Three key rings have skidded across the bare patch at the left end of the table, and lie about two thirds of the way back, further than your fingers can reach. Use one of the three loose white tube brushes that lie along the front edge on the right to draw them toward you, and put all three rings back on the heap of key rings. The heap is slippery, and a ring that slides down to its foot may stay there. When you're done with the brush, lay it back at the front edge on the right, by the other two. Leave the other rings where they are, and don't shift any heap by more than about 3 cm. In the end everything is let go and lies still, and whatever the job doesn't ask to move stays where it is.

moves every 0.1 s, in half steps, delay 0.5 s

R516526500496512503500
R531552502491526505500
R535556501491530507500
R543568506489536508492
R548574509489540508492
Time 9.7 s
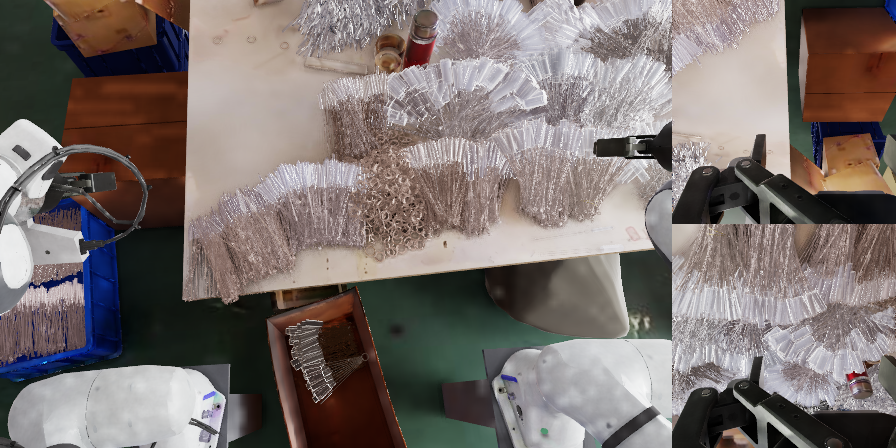C569 R613665344496587549400497497088e605624194 L393667332498588548400500495088e414625183

R540564512491534505493
R542568512489536506500
R544572512487540508500
R540562512489536508500
R544568512489538508491
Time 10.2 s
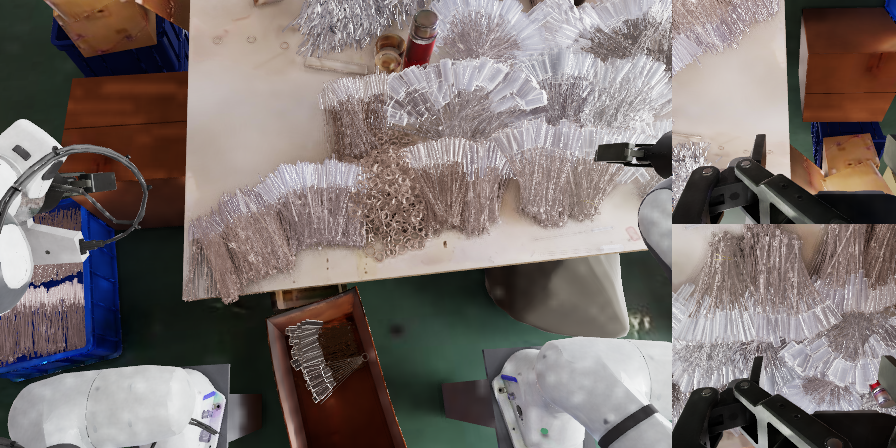C569 R619675343499589545401493514080e601622196 L393667332498588548400500495088e414625183

R546574512487540508491
R538564511489534506492
R540570512487536506500
R544574512487540508500
R538564513489536508500
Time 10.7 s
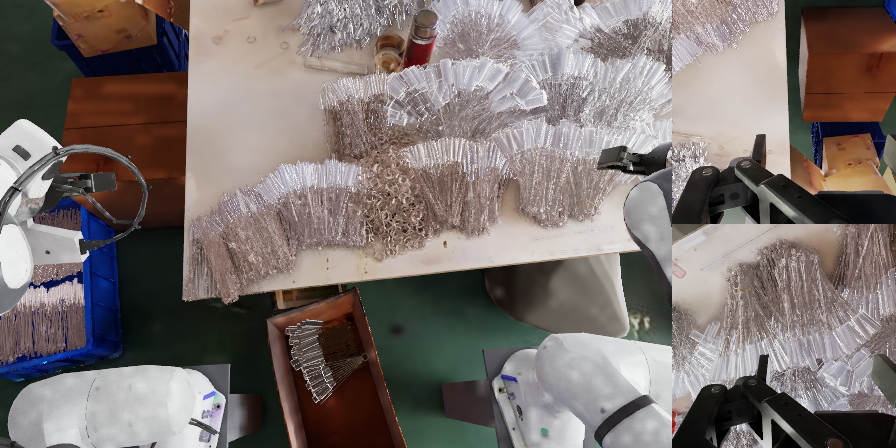C569 R626687343504592538407490535079e596616203 L393667332498588548400500495088e414625183

R542572512489536508492
R544576512487540508492
R538566513489534508493
R542570512489536508500
R545574516487540510500
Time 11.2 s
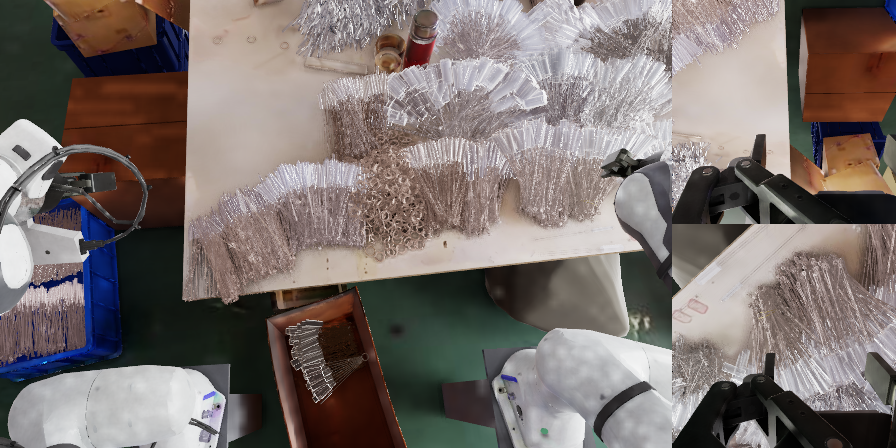C569 R633698343507595531416489553071e594609213 L393667332498588548400500495088e414625183

R539562517489536508500
R543568520487536510492
R546574522487540510492
R539564521489534510493
R541572520489538510500
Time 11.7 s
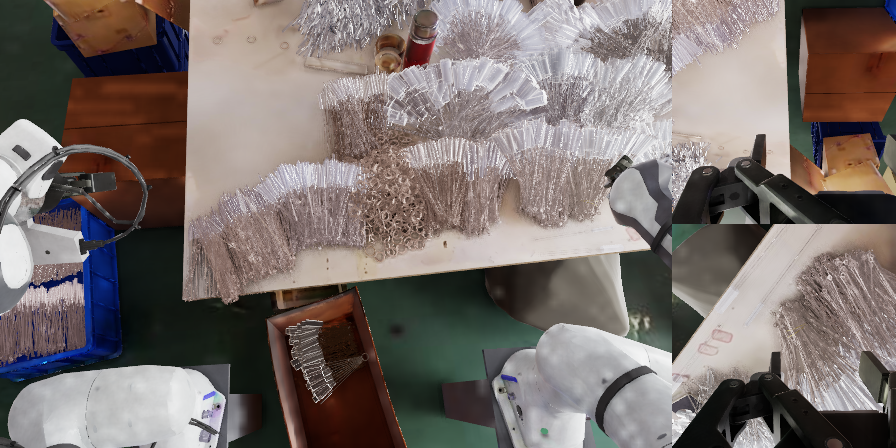C569 R641713342508597522432490572063e595602229 L393667332498588548400500495088e414625183

R543578520489540510500
R537566519491536509500
R537574519489536510492
R537578521489536510492
R533574522491534509493
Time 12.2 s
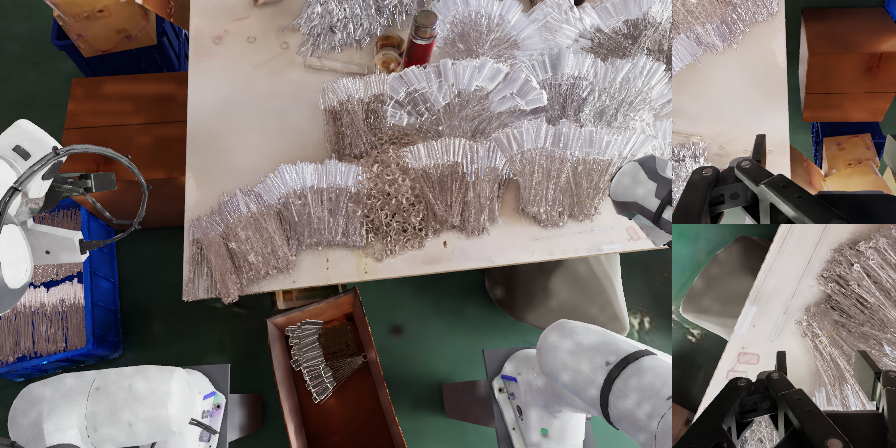C569 R648723342507599513448492585055e599598243 L393667332498588548400500495088e414625183

R527574520493528507500
R521568519495524507500
R517558518497520505500
R514548516497516505500
R512538514498514502500
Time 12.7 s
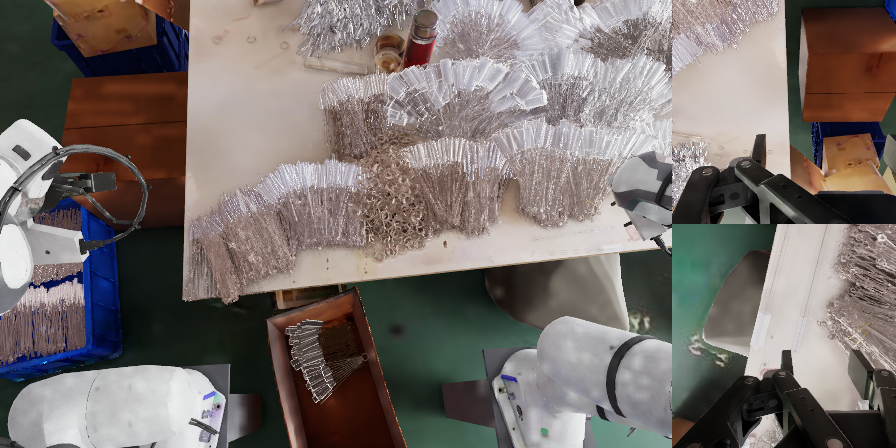C569 R654736342504600505467496594047e607597260 L393667332498588548400500495088e414625183

R512530514500512502500
R510526513500512502500
R510524511500510502500
R510524511500510502500
R510526511500510502500
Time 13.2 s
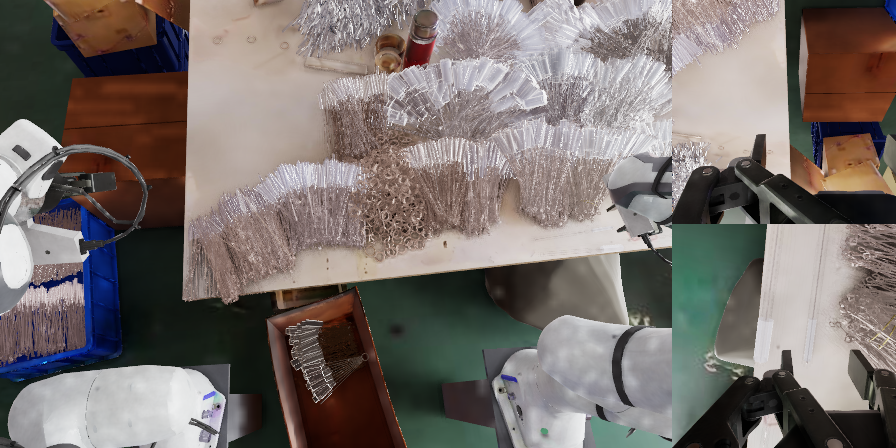C569 R658747343502600500478500598047e614599273 L393667332498588548400500495088e414625183

R508522511500510502500
R508516511500508502500
R506510511502508502500
R506506511502506502500
R505506509
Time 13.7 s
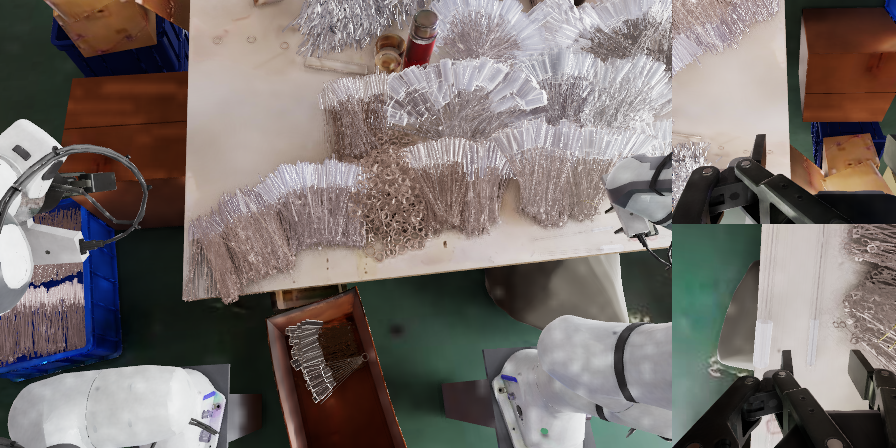C569 R659751344501600500481501598047e616601277 L393667332498588548400500495088e414625183

R505506509
R505506509
R505506509
R505506509
R503506510
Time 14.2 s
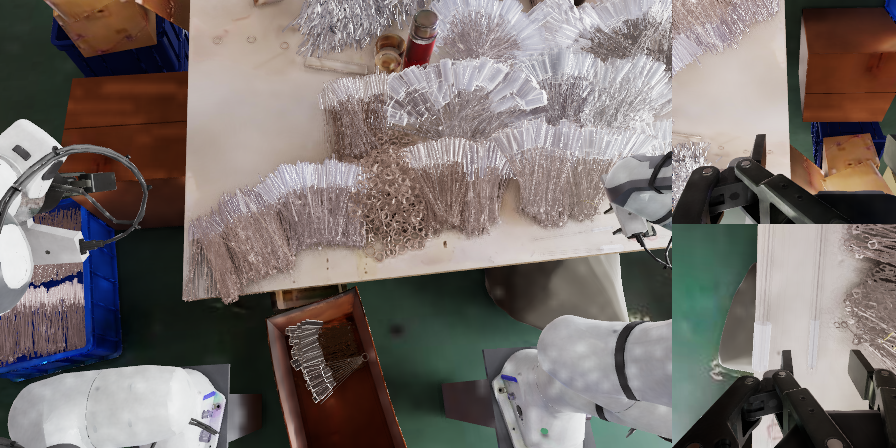C569 R659752344500600499483501599047e617601278 L393667332498588548400500495088e414625183

R503506508
R503506506
R501504504
hold
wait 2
R500506502500500500488
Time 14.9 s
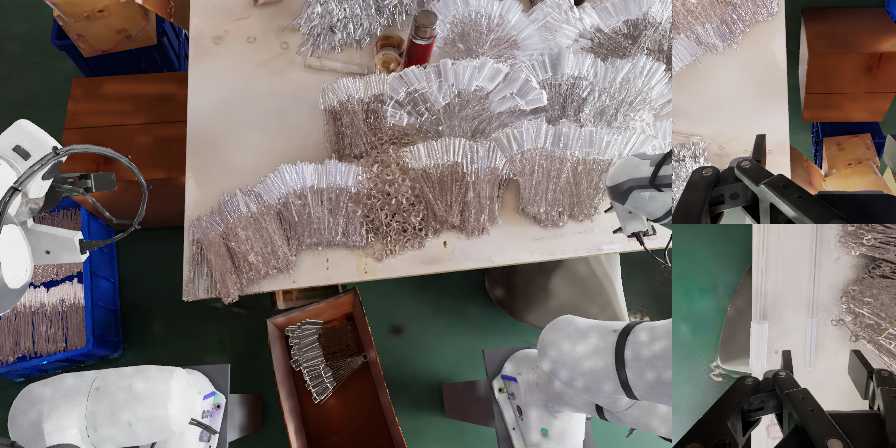C569 R660753345500600500484500599047e618602279 L393667332498588548400500495088e414625183

R502512500500500500488
R502516498500500500489
R502520498500500500489
R501520496500500500489
R501520496500500500490
R501518496
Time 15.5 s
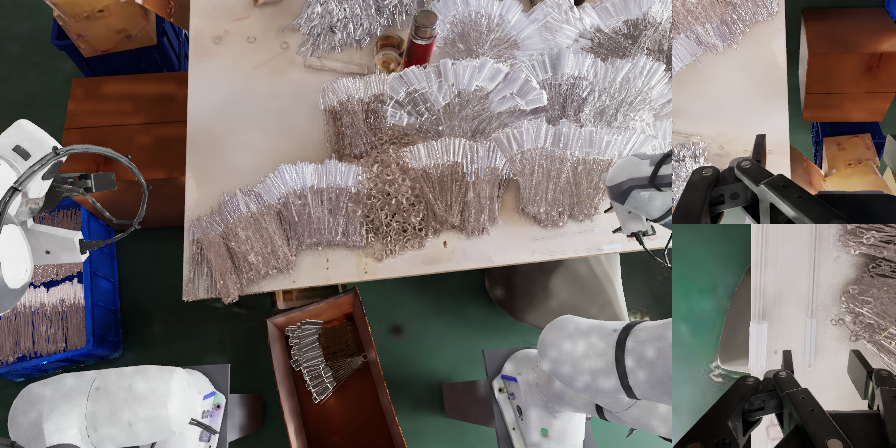C569 R660753345500600500485500599041e618602280 L393667332498588548400500495088e414625183

R501520496
R502518498
R502518498
R502520498
R502518500
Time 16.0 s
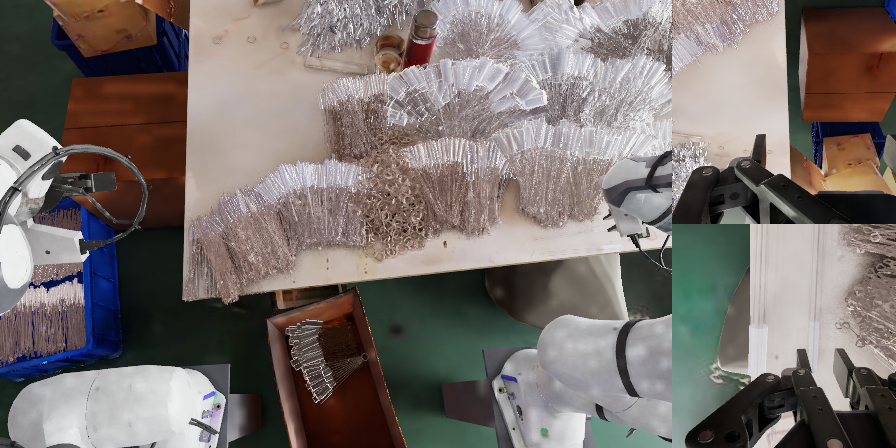C569 R660756344500600500485500599025e619603282 L393667332498588548400500495088e414625183

R502518500
R502520502
R500514502
R500512502
R500512502
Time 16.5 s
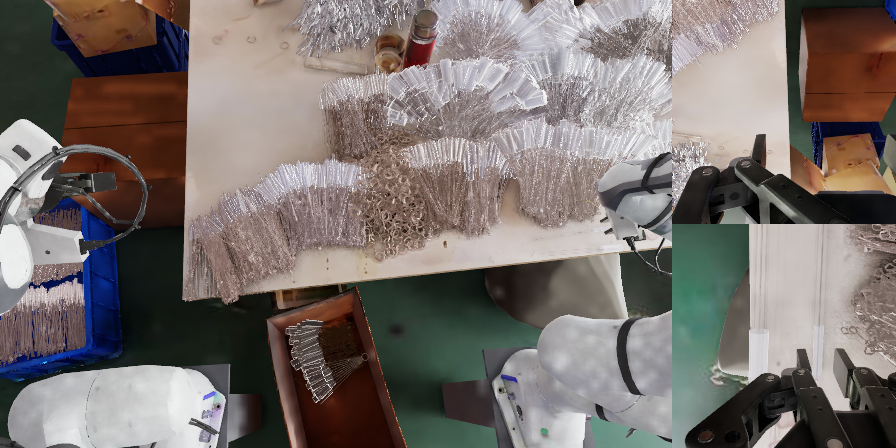C569 R660760344500600500486500599025e621604285 L393667332498588548400500495088e414625183

R500512502
R498512500
R498514500
R498514502
R498514502
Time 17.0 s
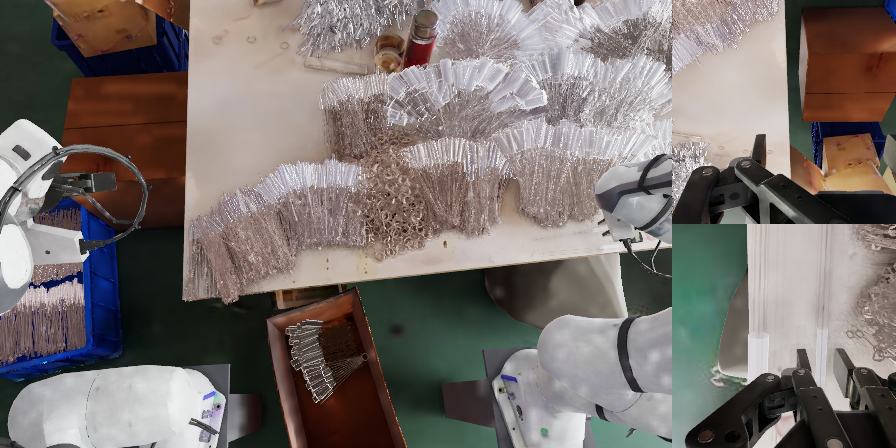C569 R660762344500600500486500599025e622606287 L393667332498588548400500495088e414625183

R498514502
R498514502
R496516503
R496520501
R496524501
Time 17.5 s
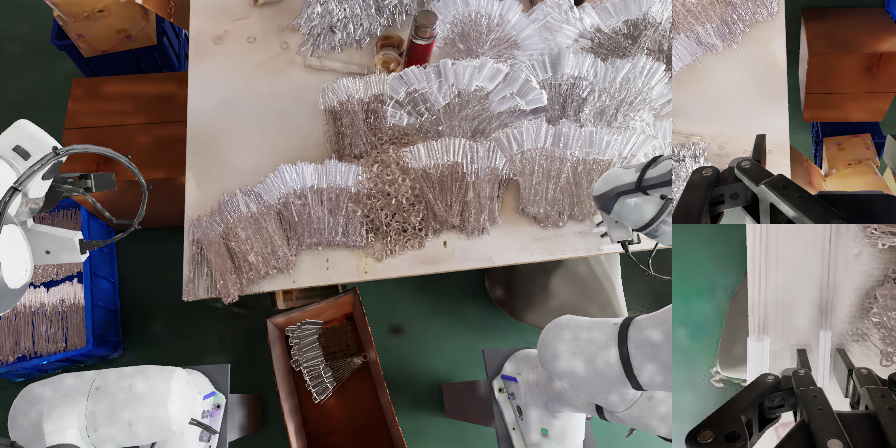C569 R660764344500600500487500599025e623607289 L393667332498588548400500495088e414625183

R500500500500500500500
hold
hold
hold
R500500500500500500475
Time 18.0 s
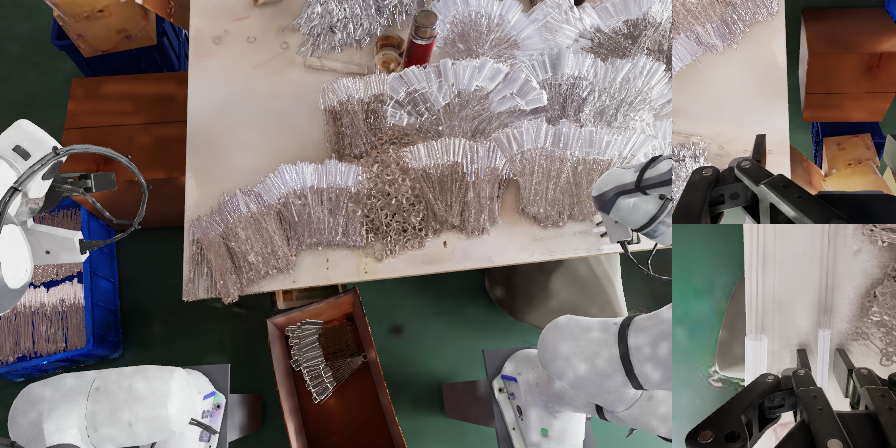C569 R661765344501600500487500599025e623607289 L393667332498588548400500495088e414625183

R500500500500500500475
R500500500500500500477
R498502498500500500492
R498500498500500500494
R498500498500500500494
R498500498500500500494
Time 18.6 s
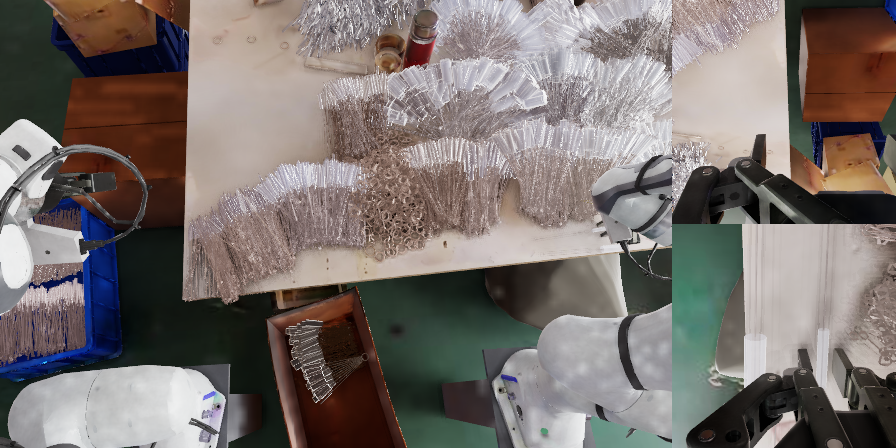C569 R661765344501600501487499599008e623607289 L393667332498588548400500495088e414625183

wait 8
R490472499
R480444501500500502494
R472416500
R473416498
R457408498501502506494
R441408494499502508494
R424408495499502510494
R435424495499502508494
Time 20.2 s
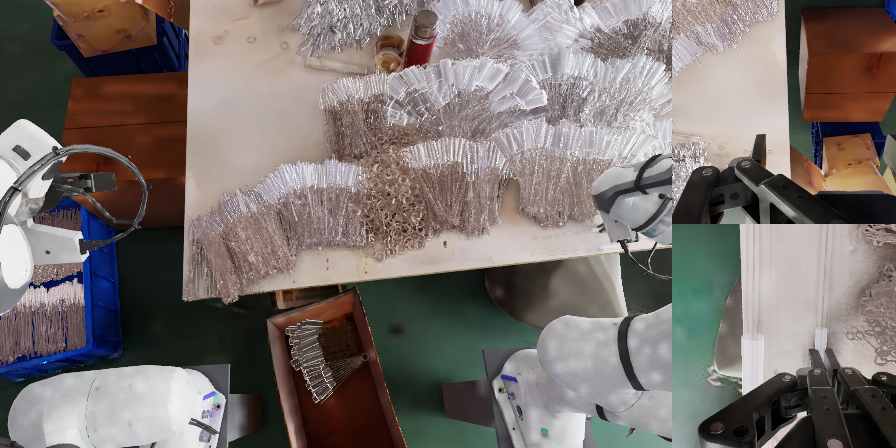C569 R660764345501600501486500599006e622606288 L393667332498588548400500495088e414625183

R433424495501504508494
R428424494501504508494
R423420495499504510494
R437432495499504508494
R433432497501504508494
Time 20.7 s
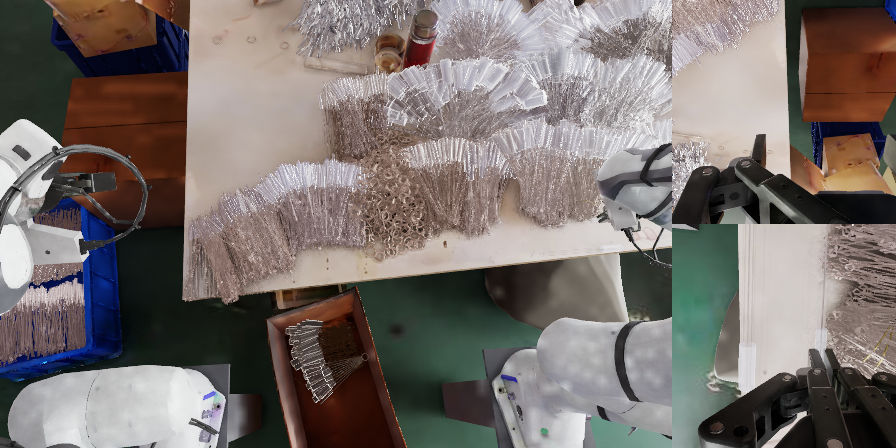C569 R652751347496600500485499599006e615601278 L393667332498588548400500495088e414625183

R427432500501504508494
R417430502499504508494
R433440499499504506494
R430444502501504508494
R426446506502504512494
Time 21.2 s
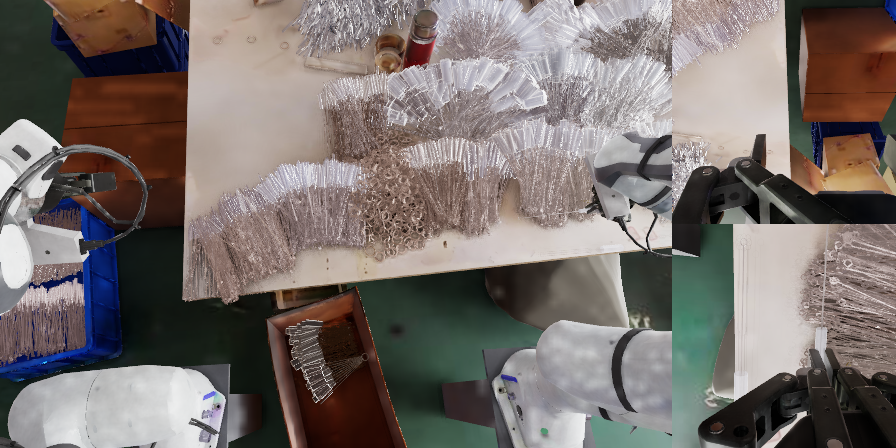C569 R640741349490600501486498599006e609598269 L393667332498588548400500495088e414625183

R417446510500504514494
R434454505499502510494
R431454512500502512494
R426456517498504514494
R415456524499504518494
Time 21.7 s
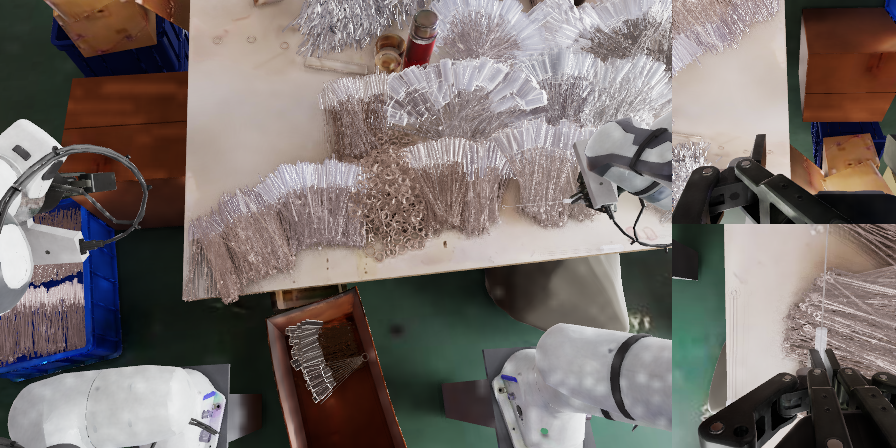C569 R629735352485599501486497599006e606597263 L393667332498588548400500495088e414625183

R434460519498504514494
R432464522498502514494
R427468525498504514494
R415472530499502518494
R433478524498502512494
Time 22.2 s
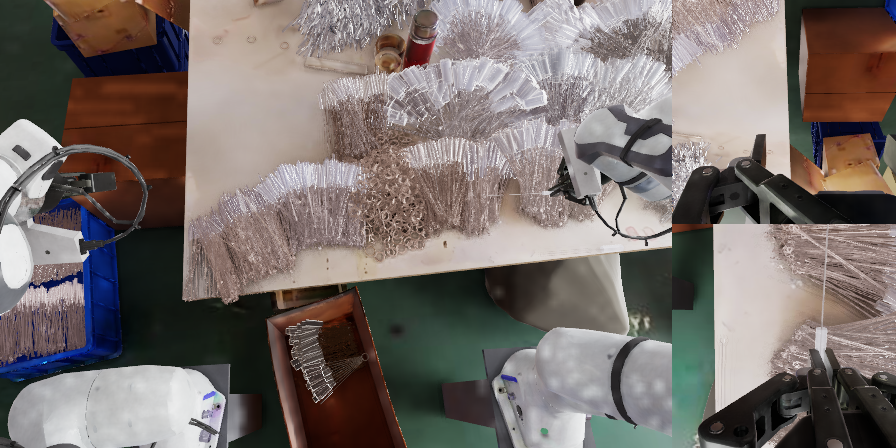C569 R613730355475597502487495599006e604597261 L393667332498588548400500495088e414625183

R431482528498502514494
R428484532496502515494
R417486538497502519494
R434488534496500515494
R432490534496500515494 L523500519497502496495
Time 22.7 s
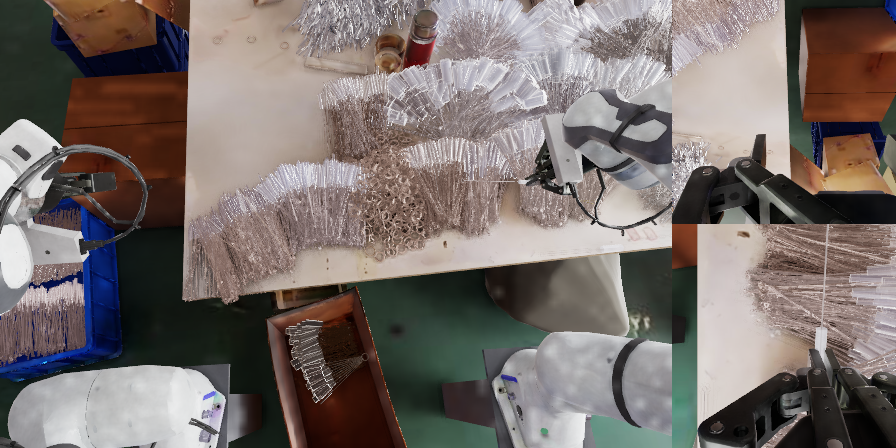C569 R599726360465594504489492599006e603597261 L393667332498588548400500495088e414625183

R428490536496500517494 L546500538495504491495
R419488540497500519494 L569500557490506487500
R432488534496498515494 L563496558490504487500
R428488534496496515494 L566494567488502488500
R424488537498496516494 L569494573488502488500
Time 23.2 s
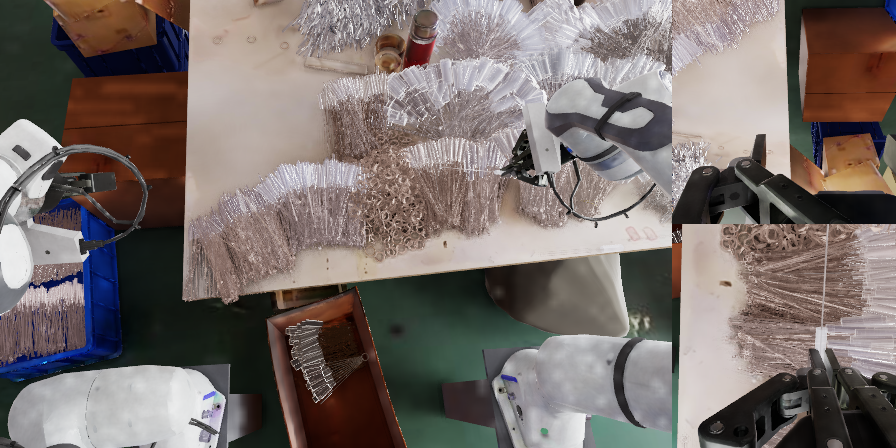C569 R587724364458590505491491599006e602597264 L393667332498588548400500495088e413625184

R415486542499498520494 L578492578488502486500
R430488536498496516494 L566494565490502487500
R430488536498496516494 L566494567490502487491
R425488539499496518494 L568492569490502485491
R415486542501496520494 L577490572490502485492
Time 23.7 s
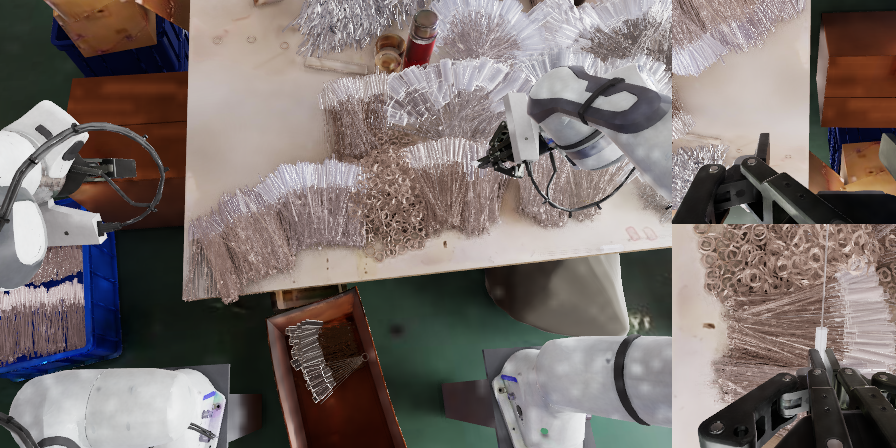C569 R573723370449586505493491599006e602598270 L404668339506590544400507500083e409617191

R430488536500496516494 L566492563490502487500
R428488536500496516494 L568492565490502487496
R425486539501496518494 L570494569490502485500
R415484544501496520494 L579492574490502485500
R429486538502496516494 L566494563490502487500
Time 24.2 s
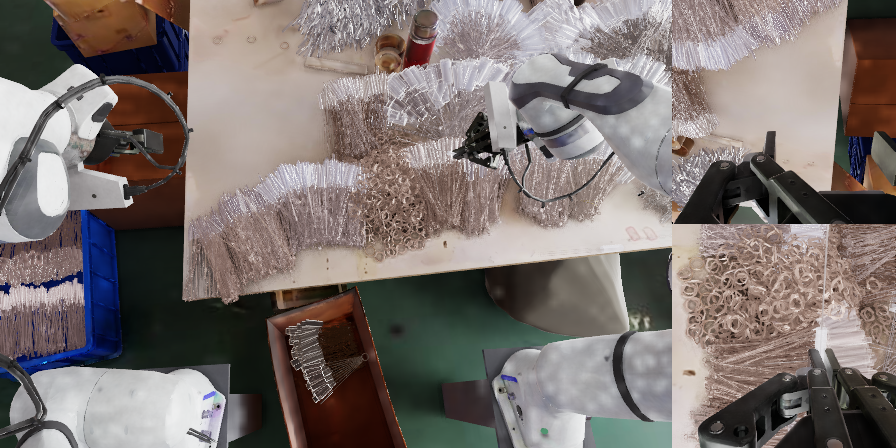C569 R560722375441581505495490599006e601599275 L414668349513591539401514502074e406608203

R425486539503496518494 L568494567490502487495
R423486541503496518494 L572494568490502485495
R415484544503496520494 L579492572488502486495
R429486540502496516494 L567492561490502487500
R425486541503496518494 L568494563488504488495
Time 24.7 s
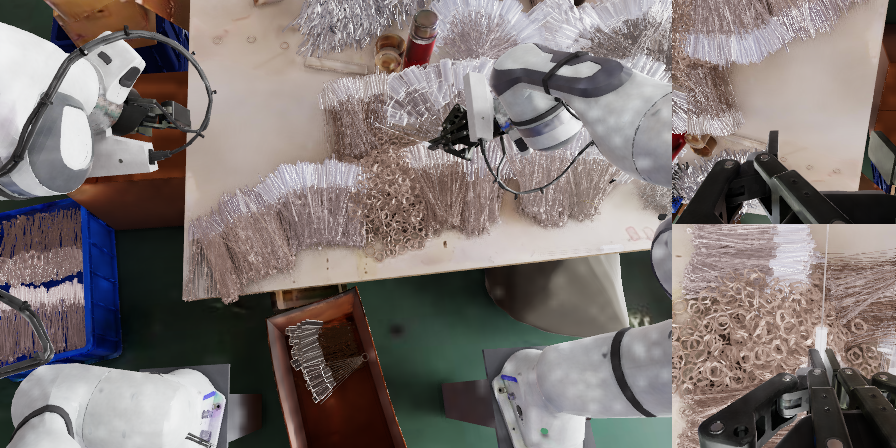C569 R545721380433574505497490599006e599601282 L427668359522592533403522504070e405601219

R421484544503496518494 L572494565488504486500
R414482547503498520494 L578492568486504484500
R427484543503498518494 L565492557488504488500
R425484543503498518494 L565492561488506488495
R424484545503498518494 L570492563488506486495
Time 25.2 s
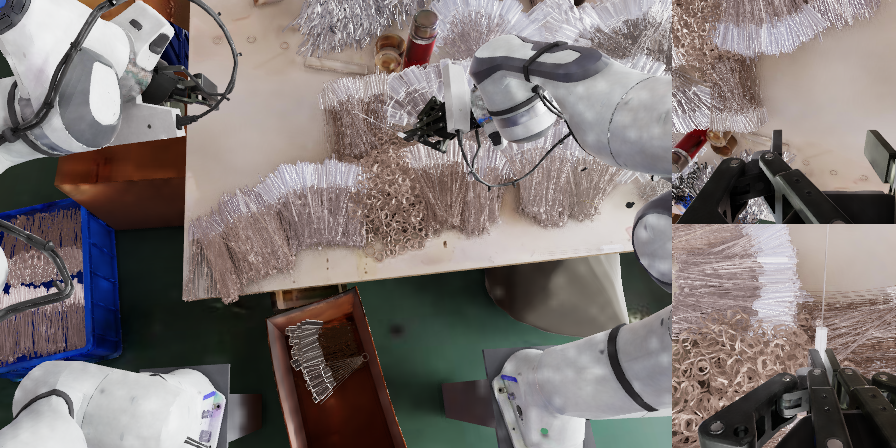C569 R533720385427568506497489599006e597604288 L438668369529592528404528505065e406598232

R414480549505498520494 L578490568488506484500
R428482545505496518494 L565492559490506487500
R428484545504496516494 L565494561490508487500
R428484545504498516494 L570496565490508485500
R422480547505498518494 L578496568488508484500
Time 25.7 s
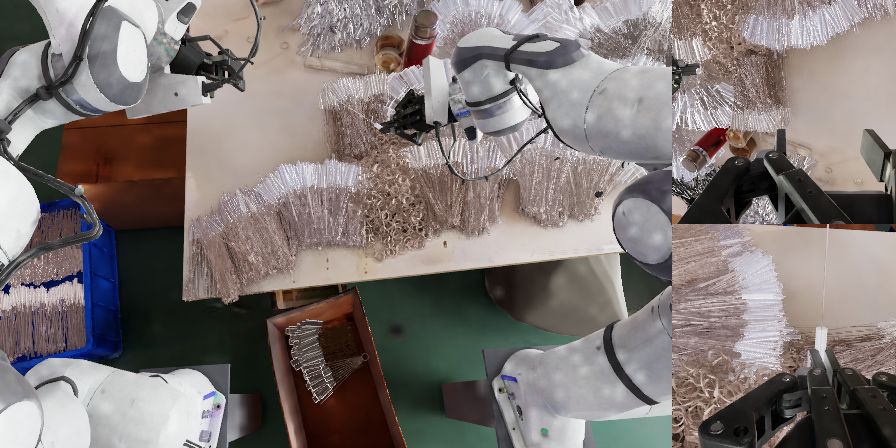C569 R519719391420560506499489599006e595608296 L451668379537590522407536505055e410597247

R435480542504498516494 L565496559490508487500
R441482541505498509494 L562520550493508491495
R447484538505500507494 L558536540497506492495
R452482535505500505494 L552538527497506494500
R466482529 L546538522499504494500
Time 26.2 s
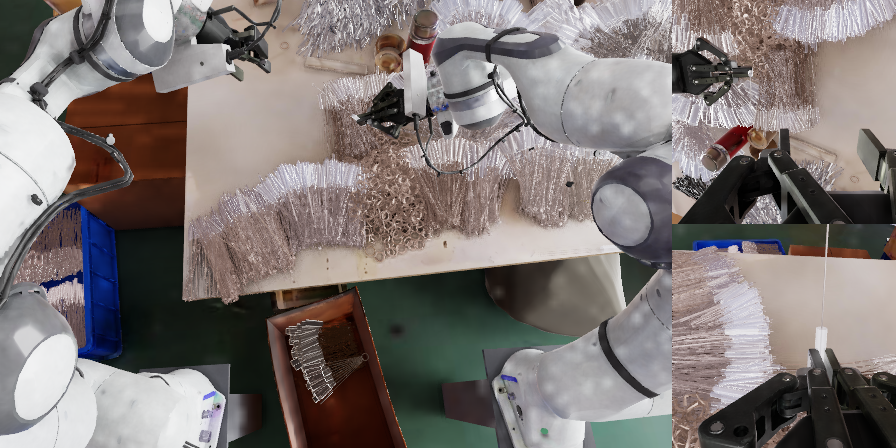C569 R505718396415552506500489599006e592613302 L463668389544588515410544505055e414598261

R479482523 L539532519
R489482522 L533526518
R495482519 L524516515
R495480519 L522514511503502495492
R494482517 L520510511504502497492
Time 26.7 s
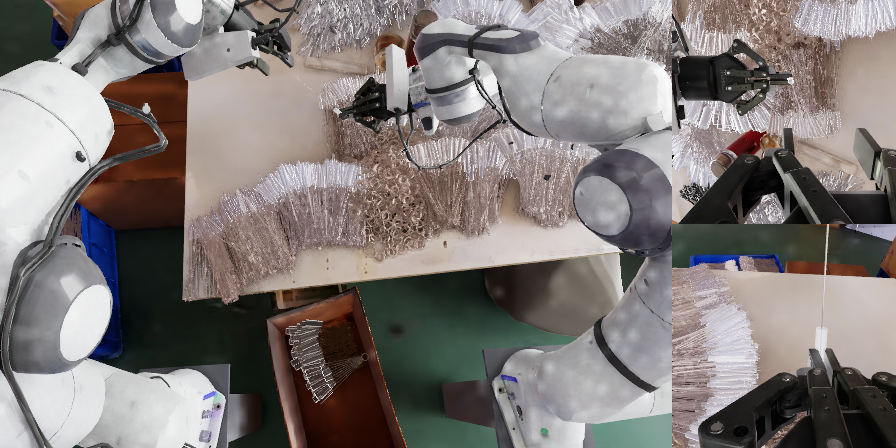C569 R496718399413549505499488599006e590616306 L472675395547588510412547505050e417601271

R494482517 L520512509504502497493
R494482517 L521514507
R494482517 L519514507
R494482517 L519516505
R496484515 L517514506
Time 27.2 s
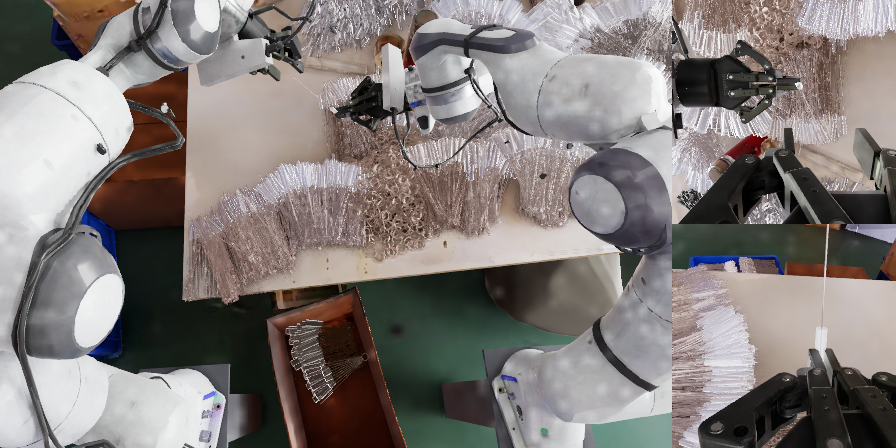C569 R496718399413549505499488599006e589617307 L475680396547587510412547505042e419602274

R497490510 L515508504
R499494506 L512504502
L510500503
L508498503
L508498501
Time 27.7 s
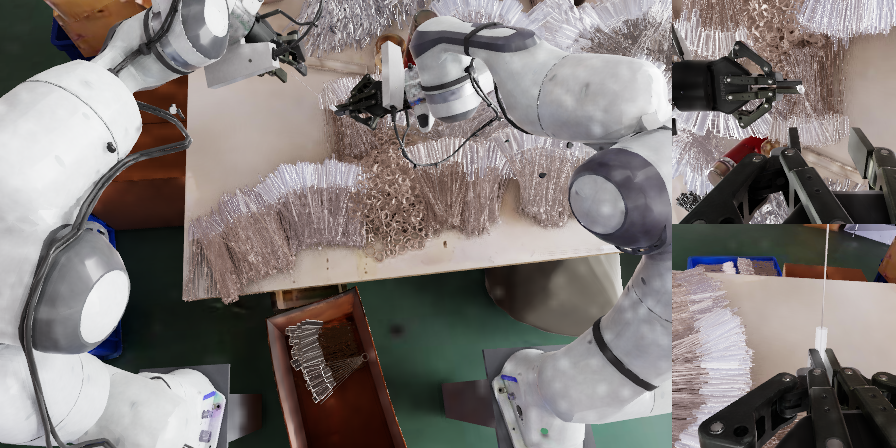C569 R495716401413549506499487599006e589617307 L477683397547588511412547506042e420603275

L508498501
L508498501
L508498501
L508498501
L508500501
L504500499
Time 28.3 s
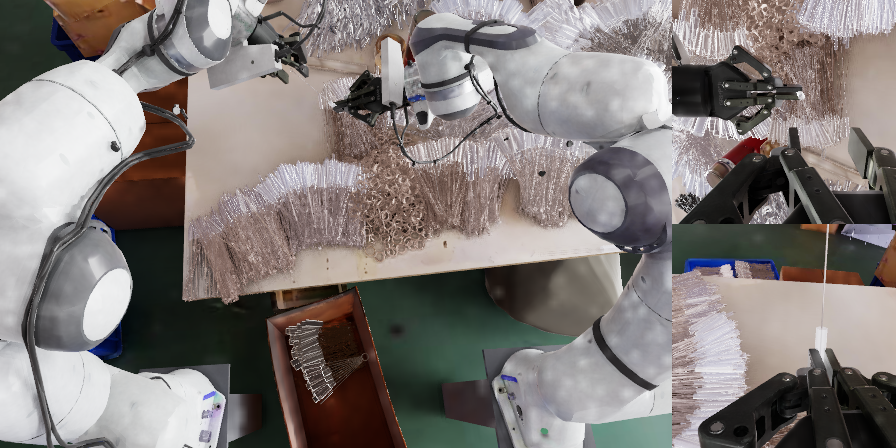C569 R495715402413548506500487599006e589618308 L477684397547588510412547506042e420603276

hold
hold
hold
hold
hold
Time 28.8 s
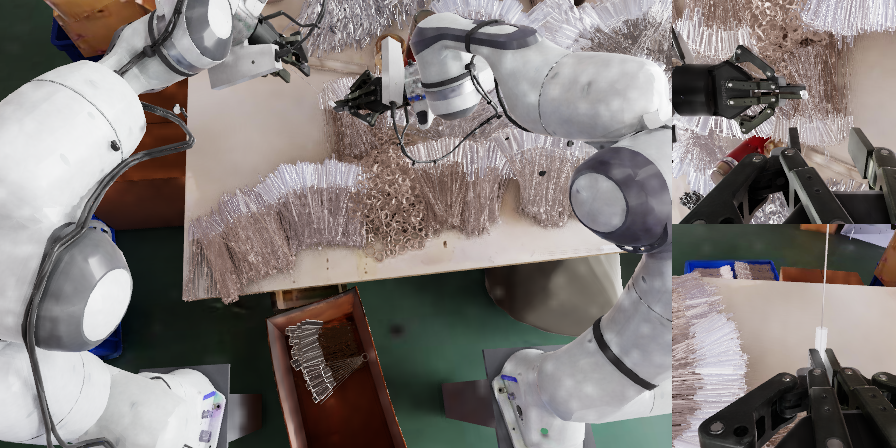C569 R495715402412548506500487599006e590618308 L478683398548587511412548506042e420603276

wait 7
L500500500500500500460
L500500500500500500460
L500500500500500500460
L500500500500500500476
L500500500500500500491
hold
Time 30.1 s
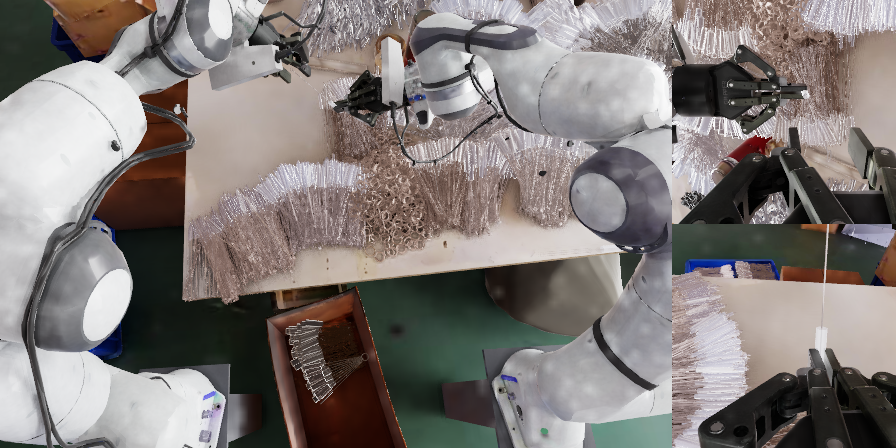C569 R495715402413548506500487599006e590618308 L478684398548587511413548507040e420603276

hold
hold
hold
hold
hold
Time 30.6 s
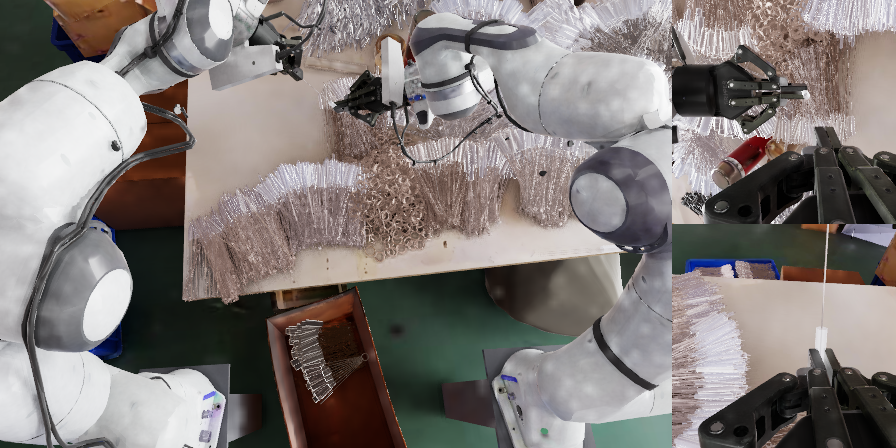C569 R495715402413548506500487599006e590618308 L479684397549587511413548507002e420603276

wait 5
R502500500500500500540
R502500500500500500540
R502500500500500500540
R502500500500500500532
R500500498500500500520
R500500498500500500508
hold
hold
hold
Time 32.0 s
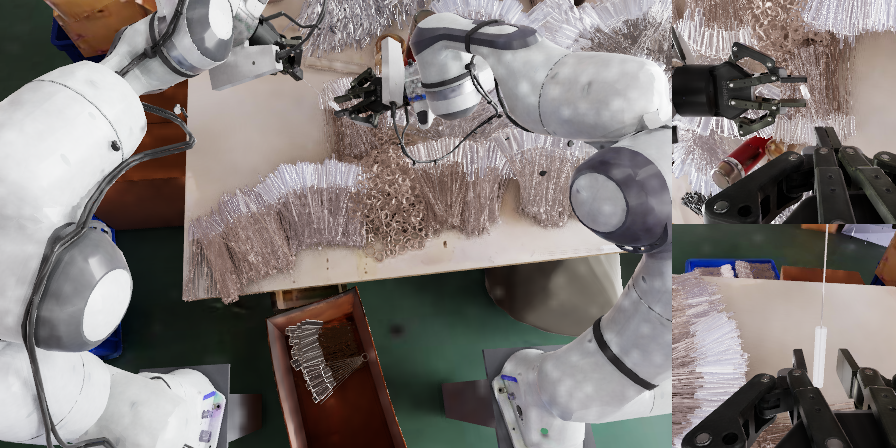C569 R495715402413548506500487599042e590618308 L479684397549587511413548507002e420603276

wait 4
L470506504500488502498
L441514508499476506498
L424518509499468510498
L421516523498462512498
L427510539498460516498
L439504543498462516498
L444508559498462516498
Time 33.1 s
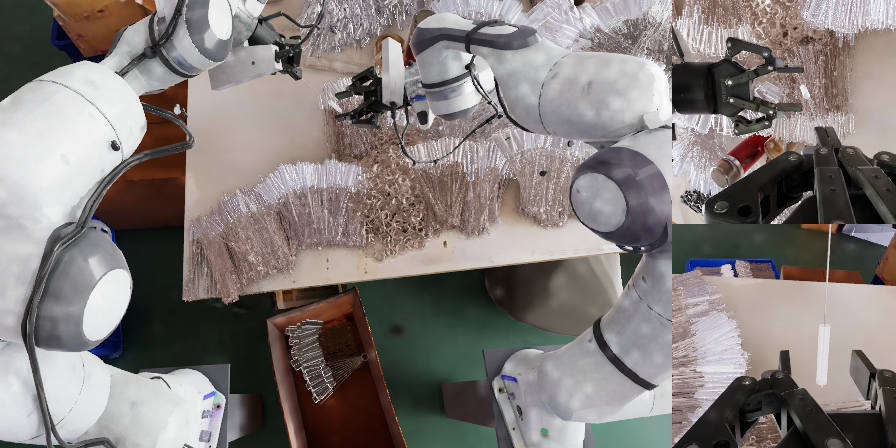C569 R495716402413548506500487599050e590618308 L476684399548587513412548504002e420603276

L448514572496462517498
L451516580496462517498
L455520593498462516498
L456522601498460516498
L460520601498462516498
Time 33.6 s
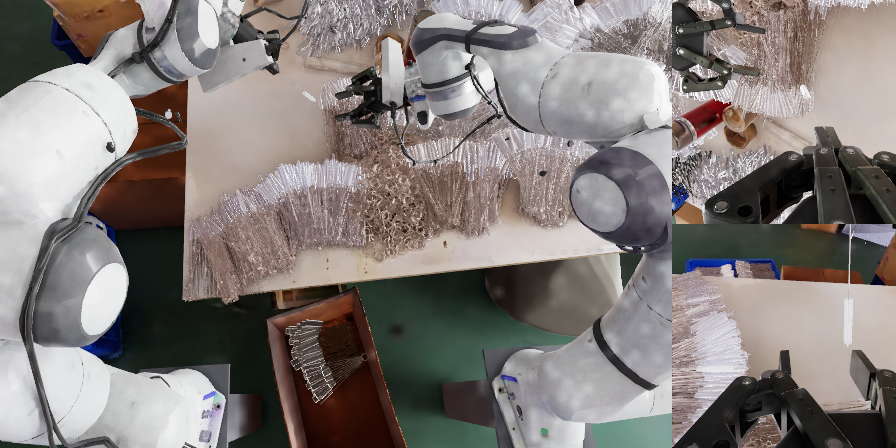C569 R495716402413548506500487599050e590618308 L465687405540589522411543486002e419603277

L460522603499462518498
L460522605501462518498
L460522603501462518498
L456526599500460516498
L451530598502460512498
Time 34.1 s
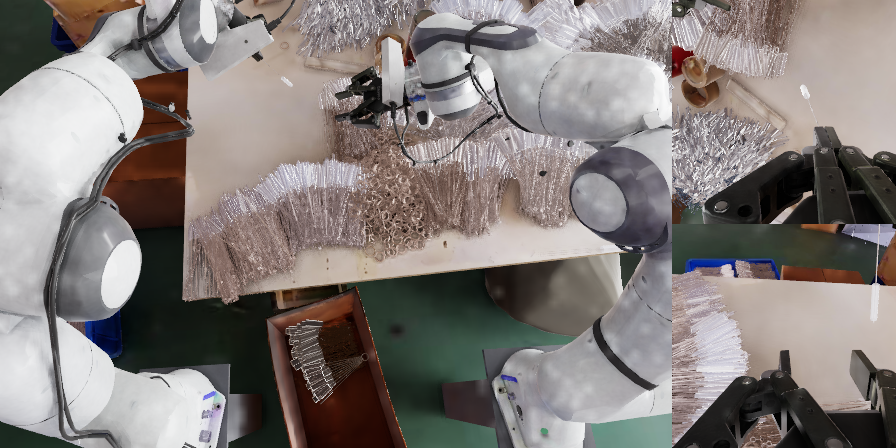C569 R495716402413548506500487599050e590618308 L454690419526592529414536463002e421607284

L452528588501462510498
L445532579507462505498
L438534574512462498498
L442530561512466496498
L439534555513466490498
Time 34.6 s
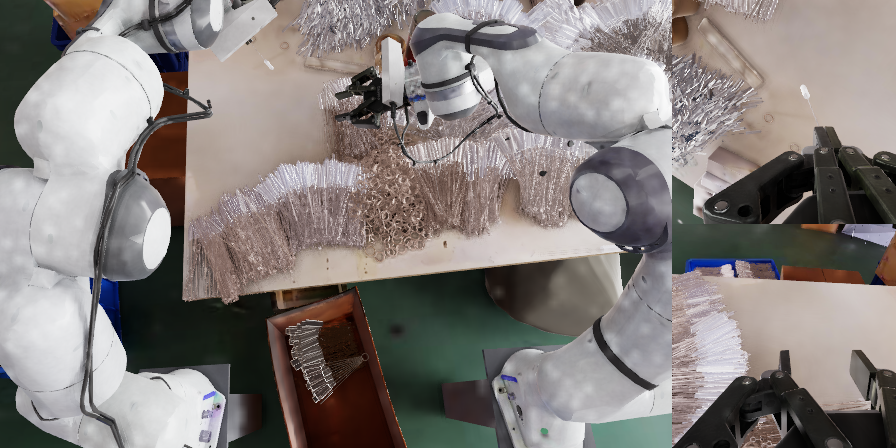C569 R495716402413548506500487599050e590618308 L446695434514593534423532444002e424615295

L439536555514464486498
L448534548514466486498
L448542548514464486498
L448546546514462484498
L455542541512468486498
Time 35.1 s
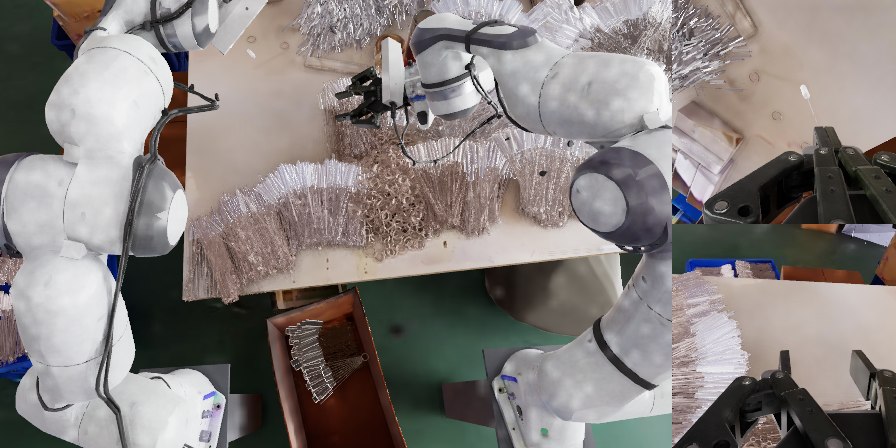C569 R495716402413548506500487599050e590618308 L436702444509591540436536432002e424621302

L454546543512466486498
L452546547514464484498
L462540544512468486498
L461542550514468484498
L465540553514468484498
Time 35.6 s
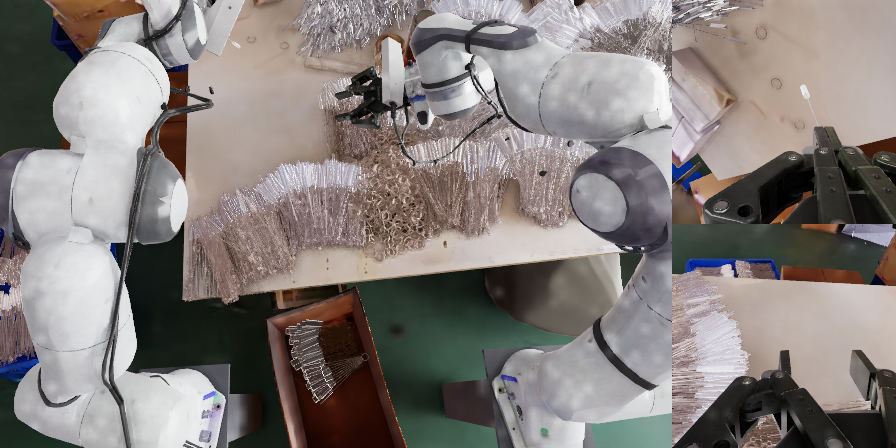C569 R495716402413548506500487599050e590618308 L423710454508585551457549424002e422627307

L468536557514470484498
L482526547510478488498
L488520546511482490498
L494516543509484491498
L496512541509484491498
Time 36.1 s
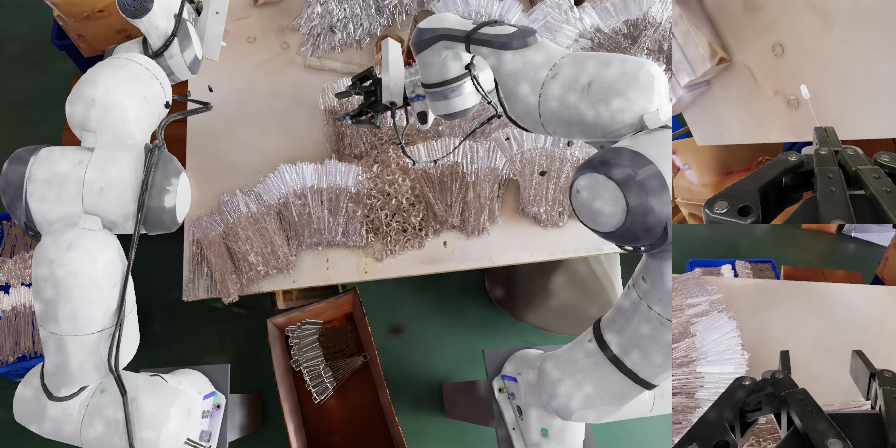C569 R495716402413548506500487599050e590618308 L413719459504581559478558422002e421633312

L497512539509486493498
L499510535507488493498
L501510532507490495498
L501508532507490495498
L501506532507492495498
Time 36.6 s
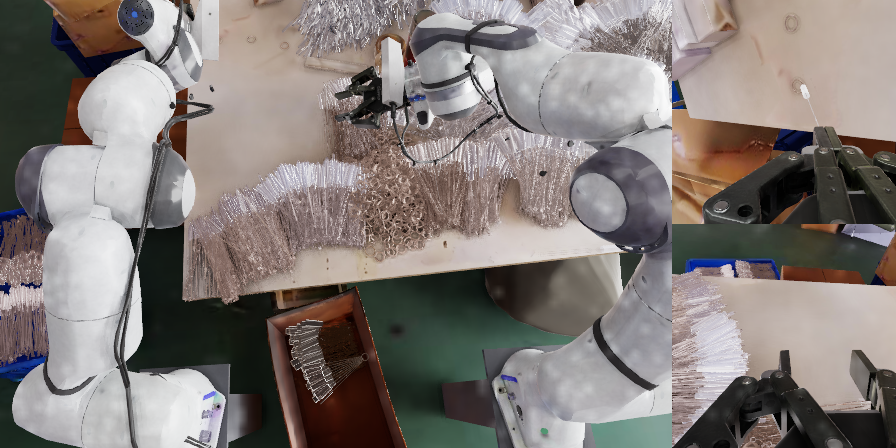C569 R495715402413548506500487599050e590617308 L407724464501578563492563423002e420639316

L500506530505492495498
L504502526505494495498
L509500523504496497498
L513496520
L515496518
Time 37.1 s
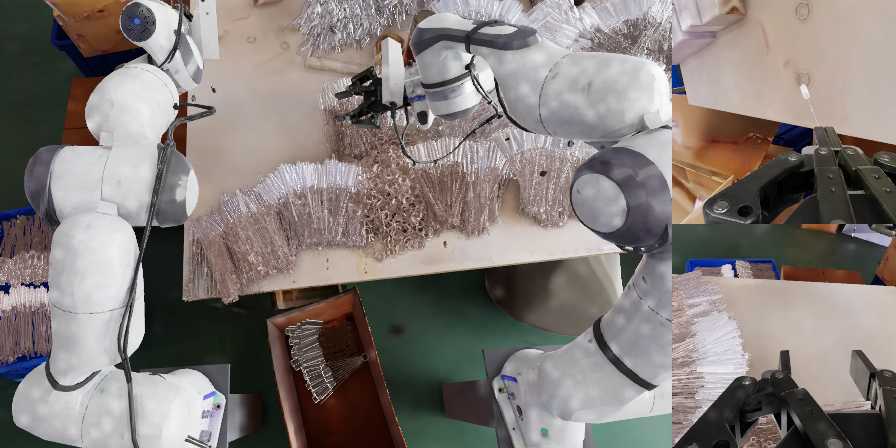C569 R495715401413548506500487599050e590617308 L405727467499575566498566425002e419643318

L515496518
L514496516
L514496516
L514496516
L527498522504500499498
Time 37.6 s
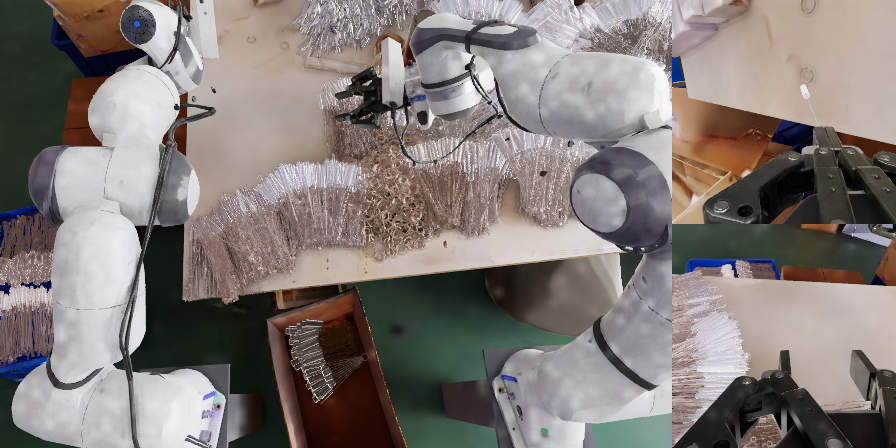C569 R495715401413548506500487599050e590617308 L404728468499575566501566425002e419645319

L538498527504502499498
L536504525
L529508520
L518510516
L512510512
L512516510
L512522512500500502498
L512526512
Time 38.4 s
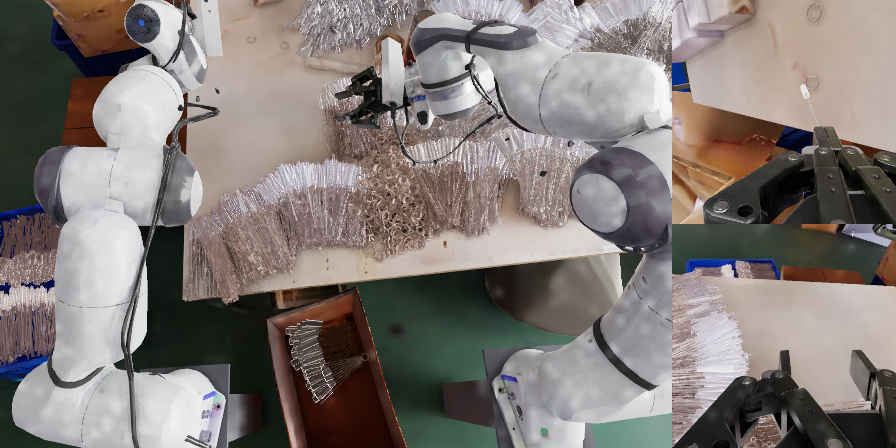C569 R495715401413548506500487599050e590617308 L407728470500574567500567426002e420647320

L510526515500500502498
L510520513
L510516511500500502498
L510510497496500501498
L508506487
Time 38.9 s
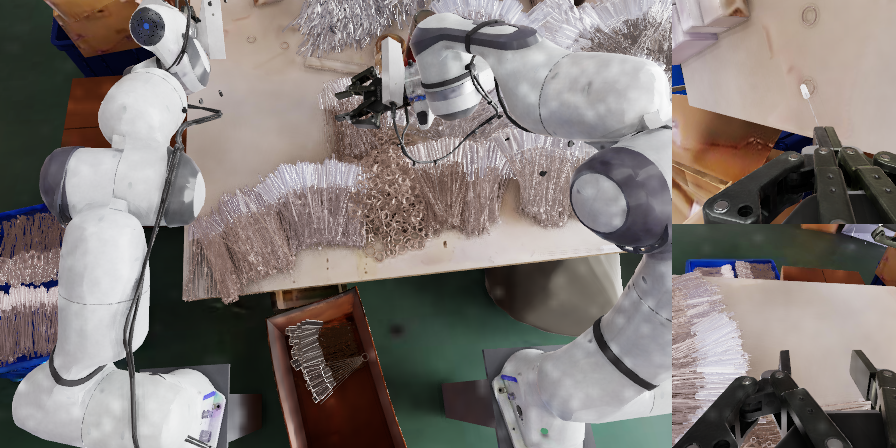C569 R495715401413548506500487599050e590617308 L407732470500575567500567425002e420649321

L509502464492498499498
L508498442488498498498
L508494416483496496498
L507490394481496495498
L508488374479496493498
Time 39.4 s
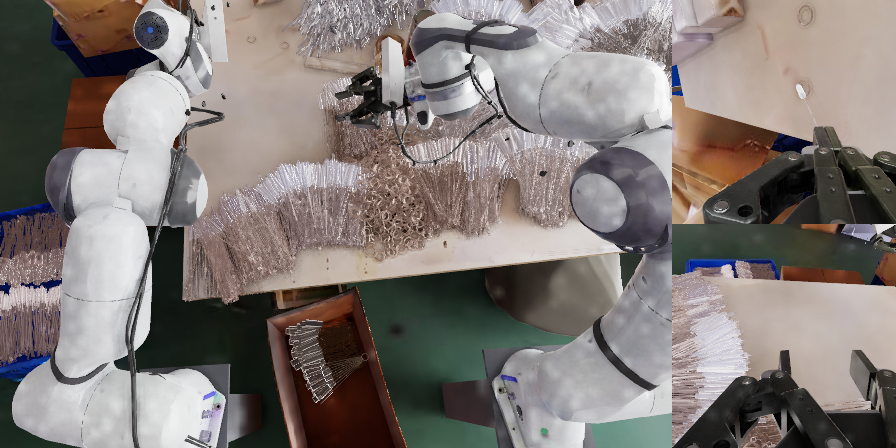C569 R495715402413548506500487599050e590617308 L408734471499575567500567425002e420649321

L509488361477496493498
L509490378479498495498
L510492373481498495498
L508492372481498495498
L508494388483500496498
L505494380483500496498
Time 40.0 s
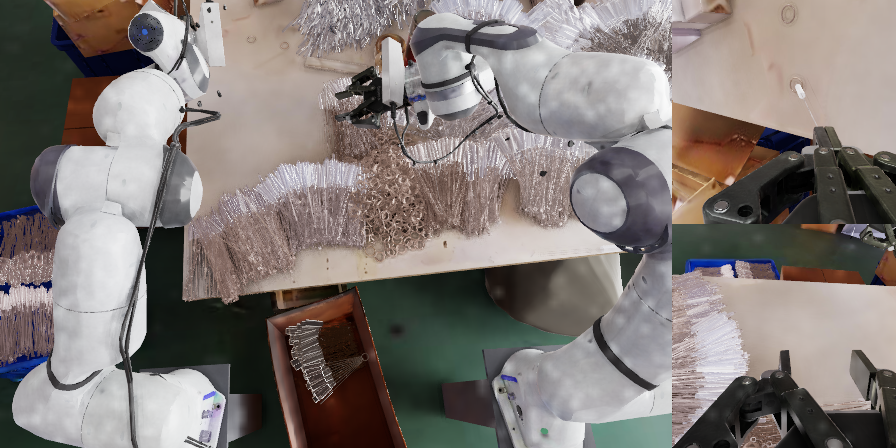C569 R495715402413548506500487599050e590617308 L407732462499578563503563422002e420642318

L504494374483500494498
L504496386485500496498
L505496378483500496498
L504496372483500496498
L506498386485502496498
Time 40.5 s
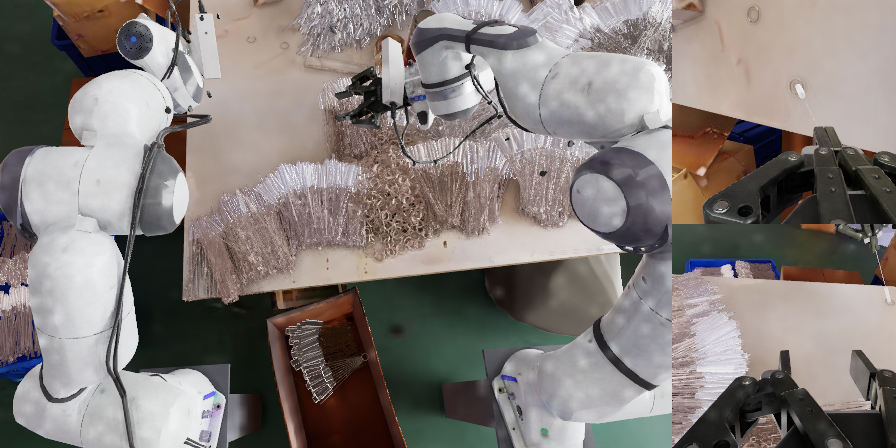C569 R495715402413548506500487599050e590617308 L407730446501582557507557418002e420628309

L505498378485500494498
L504498372485500494498
L504498384487502494498
L504498386487502494498
L505498392487502494498
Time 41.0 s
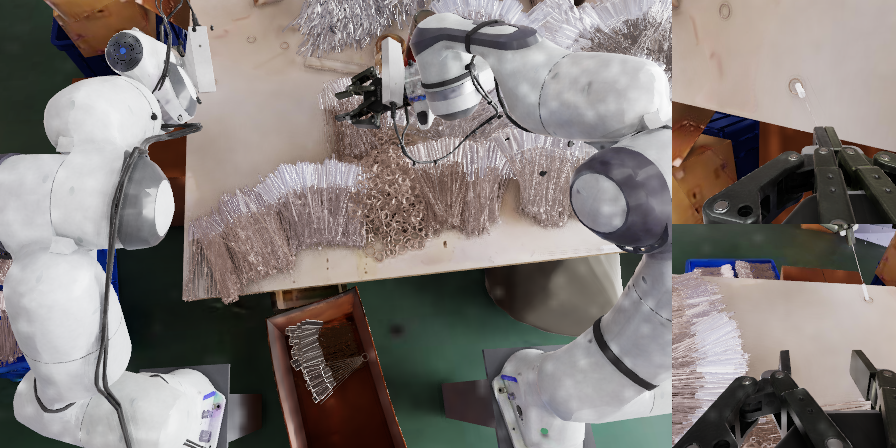C569 R495715402413548506500487599050e590617308 L406729431501585552510552415002e420620301

L507490406491502495498
L506480416493502495498
L507462436497502494498
L506446457501502496498
L520444495506504497498
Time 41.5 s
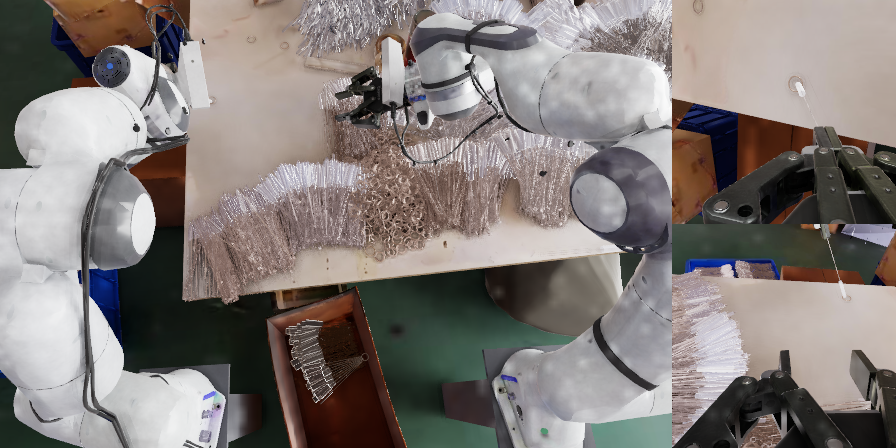C569 R495715402413548506500487599050e590617308 L405728418503587549513548413002e418612293

L530450526506508499498
L539460549506510501498
L542478571508510503498
L542496585507510505498
L542516595507510507498
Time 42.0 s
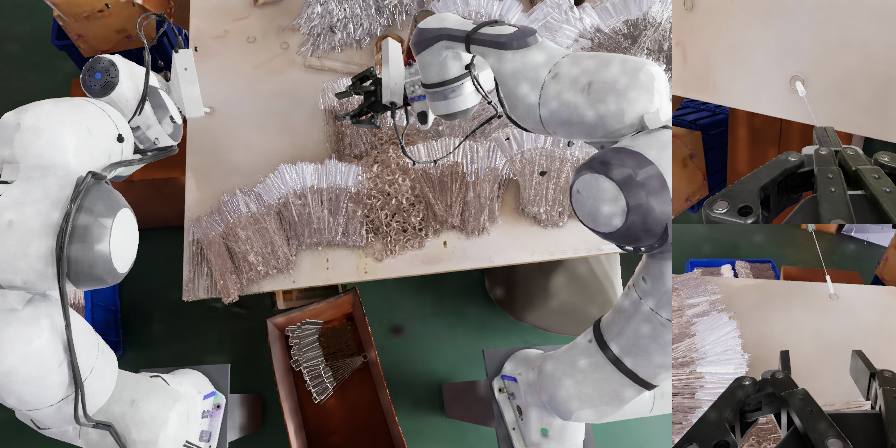C569 R495715402413548506500487599050e590617308 L405724412504587549515548413002e417609287

L529522575505508507498
L528524581507508507498
L526522585509508507498
L532518596509510507498
L523512578507508505498
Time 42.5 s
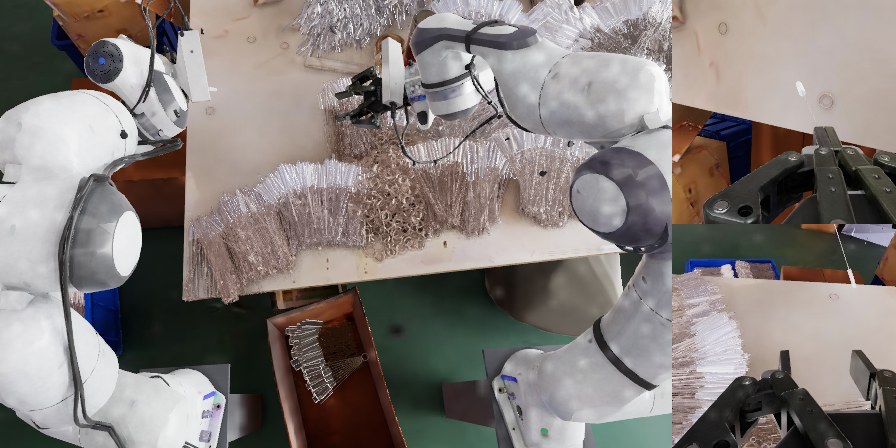C569 R495715402413548506500487599050e590617308 L411717420506584554511553416002e418609288

L524514581509508507498
L525516587509508507498
L530516597511510507498
L523514578509508507498
L524516583509508507498
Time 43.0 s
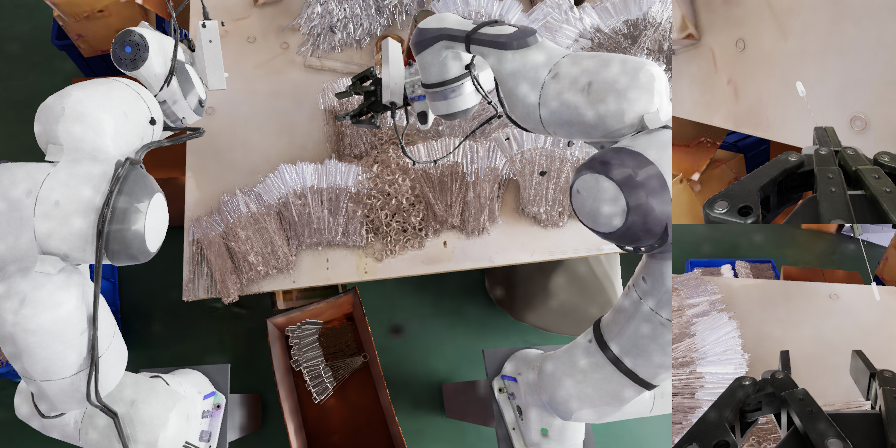C569 R495715402413548506500487599050e590617308 L417721433506582557507557418002e421617298

L525516587509508509498
L530514595509510509498
L525512579509508507498
L525512573507508507498
L521512564505508507498
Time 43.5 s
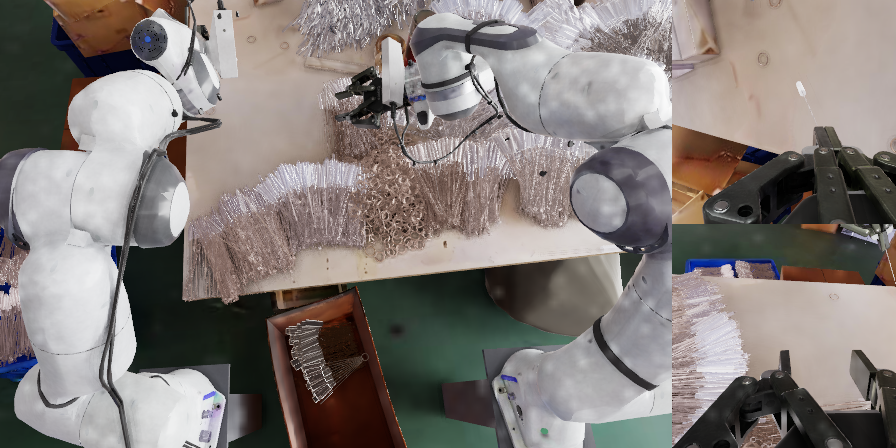C569 R495715402413548506500487599050e590617308 L422724447506579561503561421002e424627307

L518508558505508507498
L516506552503506506498
L512506545503506506498
L512506539501504506498
L511504533501504506498
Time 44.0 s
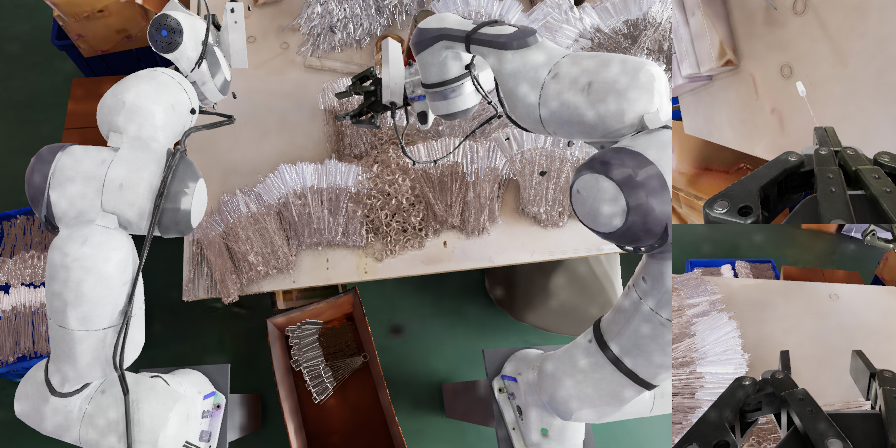C569 R495715402413548506500487599050e590617308 L426726459506576565499565424002e426636313

L510504531501504504498
L510504529
L510504529
L509504523
L506502517
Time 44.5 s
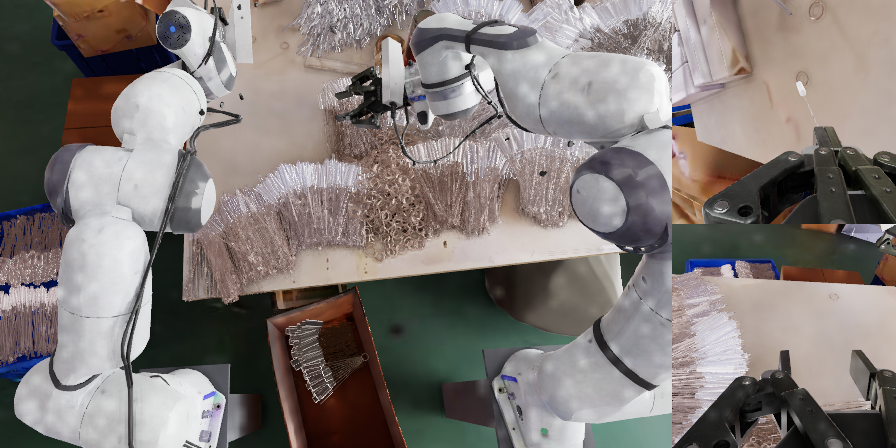C569 R495715402413548506500487599050e590617308 L428727466506574567497567426002e426643317

L506502511
L503502510499502506498
L503500508499502506498
L503500508
L503500508
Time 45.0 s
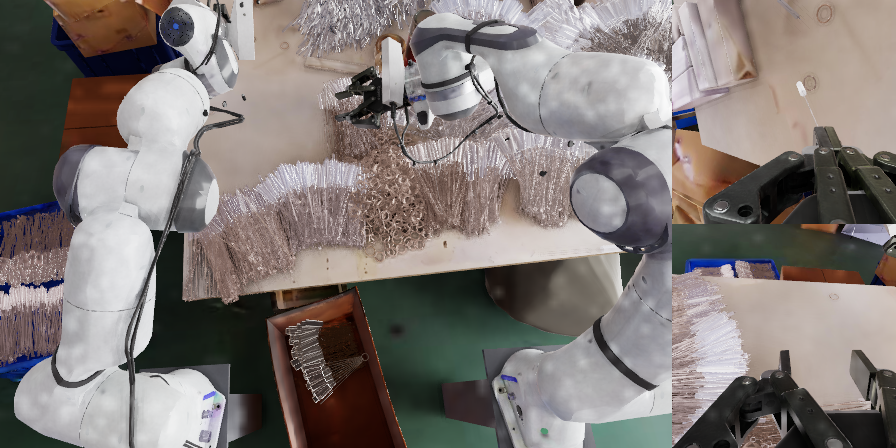C569 R495715402413548506500487599050e590617308 L429728469507573568496568427002e426646318

L503500508
L503500508
L505500505
L505502503
L504502501
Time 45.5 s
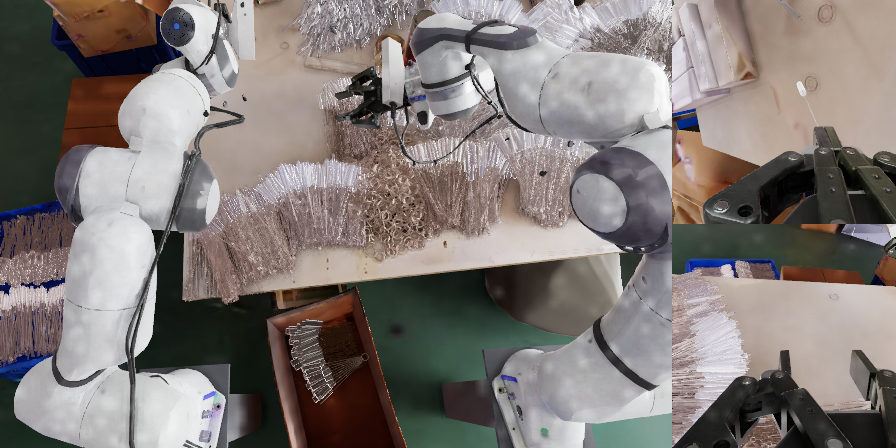C569 R495715402413548506500487599050e590617308 L429728469507573568496568427002e426647319

L504502499
L504500499
L504500499
L504498499
hold
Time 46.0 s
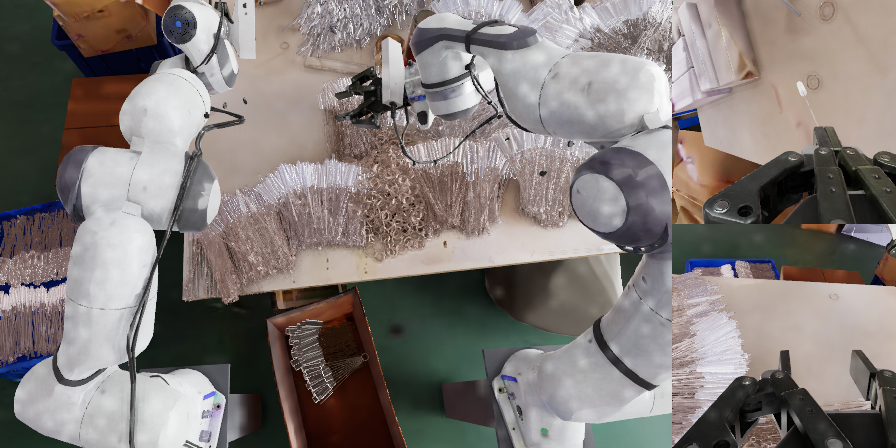C569 R495715402413548506500487599050e590617308 L429728470506573568494568427002e426648319

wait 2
L501516496496500501498
L499530492
L499536494
L500538498496500501498
L500534502
L501530504
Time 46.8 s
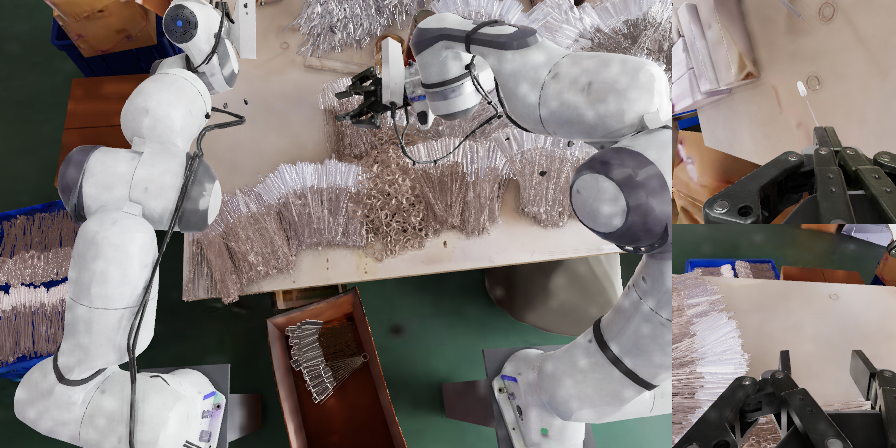C569 R495715402413548506500487599050e590617308 L429728470506574567494568427002e427648319

L500522502
L497522496
L496520486496500501498
L496518474494500501498
L493514452490498499498
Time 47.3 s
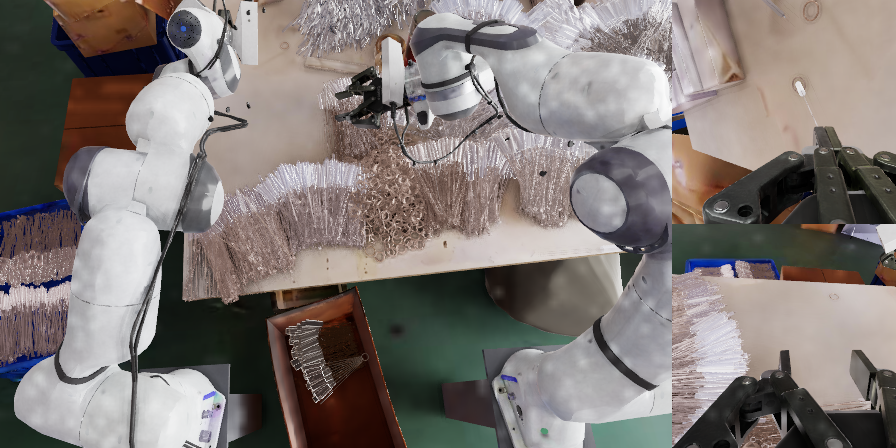C569 R495715402413548506500487599050e590617308 L429734470505575566493566425002e427650320

L492510432486498500498
L490506404482496499498
L489502380479496497498
L488502360475496495498
L488500346475498495498
L491504364477498495498
L492504360479498495498
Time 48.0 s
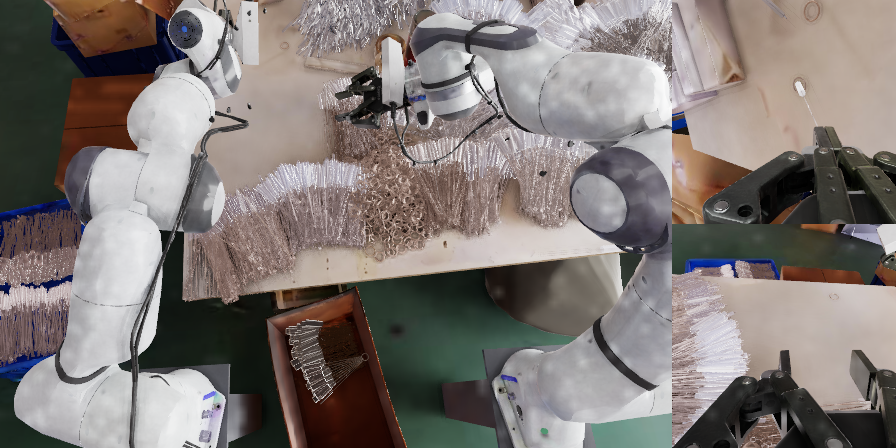C569 R495715402413548506500487599050e590617308 L429733469505575566493566425002e427649320

L494504355479500495498
L496506373481500495498
L495506365481500495498
L496506359481500495498
L498508371483502496498
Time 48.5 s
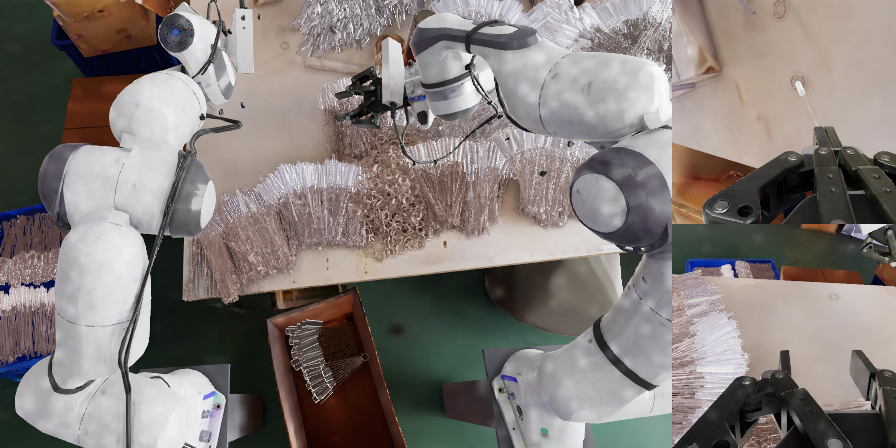C569 R495715402413548506500487599050e590617308 L427731454504580559496559420003e427636313

L497508363483502494498
L498508355481502495498
L498508369483502494498
L498508361483502494498
L498508355483502494498
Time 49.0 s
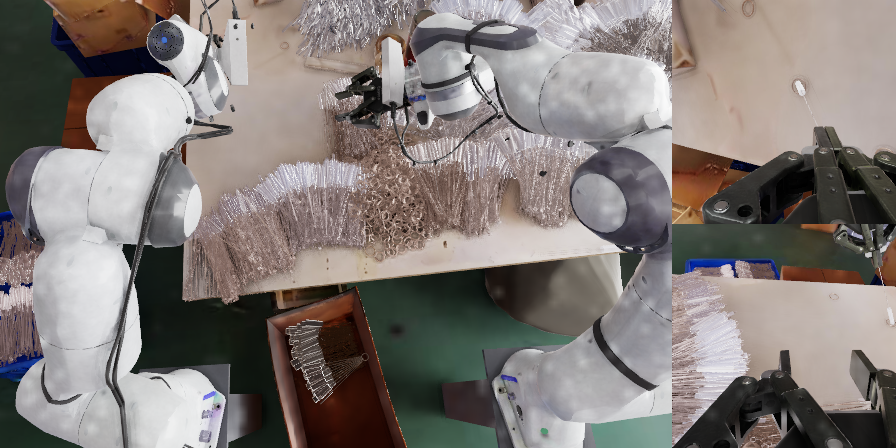C569 R495715402413548506500487599050e590617308 L425730441505584554499554416003e426626305

L499510369485502494498
L500510371485502494498
L502510374485502494498
L502502387489504493498
L504496398491504493498
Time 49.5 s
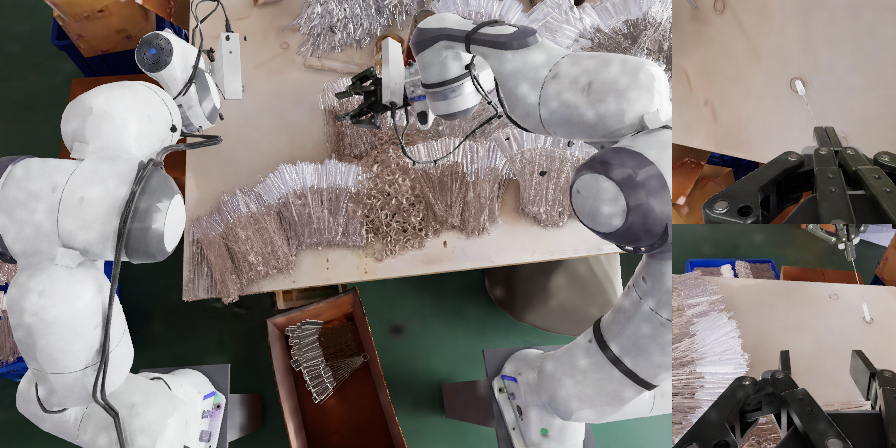C569 R495715402413548506500487599050e590617308 L423729427505586550501550413003e424617298

L504478417495504493498
L505462435499504492498
L521454475503506495498
L536452509508508497498
L544458528508510499498
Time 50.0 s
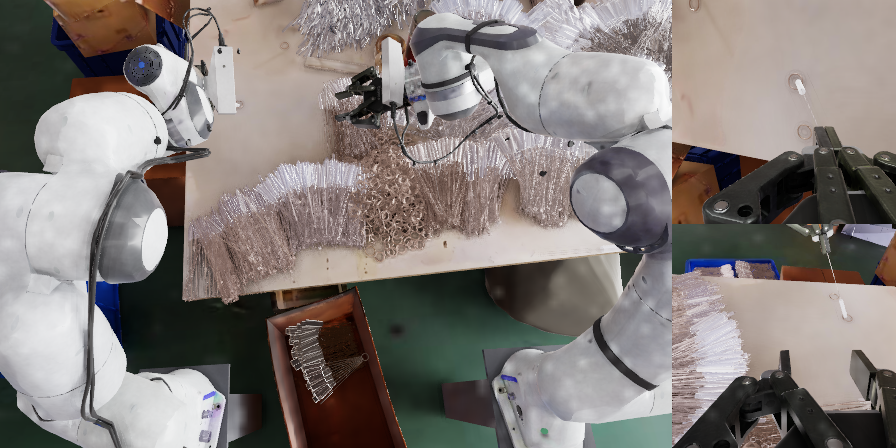C569 R495715402413548506500487599050e590617308 L422728415506588547503547412002e423612291

L549476550510510501498
L549494564510510503498
L547512572510510503498
L548524582511510505498
L547528588513510504498
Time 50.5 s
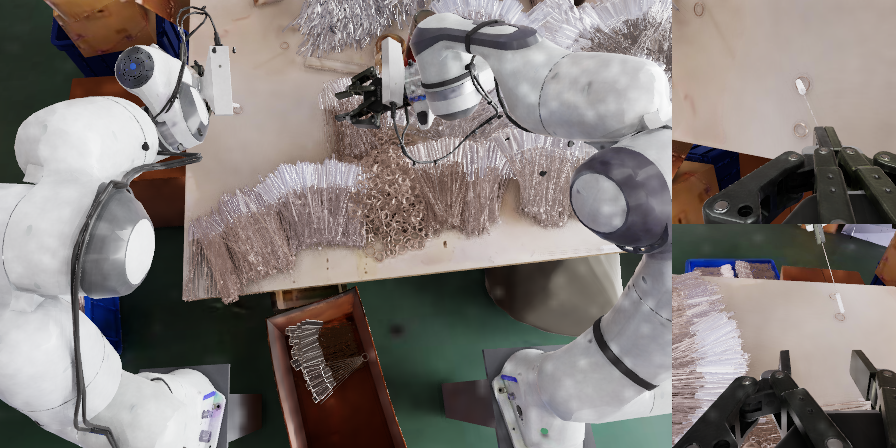C569 R495715402413548506500487599050e590617308 L424722415509587549503549413002e422610288

L543526589513510504498
L544522593515510504498
L542520593515510504498
L541516591515510504498
L542516593515510504498
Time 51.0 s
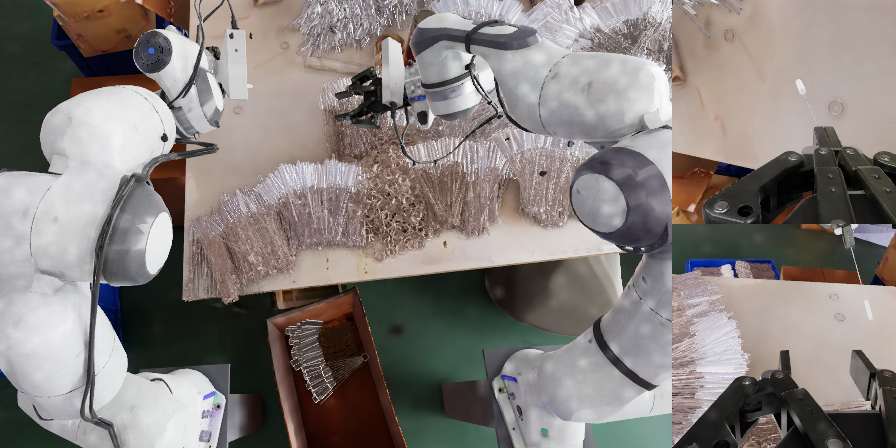C569 R495715402413548506500487599050e590617308 L432720426510585553499553415002e425613293

L542516593515512504498
L539516589515510504498
L528514569512510502498
L523512559510508503498
L519508552510508503498
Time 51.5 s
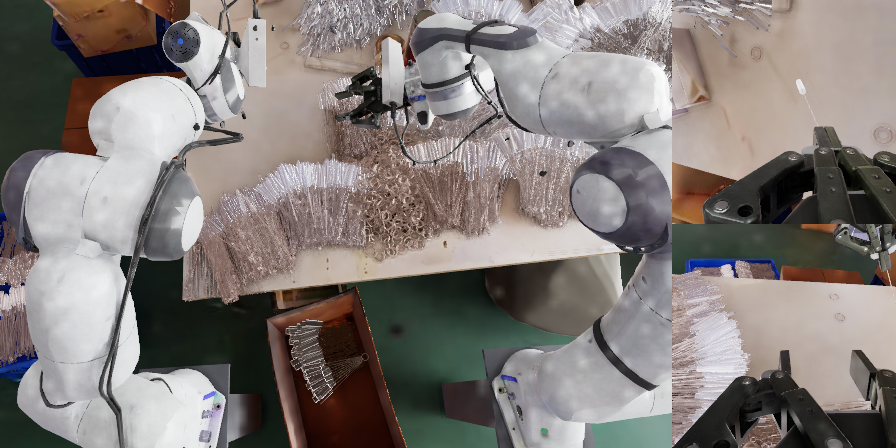C569 R495715402413548506500487599050e590617308 L440724441510581558494558419002e429624303

L519502546508508503498
L518502542508508501498
L515502534506506501498
L510504529506506501498
L510504525504506499498
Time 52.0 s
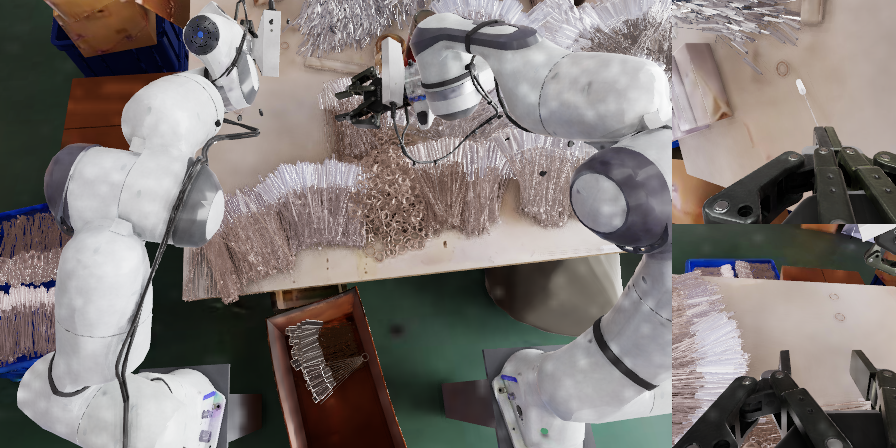C569 R495715402413548506500487599050e590617308 L446727455511578562490563423002e432635311

L509502523504504499498
L509502523
L509502521504504499498
L506502515
L501502510
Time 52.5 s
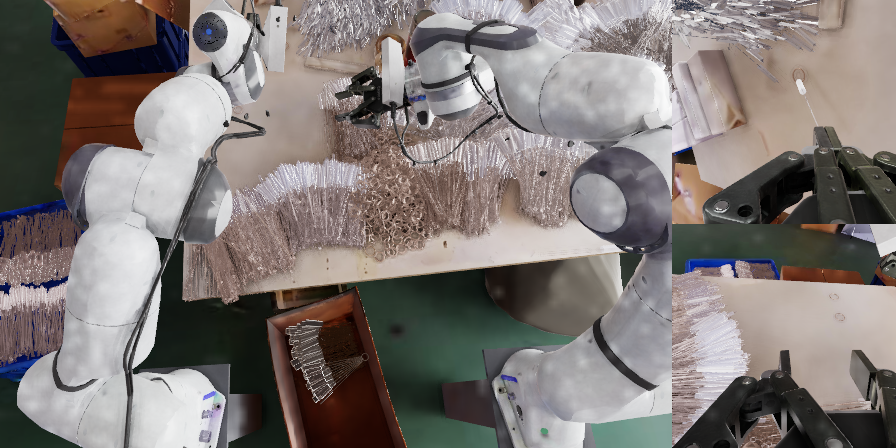C569 R495715402413548506500487599050e590617308 L449728461511576564488565425002e433641314

L501500504
hold
hold
hold
L498506500500502500498
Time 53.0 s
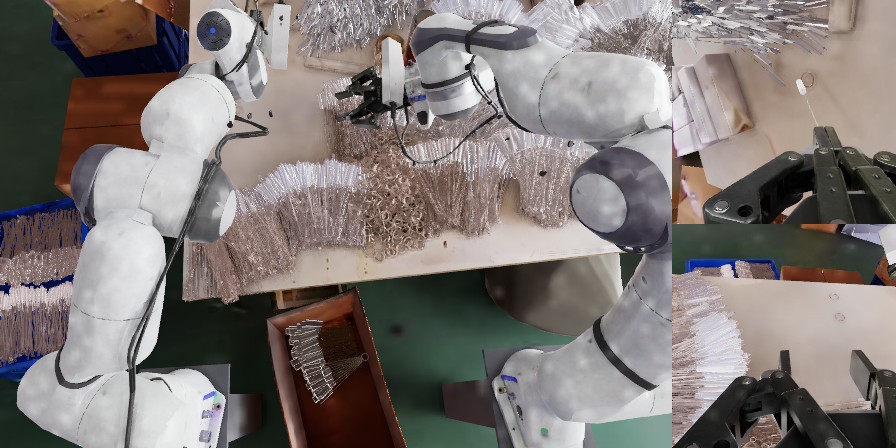C569 R495715402413548506500487599050e590617308 L450729464512575566487567427002e433644316

L498514498498502500498
L500524500
L502532500498504500498
L502534502
L503532504498504502498
L501520504
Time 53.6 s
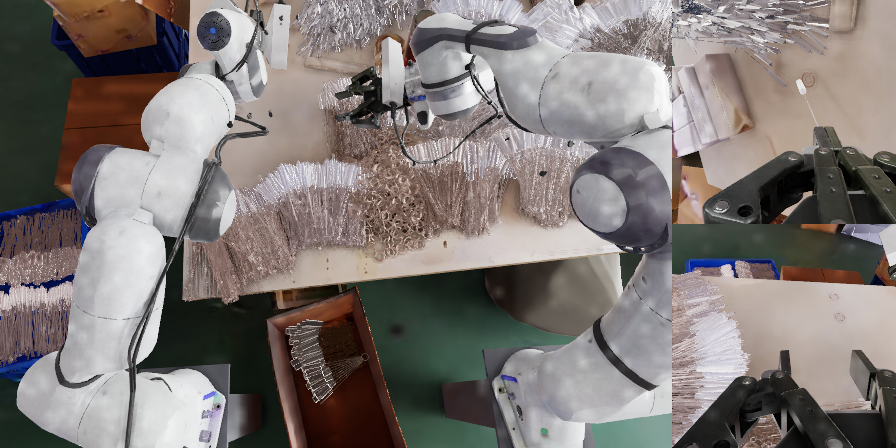C569 R495715402413548506500487599050e590617308 L450729464512575566487567427002e433645316

L502516500
L498514488496502503498
L497512476
L492508455492500501498
L488504433488500502498
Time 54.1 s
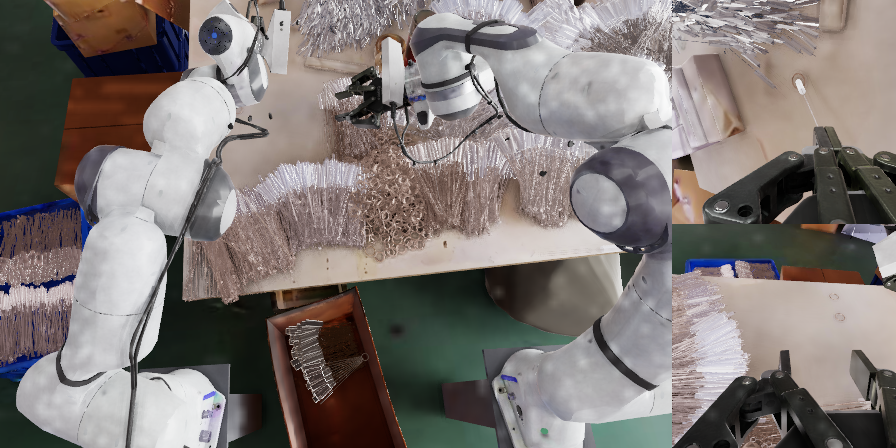C569 R495715402413548506500487599050e590617308 L450733464512575565487566426002e433647317

L483500408484500500498
L479498384480498501498
L479496364478498499498
L479494350476498499498
L482498371480500499498
L479498368480500499498
L479500366482500499498
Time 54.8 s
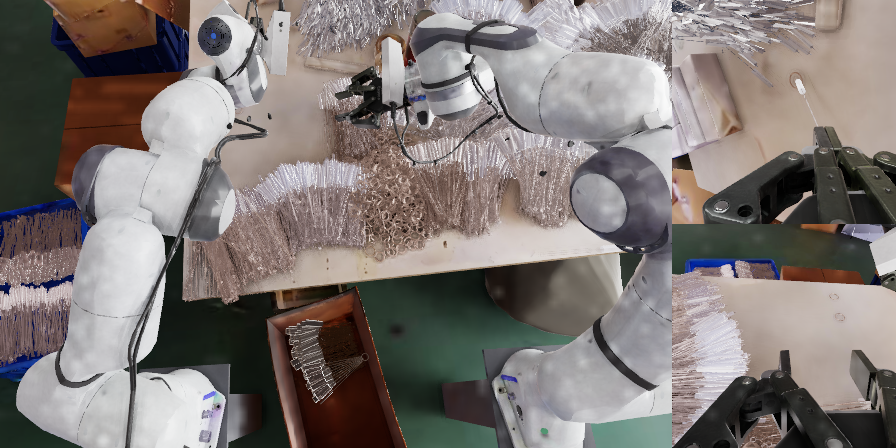C569 R495715402413548506500487599050e590617308 L449733460511577563487564424002e433643315

L482502385484500498498
L482502375484500498498
L481502367481500497498
L483502383484500498498
L482502373483500496498
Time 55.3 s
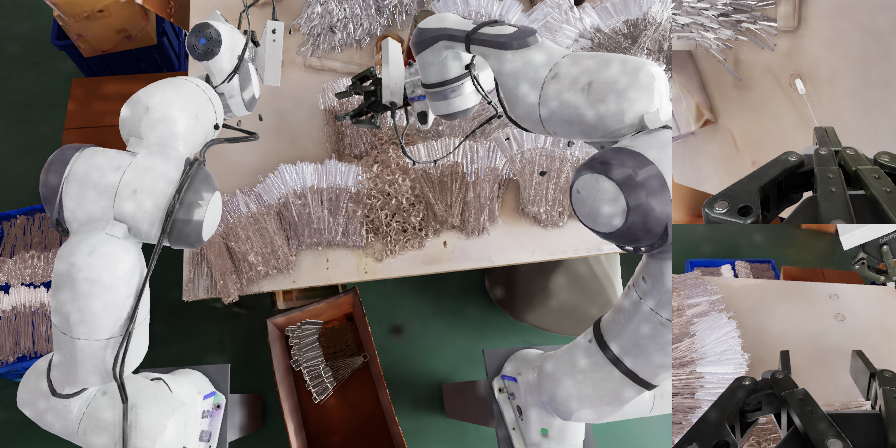C569 R495715402413548506500487599050e590617308 L446731446511581557489558419002e431631308

L479502366483500496498
L483504381485500496498
L482504373485500496498
L481504365483500496498
L483504381485500496498
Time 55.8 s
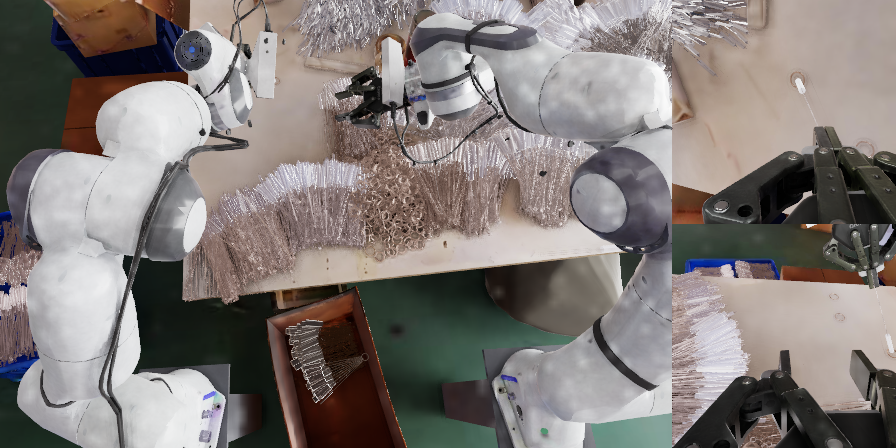C569 R495715402413548506500487599050e590617308 L444730433511584553490554416002e429622301

L483504381487500496498
L483504383487500496498
L485498395489500495498
L488490405491500495498
L491474424495500493498
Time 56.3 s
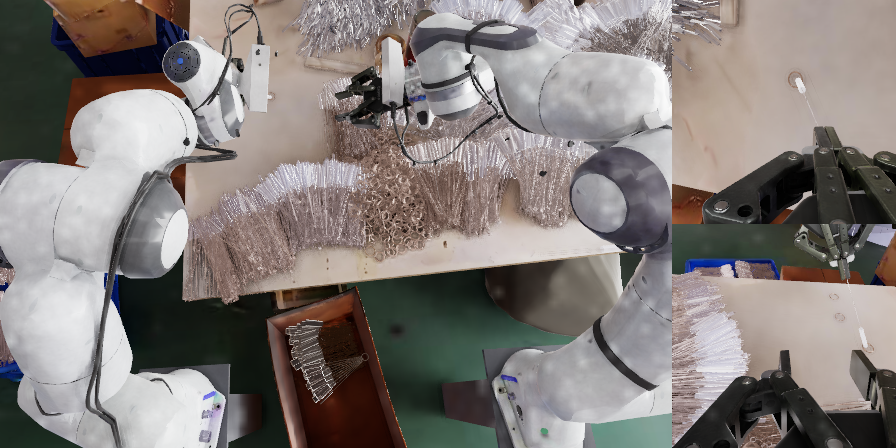C569 R495715402413548506500487599050e590617308 L441729422511586549491550414002e427616295

L494458442499500492498
L505432461496516499498
L514414472491530505498
L523402480486542512498
L529394490484548516498
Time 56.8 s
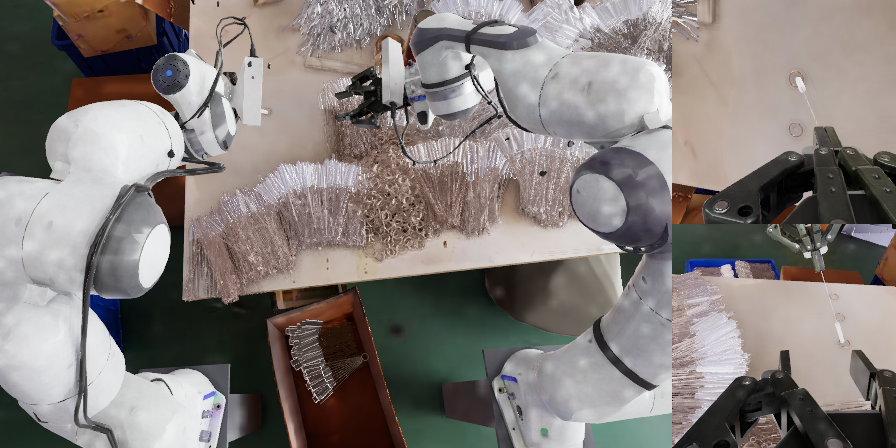C569 R495715402413548506500487599050e590617308 L439728411512588546493547412002e424610287

L534398497484550516498
L539404503484552518498
L543412506484552518498
L548416507484554518498
L554424510484554518498
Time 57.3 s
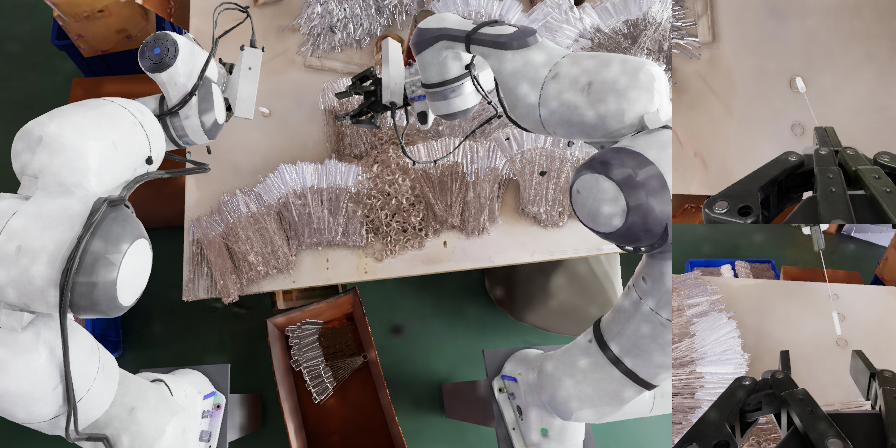C569 R495715402413548506500487599050e590617308 L441715410514591539476541412002e422606282

L559434516484554518498
L567450519484554518498
L574460520484554518498
L561472503495554509498
L549480487506554497498
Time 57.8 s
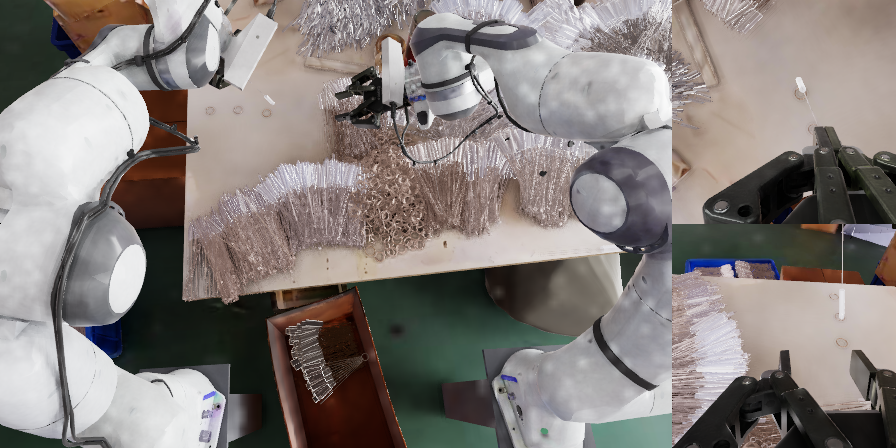C569 R495715402413548506500487599050e590617308 L448696411513596525446528421002e422606282

L534488469512554488498
L527490452513554480498
L531494437514554474498
L532498425516554473498
L535502420518554473498
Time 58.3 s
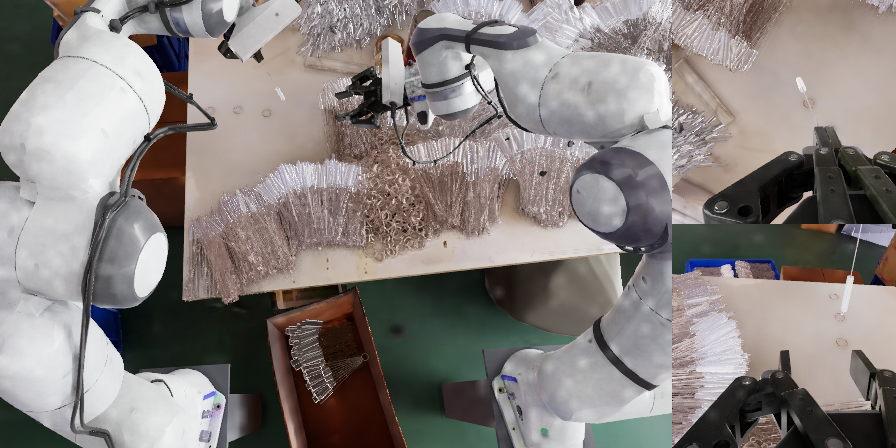C569 R495715402413548506500487599050e590617308 L458687413510598516421517441002e425609286

L537504420518552473498
L538506424518552473498
L535506430518552473498
L544496439515542478498
L551486448512530482498
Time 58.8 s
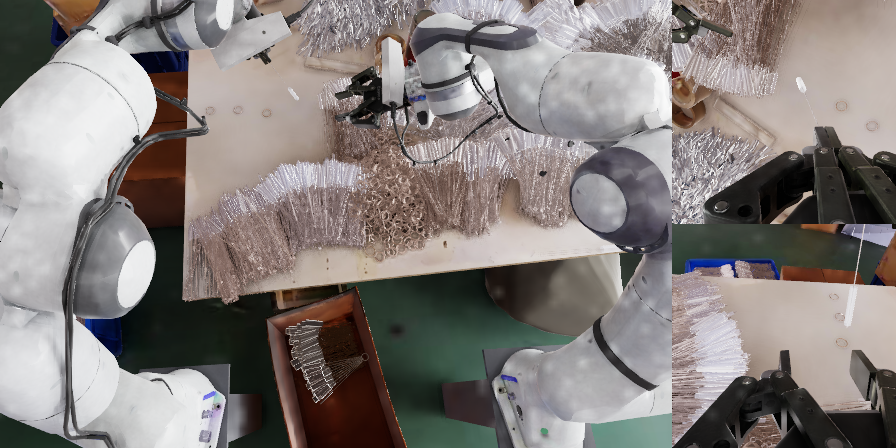C569 R495715402413548506500487599050e590617308 L461687411523596519410528468002e423607283

L550480456508518487498
L549474463507510489498
L542474466505506489498
L538476470505504491498
L534478471503502492498
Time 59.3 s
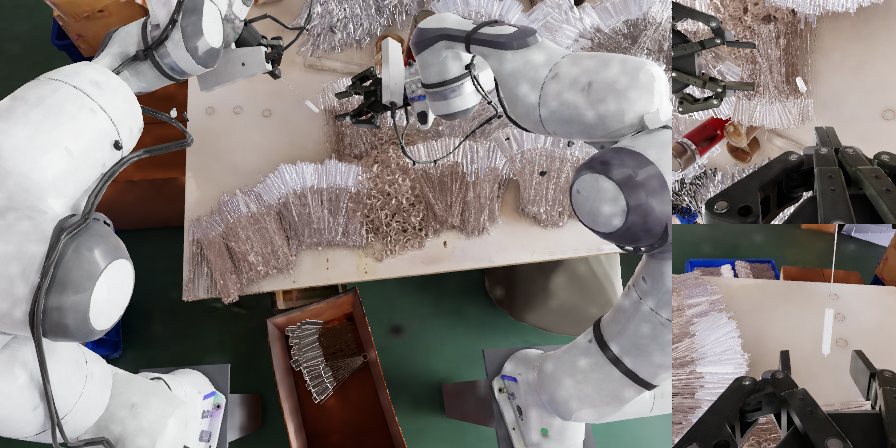C569 R495715402413548506500487599050e590617308 L467689403540590517409541499002e420604277

L533478473503502492498
L531478475503500492498
L531478477501500492498
L531478477501500492498
L527480478501498492498
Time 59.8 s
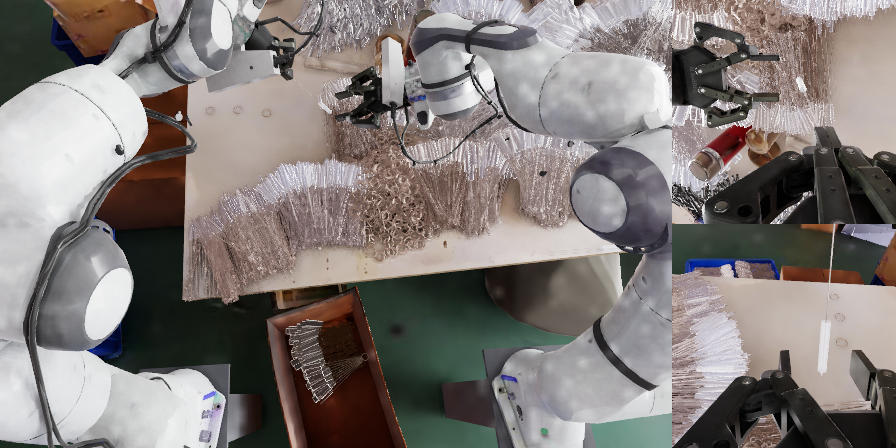C569 R495715402413548506500487599050e590617308 L474687401543589517410543505002e420603276

L521482479501498494498
L517484479501498494498
L515486480501498494498
L513486480501498494498
L513486480501498494498
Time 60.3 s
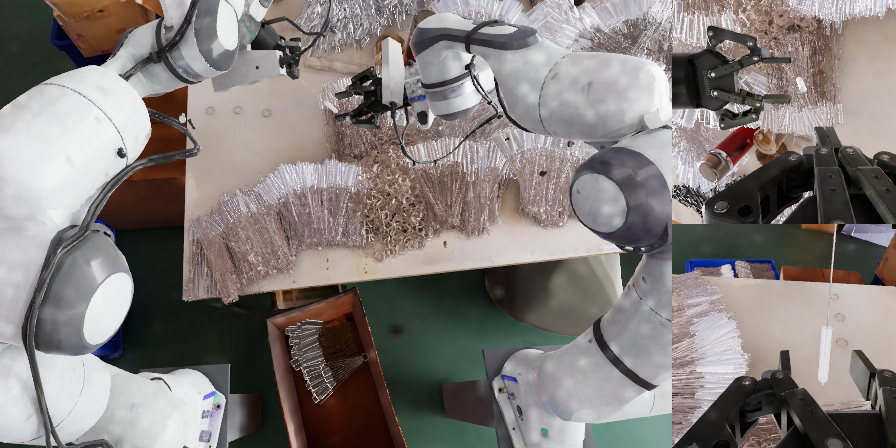C569 R495715402413548506500487599050e590617308 L477685400543588517410543506002e421603275

L513486480501498494498
L513486480501500494498
L511488480501500494498
L507494481
L504500483
L504502485
L504504485
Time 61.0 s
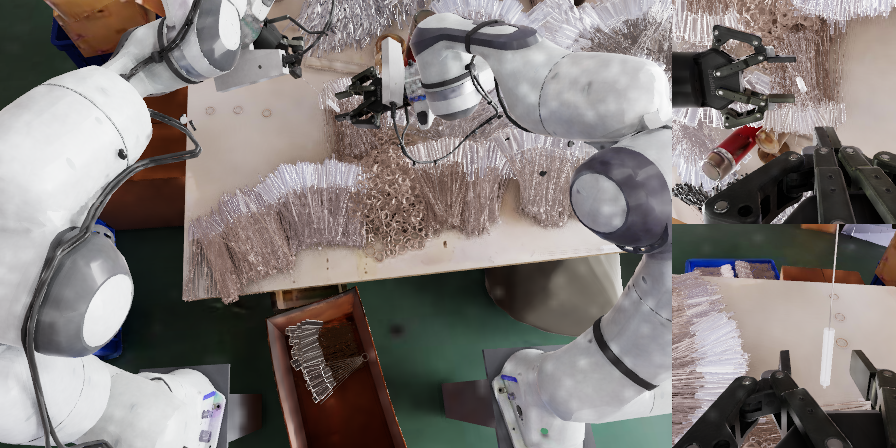C569 R495715402413548506500487599050e590617308 L478684400544588518410544506002e421603275

L504502485
L504502485
L504502487
L502502488
L502502488
L502502488
L502502488
L502502488
L502502488
L503500490
L501498492
hold
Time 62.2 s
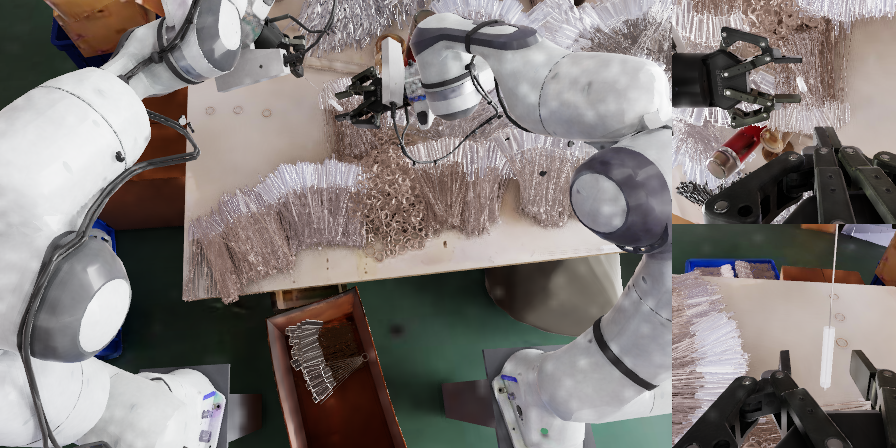C569 R495715402413548506500487599050e590617308 L479683399545588518411545506002e420602274

hold
hold
L501502504
L501502504
R500500500500500500460 L499502504
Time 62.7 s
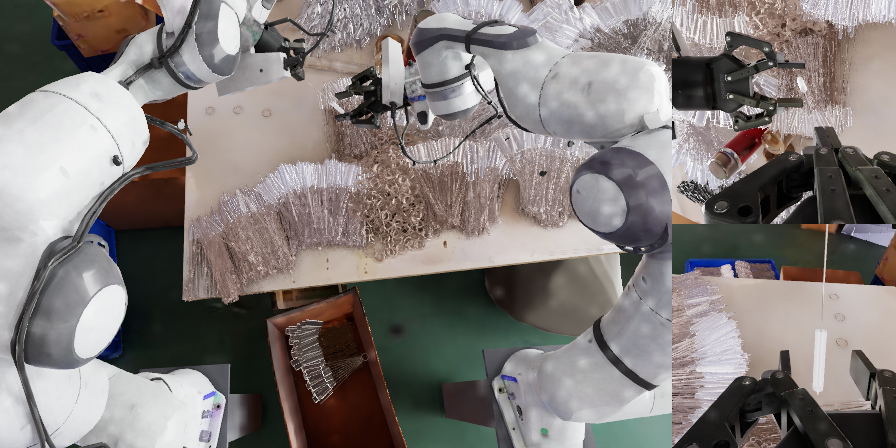C569 R495715402413548506500487599050e590617308 L479683397546587518411546505002e420602273

R500500500500500500460 L499502504
R500500500500500500460 L499502504
R500500500500500500467 L499502504
R500500500500500500482 L499502504
R500500500500500500493 L500502502
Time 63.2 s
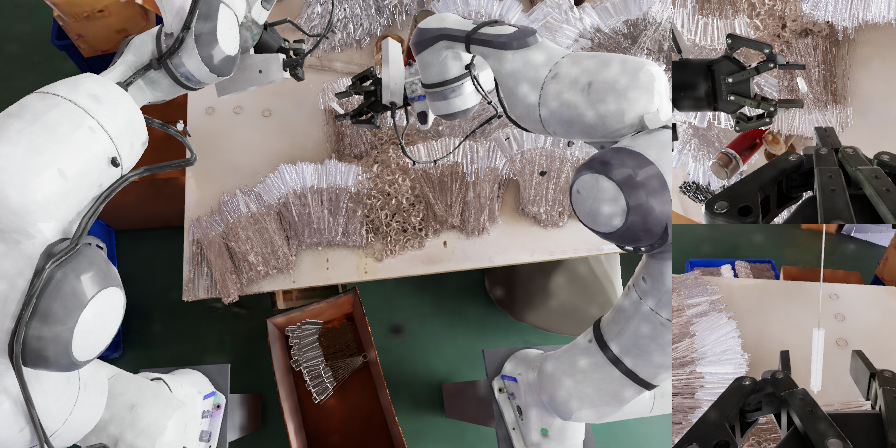C569 R495715402413548506500487599048e590617308 L479683397546587518411546506002e420602272

R500500500500500500493
R500500500500500500493
hold
hold
hold
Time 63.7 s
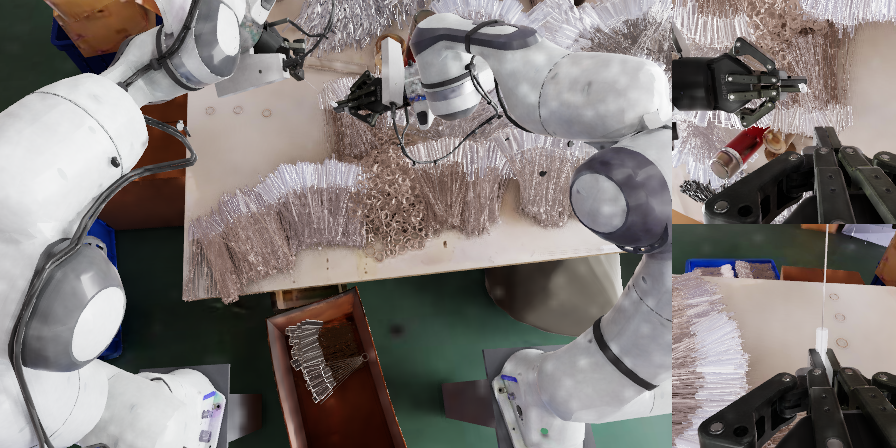C569 R495715401413548506500487599006e590617308 L479683397546587518411546506002e420602272

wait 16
L500502502500500500539
L500502502500500500539
L500502502500500500537
L501496504502498500524
L501492506502498500512
L501490506
L499490506
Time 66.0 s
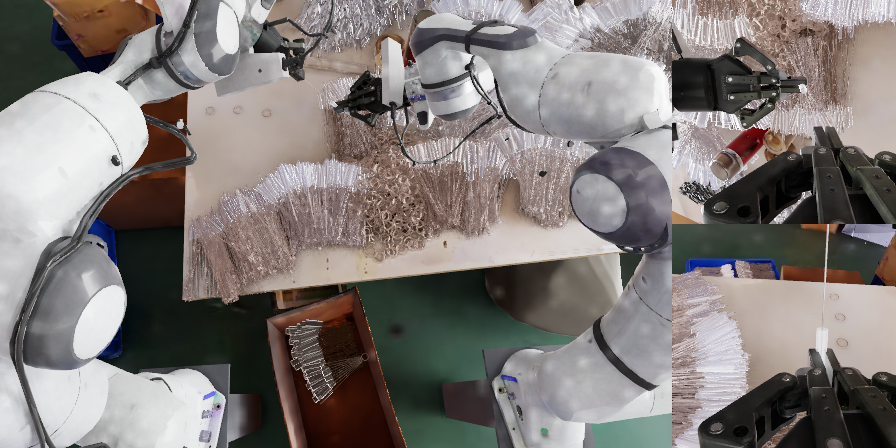C569 R495715401413548506500487599006e590617308 L479684397546587517411546506017e420602273

L499490506
L499490506
L499490506
L499490506
L499492506
R506508501 L484468500
R512516502 L469444494
R514518502 L466442491
R539522488499500494493 L459452494501500504500
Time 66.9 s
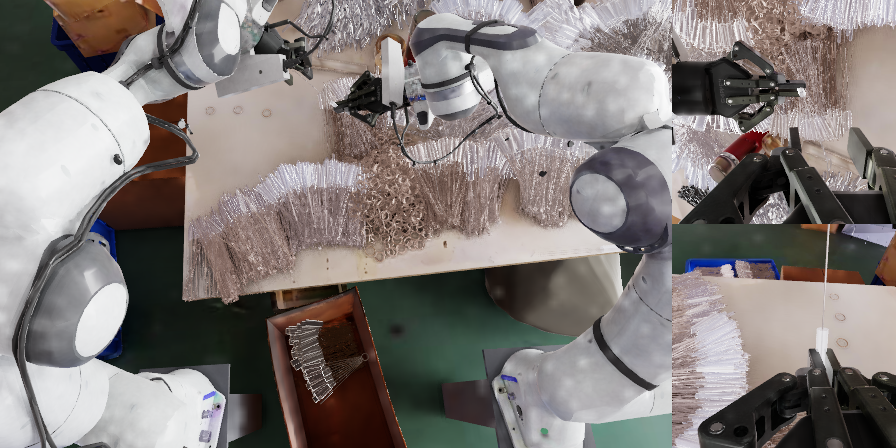C569 R495715401413548506500487599006e590617308 L479684397546587516411546506041e420602273

R563522475500498488493 L455468496499500506500
R583522462500496484493 L452480501497502510500
R573512461500496486493 L460490500499502510500
R580500452500496484493 L458498506500502512500
R583496446499496482493 L457506512500504514500
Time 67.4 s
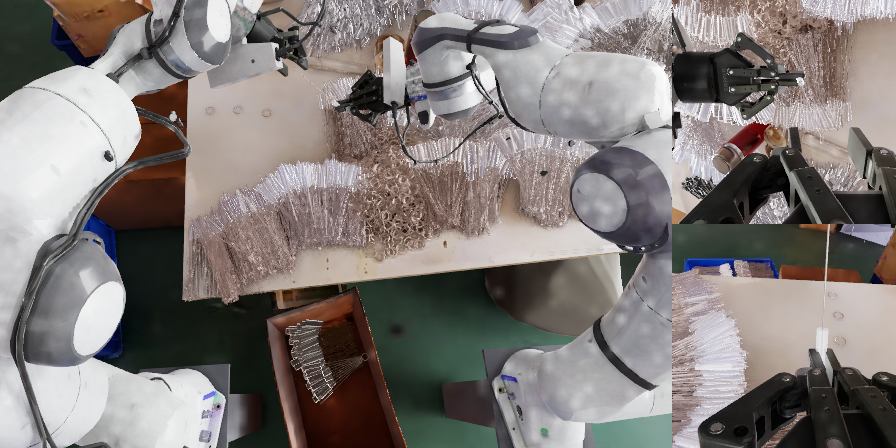C569 R496716402413548507501487599006e590617307 L477679399547587517412547506041e419602273

R594496438499494480493 L454510517498504516500
R577494445498496484493 L462510518498504514500
R579494442496496484493 L467520521498504514500
R582496440496496484493 L471530524498504514500
R592500436494496483493 L469538525498504514500
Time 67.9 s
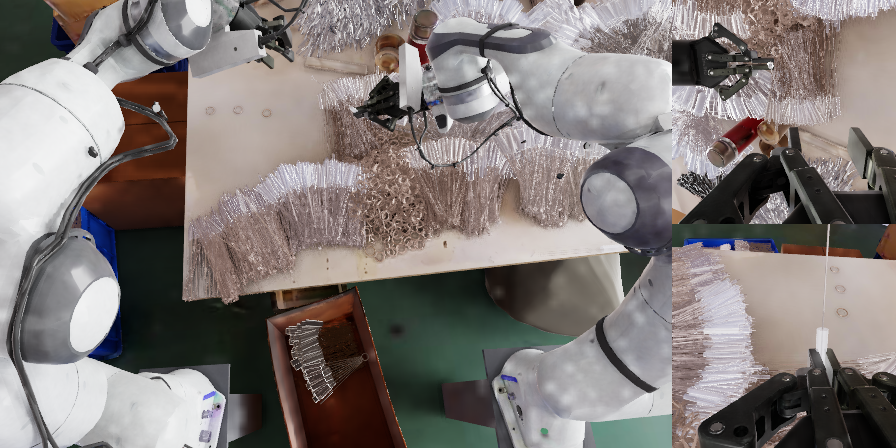C569 R509720400417556507500487599006e593614304 L470675400545588516411545506041e418602273

R575496443494498487493 L475532522500504514500
R576494441492498485493 L477534520500504514500
R580494438494498485493 L480536519500504514500
R590496435494498483493 L481540521500504514500
R571494443494498487493 L482532519500504512500
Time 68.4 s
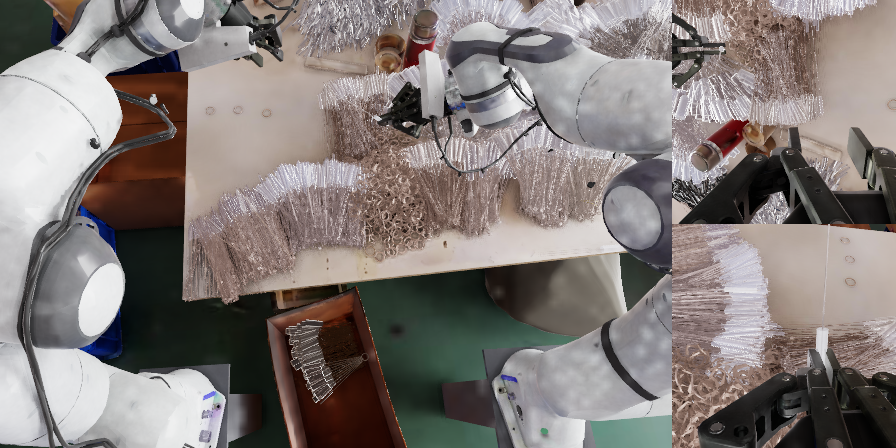C569 R524721394423564507497485599006e595609297 L465678403540590514409540506041e418603276

R574494441492498485493 L483534521500504512500
R578494440492498485493 L481536521500504512500
R588496437494498483493 L481542523500504514500
R571494443494498487493 L482534519502502512500
R572492441494500487493 L483534521502502514500
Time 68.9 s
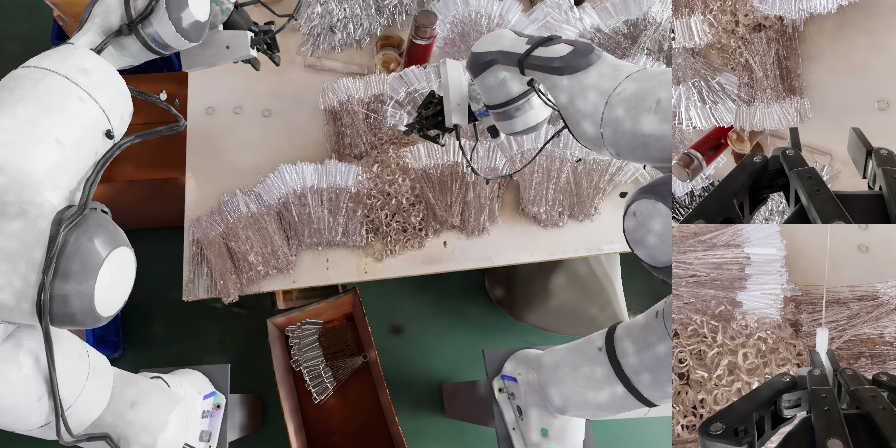C569 R536722389429570507496486599006e597605291 L463684405537592512407536507041e419605280

R576494439494500485493 L481536523502504514500
R588496437494500483493 L481540525502504514500
R571494443494500487493 L483532523502502512500
R573494443494500487493 L483534525502502512500
R576494441494498485493 L484536527504504514500
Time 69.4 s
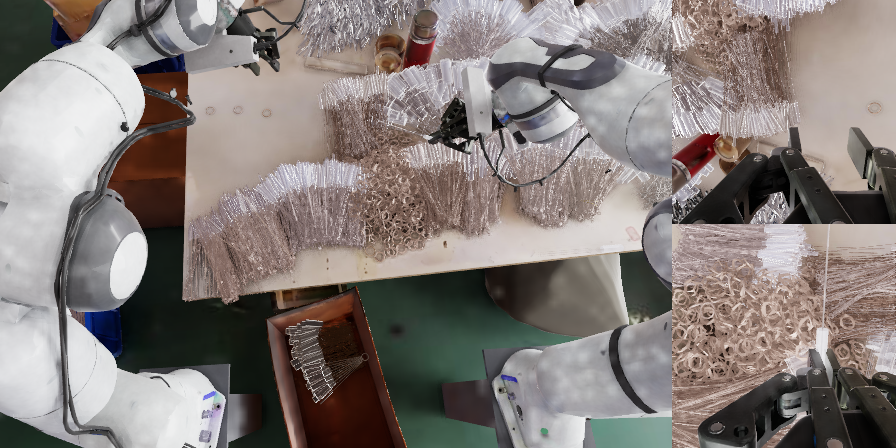C569 R551723383437577506494487599006e599602284 L461692408533594509406533507041e421608285

R586496437494498483493 L482540527502504514500
R567494444494500487493 L483532525504504512500
R568492442494500487493 L483534525504504514500
R572494439494500487493 L482536527504504514500
R584494436494500485493 L482540527502504514500
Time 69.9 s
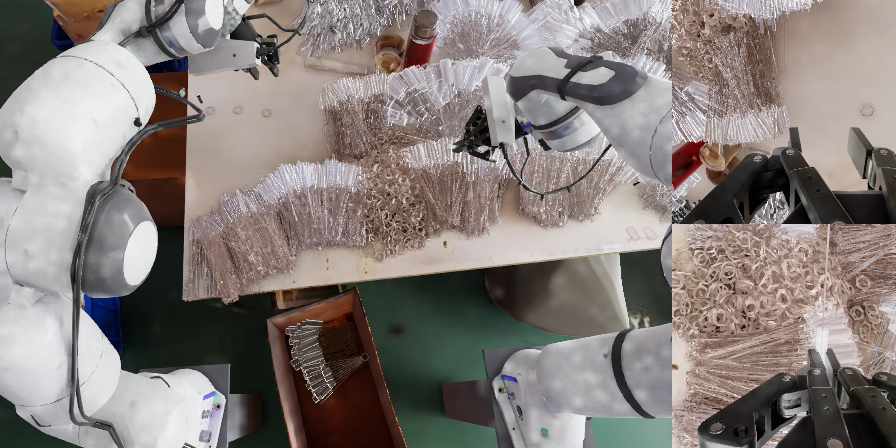C569 R565724378445583505492489599006e601600278 L459698410530595507405529508041e422610289

R567494444494500489493 L485532524504502512500
R569494444494500487493 L484534527504502512500
R572494441494500485493 L484536527504504514500
R582496438494500483493 L482540527502504514500
R565494444494500487493 L485530524502504514500
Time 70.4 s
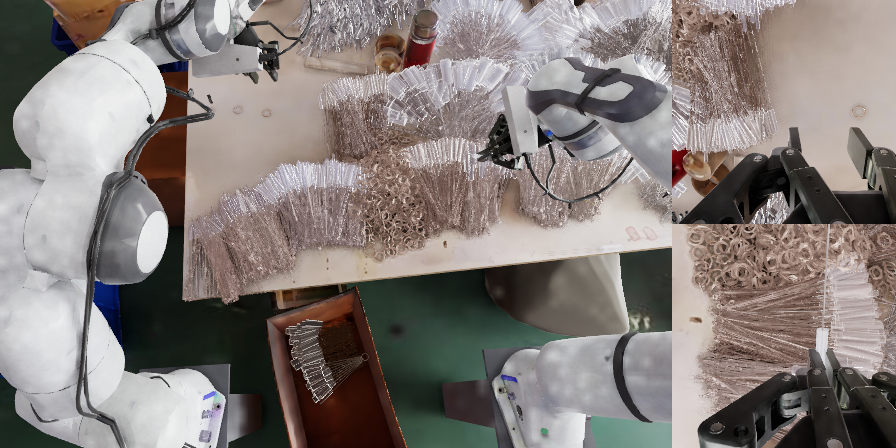C569 R578724373452588504490490599006e602599273 L458704412526596506404526509041e423613293

R567494444494500487493 L486534526502504514500
R570494441496500486493 L484534527502504514500
R582496438496500484493 L482538527502504514500
R565494444496502486493 L485530522502502512500
R567496444496502486493 L485532522502502512500
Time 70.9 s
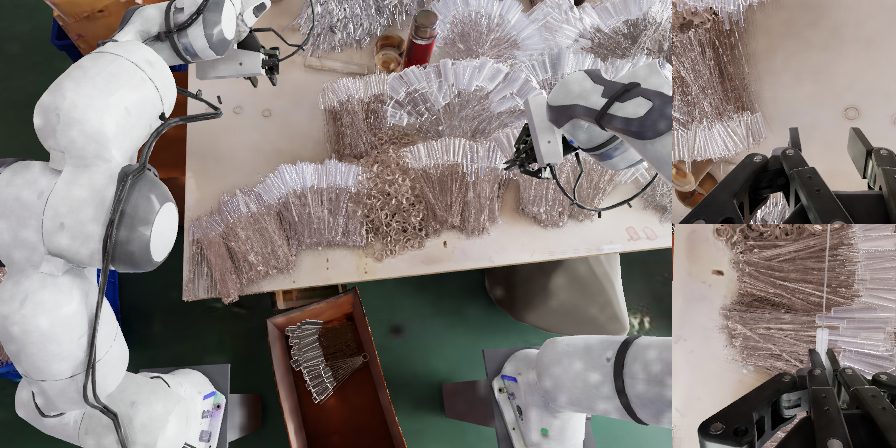C569 R592725367461592503489492599006e604598267 L456711415523597505403522510041e424617297

R569498446496500484493 L485534524502504514500
R581502442495500482493 L484538527502504514500
R564500451496502486493 L485530522502502512500
R566506452498502484493 L485532524502502514500
R570512454499502482493 L483534525502504514500
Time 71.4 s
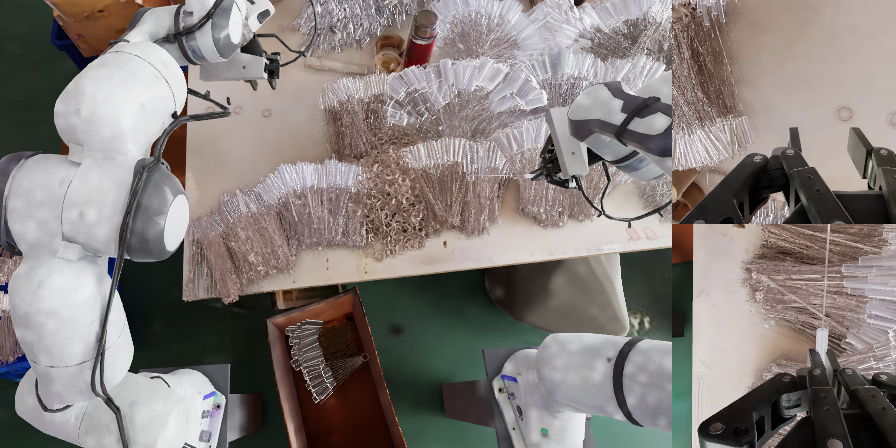C569 R607726361469595502488494599006e604597262 L455719418519598503402518511041e426621302

R580520450499500480493 L484538527502504514500
R563516457498502484493 L487530522502502512500
R563522459498502486493 L485530524502502514500
R565530462498500486493 L485532524502502514500
R575540461498500486493 L484536527502504516500
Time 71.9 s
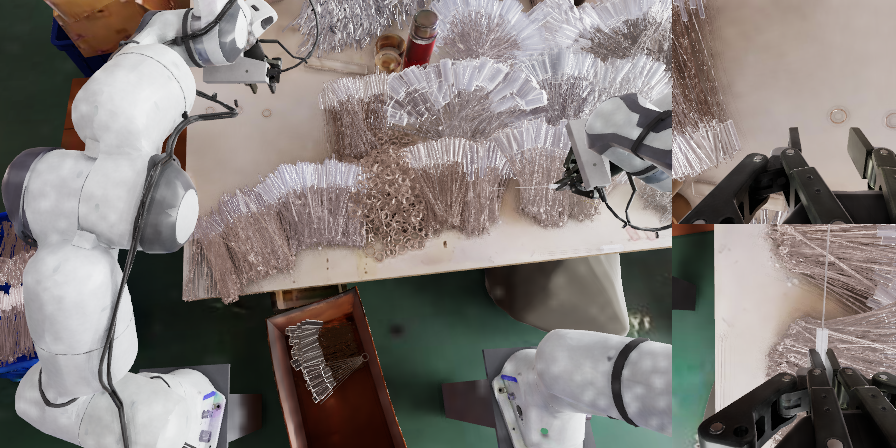C569 R621727355478598501486496599006e605597260 L453725421515599502402514512041e427626306

R560536465499500490493 L487528522502502514500
R560548469497498490493 L487530522502502514500
R563560473497496490493 L487532522500502514500
R571572474495496491493 L485536524500502514500
R557564478495496493493 L487528520500502514500
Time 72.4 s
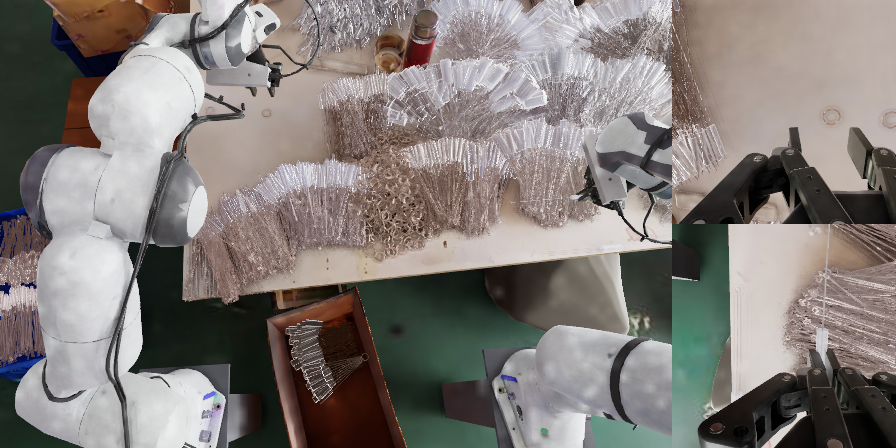C569 R634731350487599501487497599006e606597260 L451732424511599501401511514041e428631309

R558570480495496493493 L489532520500500514500
R560574483495494493493 L489534520500500514500
R566580482495494493493 L489536522500500514500
R556568484495494495493 L491528520502500514500
R553568486495496495493 L491530520502500512500
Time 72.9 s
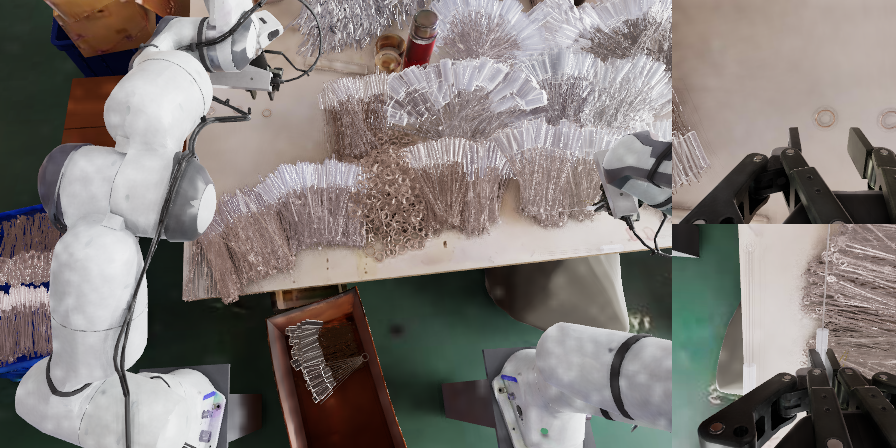C569 R645738346493600502489497599006e609597264 L450739426507600500401507515041e429637313

R549564489495496495493 L490530518503498510500
R543562492495496495493 L490528518503498510500
R539558490495494495493 L490526518503498508500
R531546492495494497493 L492518517505498507500
R523540491496494499493 L492518517505498507500
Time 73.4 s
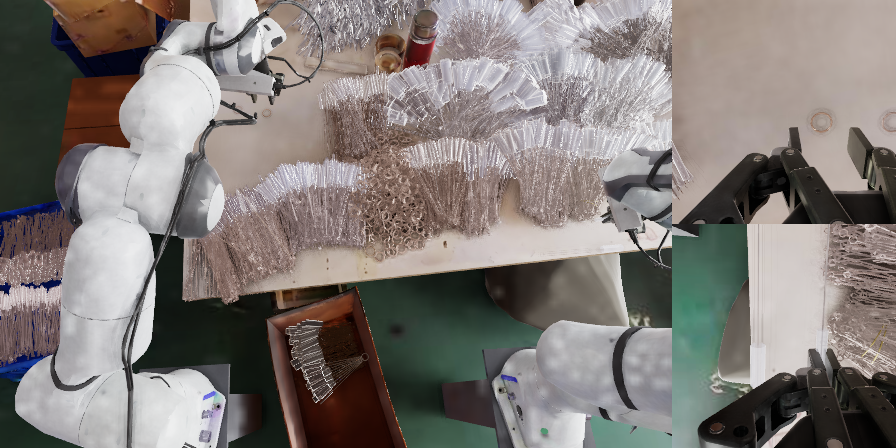C569 R653748344497600502488498599006e614600273 L449745428504600498401504516041e430642316

R515536492496496499493 L494518517505498507500
R511532492 L494518517505498507500
R507532493 L495518519505498507500
R505532493 L495518519507498505500
R505532495 L495518519507498505500
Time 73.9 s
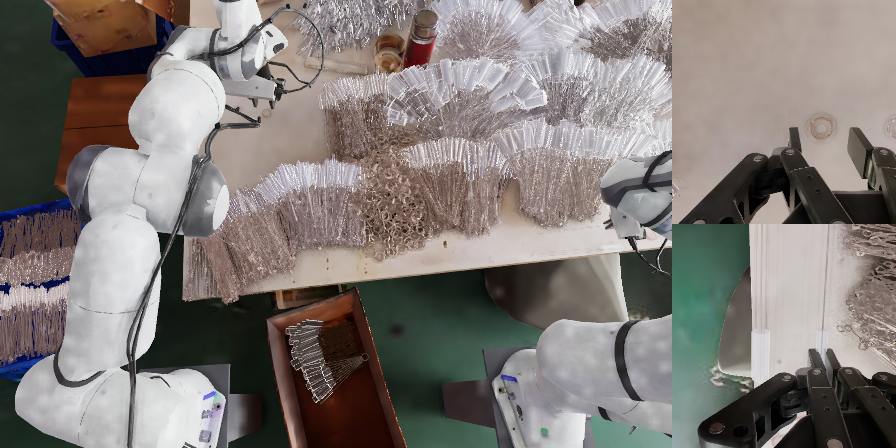C569 R660757344500600501487499599006e618603282 L448751429503600497401503517041e430647318

R503532495 L494516517507498505500
R503526495 L496510515505498505500
R501522496 L498504514505498505500
R501518496 L500500514505498505500
R499514496 L500498514505498505500
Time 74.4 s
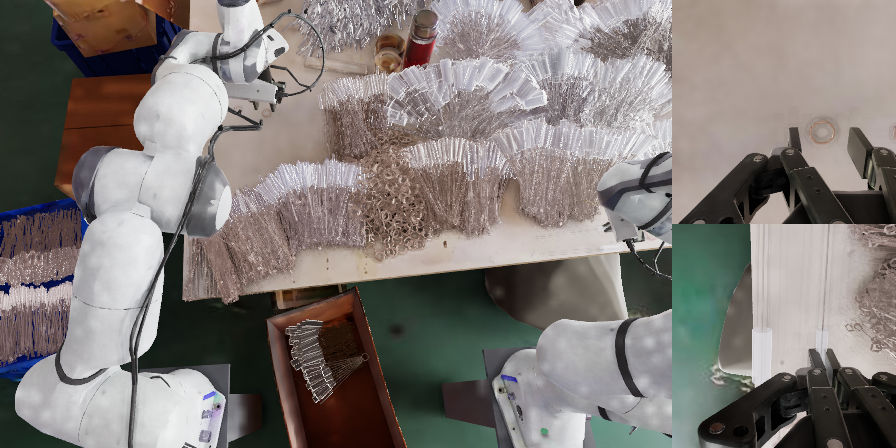C569 R661760343501600501487499599006e620605286 L448755430502600497401503517041e430650319

R499512496 L498496512505498505500
R499512496 L497496510505498505500
R499512496 L497496508505498505500
R499512496 L497496508505498505500
R499514496 L497496508505498505500
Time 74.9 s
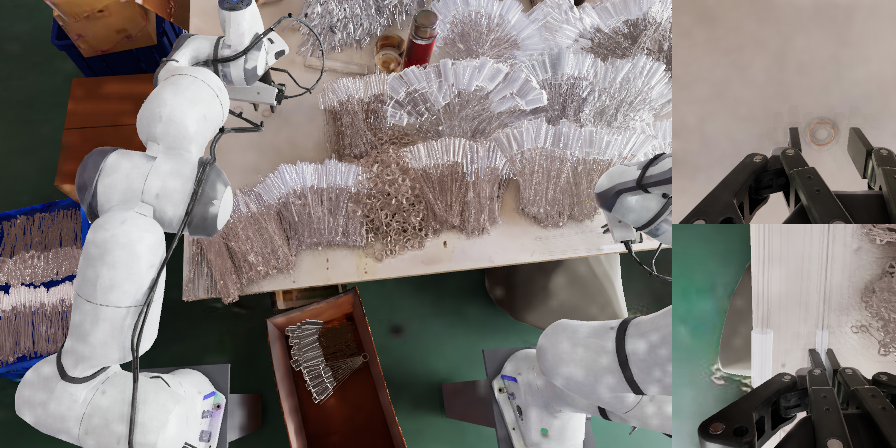C569 R661762343501600500487500599006e621606288 L448757430502600498401503517041e430651320

R499512496 L497496508505498505500
R500510498 L497496508505498505500
R500508498 L499498508505498503500
R500506500 L501498504
R500504500
hold
R500504500
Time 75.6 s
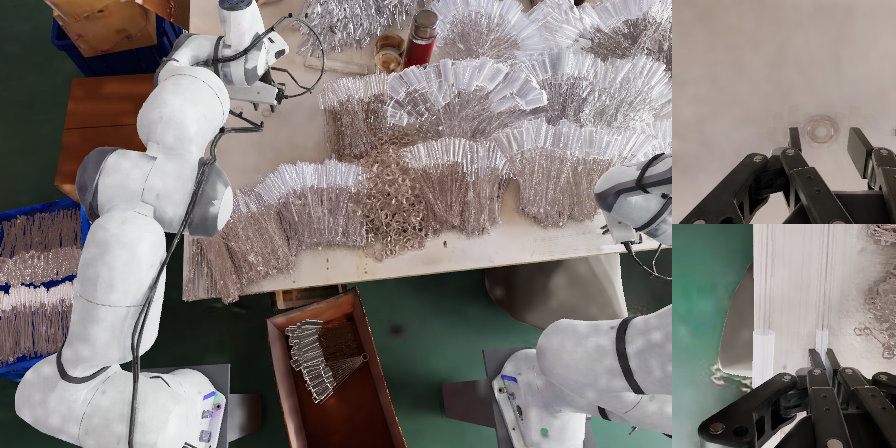C569 R661763343501600500486500599006e621606288 L448757431502600498401502517041e430651320

R500504498
R500504498
R500504498
hold
hold
hold
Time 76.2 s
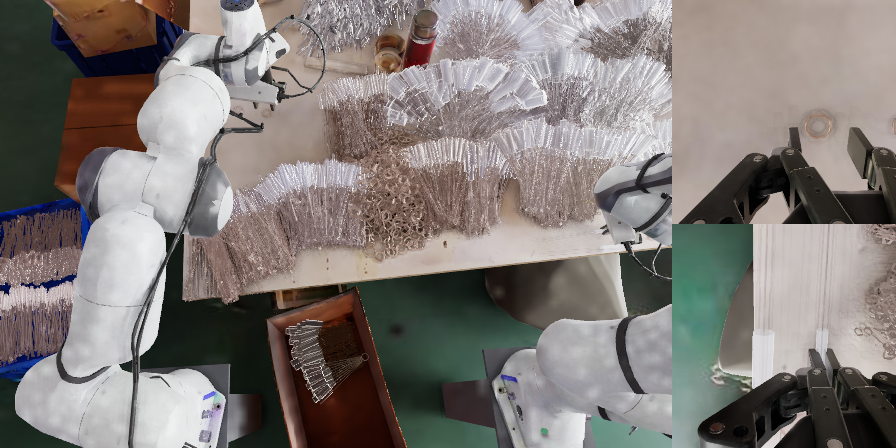C569 R661763343501600500486500599006e621606288 L448757432500600500401500516041e430651320

hold
hold
hold
hold
hold
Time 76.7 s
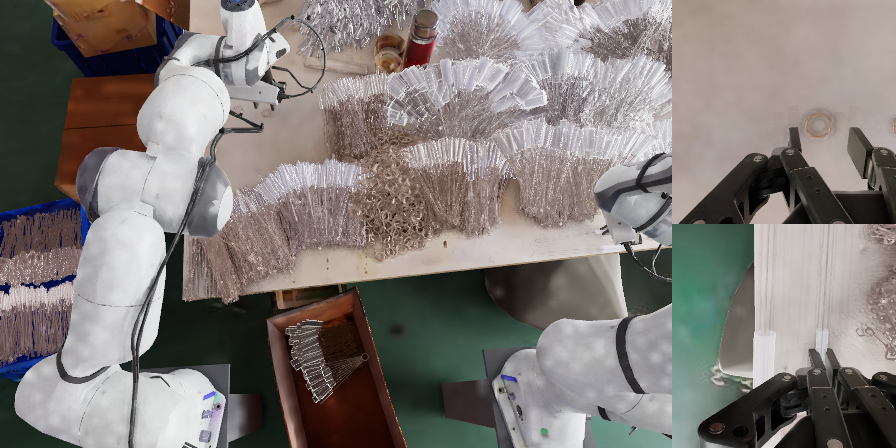C569 R661763343500600500486500599006e621606289 L448757432500600500401500516041e430651320

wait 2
L500502500
L500508502
L498510502
L499516504498500502500
L499522506
L499524508
L499528508
L499530510
L500526512
L502528514
L502528516
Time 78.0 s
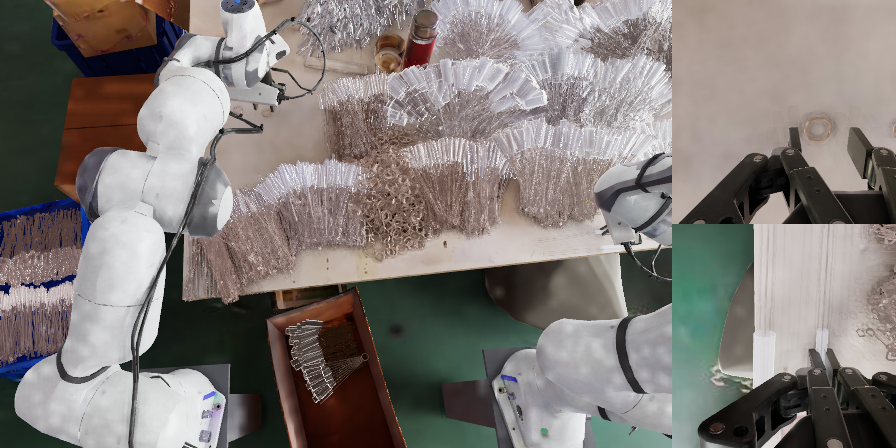C569 R661764343500600500486500599006e621606289 L447758431500600500401500516041e430652320

L502528516
L503526518
L503526518
L503524518500500502500
L503524520
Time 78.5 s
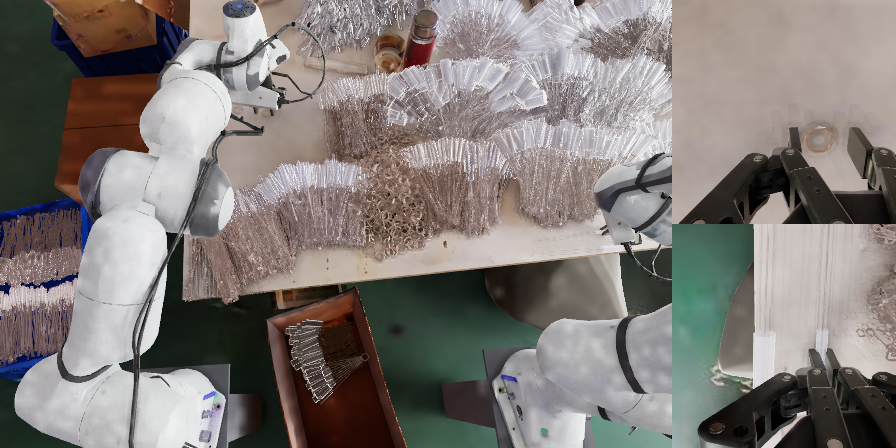C569 R661764343500600500486500599006e621606289 L447761430500600499401500516041e430653320

L503524520
L503524520
L503524518
L503524518
L503524518
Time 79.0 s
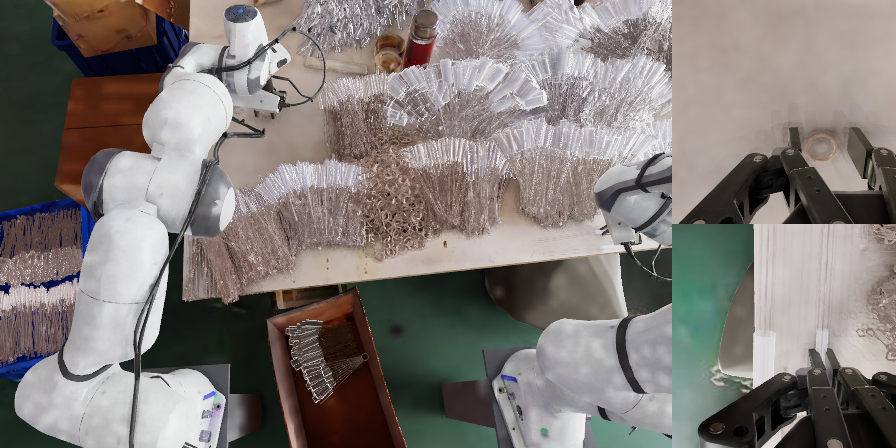C569 R661764343500600500486500599006e621606289 L447764430499600498401500516041e431654321

L503528518
L502532516
L502536516498500500500
L500500500500500500500
hold
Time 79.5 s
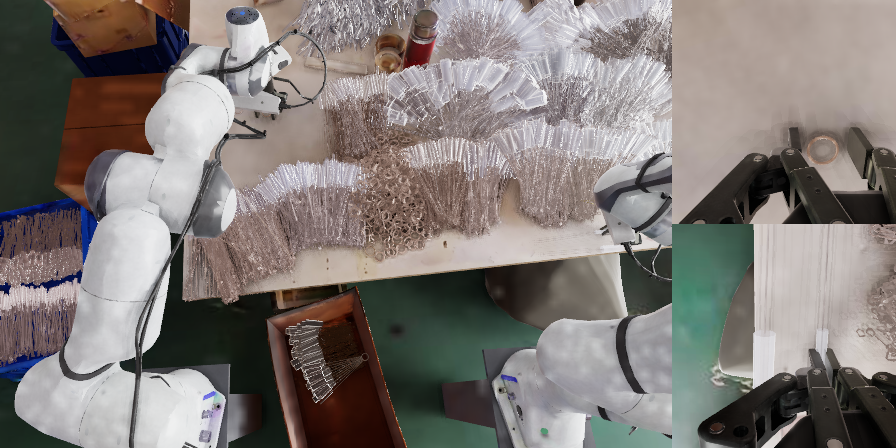C569 R661764343500600500486500599006e621606289 L447765431499600498401499516041e431656321

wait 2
L500504498500500500460
L500506498500500500460
L500506498500500500461
L499508496498500500476
L499508496498500500476
L499508496498500500476
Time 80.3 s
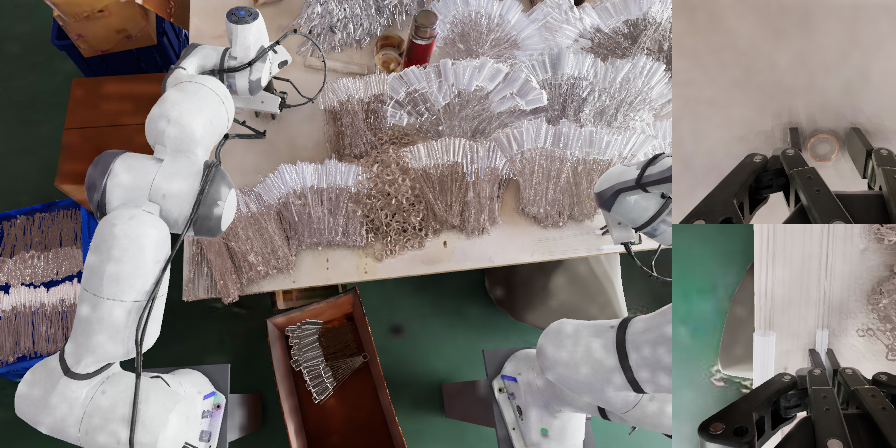C569 R661764343500600500486500599006e621606289 L447765431499600499401499516039e431656321

L499508496
L499508496
L499508496
L499508496
R500500500500500500521 L509480491498502500490
R500500500500500500521 L520452485500504500490
R500500500500500500521 L528430482
R500500500500500500510 L542414472500508500490
L553406464498510500490
L561408457498512500490
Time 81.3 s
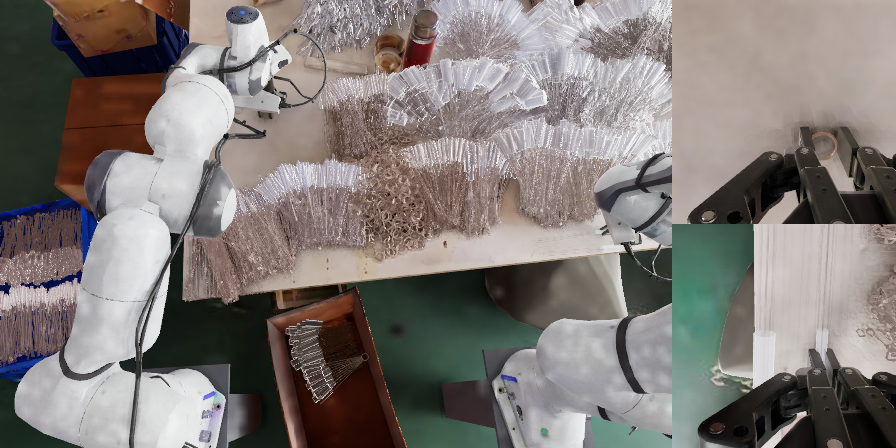C569 R661764343500600500486500599006e621606289 L447765431499600499401499516024e431655321

L564414453500514502490
L564420453500514502490
L564426451500514502490
R500484500 L566432450500514500490
R500468500 L568438450500514500490
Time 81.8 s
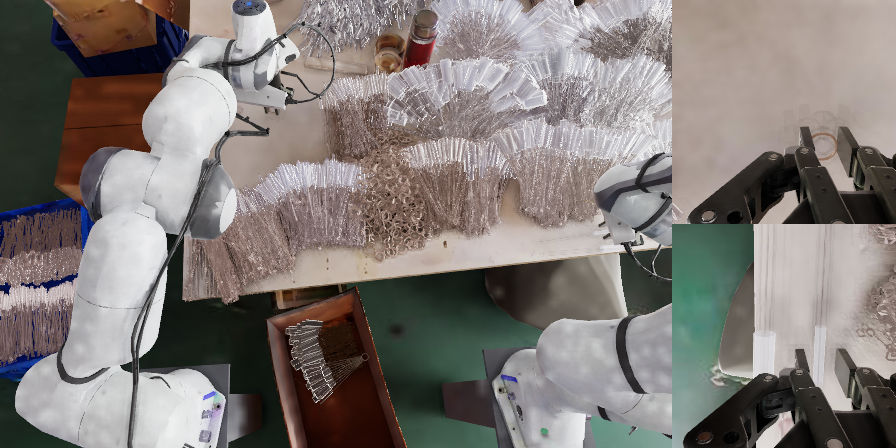C569 R661764343500600500486500599027e621606289 L454756428500600499402500520024e432649318

R498454500 L570444450500514500490
R493436495500500500512 L571452447500514500490
R491420491498500500512 L573458447500516500490
R486412486498500500510 L574462449500516502490
R479402483498500498525 L576468451502516502490
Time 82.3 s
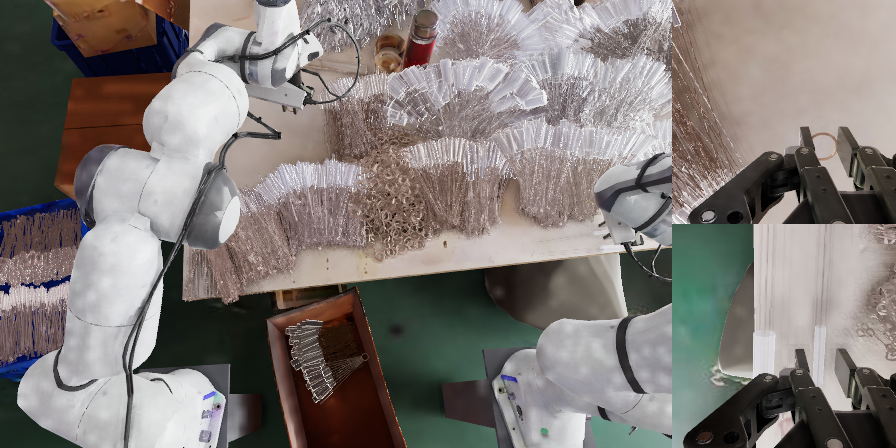C569 R661763343500600500486500599027e621606288 L469744420500600499405500530024e437640312

R473400478498502498524 L576472451502516502490
R468400472498502498523 L576476453502514500490
R465400469500502498535 L576478455502514500490
R465400467499504496525 L575478457502514500490
R467402466497504496525 L575478459502516500490
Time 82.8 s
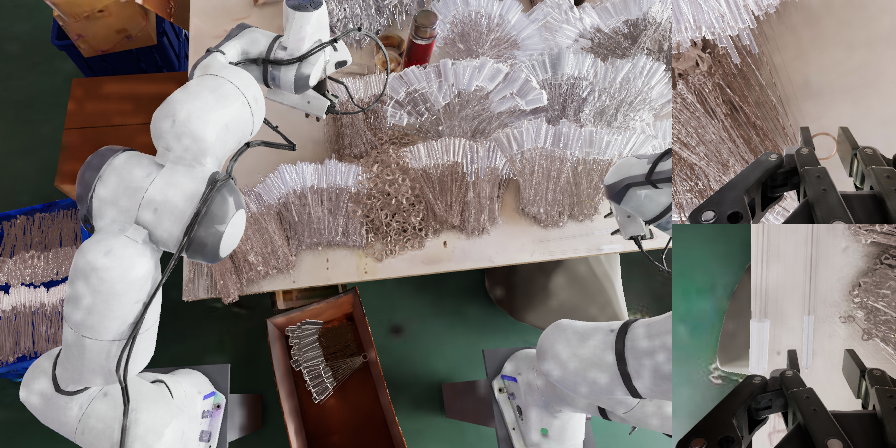C569 R661754344499600500485500599040e618603281 L485740410500600498409500541024e441635307

R473426469497504496514 L577478459504516499490
R480452475 L577478459504516499490
R486476476 L577476459504514499490
R491490477497504494500 L577484461504514499490
R493494481495504495500 L578490463504514499490
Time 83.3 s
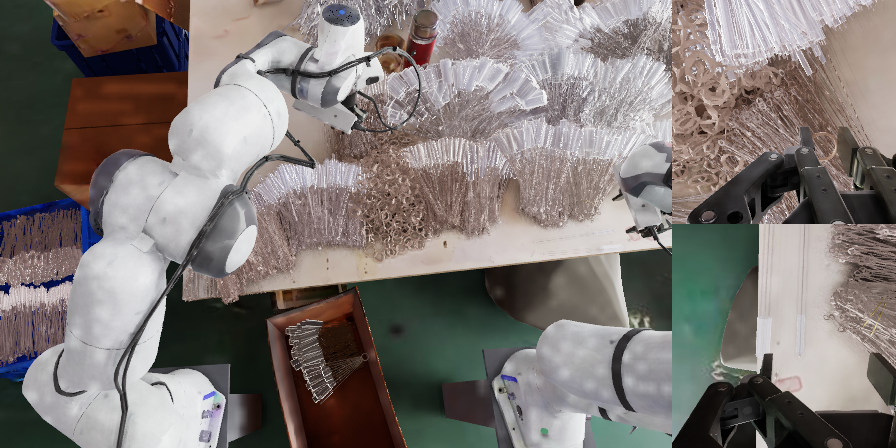C569 R658740343498600500485499599080e612598268 L500739402499600498413500549024e445633304

R494492483497504494500 L572494468504514499490
R496490484497502494500 L554496482504510497490
R496490486497502494500 L542508494504506497490
R496490486497502494500 L533518501
R496490486497502494500 L529526506
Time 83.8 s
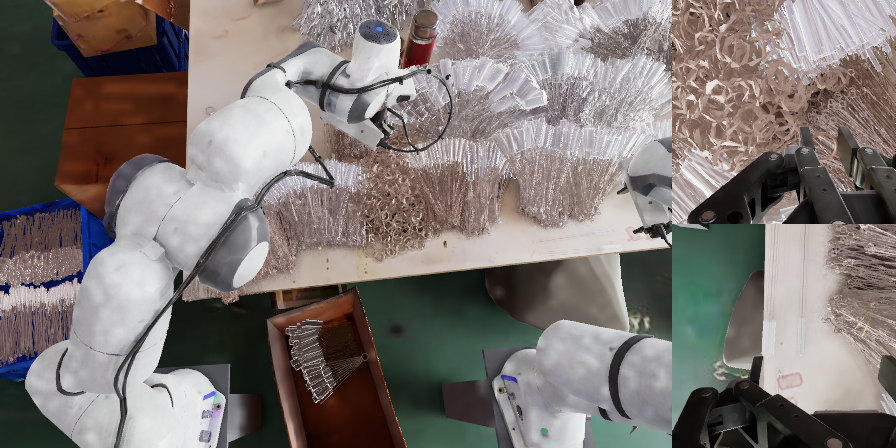C569 R655734342498600501485499599088e609597260 L517739391499600498420501560024e450633300

R496490486497502494500 L529528508
R496490486497504494500 L530524510
R494490487 L528518512
R494490489 L526512514
R497490490 L524508515
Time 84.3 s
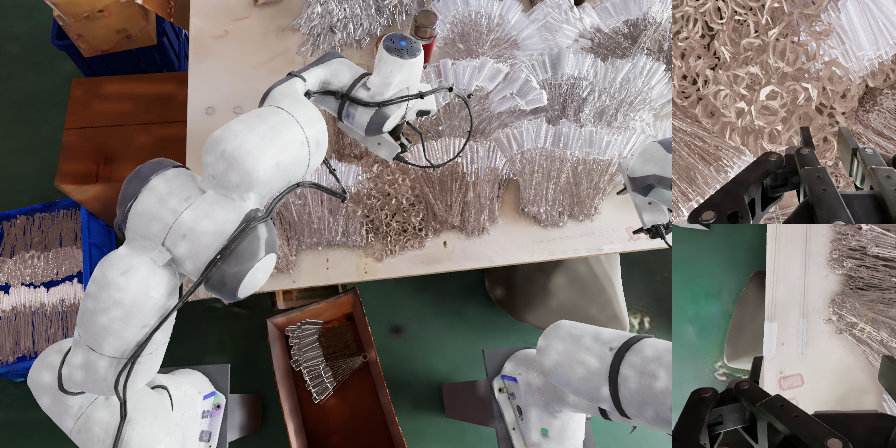C569 R655734342498600501485499599088e609597260 L524741385499600498423501564024e453634299

R499492490 L525508517
R499492490 L525508517
R499492490 L523506519
R499492490 L519502522
R499492490 L518500524
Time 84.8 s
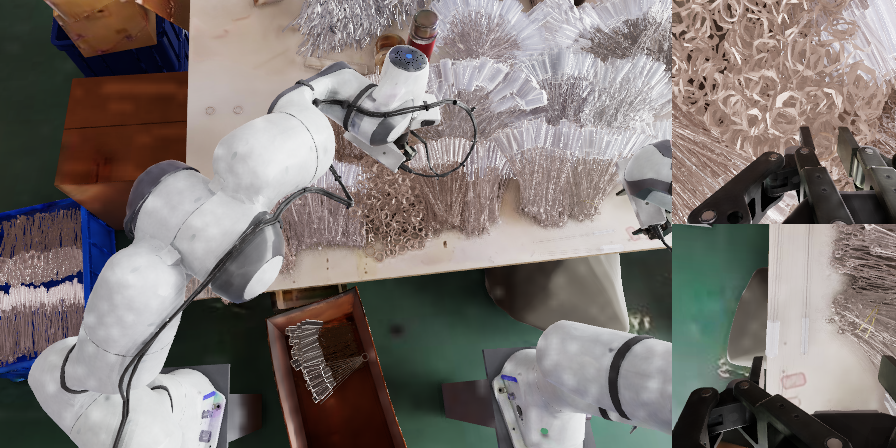C569 R655733341500600500485500599088e608597259 L527745383499600497423501564024e455636299

R499492490 L516498524
R497494492 L516496526
R497496494 L516496526
L516496524
L516496524
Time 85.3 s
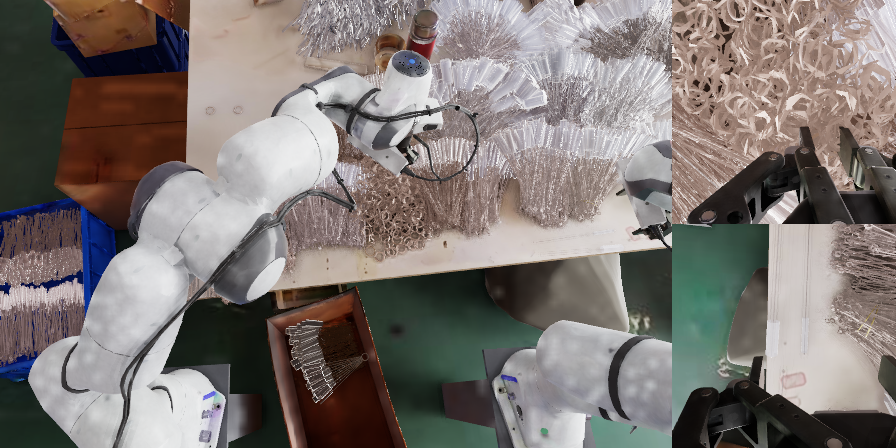C569 R655733341500600500485500599088e608597259 L528747382499600497423501564024e456637299

L516496524
L516496524
L516496524
L513498522
L510500517
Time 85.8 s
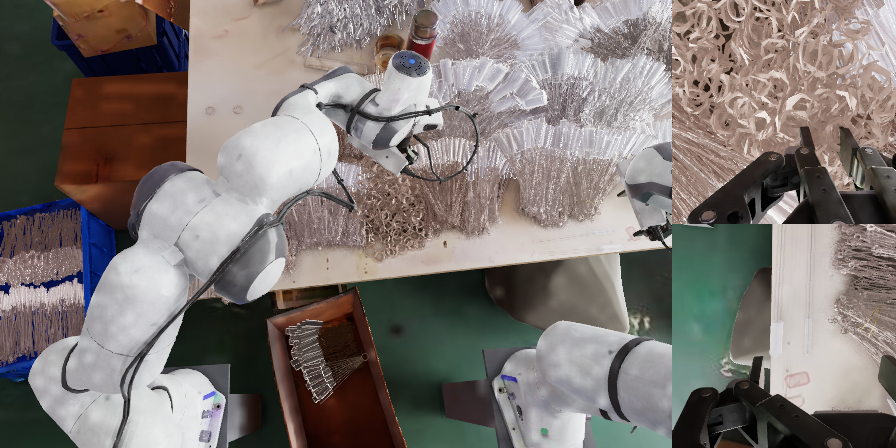C569 R655732340501600500486500599088e608597257 L528747382499600497423501564024e456637299

L506502511
L503502506
L501500504
hold
L498504502
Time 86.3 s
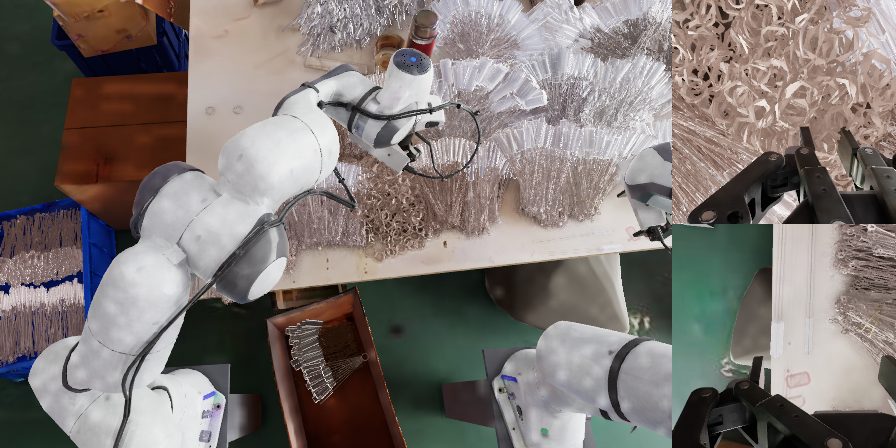C569 R655732340501600500486500599088e608597257 L530746384500600499423501563024e456638299

L498508502
L498512502
L498516502
L498516502
L498516502
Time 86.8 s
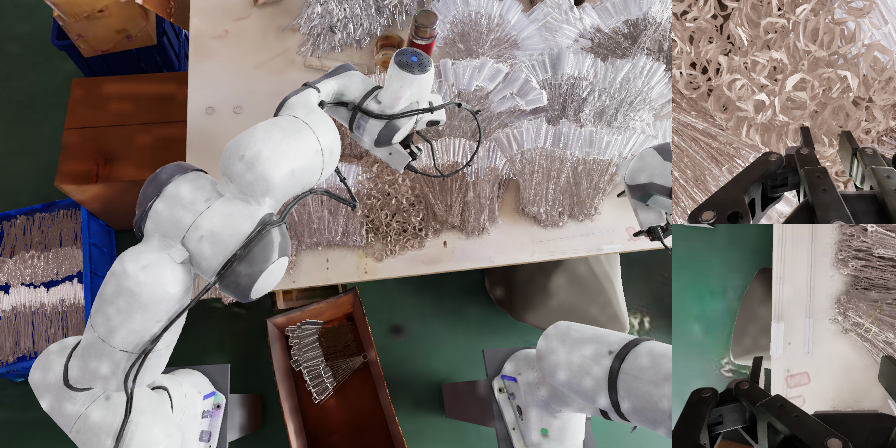C569 R655732340501600500486500599088e608597257 L530746385501600499423501563024e456639300

L498520502
L498524502
L500500500
hold
hold
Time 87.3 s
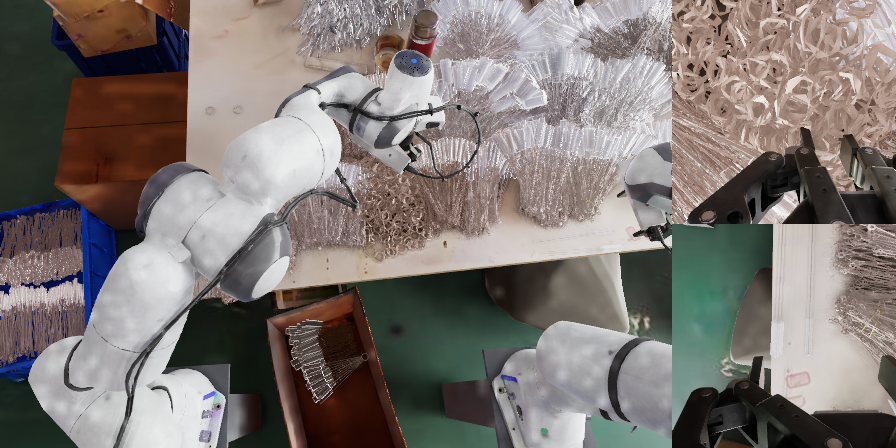C569 R655732340501600500486500599088e608597257 L530748385500600499423501563024e457639300

hold
L500500500500500500514
L498500500500500500513
L498500500500500500513
L498500500500500500505
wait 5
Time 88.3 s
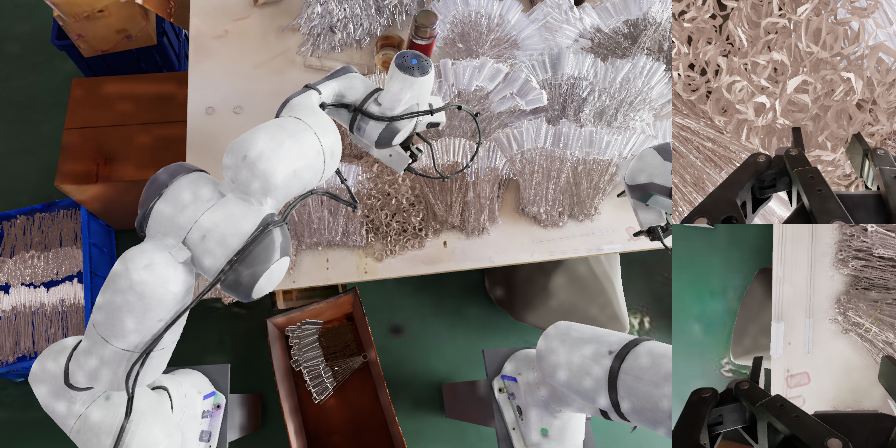C569 R655732340501600500486500599088e608597257 L530748384500600499423501563037e457639300

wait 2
L479466511
L457430522
L432428532500496500500
L412432533498494500500
L399448529496494501500
L420470507494496499500
L422482503492496499500
L421488501494494499500
L412488508494492499500
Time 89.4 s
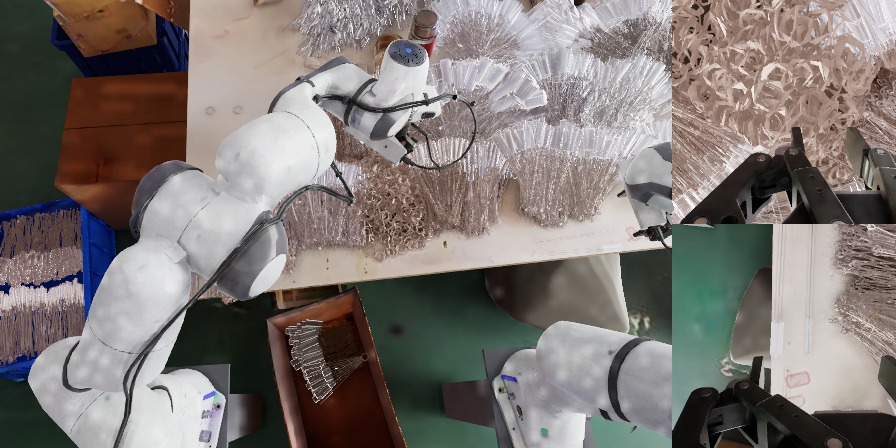C569 R655732340501600500486500599088e608597257 L525741391500600502420499560037e454637301

L429486500493494497500
L428484504495494495500
L426484506495494495500
L417486512495492495500
L436486503495494495500
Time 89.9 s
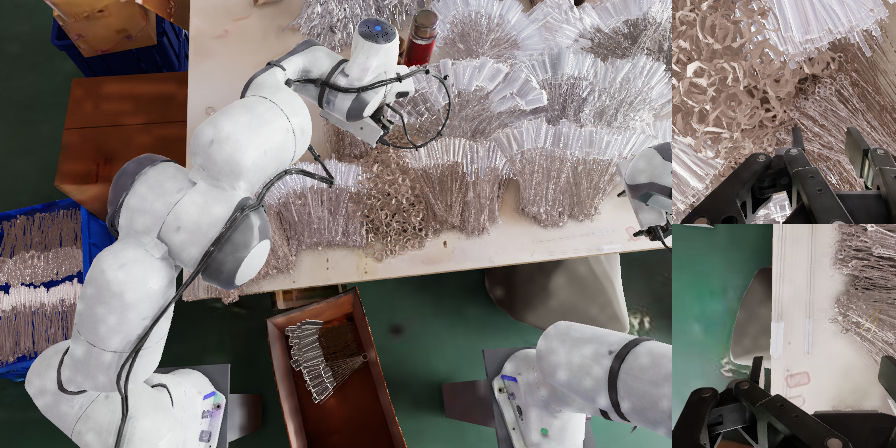C569 R655732340501600500486500599088e608597257 L512739398499600502417498556037e449634302

L434486505495492493500
L432486506495492493500
L421486511495490493500
L438486503495494493500
L436486505497494492500
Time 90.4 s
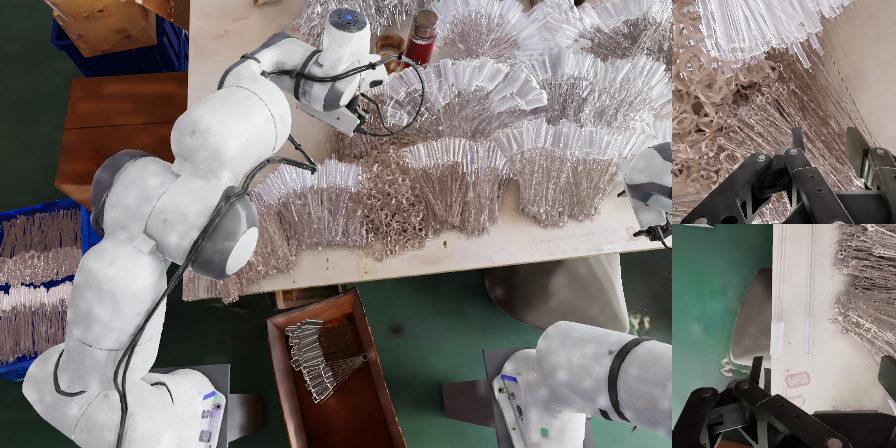C569 R655732340501600500486500599088e608597257 L496739405497600502413496549037e445633304

L434486507497492492500
L425486513497490492500
L440486504495494493500
L438486507495494493500
L435488511497492492500
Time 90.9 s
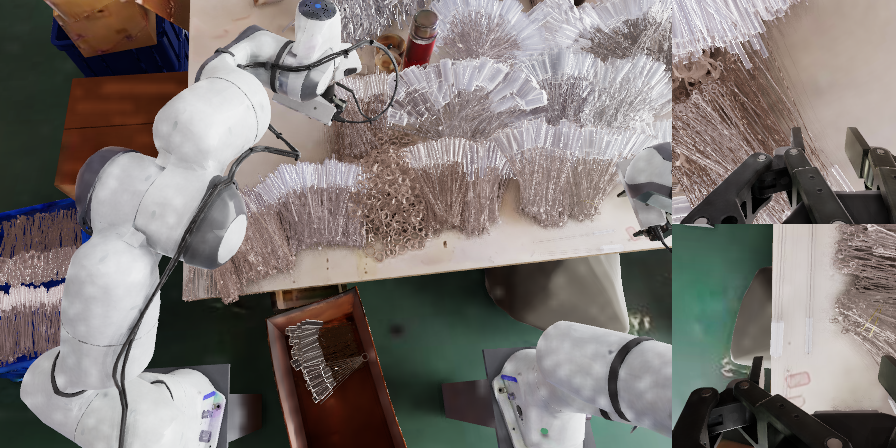C569 R655732340501600500486501599088e608597257 L483739411497600502410496543037e440633306

L428488518497490492500
L445488512497494490500
L444494516497494490500
L441498523497492490500
L432504530497490492500
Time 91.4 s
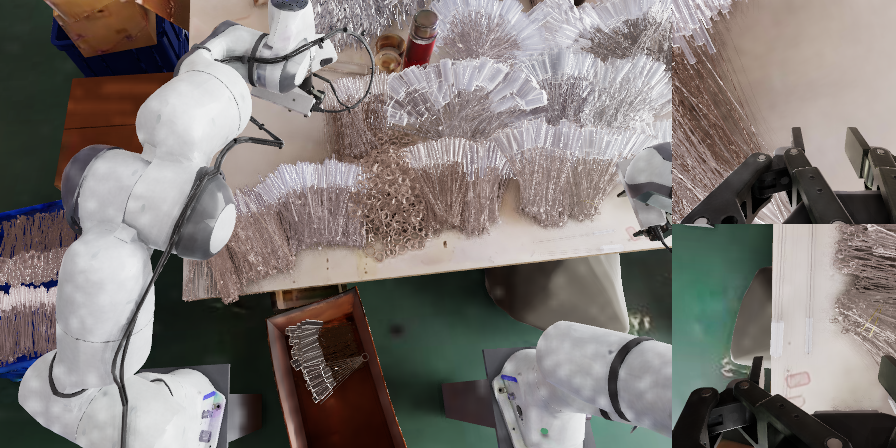C569 R655732340501600500486501599088e608597257 L470739416496600502407496536037e436633308

L449504525497492492500
L449516527497494492500
L448526532497494492500
L439532537497494492500
L454526531497496492500
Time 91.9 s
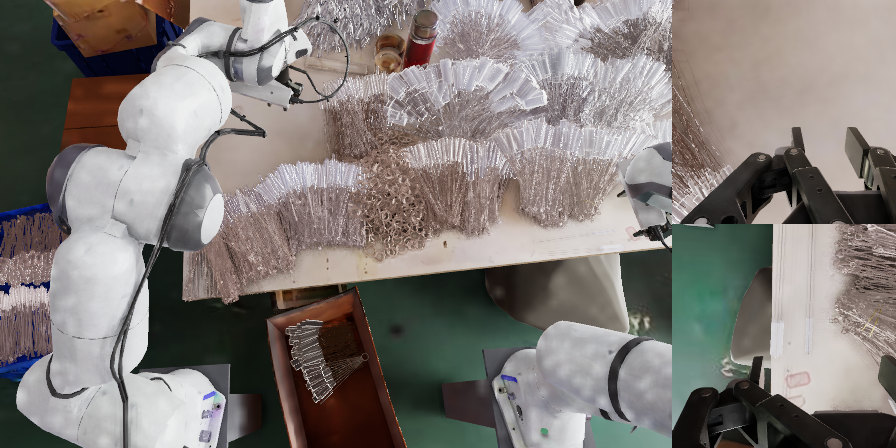C569 R655732340501600500486501599088e608597257 L456739421497600502404497529037e432633310

L454532531497496492500
L452538533499496492500
L450544535499494492500
L460536530499496492500
L464536529499498492500
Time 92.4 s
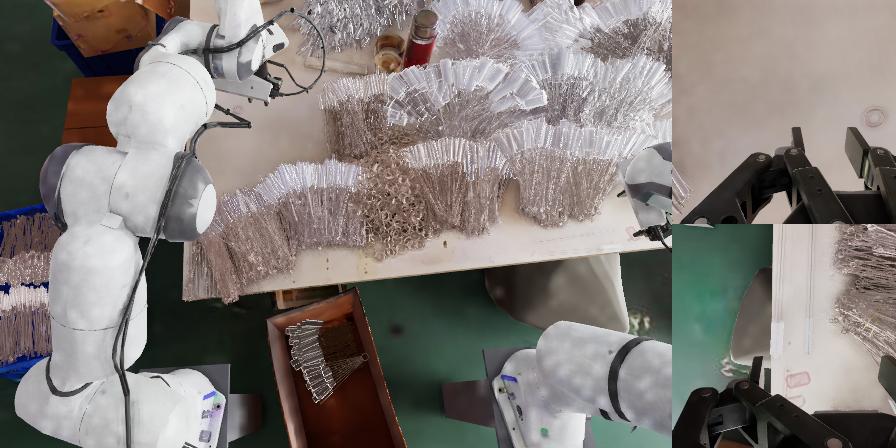C569 R655732340501600500486501599088e608597257 L444743426497600502403496523037e428637313

L471530526499498492500
L477526525499498492500
L481524523499500492500
L484520518499500492500
L488516516499500492500
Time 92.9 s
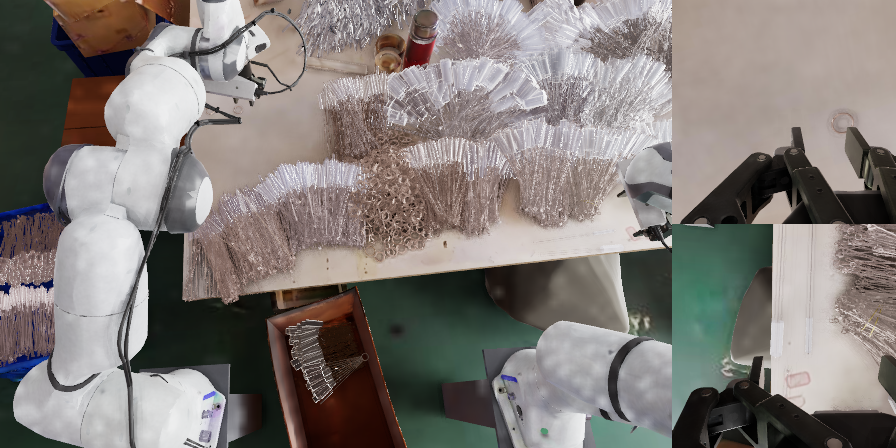C569 R655732340501600500486501599088e608597257 L434750431497600501402496518037e425643317

L490512512499500492500
L492510511499500492500
L492510511499502492500
L490512512499502492500
L493510509499502492500
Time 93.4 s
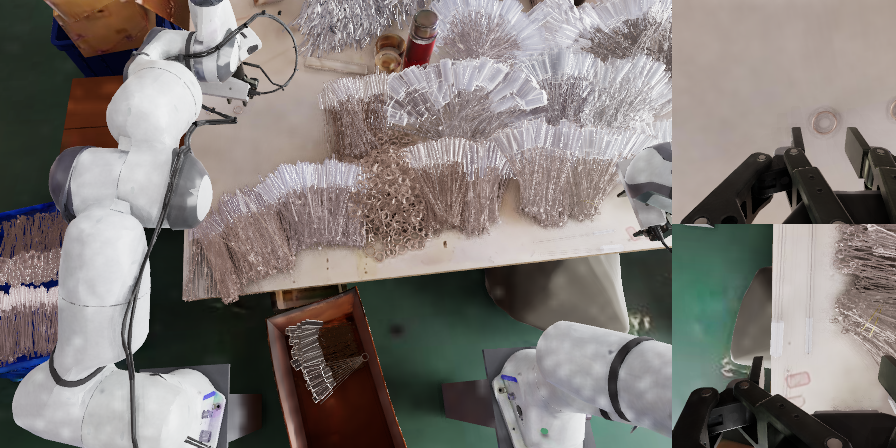C569 R655732340501600500486501599088e608597257 L429754434496600502401496516037e423648320

L497506507499502492500
L503502504499502492500
L505500503499502492500
L505498503499502492500
L505500503499502492500
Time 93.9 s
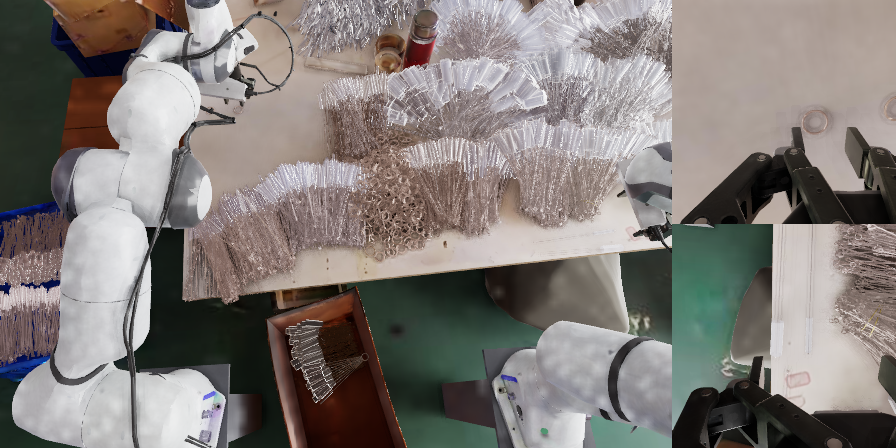C569 R655732340501600500486501599088e608597257 L427756435496600502401496515037e422650321

L504500501499502492500
L504500501499502492500
L504500501499502492500
L504500501499502492500
L504500501499502492500
L500500502497502494500
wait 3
L504500497
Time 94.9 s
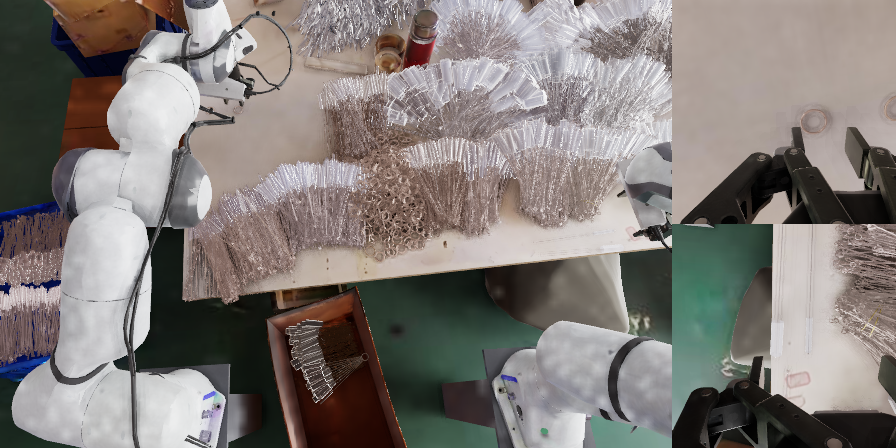C569 R655732340501600500486501599088e608597257 L427757436498600502401497515037e422651321

L504500497
hold
hold
hold
L502506500500500498505
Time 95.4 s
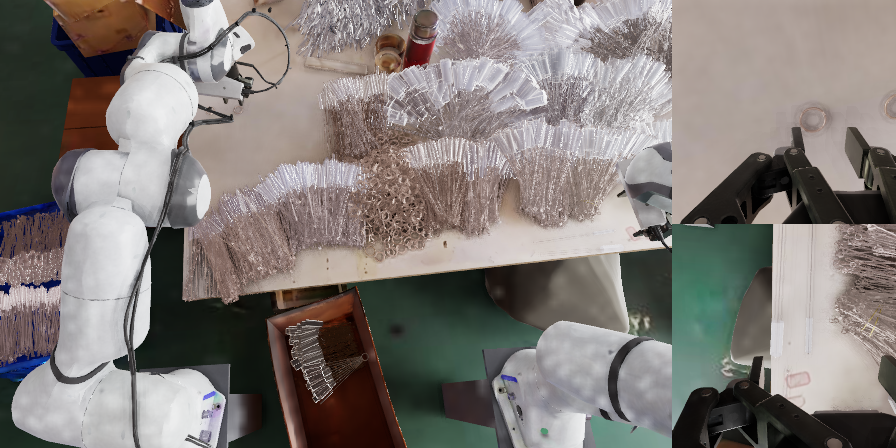C569 R655732340501600500486501599088e608597257 L426757436499600502401499515037e421652322

L502512500500502498505
L502514500
L502518500
L504518501
L505516503
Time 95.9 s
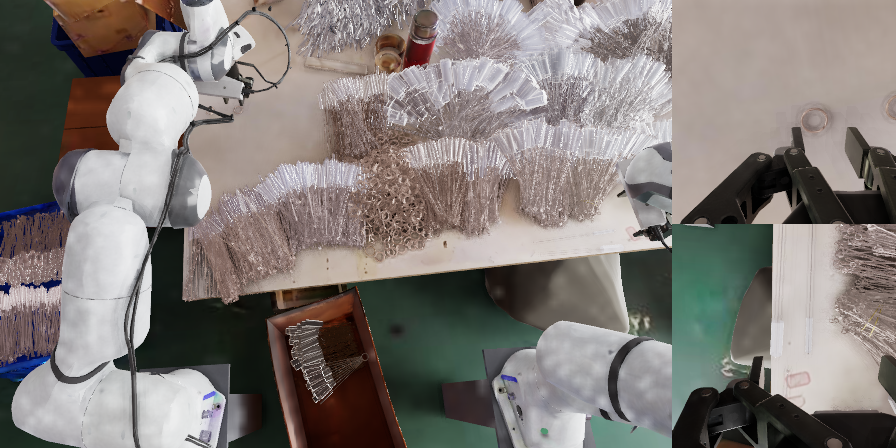C569 R655732340501600500486501599088e608597257 L427757436500600501401499516037e421653322

L505516505
L503518506502500500500
L503516508
L503518508
L503518508
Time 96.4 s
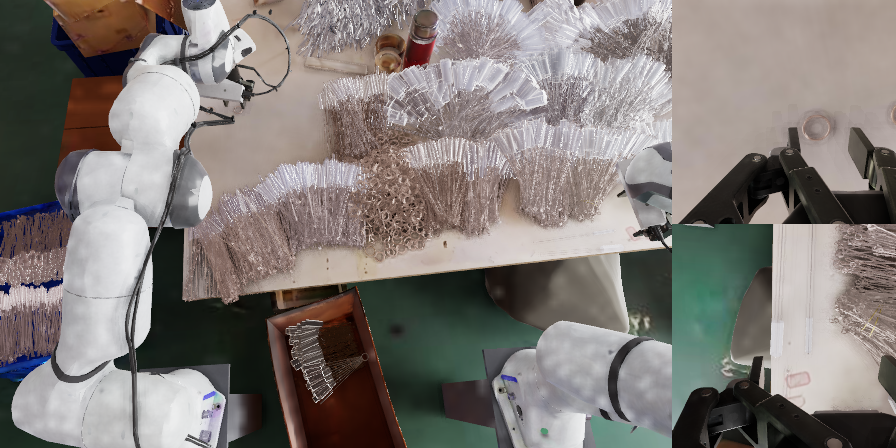C569 R655732340501600500486501599088e608597257 L427760435500600500401500516042e421654322

L501518508502500500500
L501516508
L501514508
L501514508
L501512506
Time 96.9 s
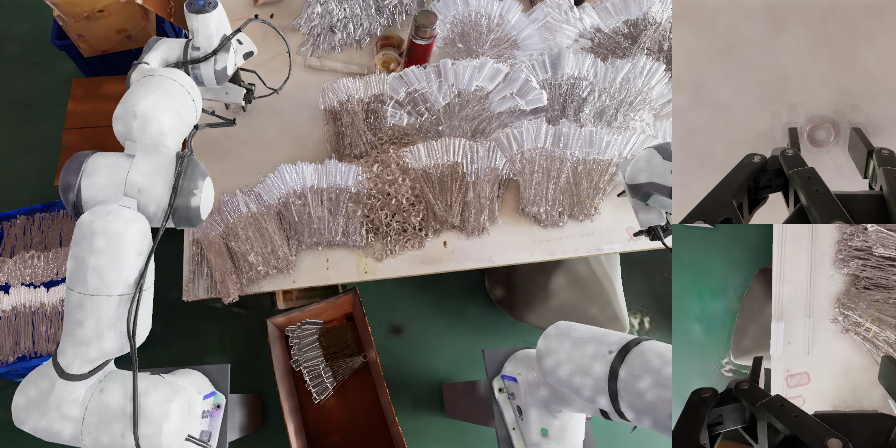C569 R655732340501600500486501599088e608597257 L427762435499600499401500517042e421656323

L501512506
L501514506502500500500
L503518506
L503522506
L501526504
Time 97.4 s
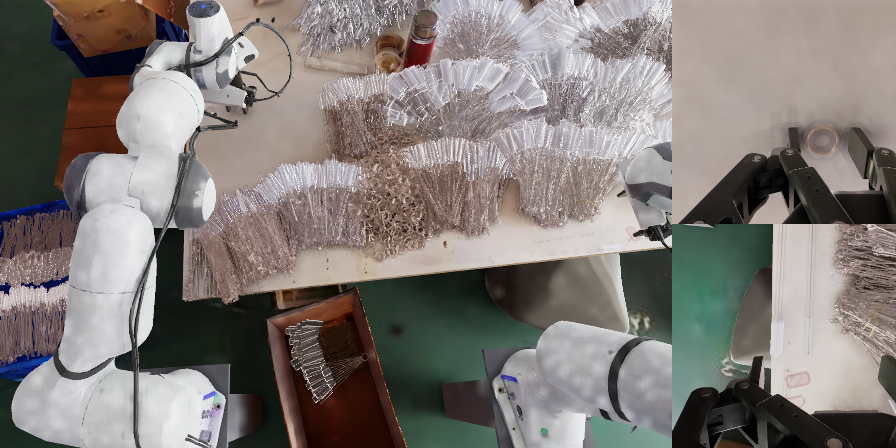C569 R655732340501600500486501599088e608597257 L427765435499600498401500517042e421658323

L500500500
hold
hold
hold
L500502500500500500460
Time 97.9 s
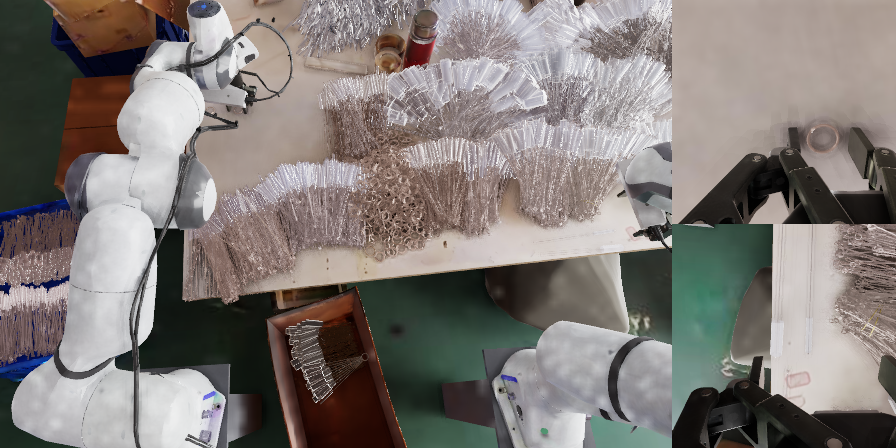C569 R655732340501600500486501599088e608597257 L427765436499600499401499517042e421659324

L500506500500500500460
L500506498500500500460
L501508496498500500476
L501508496498500500476
L501508496498500500476
L501508496
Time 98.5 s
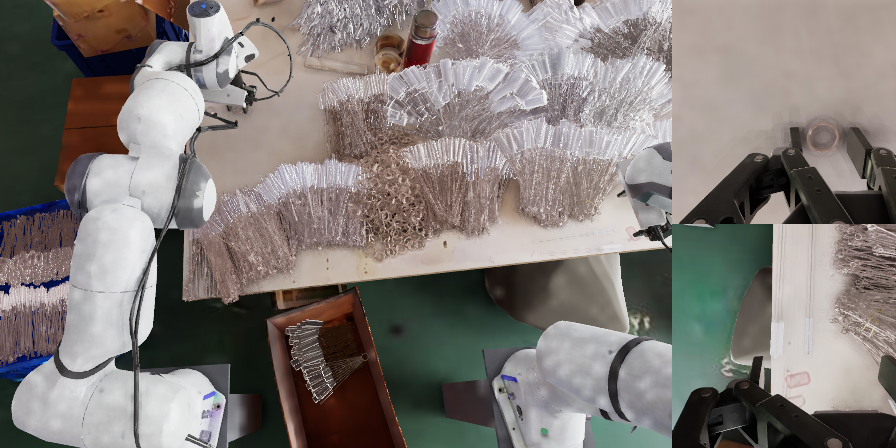C569 R655732340501600500486501599088e608597257 L427765436499600499401500517032e421659324

L501508496
L501508496
L501508496
L516468488500504502490
L531428479500506502490
L561398463500512502490
L579372444501518504490
L592368424499520506490
L598374409499522506490
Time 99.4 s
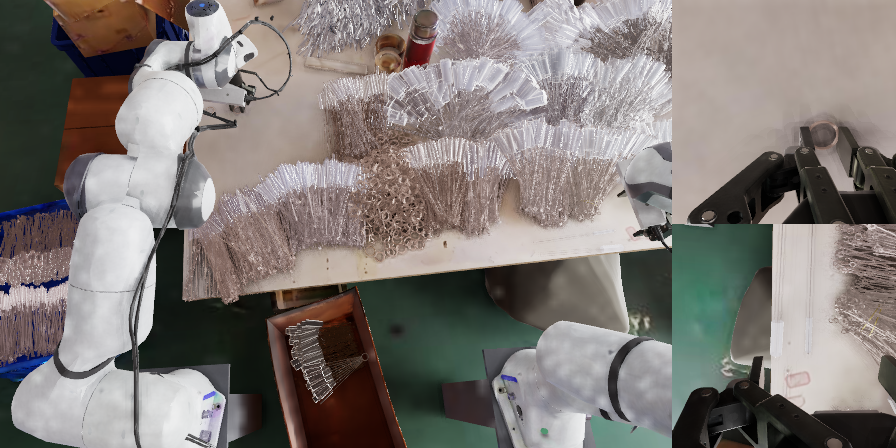C569 R655732340501600500486500599088e608597257 L427765436500600499401500517024e422657323

L588400409499520506490
L572424413499518506490
L561442419499514506490
L533460437501510506490
L536466440501508506490
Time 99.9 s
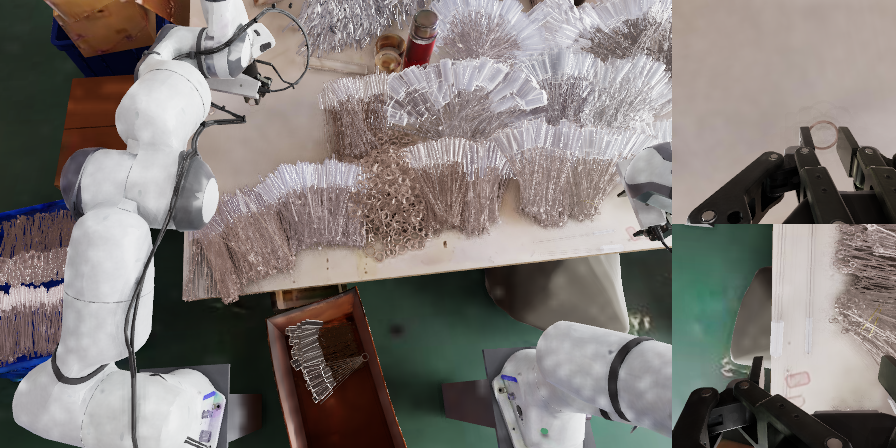C569 R655732340501600500486500599088e608597257 L442751433502600500403502525024e425650320

L542470441503508506490
L556470438505510503490
L543470447505508505490
L545470447505508505490
L547472447505506505490
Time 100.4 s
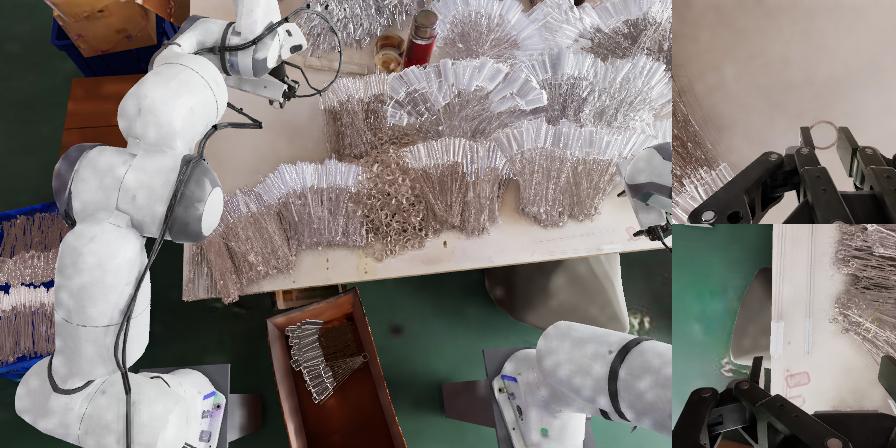C569 R655732340501600500486500599088e608597257 L459741422501600498407502536024e431638313

L557474443507508505490
L542476452507504505490
L545476449507504505490
L547476447507506503490
L555476444507508503490
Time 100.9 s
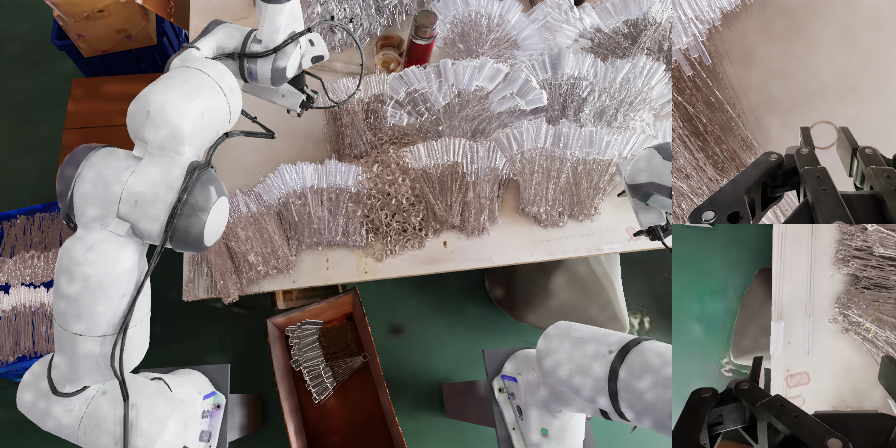C569 R655732340501600500486500599088e608597257 L473740414501600497410502544024e435634309

L540476452507504505490
L542476452507504505490
L546476451507506505490
L555476446507508503490
L540476456507504503490
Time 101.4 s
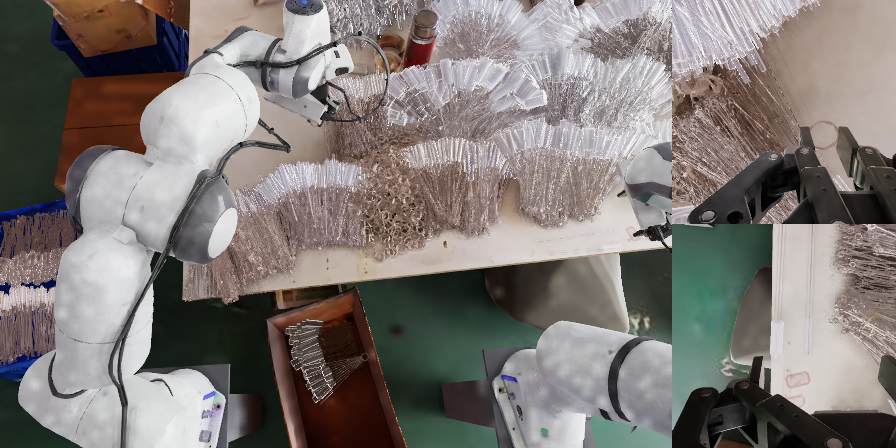C569 R655732340501600500486500599088e608597257 L486740407501600497413503550024e439632306

L542476454508504503490
L546476453509506505490
L555476448509508505490
L540476456507504505490
L544484457507504503490
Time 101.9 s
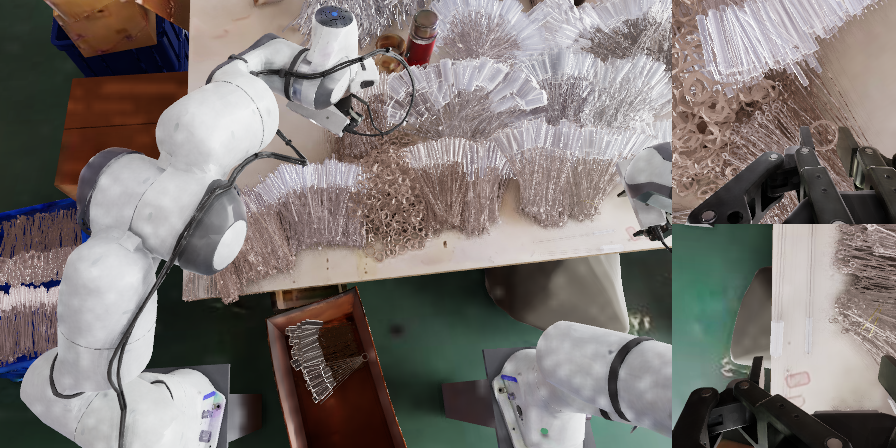C569 R655732340501600500486500599088e608597257 L499739399501600496417503556024e443631304

L544490457507506503490
L550494456507506503490
L540496466507504503490
L531512473507502503490
L520522483508498503490
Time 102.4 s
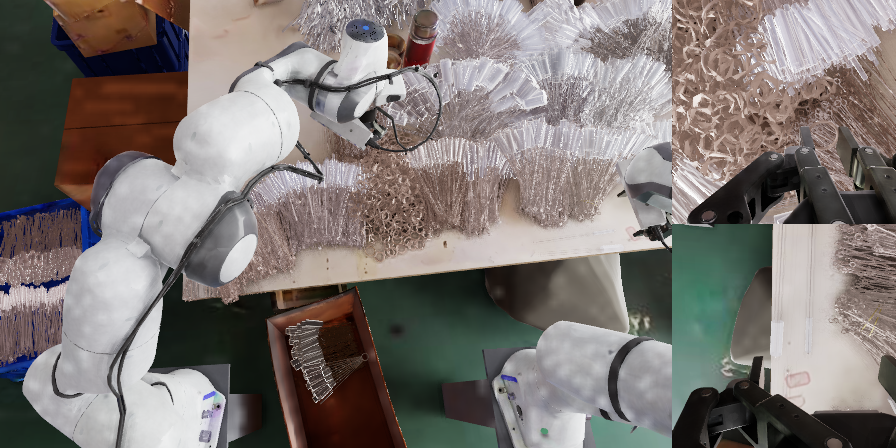C569 R655732340501600500486500599088e608597257 L510739392501600497420502560024e447631301

L515530490508496503490
L511530492508496503490
L509524495507496503490
L507516495507496503490
L506510499508496503490
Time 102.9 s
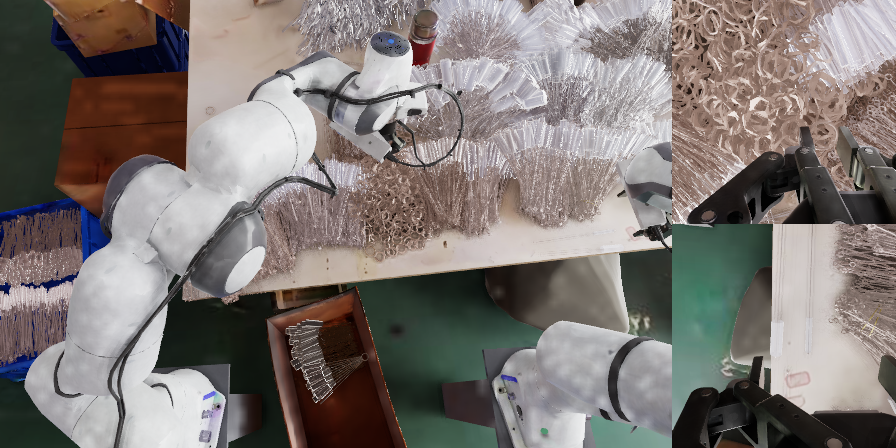C569 R655732340501600500486500599088e608597257 L521740385501600497424503565024e450632299

L508506501508496503490
L508506501508496503490
L508508501508496503490
L507504505508496503490
L503500508508496501490
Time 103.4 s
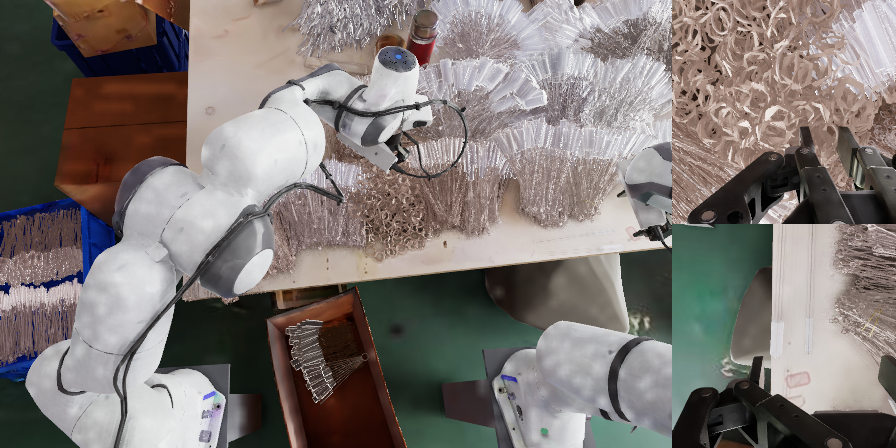C569 R655732340501600500486501599088e608597257 L524746382500600496424503565024e452634300

L499496510508496501490
L499496510508496501490
L499496508506496501490
L497496508507496503490
L497496508507496503490
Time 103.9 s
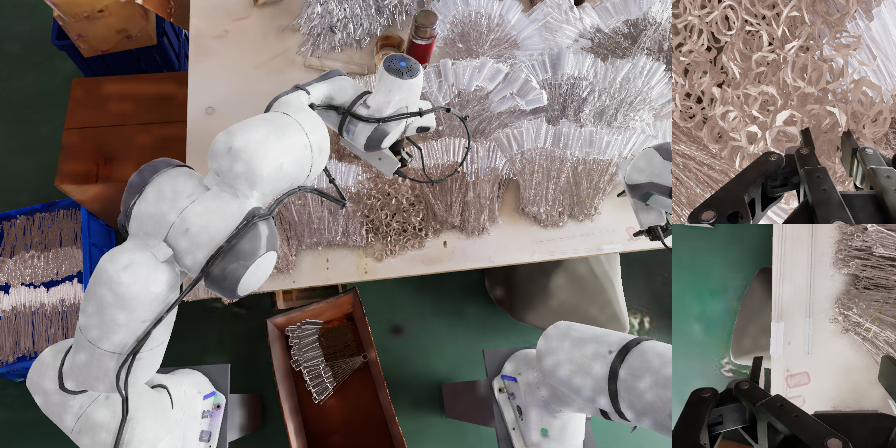C569 R655732340501600500486500599088e608597257 L525748381500600497424502565024e453635300

L497496508507496503490
L497496508507496503490
L497496508507496503490
L499496506506496501490
L501496506
L499496504
L496496503
L496498503
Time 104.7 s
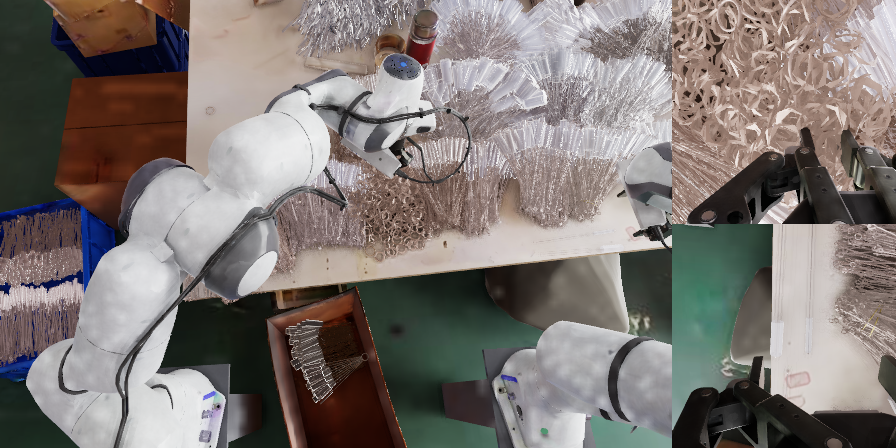C569 R655732340501600500486500599088e608597257 L525748381499600498423501564024e453635300

L496498503
L496498501
L496498501
L496498501
L496498501
L496498501
L496498501
L496498499
L496498499
L495498497
L495498497
L495498497500500500514
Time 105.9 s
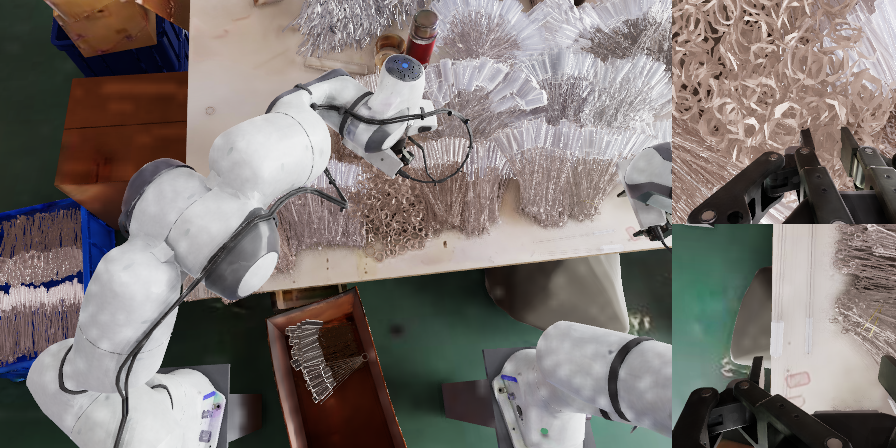C569 R655732340501600500486500599088e608597257 L526748382500600500422500563024e453635300

L497498496500500500513
L497498496500500500513
L497498496500500500505
L495498497
L495498497
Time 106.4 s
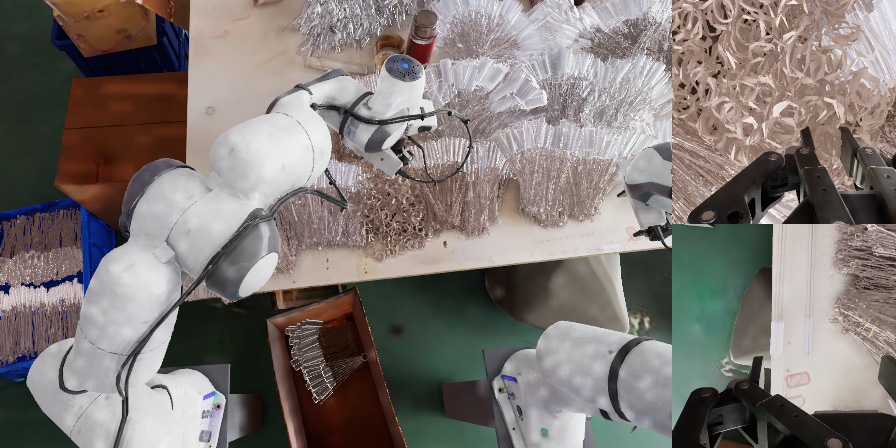C569 R655732340501600500486500599088e608597257 L525748383500600500422500563024e454635300

L495498497
L495498495
L497498494
L497498494
L497498494
L473464506
L450428517
L425426527500498500500
L405434528498496500500
L394454523496496501500
L418474508
L422486505494498501500
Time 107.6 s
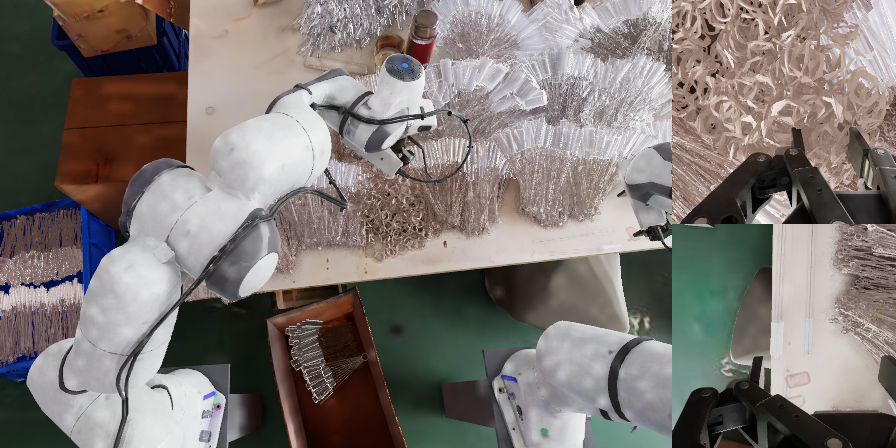C569 R655732340501600500486500599088e608597257 L525747384500600501422499563037e453634299

L424492507494496499500
L415492514496494499500
L433490510495498497500
L431488514495496497500
L429488514495496495500
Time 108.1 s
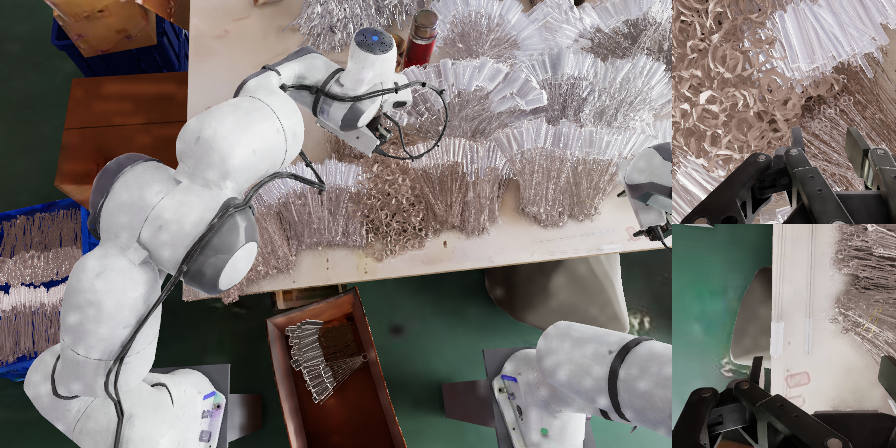C569 R655732340501600500486500599088e608597257 L509739392499600502418497558037e446629299

L420488519497494494500
L437488511497496494500
L435488511497496492500
L435488511495494493500
L426490517495494493500
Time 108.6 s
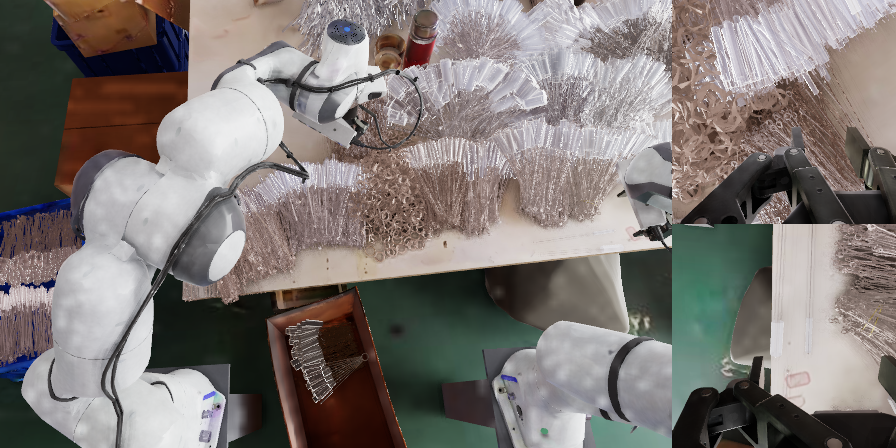C569 R655732340501600500486500599088e608597257 L497739397497600502415496553037e442627301

L443490510495496493500
L439490513497496490500
L437490515497494490500
L428490518497492490500
L443490512497496490500
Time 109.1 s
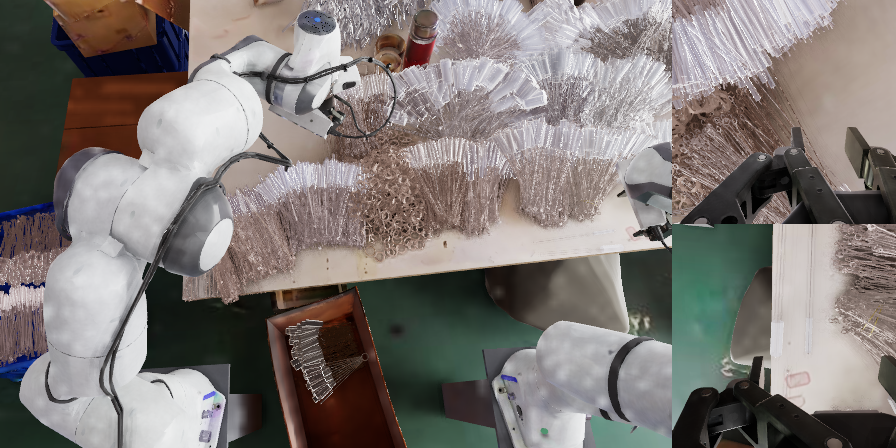C569 R655732340501600500486500599088e608597257 L481739404496600502412495547037e438627302

L441490514497496490500
L440492519497494492500
L431492524497492492500
L448492518497496490500
L447494524497496490500
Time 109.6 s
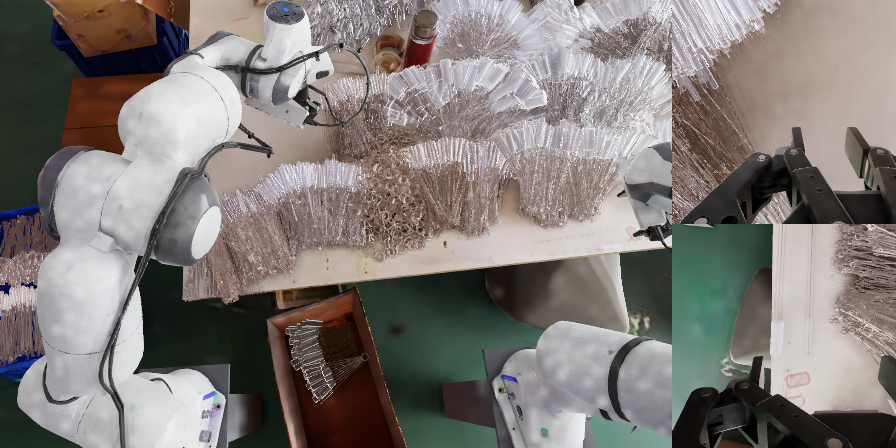C569 R655732340501600500486500599088e608597257 L469739409496600502410495542037e434627304

L443494528497494490500
L434494536497492490500
L452496531497496490500
L448504534497496492500
L447512538497494492500
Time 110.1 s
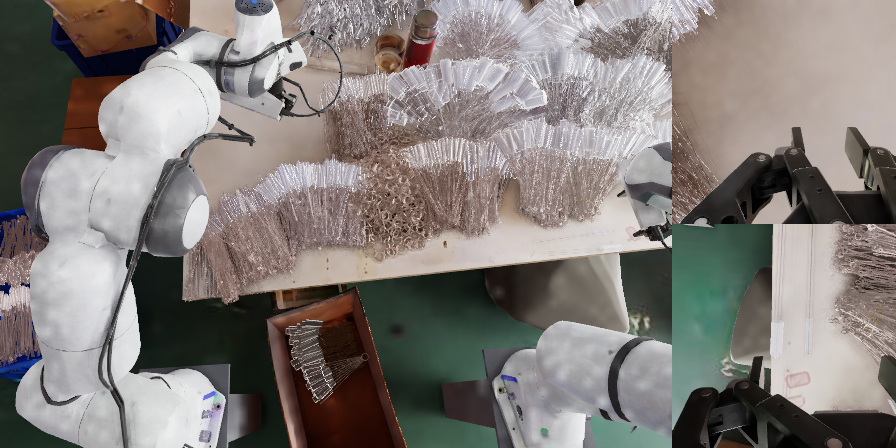C569 R655732340501600500486500599088e608597257 L455739413495600502407495537037e429627306

L437518543495492493500
L453518537495496491500
L451524537495496491500
L449530540497496490500
L439534543497494490500
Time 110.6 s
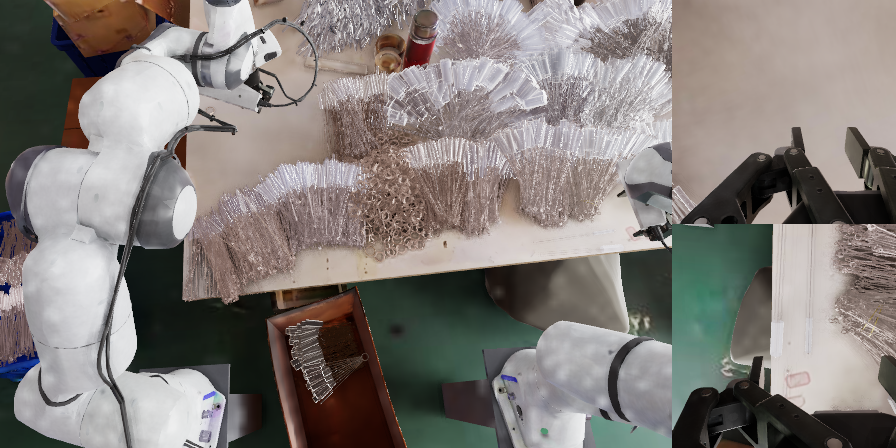C569 R655732340501600500486500599088e608597257 L442738418496600503405495531037e425627307

L457528536497496490500
L455536539497496490500
L455542539497496492500
L451546541497496492500
L461540536497498492500
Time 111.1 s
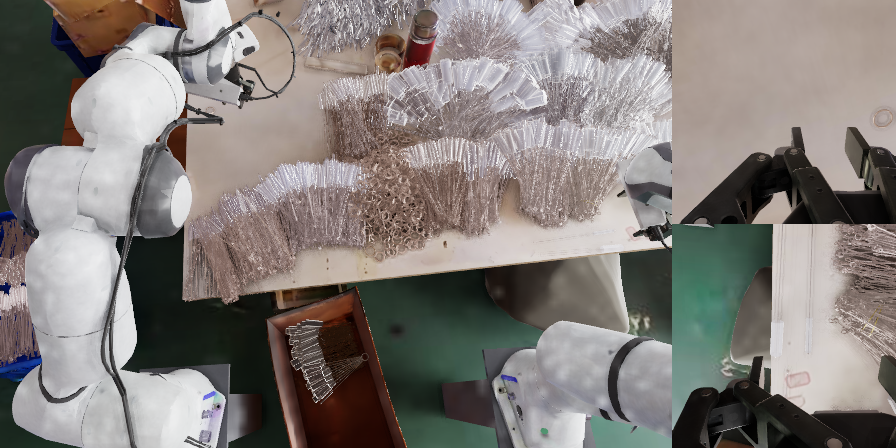C569 R655732340501600500486500599088e608597257 L427742424496600502403495524037e421632312

L466540533497500490500
L474536530497500490500
L478530527497500490500
L481526525497500490500
L487522522497500490500
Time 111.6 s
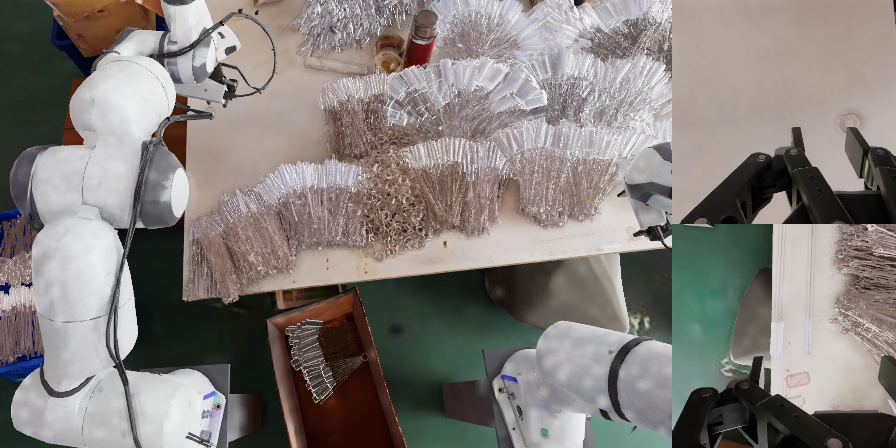C569 R655732340501600500486500599088e608597257 L417748429495600502402495519037e418638316

L491520520497502490500
L494518517499502490500
L494516515499502490500
L494514515499502490500
L494514515499502492500
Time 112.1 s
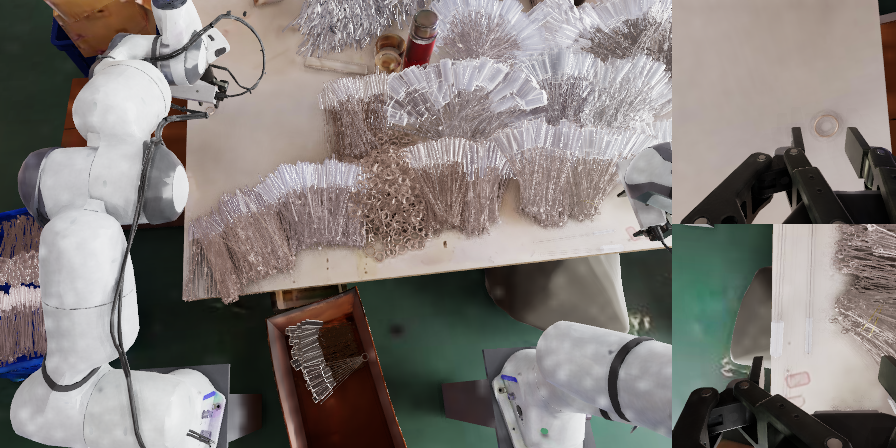C569 R655732340501600500486500599088e608597257 L410754433495600502401495516037e415645319

L498512514499504492500
L502510512499504490500
L506508511499504490500
L507504509499504490500
L507504509497504490500
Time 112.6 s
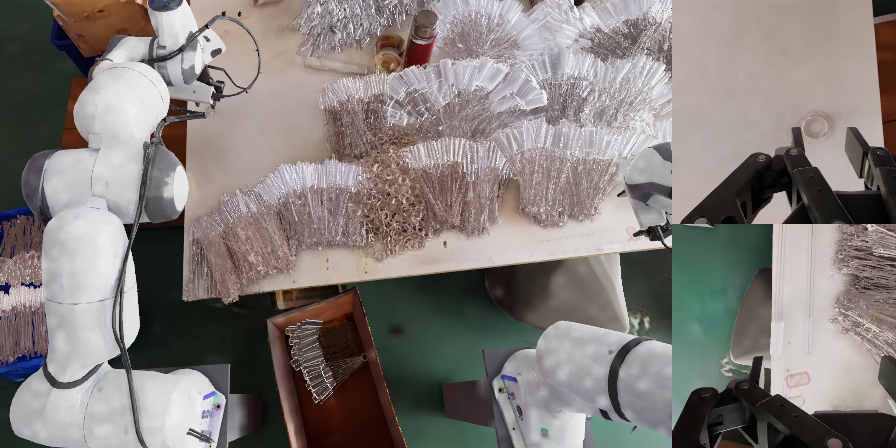C569 R655732340501600500486500599088e608597257 L407756434495600502401495515037e414648321

L507504509497504490500
L507504507497504490500
L507504507499504490500
L509504507499504490500
L509504507499504490500
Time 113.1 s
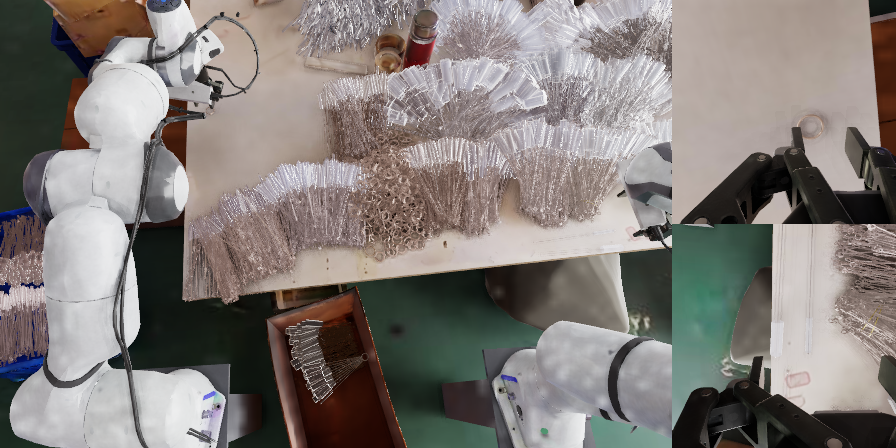C569 R655732340501600500486500599088e608597257 L406757435495600502401495514037e413649321

L509504507499504490500
L509504507499504490500
L509504507499504490500
L505504505497504492500
L503504504
L503502504
L504502501
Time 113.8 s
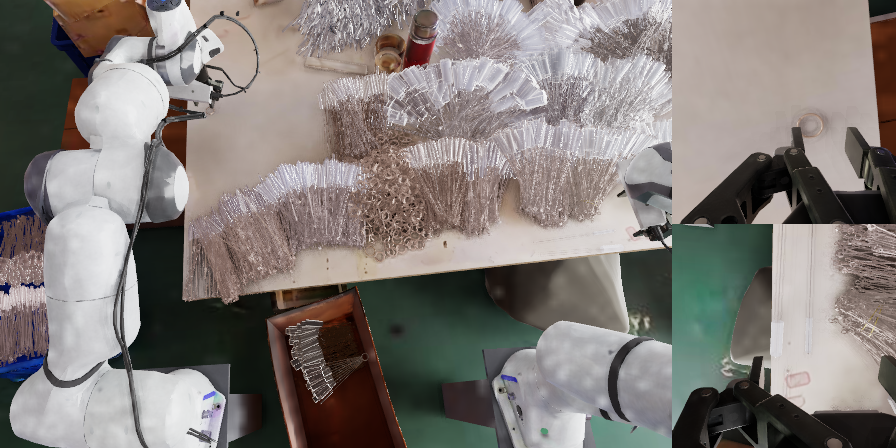C569 R655732340501600500486500599088e608597257 L406757435496600502401496514037e413649321

L506500501
L506500499
L506498499
L504500499
L504500499
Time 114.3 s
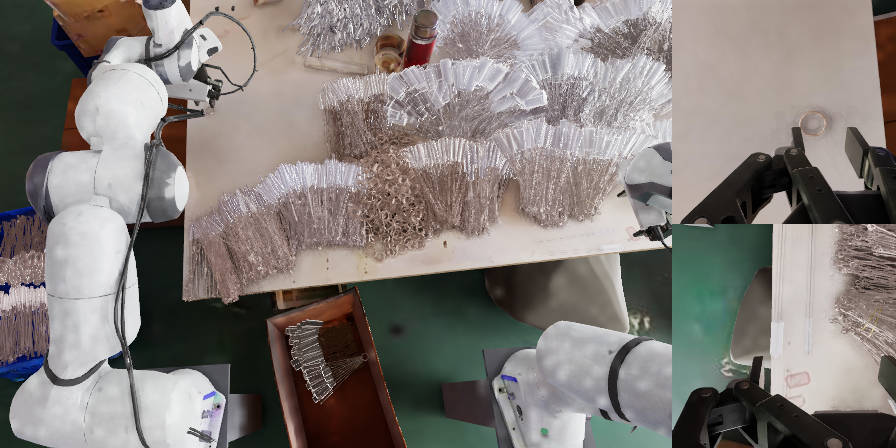C569 R655732340501600500486500599088e608597257 L407758436499600501401499516037e413651322

L504500499
L504500499
L504500499
L504500499
L504506499500500500505
L504512501500500500505
L504514501
L505518503
L503518504
L503518504
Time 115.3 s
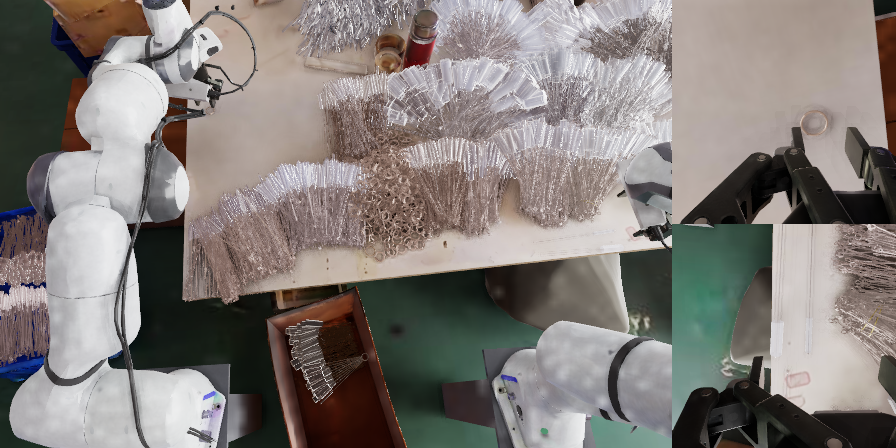C569 R655732340501600500486500599088e608597257 L407758436499600501401499516037e413652322

L501518504
L501518506
L501516506
L501514508502500502500
L501514508
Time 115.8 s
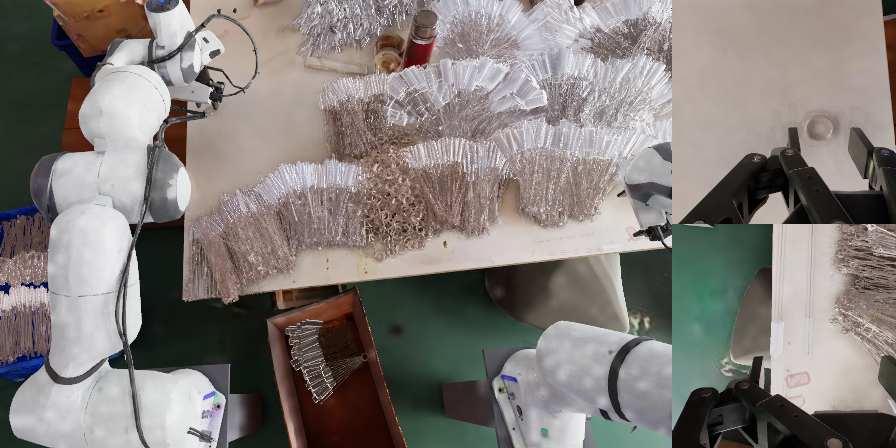C569 R655732340501600500486500599088e608597257 L407761435499600500401499516042e413653323

L501514508
L501514508
L501514506
L501514508
L499514508502500502500
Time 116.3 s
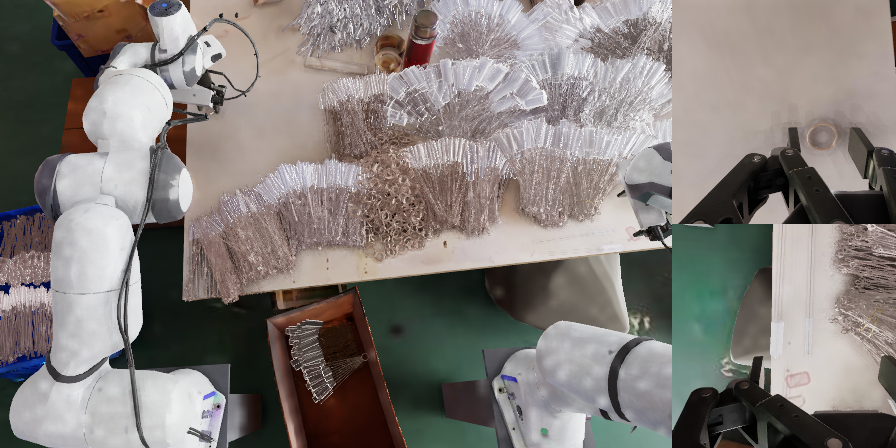C569 R655732340501600500486500599088e608597257 L408764435499600499401500517042e413655323

L499516506
L499520506
L499524504
L498528502
L498532500
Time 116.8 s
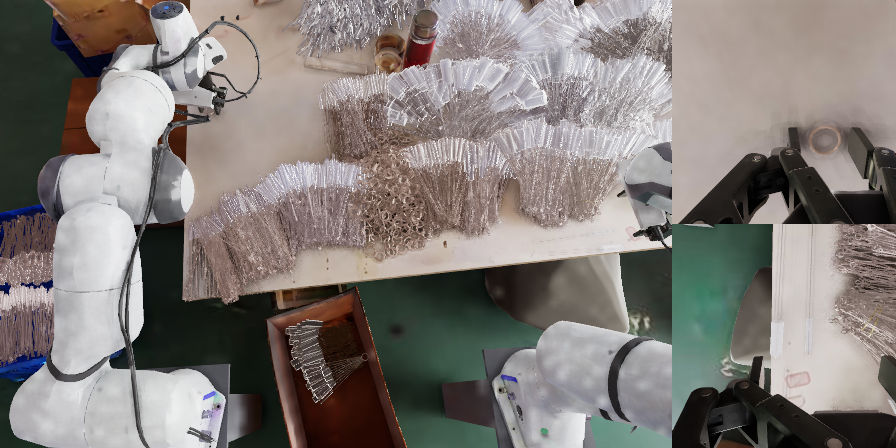C569 R655732340501600500486500599088e608597257 L408765435499600499401499517042e413657324

L500536500
L500500500
hold
hold
hold
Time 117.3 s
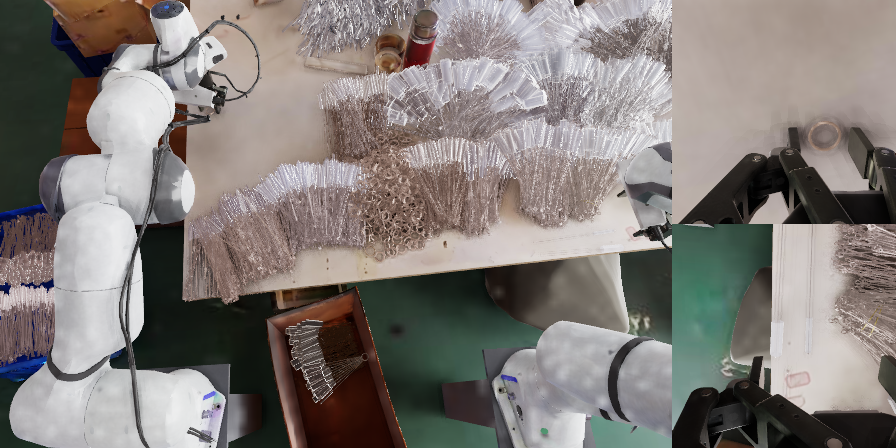C569 R655732340501600500486500599088e608597257 L408765436499600499401499517042e413657324

L500504500500500500460
L500506500500500500460
L500506500500500500460
L497508496500500500476
L497508496498500500476
L497508496498500500476
L497508496
L497508496
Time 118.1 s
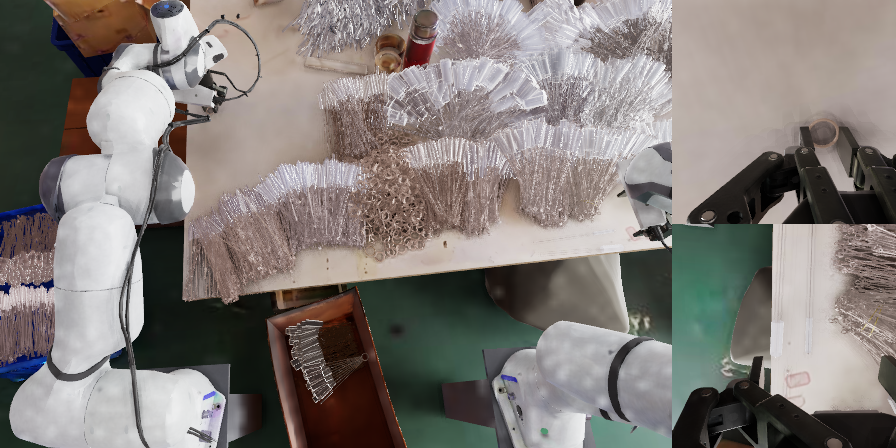C569 R655732340501600500486500599088e608597257 L408765437499600500401500517024e413658324

L497508496
L497508496
L514468488500504502490
L531428479500506502490
L563396463500512502490
L587372445498518502490
L568390442499514504490
L575398429499516504490
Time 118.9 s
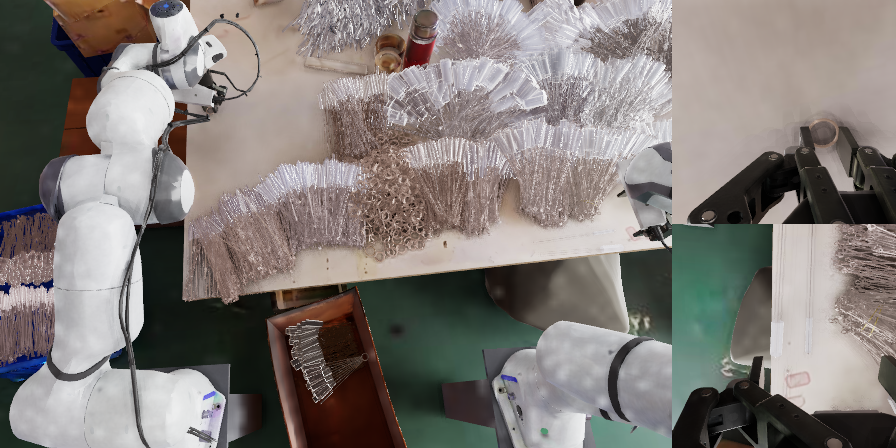C569 R655732340501600500486500599088e608597257 L408765437500600499401500517024e413657324

L577406418499516504490
L581422416499518504490
L581430418499516506490
L578440420501516506490
L550454436501510506490
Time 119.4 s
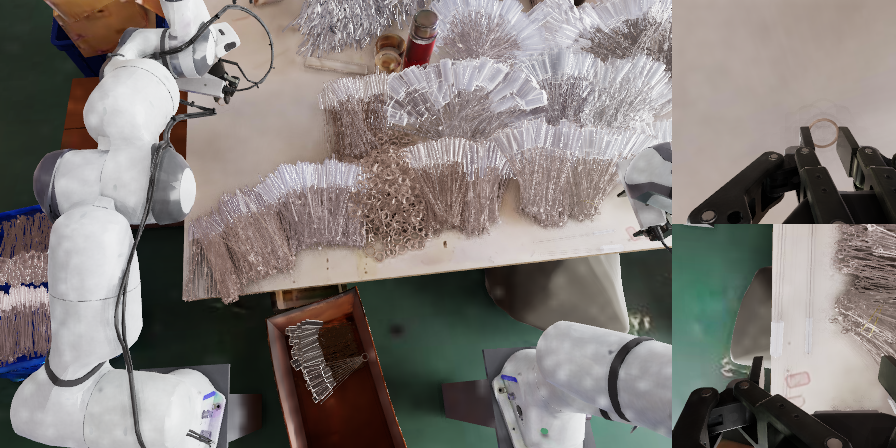C569 R655732340501600500486500599088e608597257 L421752435502600500403502524024e417648321

L548464439503508506490
L552470440503508506490
L564472436505508505490
L551472446505506505490
L555472444505506505490
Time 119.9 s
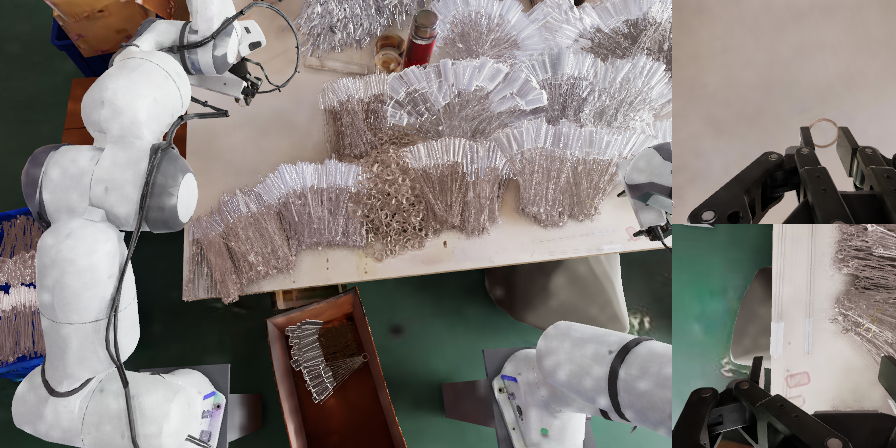C569 R655732340501600500486500599088e608597257 L439741425502600498406503535024e422636314

L556472441505506505490
L564474438505506505490
L549474447507504505490
L551476446507504505490
L553476444507504505490
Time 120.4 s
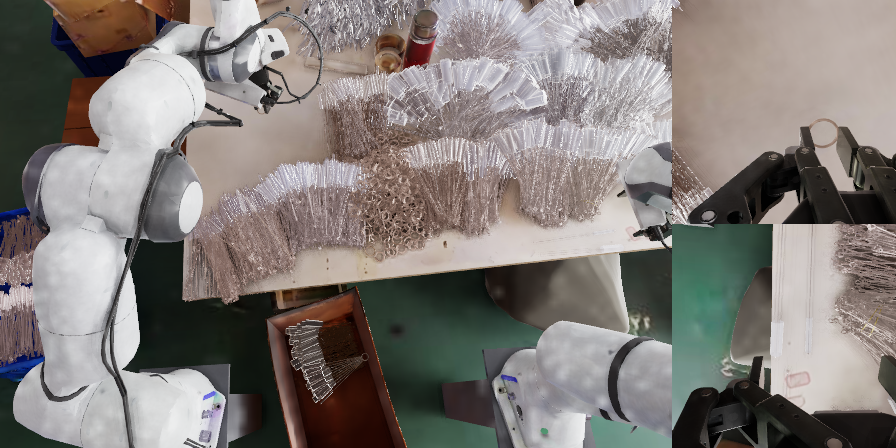C569 R655732340501600500486500599088e608597257 L452740418502600497409503541024e426631310

L562476439507506505490
L547476447507504505490
L551474446507504505490
L553474446507504505490
L563474443507506505490
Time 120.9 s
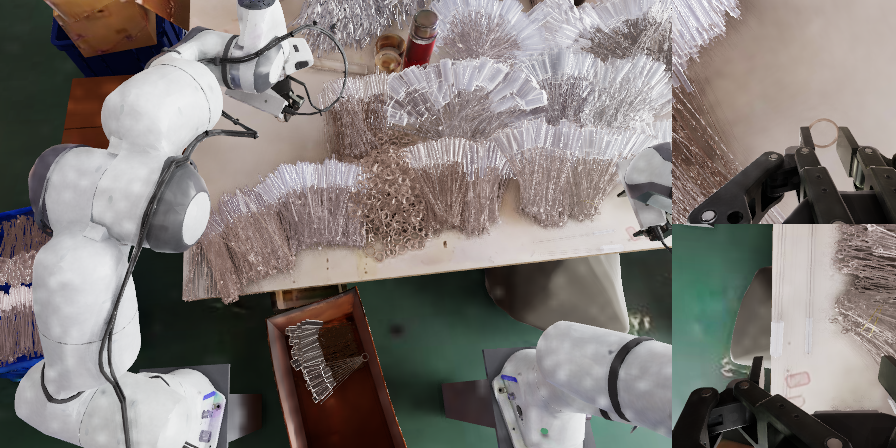C569 R655732340501600500486500599088e608597257 L465740411502600497411503546024e430629307

L548476451507504505490
L549476449507504505490
L551478448507504505490
L559478445507506505490
L546478451507504505490
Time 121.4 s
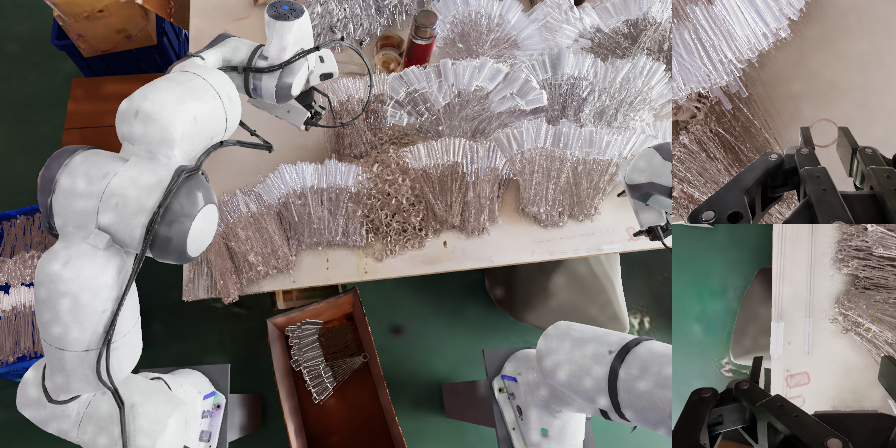C569 R655732340501600500486500599088e608597257 L479739404502600497414503551024e434627304

L548476451507504503490
L551476450507504503490
L559476447507506503490
L544476455507504505490
L548484455507504505490
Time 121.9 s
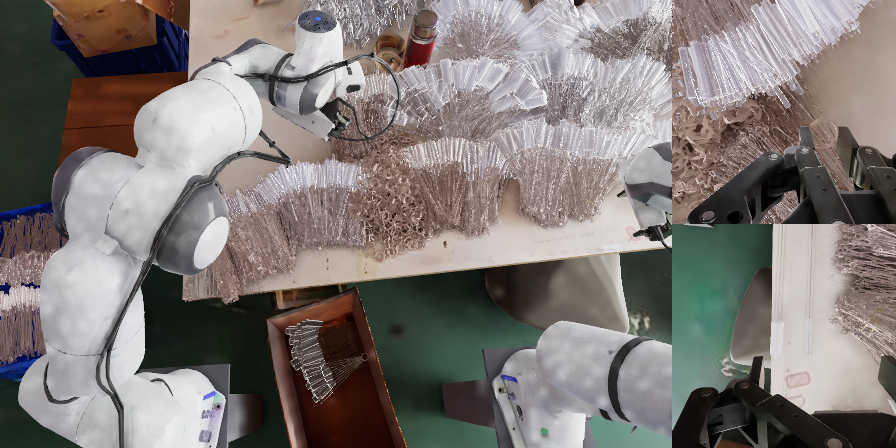C569 R655732340501600500486500599088e608597257 L492739397501600497417503556024e438627302

L552490456507506505490
L558496455507506505490
L547498463507504503490
L536514473507500503490
L524524482507498503490
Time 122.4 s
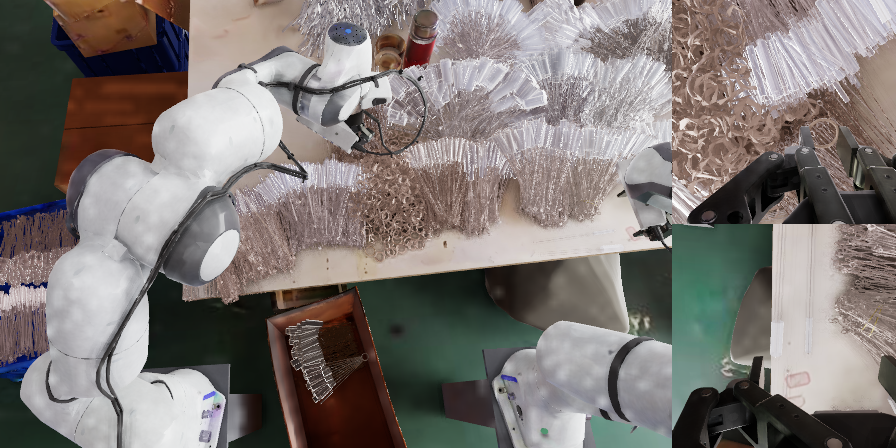C569 R655732340501600500486500599088e608597257 L505739389501600496421503561024e442627300

L519530489508498503490
L517530492508496503490
L515524494508496503490
L513516494507496503490
L512510496507498503490
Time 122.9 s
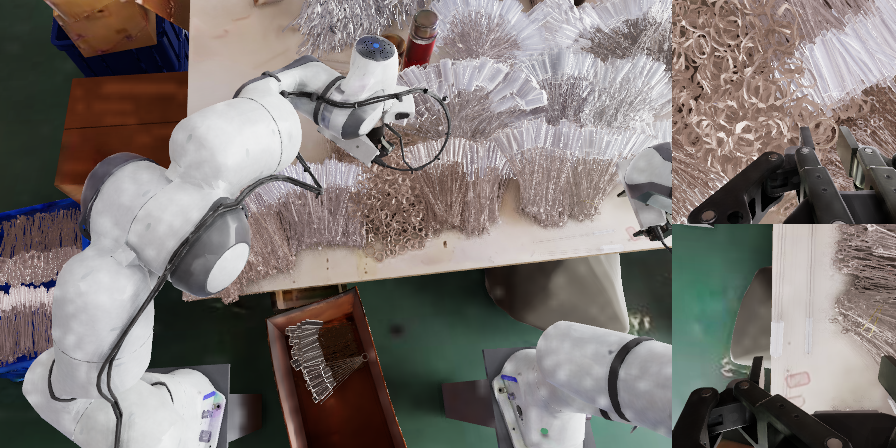C569 R655732340501600500486500599088e608597257 L514740383501600496423503564024e446627298

L512508498508498503490
L512506500508496501490
L514508500508496501490
L510504501508496501490
L507500503507496503490
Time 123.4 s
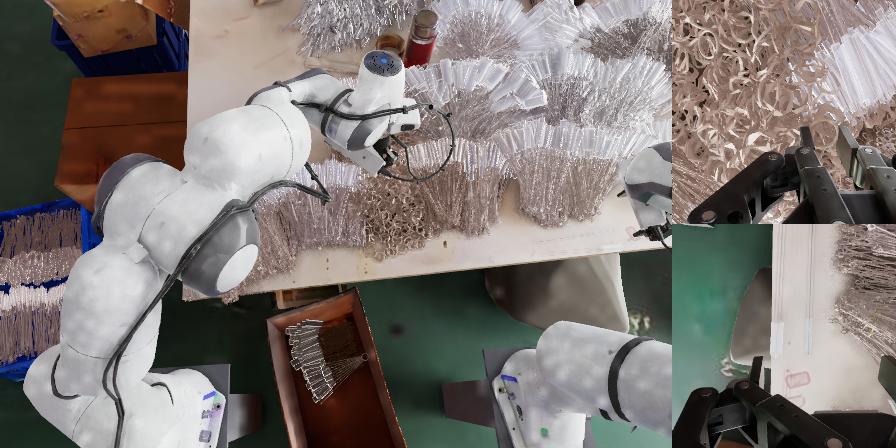C569 R655732340501600500486500599088e608597257 L517747380500600496423503564024e448630299

L505496503507496503490
L503494504507496503490
L503494504507498503490
L503494504507498503490
L503494504507498503490
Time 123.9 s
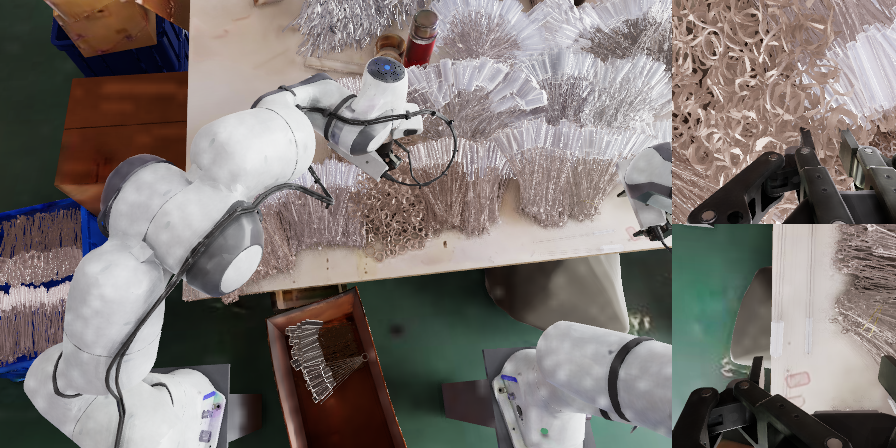C569 R655732340501600500486500599088e608597257 L519749380501600497423503564024e449631299

L503494504507498503490
L503494504507498503490
L502494502506496501490
L502496502
L498496502
L494498501
L492498501
L492498501
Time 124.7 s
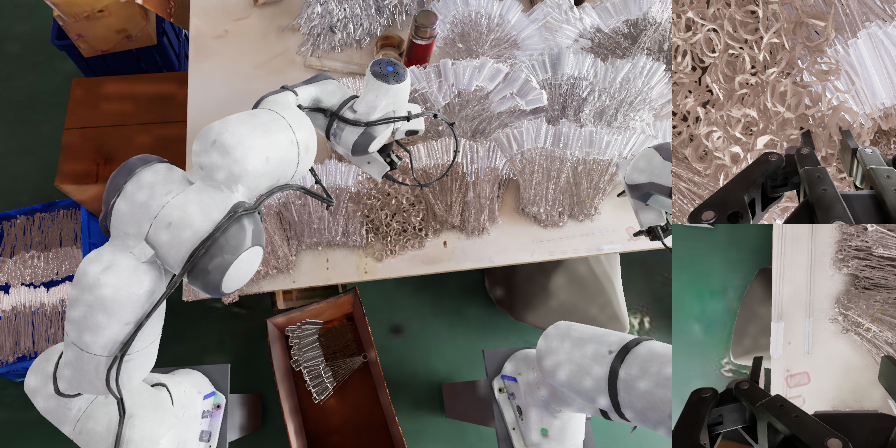C569 R655732340501600500486500599088e608597257 L519749380500600498423501564024e449631299

L492498501
L492498501
L492498499
L494498499
L493498497
L495498495
L495498495
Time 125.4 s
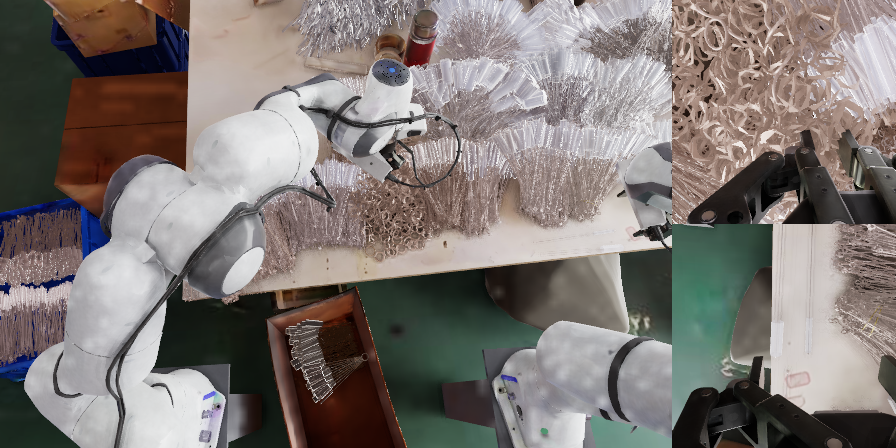C569 R655732340501600500486500599088e608597257 L520748380500600499422501563024e450631299

L495498495
L495498495
L495498495
L495498495
L495496495500500502514
L495496497500500502513
L495496497500500502513
L497496494500500500505
L497496496
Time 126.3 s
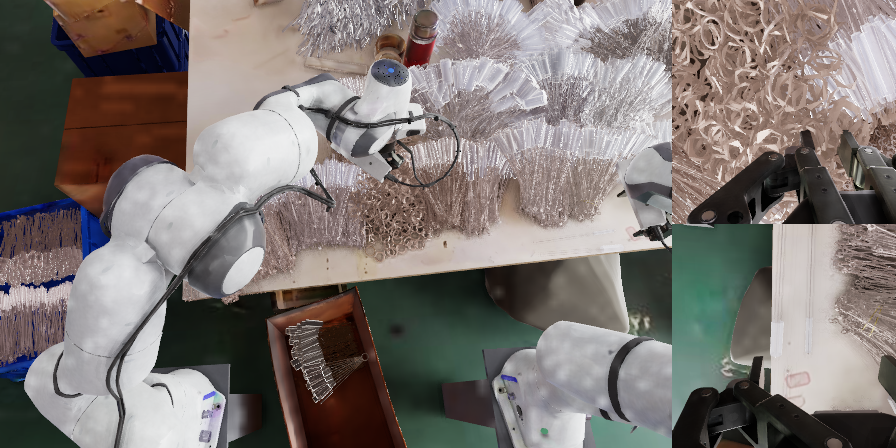C569 R655732340501600500486500599088e608597257 L520749381500600500422500563024e450631299

L497494496
L497494496
L497494494
L497494494
L497494494
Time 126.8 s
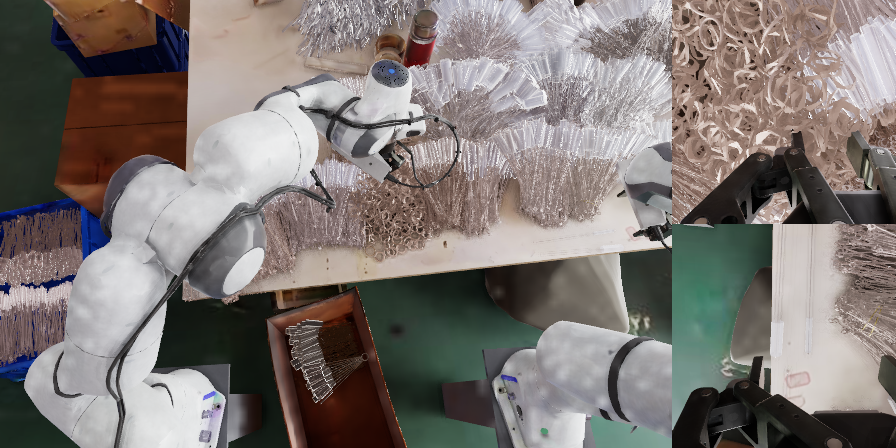C569 R655732340501600500486500599088e608597257 L520749381500600500422500563037e449630298

L497494494
L487452496498500500506
L479408495498500500506
L449380493498500500528
L422366489498502500523
L399370484496502501540
L388380480494504499531
L418420477494504499521
L454456478493504497508
L487488478493504495500
L505504481491506495500
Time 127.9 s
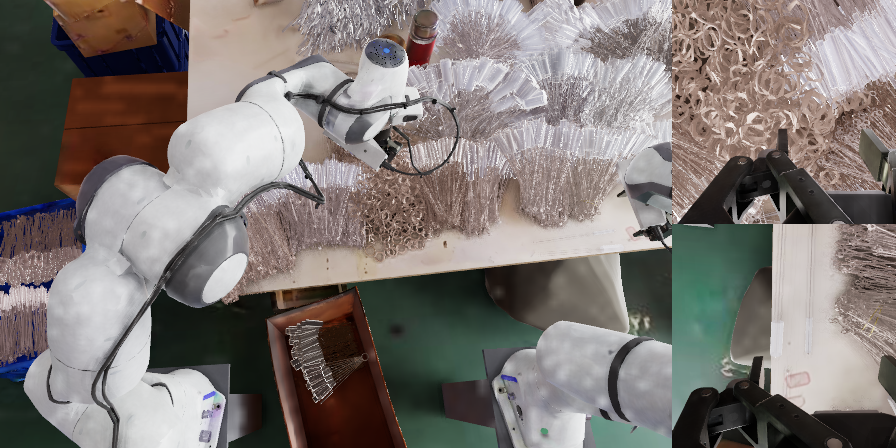C569 R655732340501600500486500599088e608597257 L512731382499600502421498562068e444622294

L510506488493506495500
L513502492493506495500
L516498496495506493500
L516498496495506493500
L516498496495504493500
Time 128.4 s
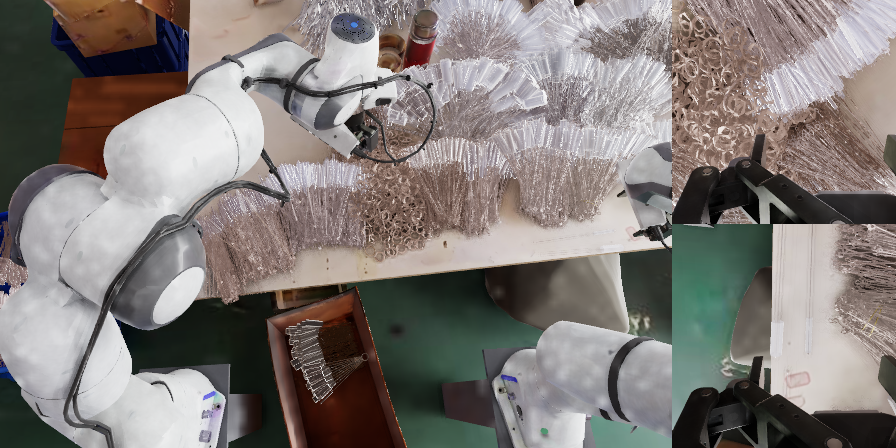C569 R655732340501600500486500599088e608597257 L500720380497600502421496561089e437613287

L516498496495504493500
L516498496495504493500
L516498496495504493500
L516498496495504493500
L514498498495504495500
L510496501
L507496503
L505496503
L505496505
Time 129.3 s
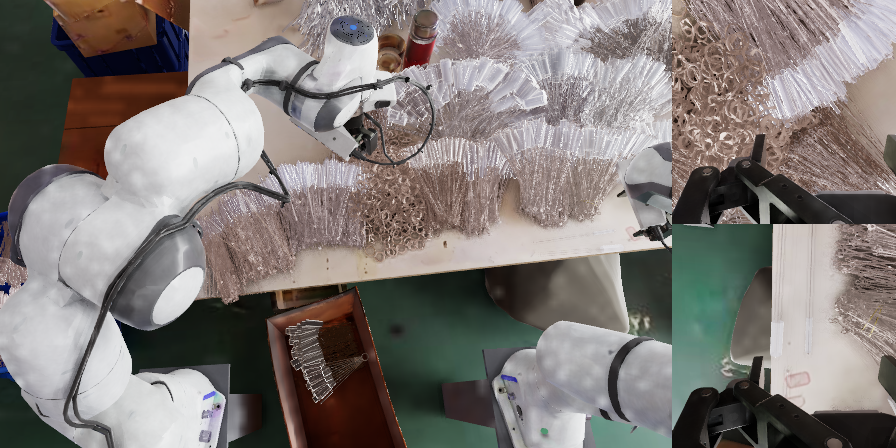C569 R655732340501600500486500599088e608597257 L501721379498600501422498562089e437613287

L505496505
L505496505
L505496505
L505496505
L505498505
L503498504
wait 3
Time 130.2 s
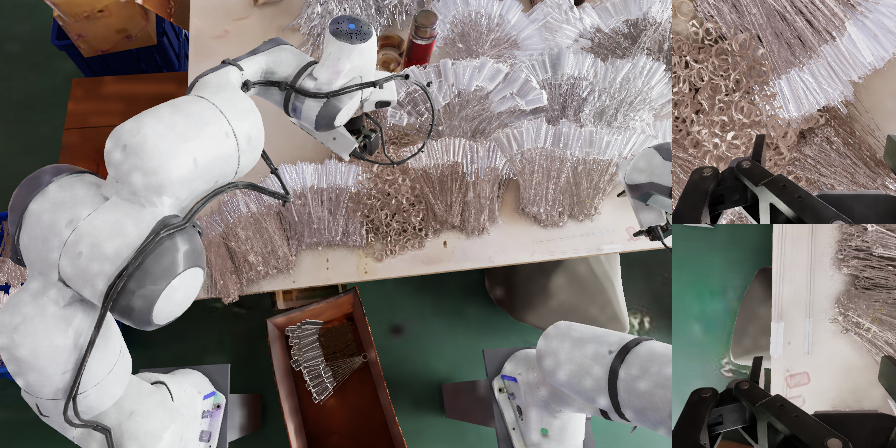C569 R655732340501600500486500599088e608597257 L502721379499600500422499563089e437613287

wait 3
L502504502
L502504502
L502506502
L503504504
L503504504
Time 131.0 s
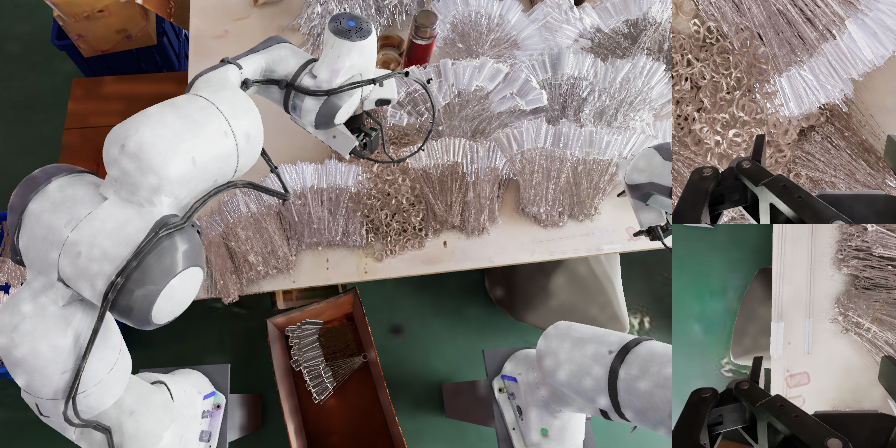C569 R655732340501600500486500599088e608597257 L502720379500600500422500563089e436613287

L503504504
L503504504
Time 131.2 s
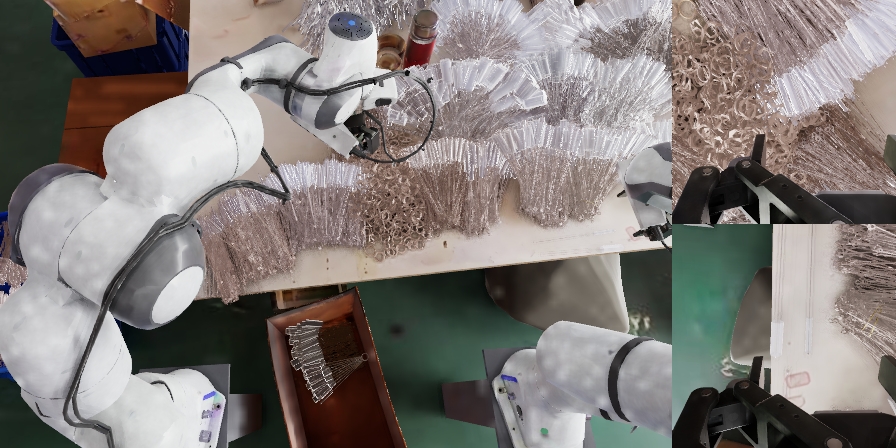C569 R655732340501600500486500599088e608597257 L502720379500600500422500563089e436613287

done
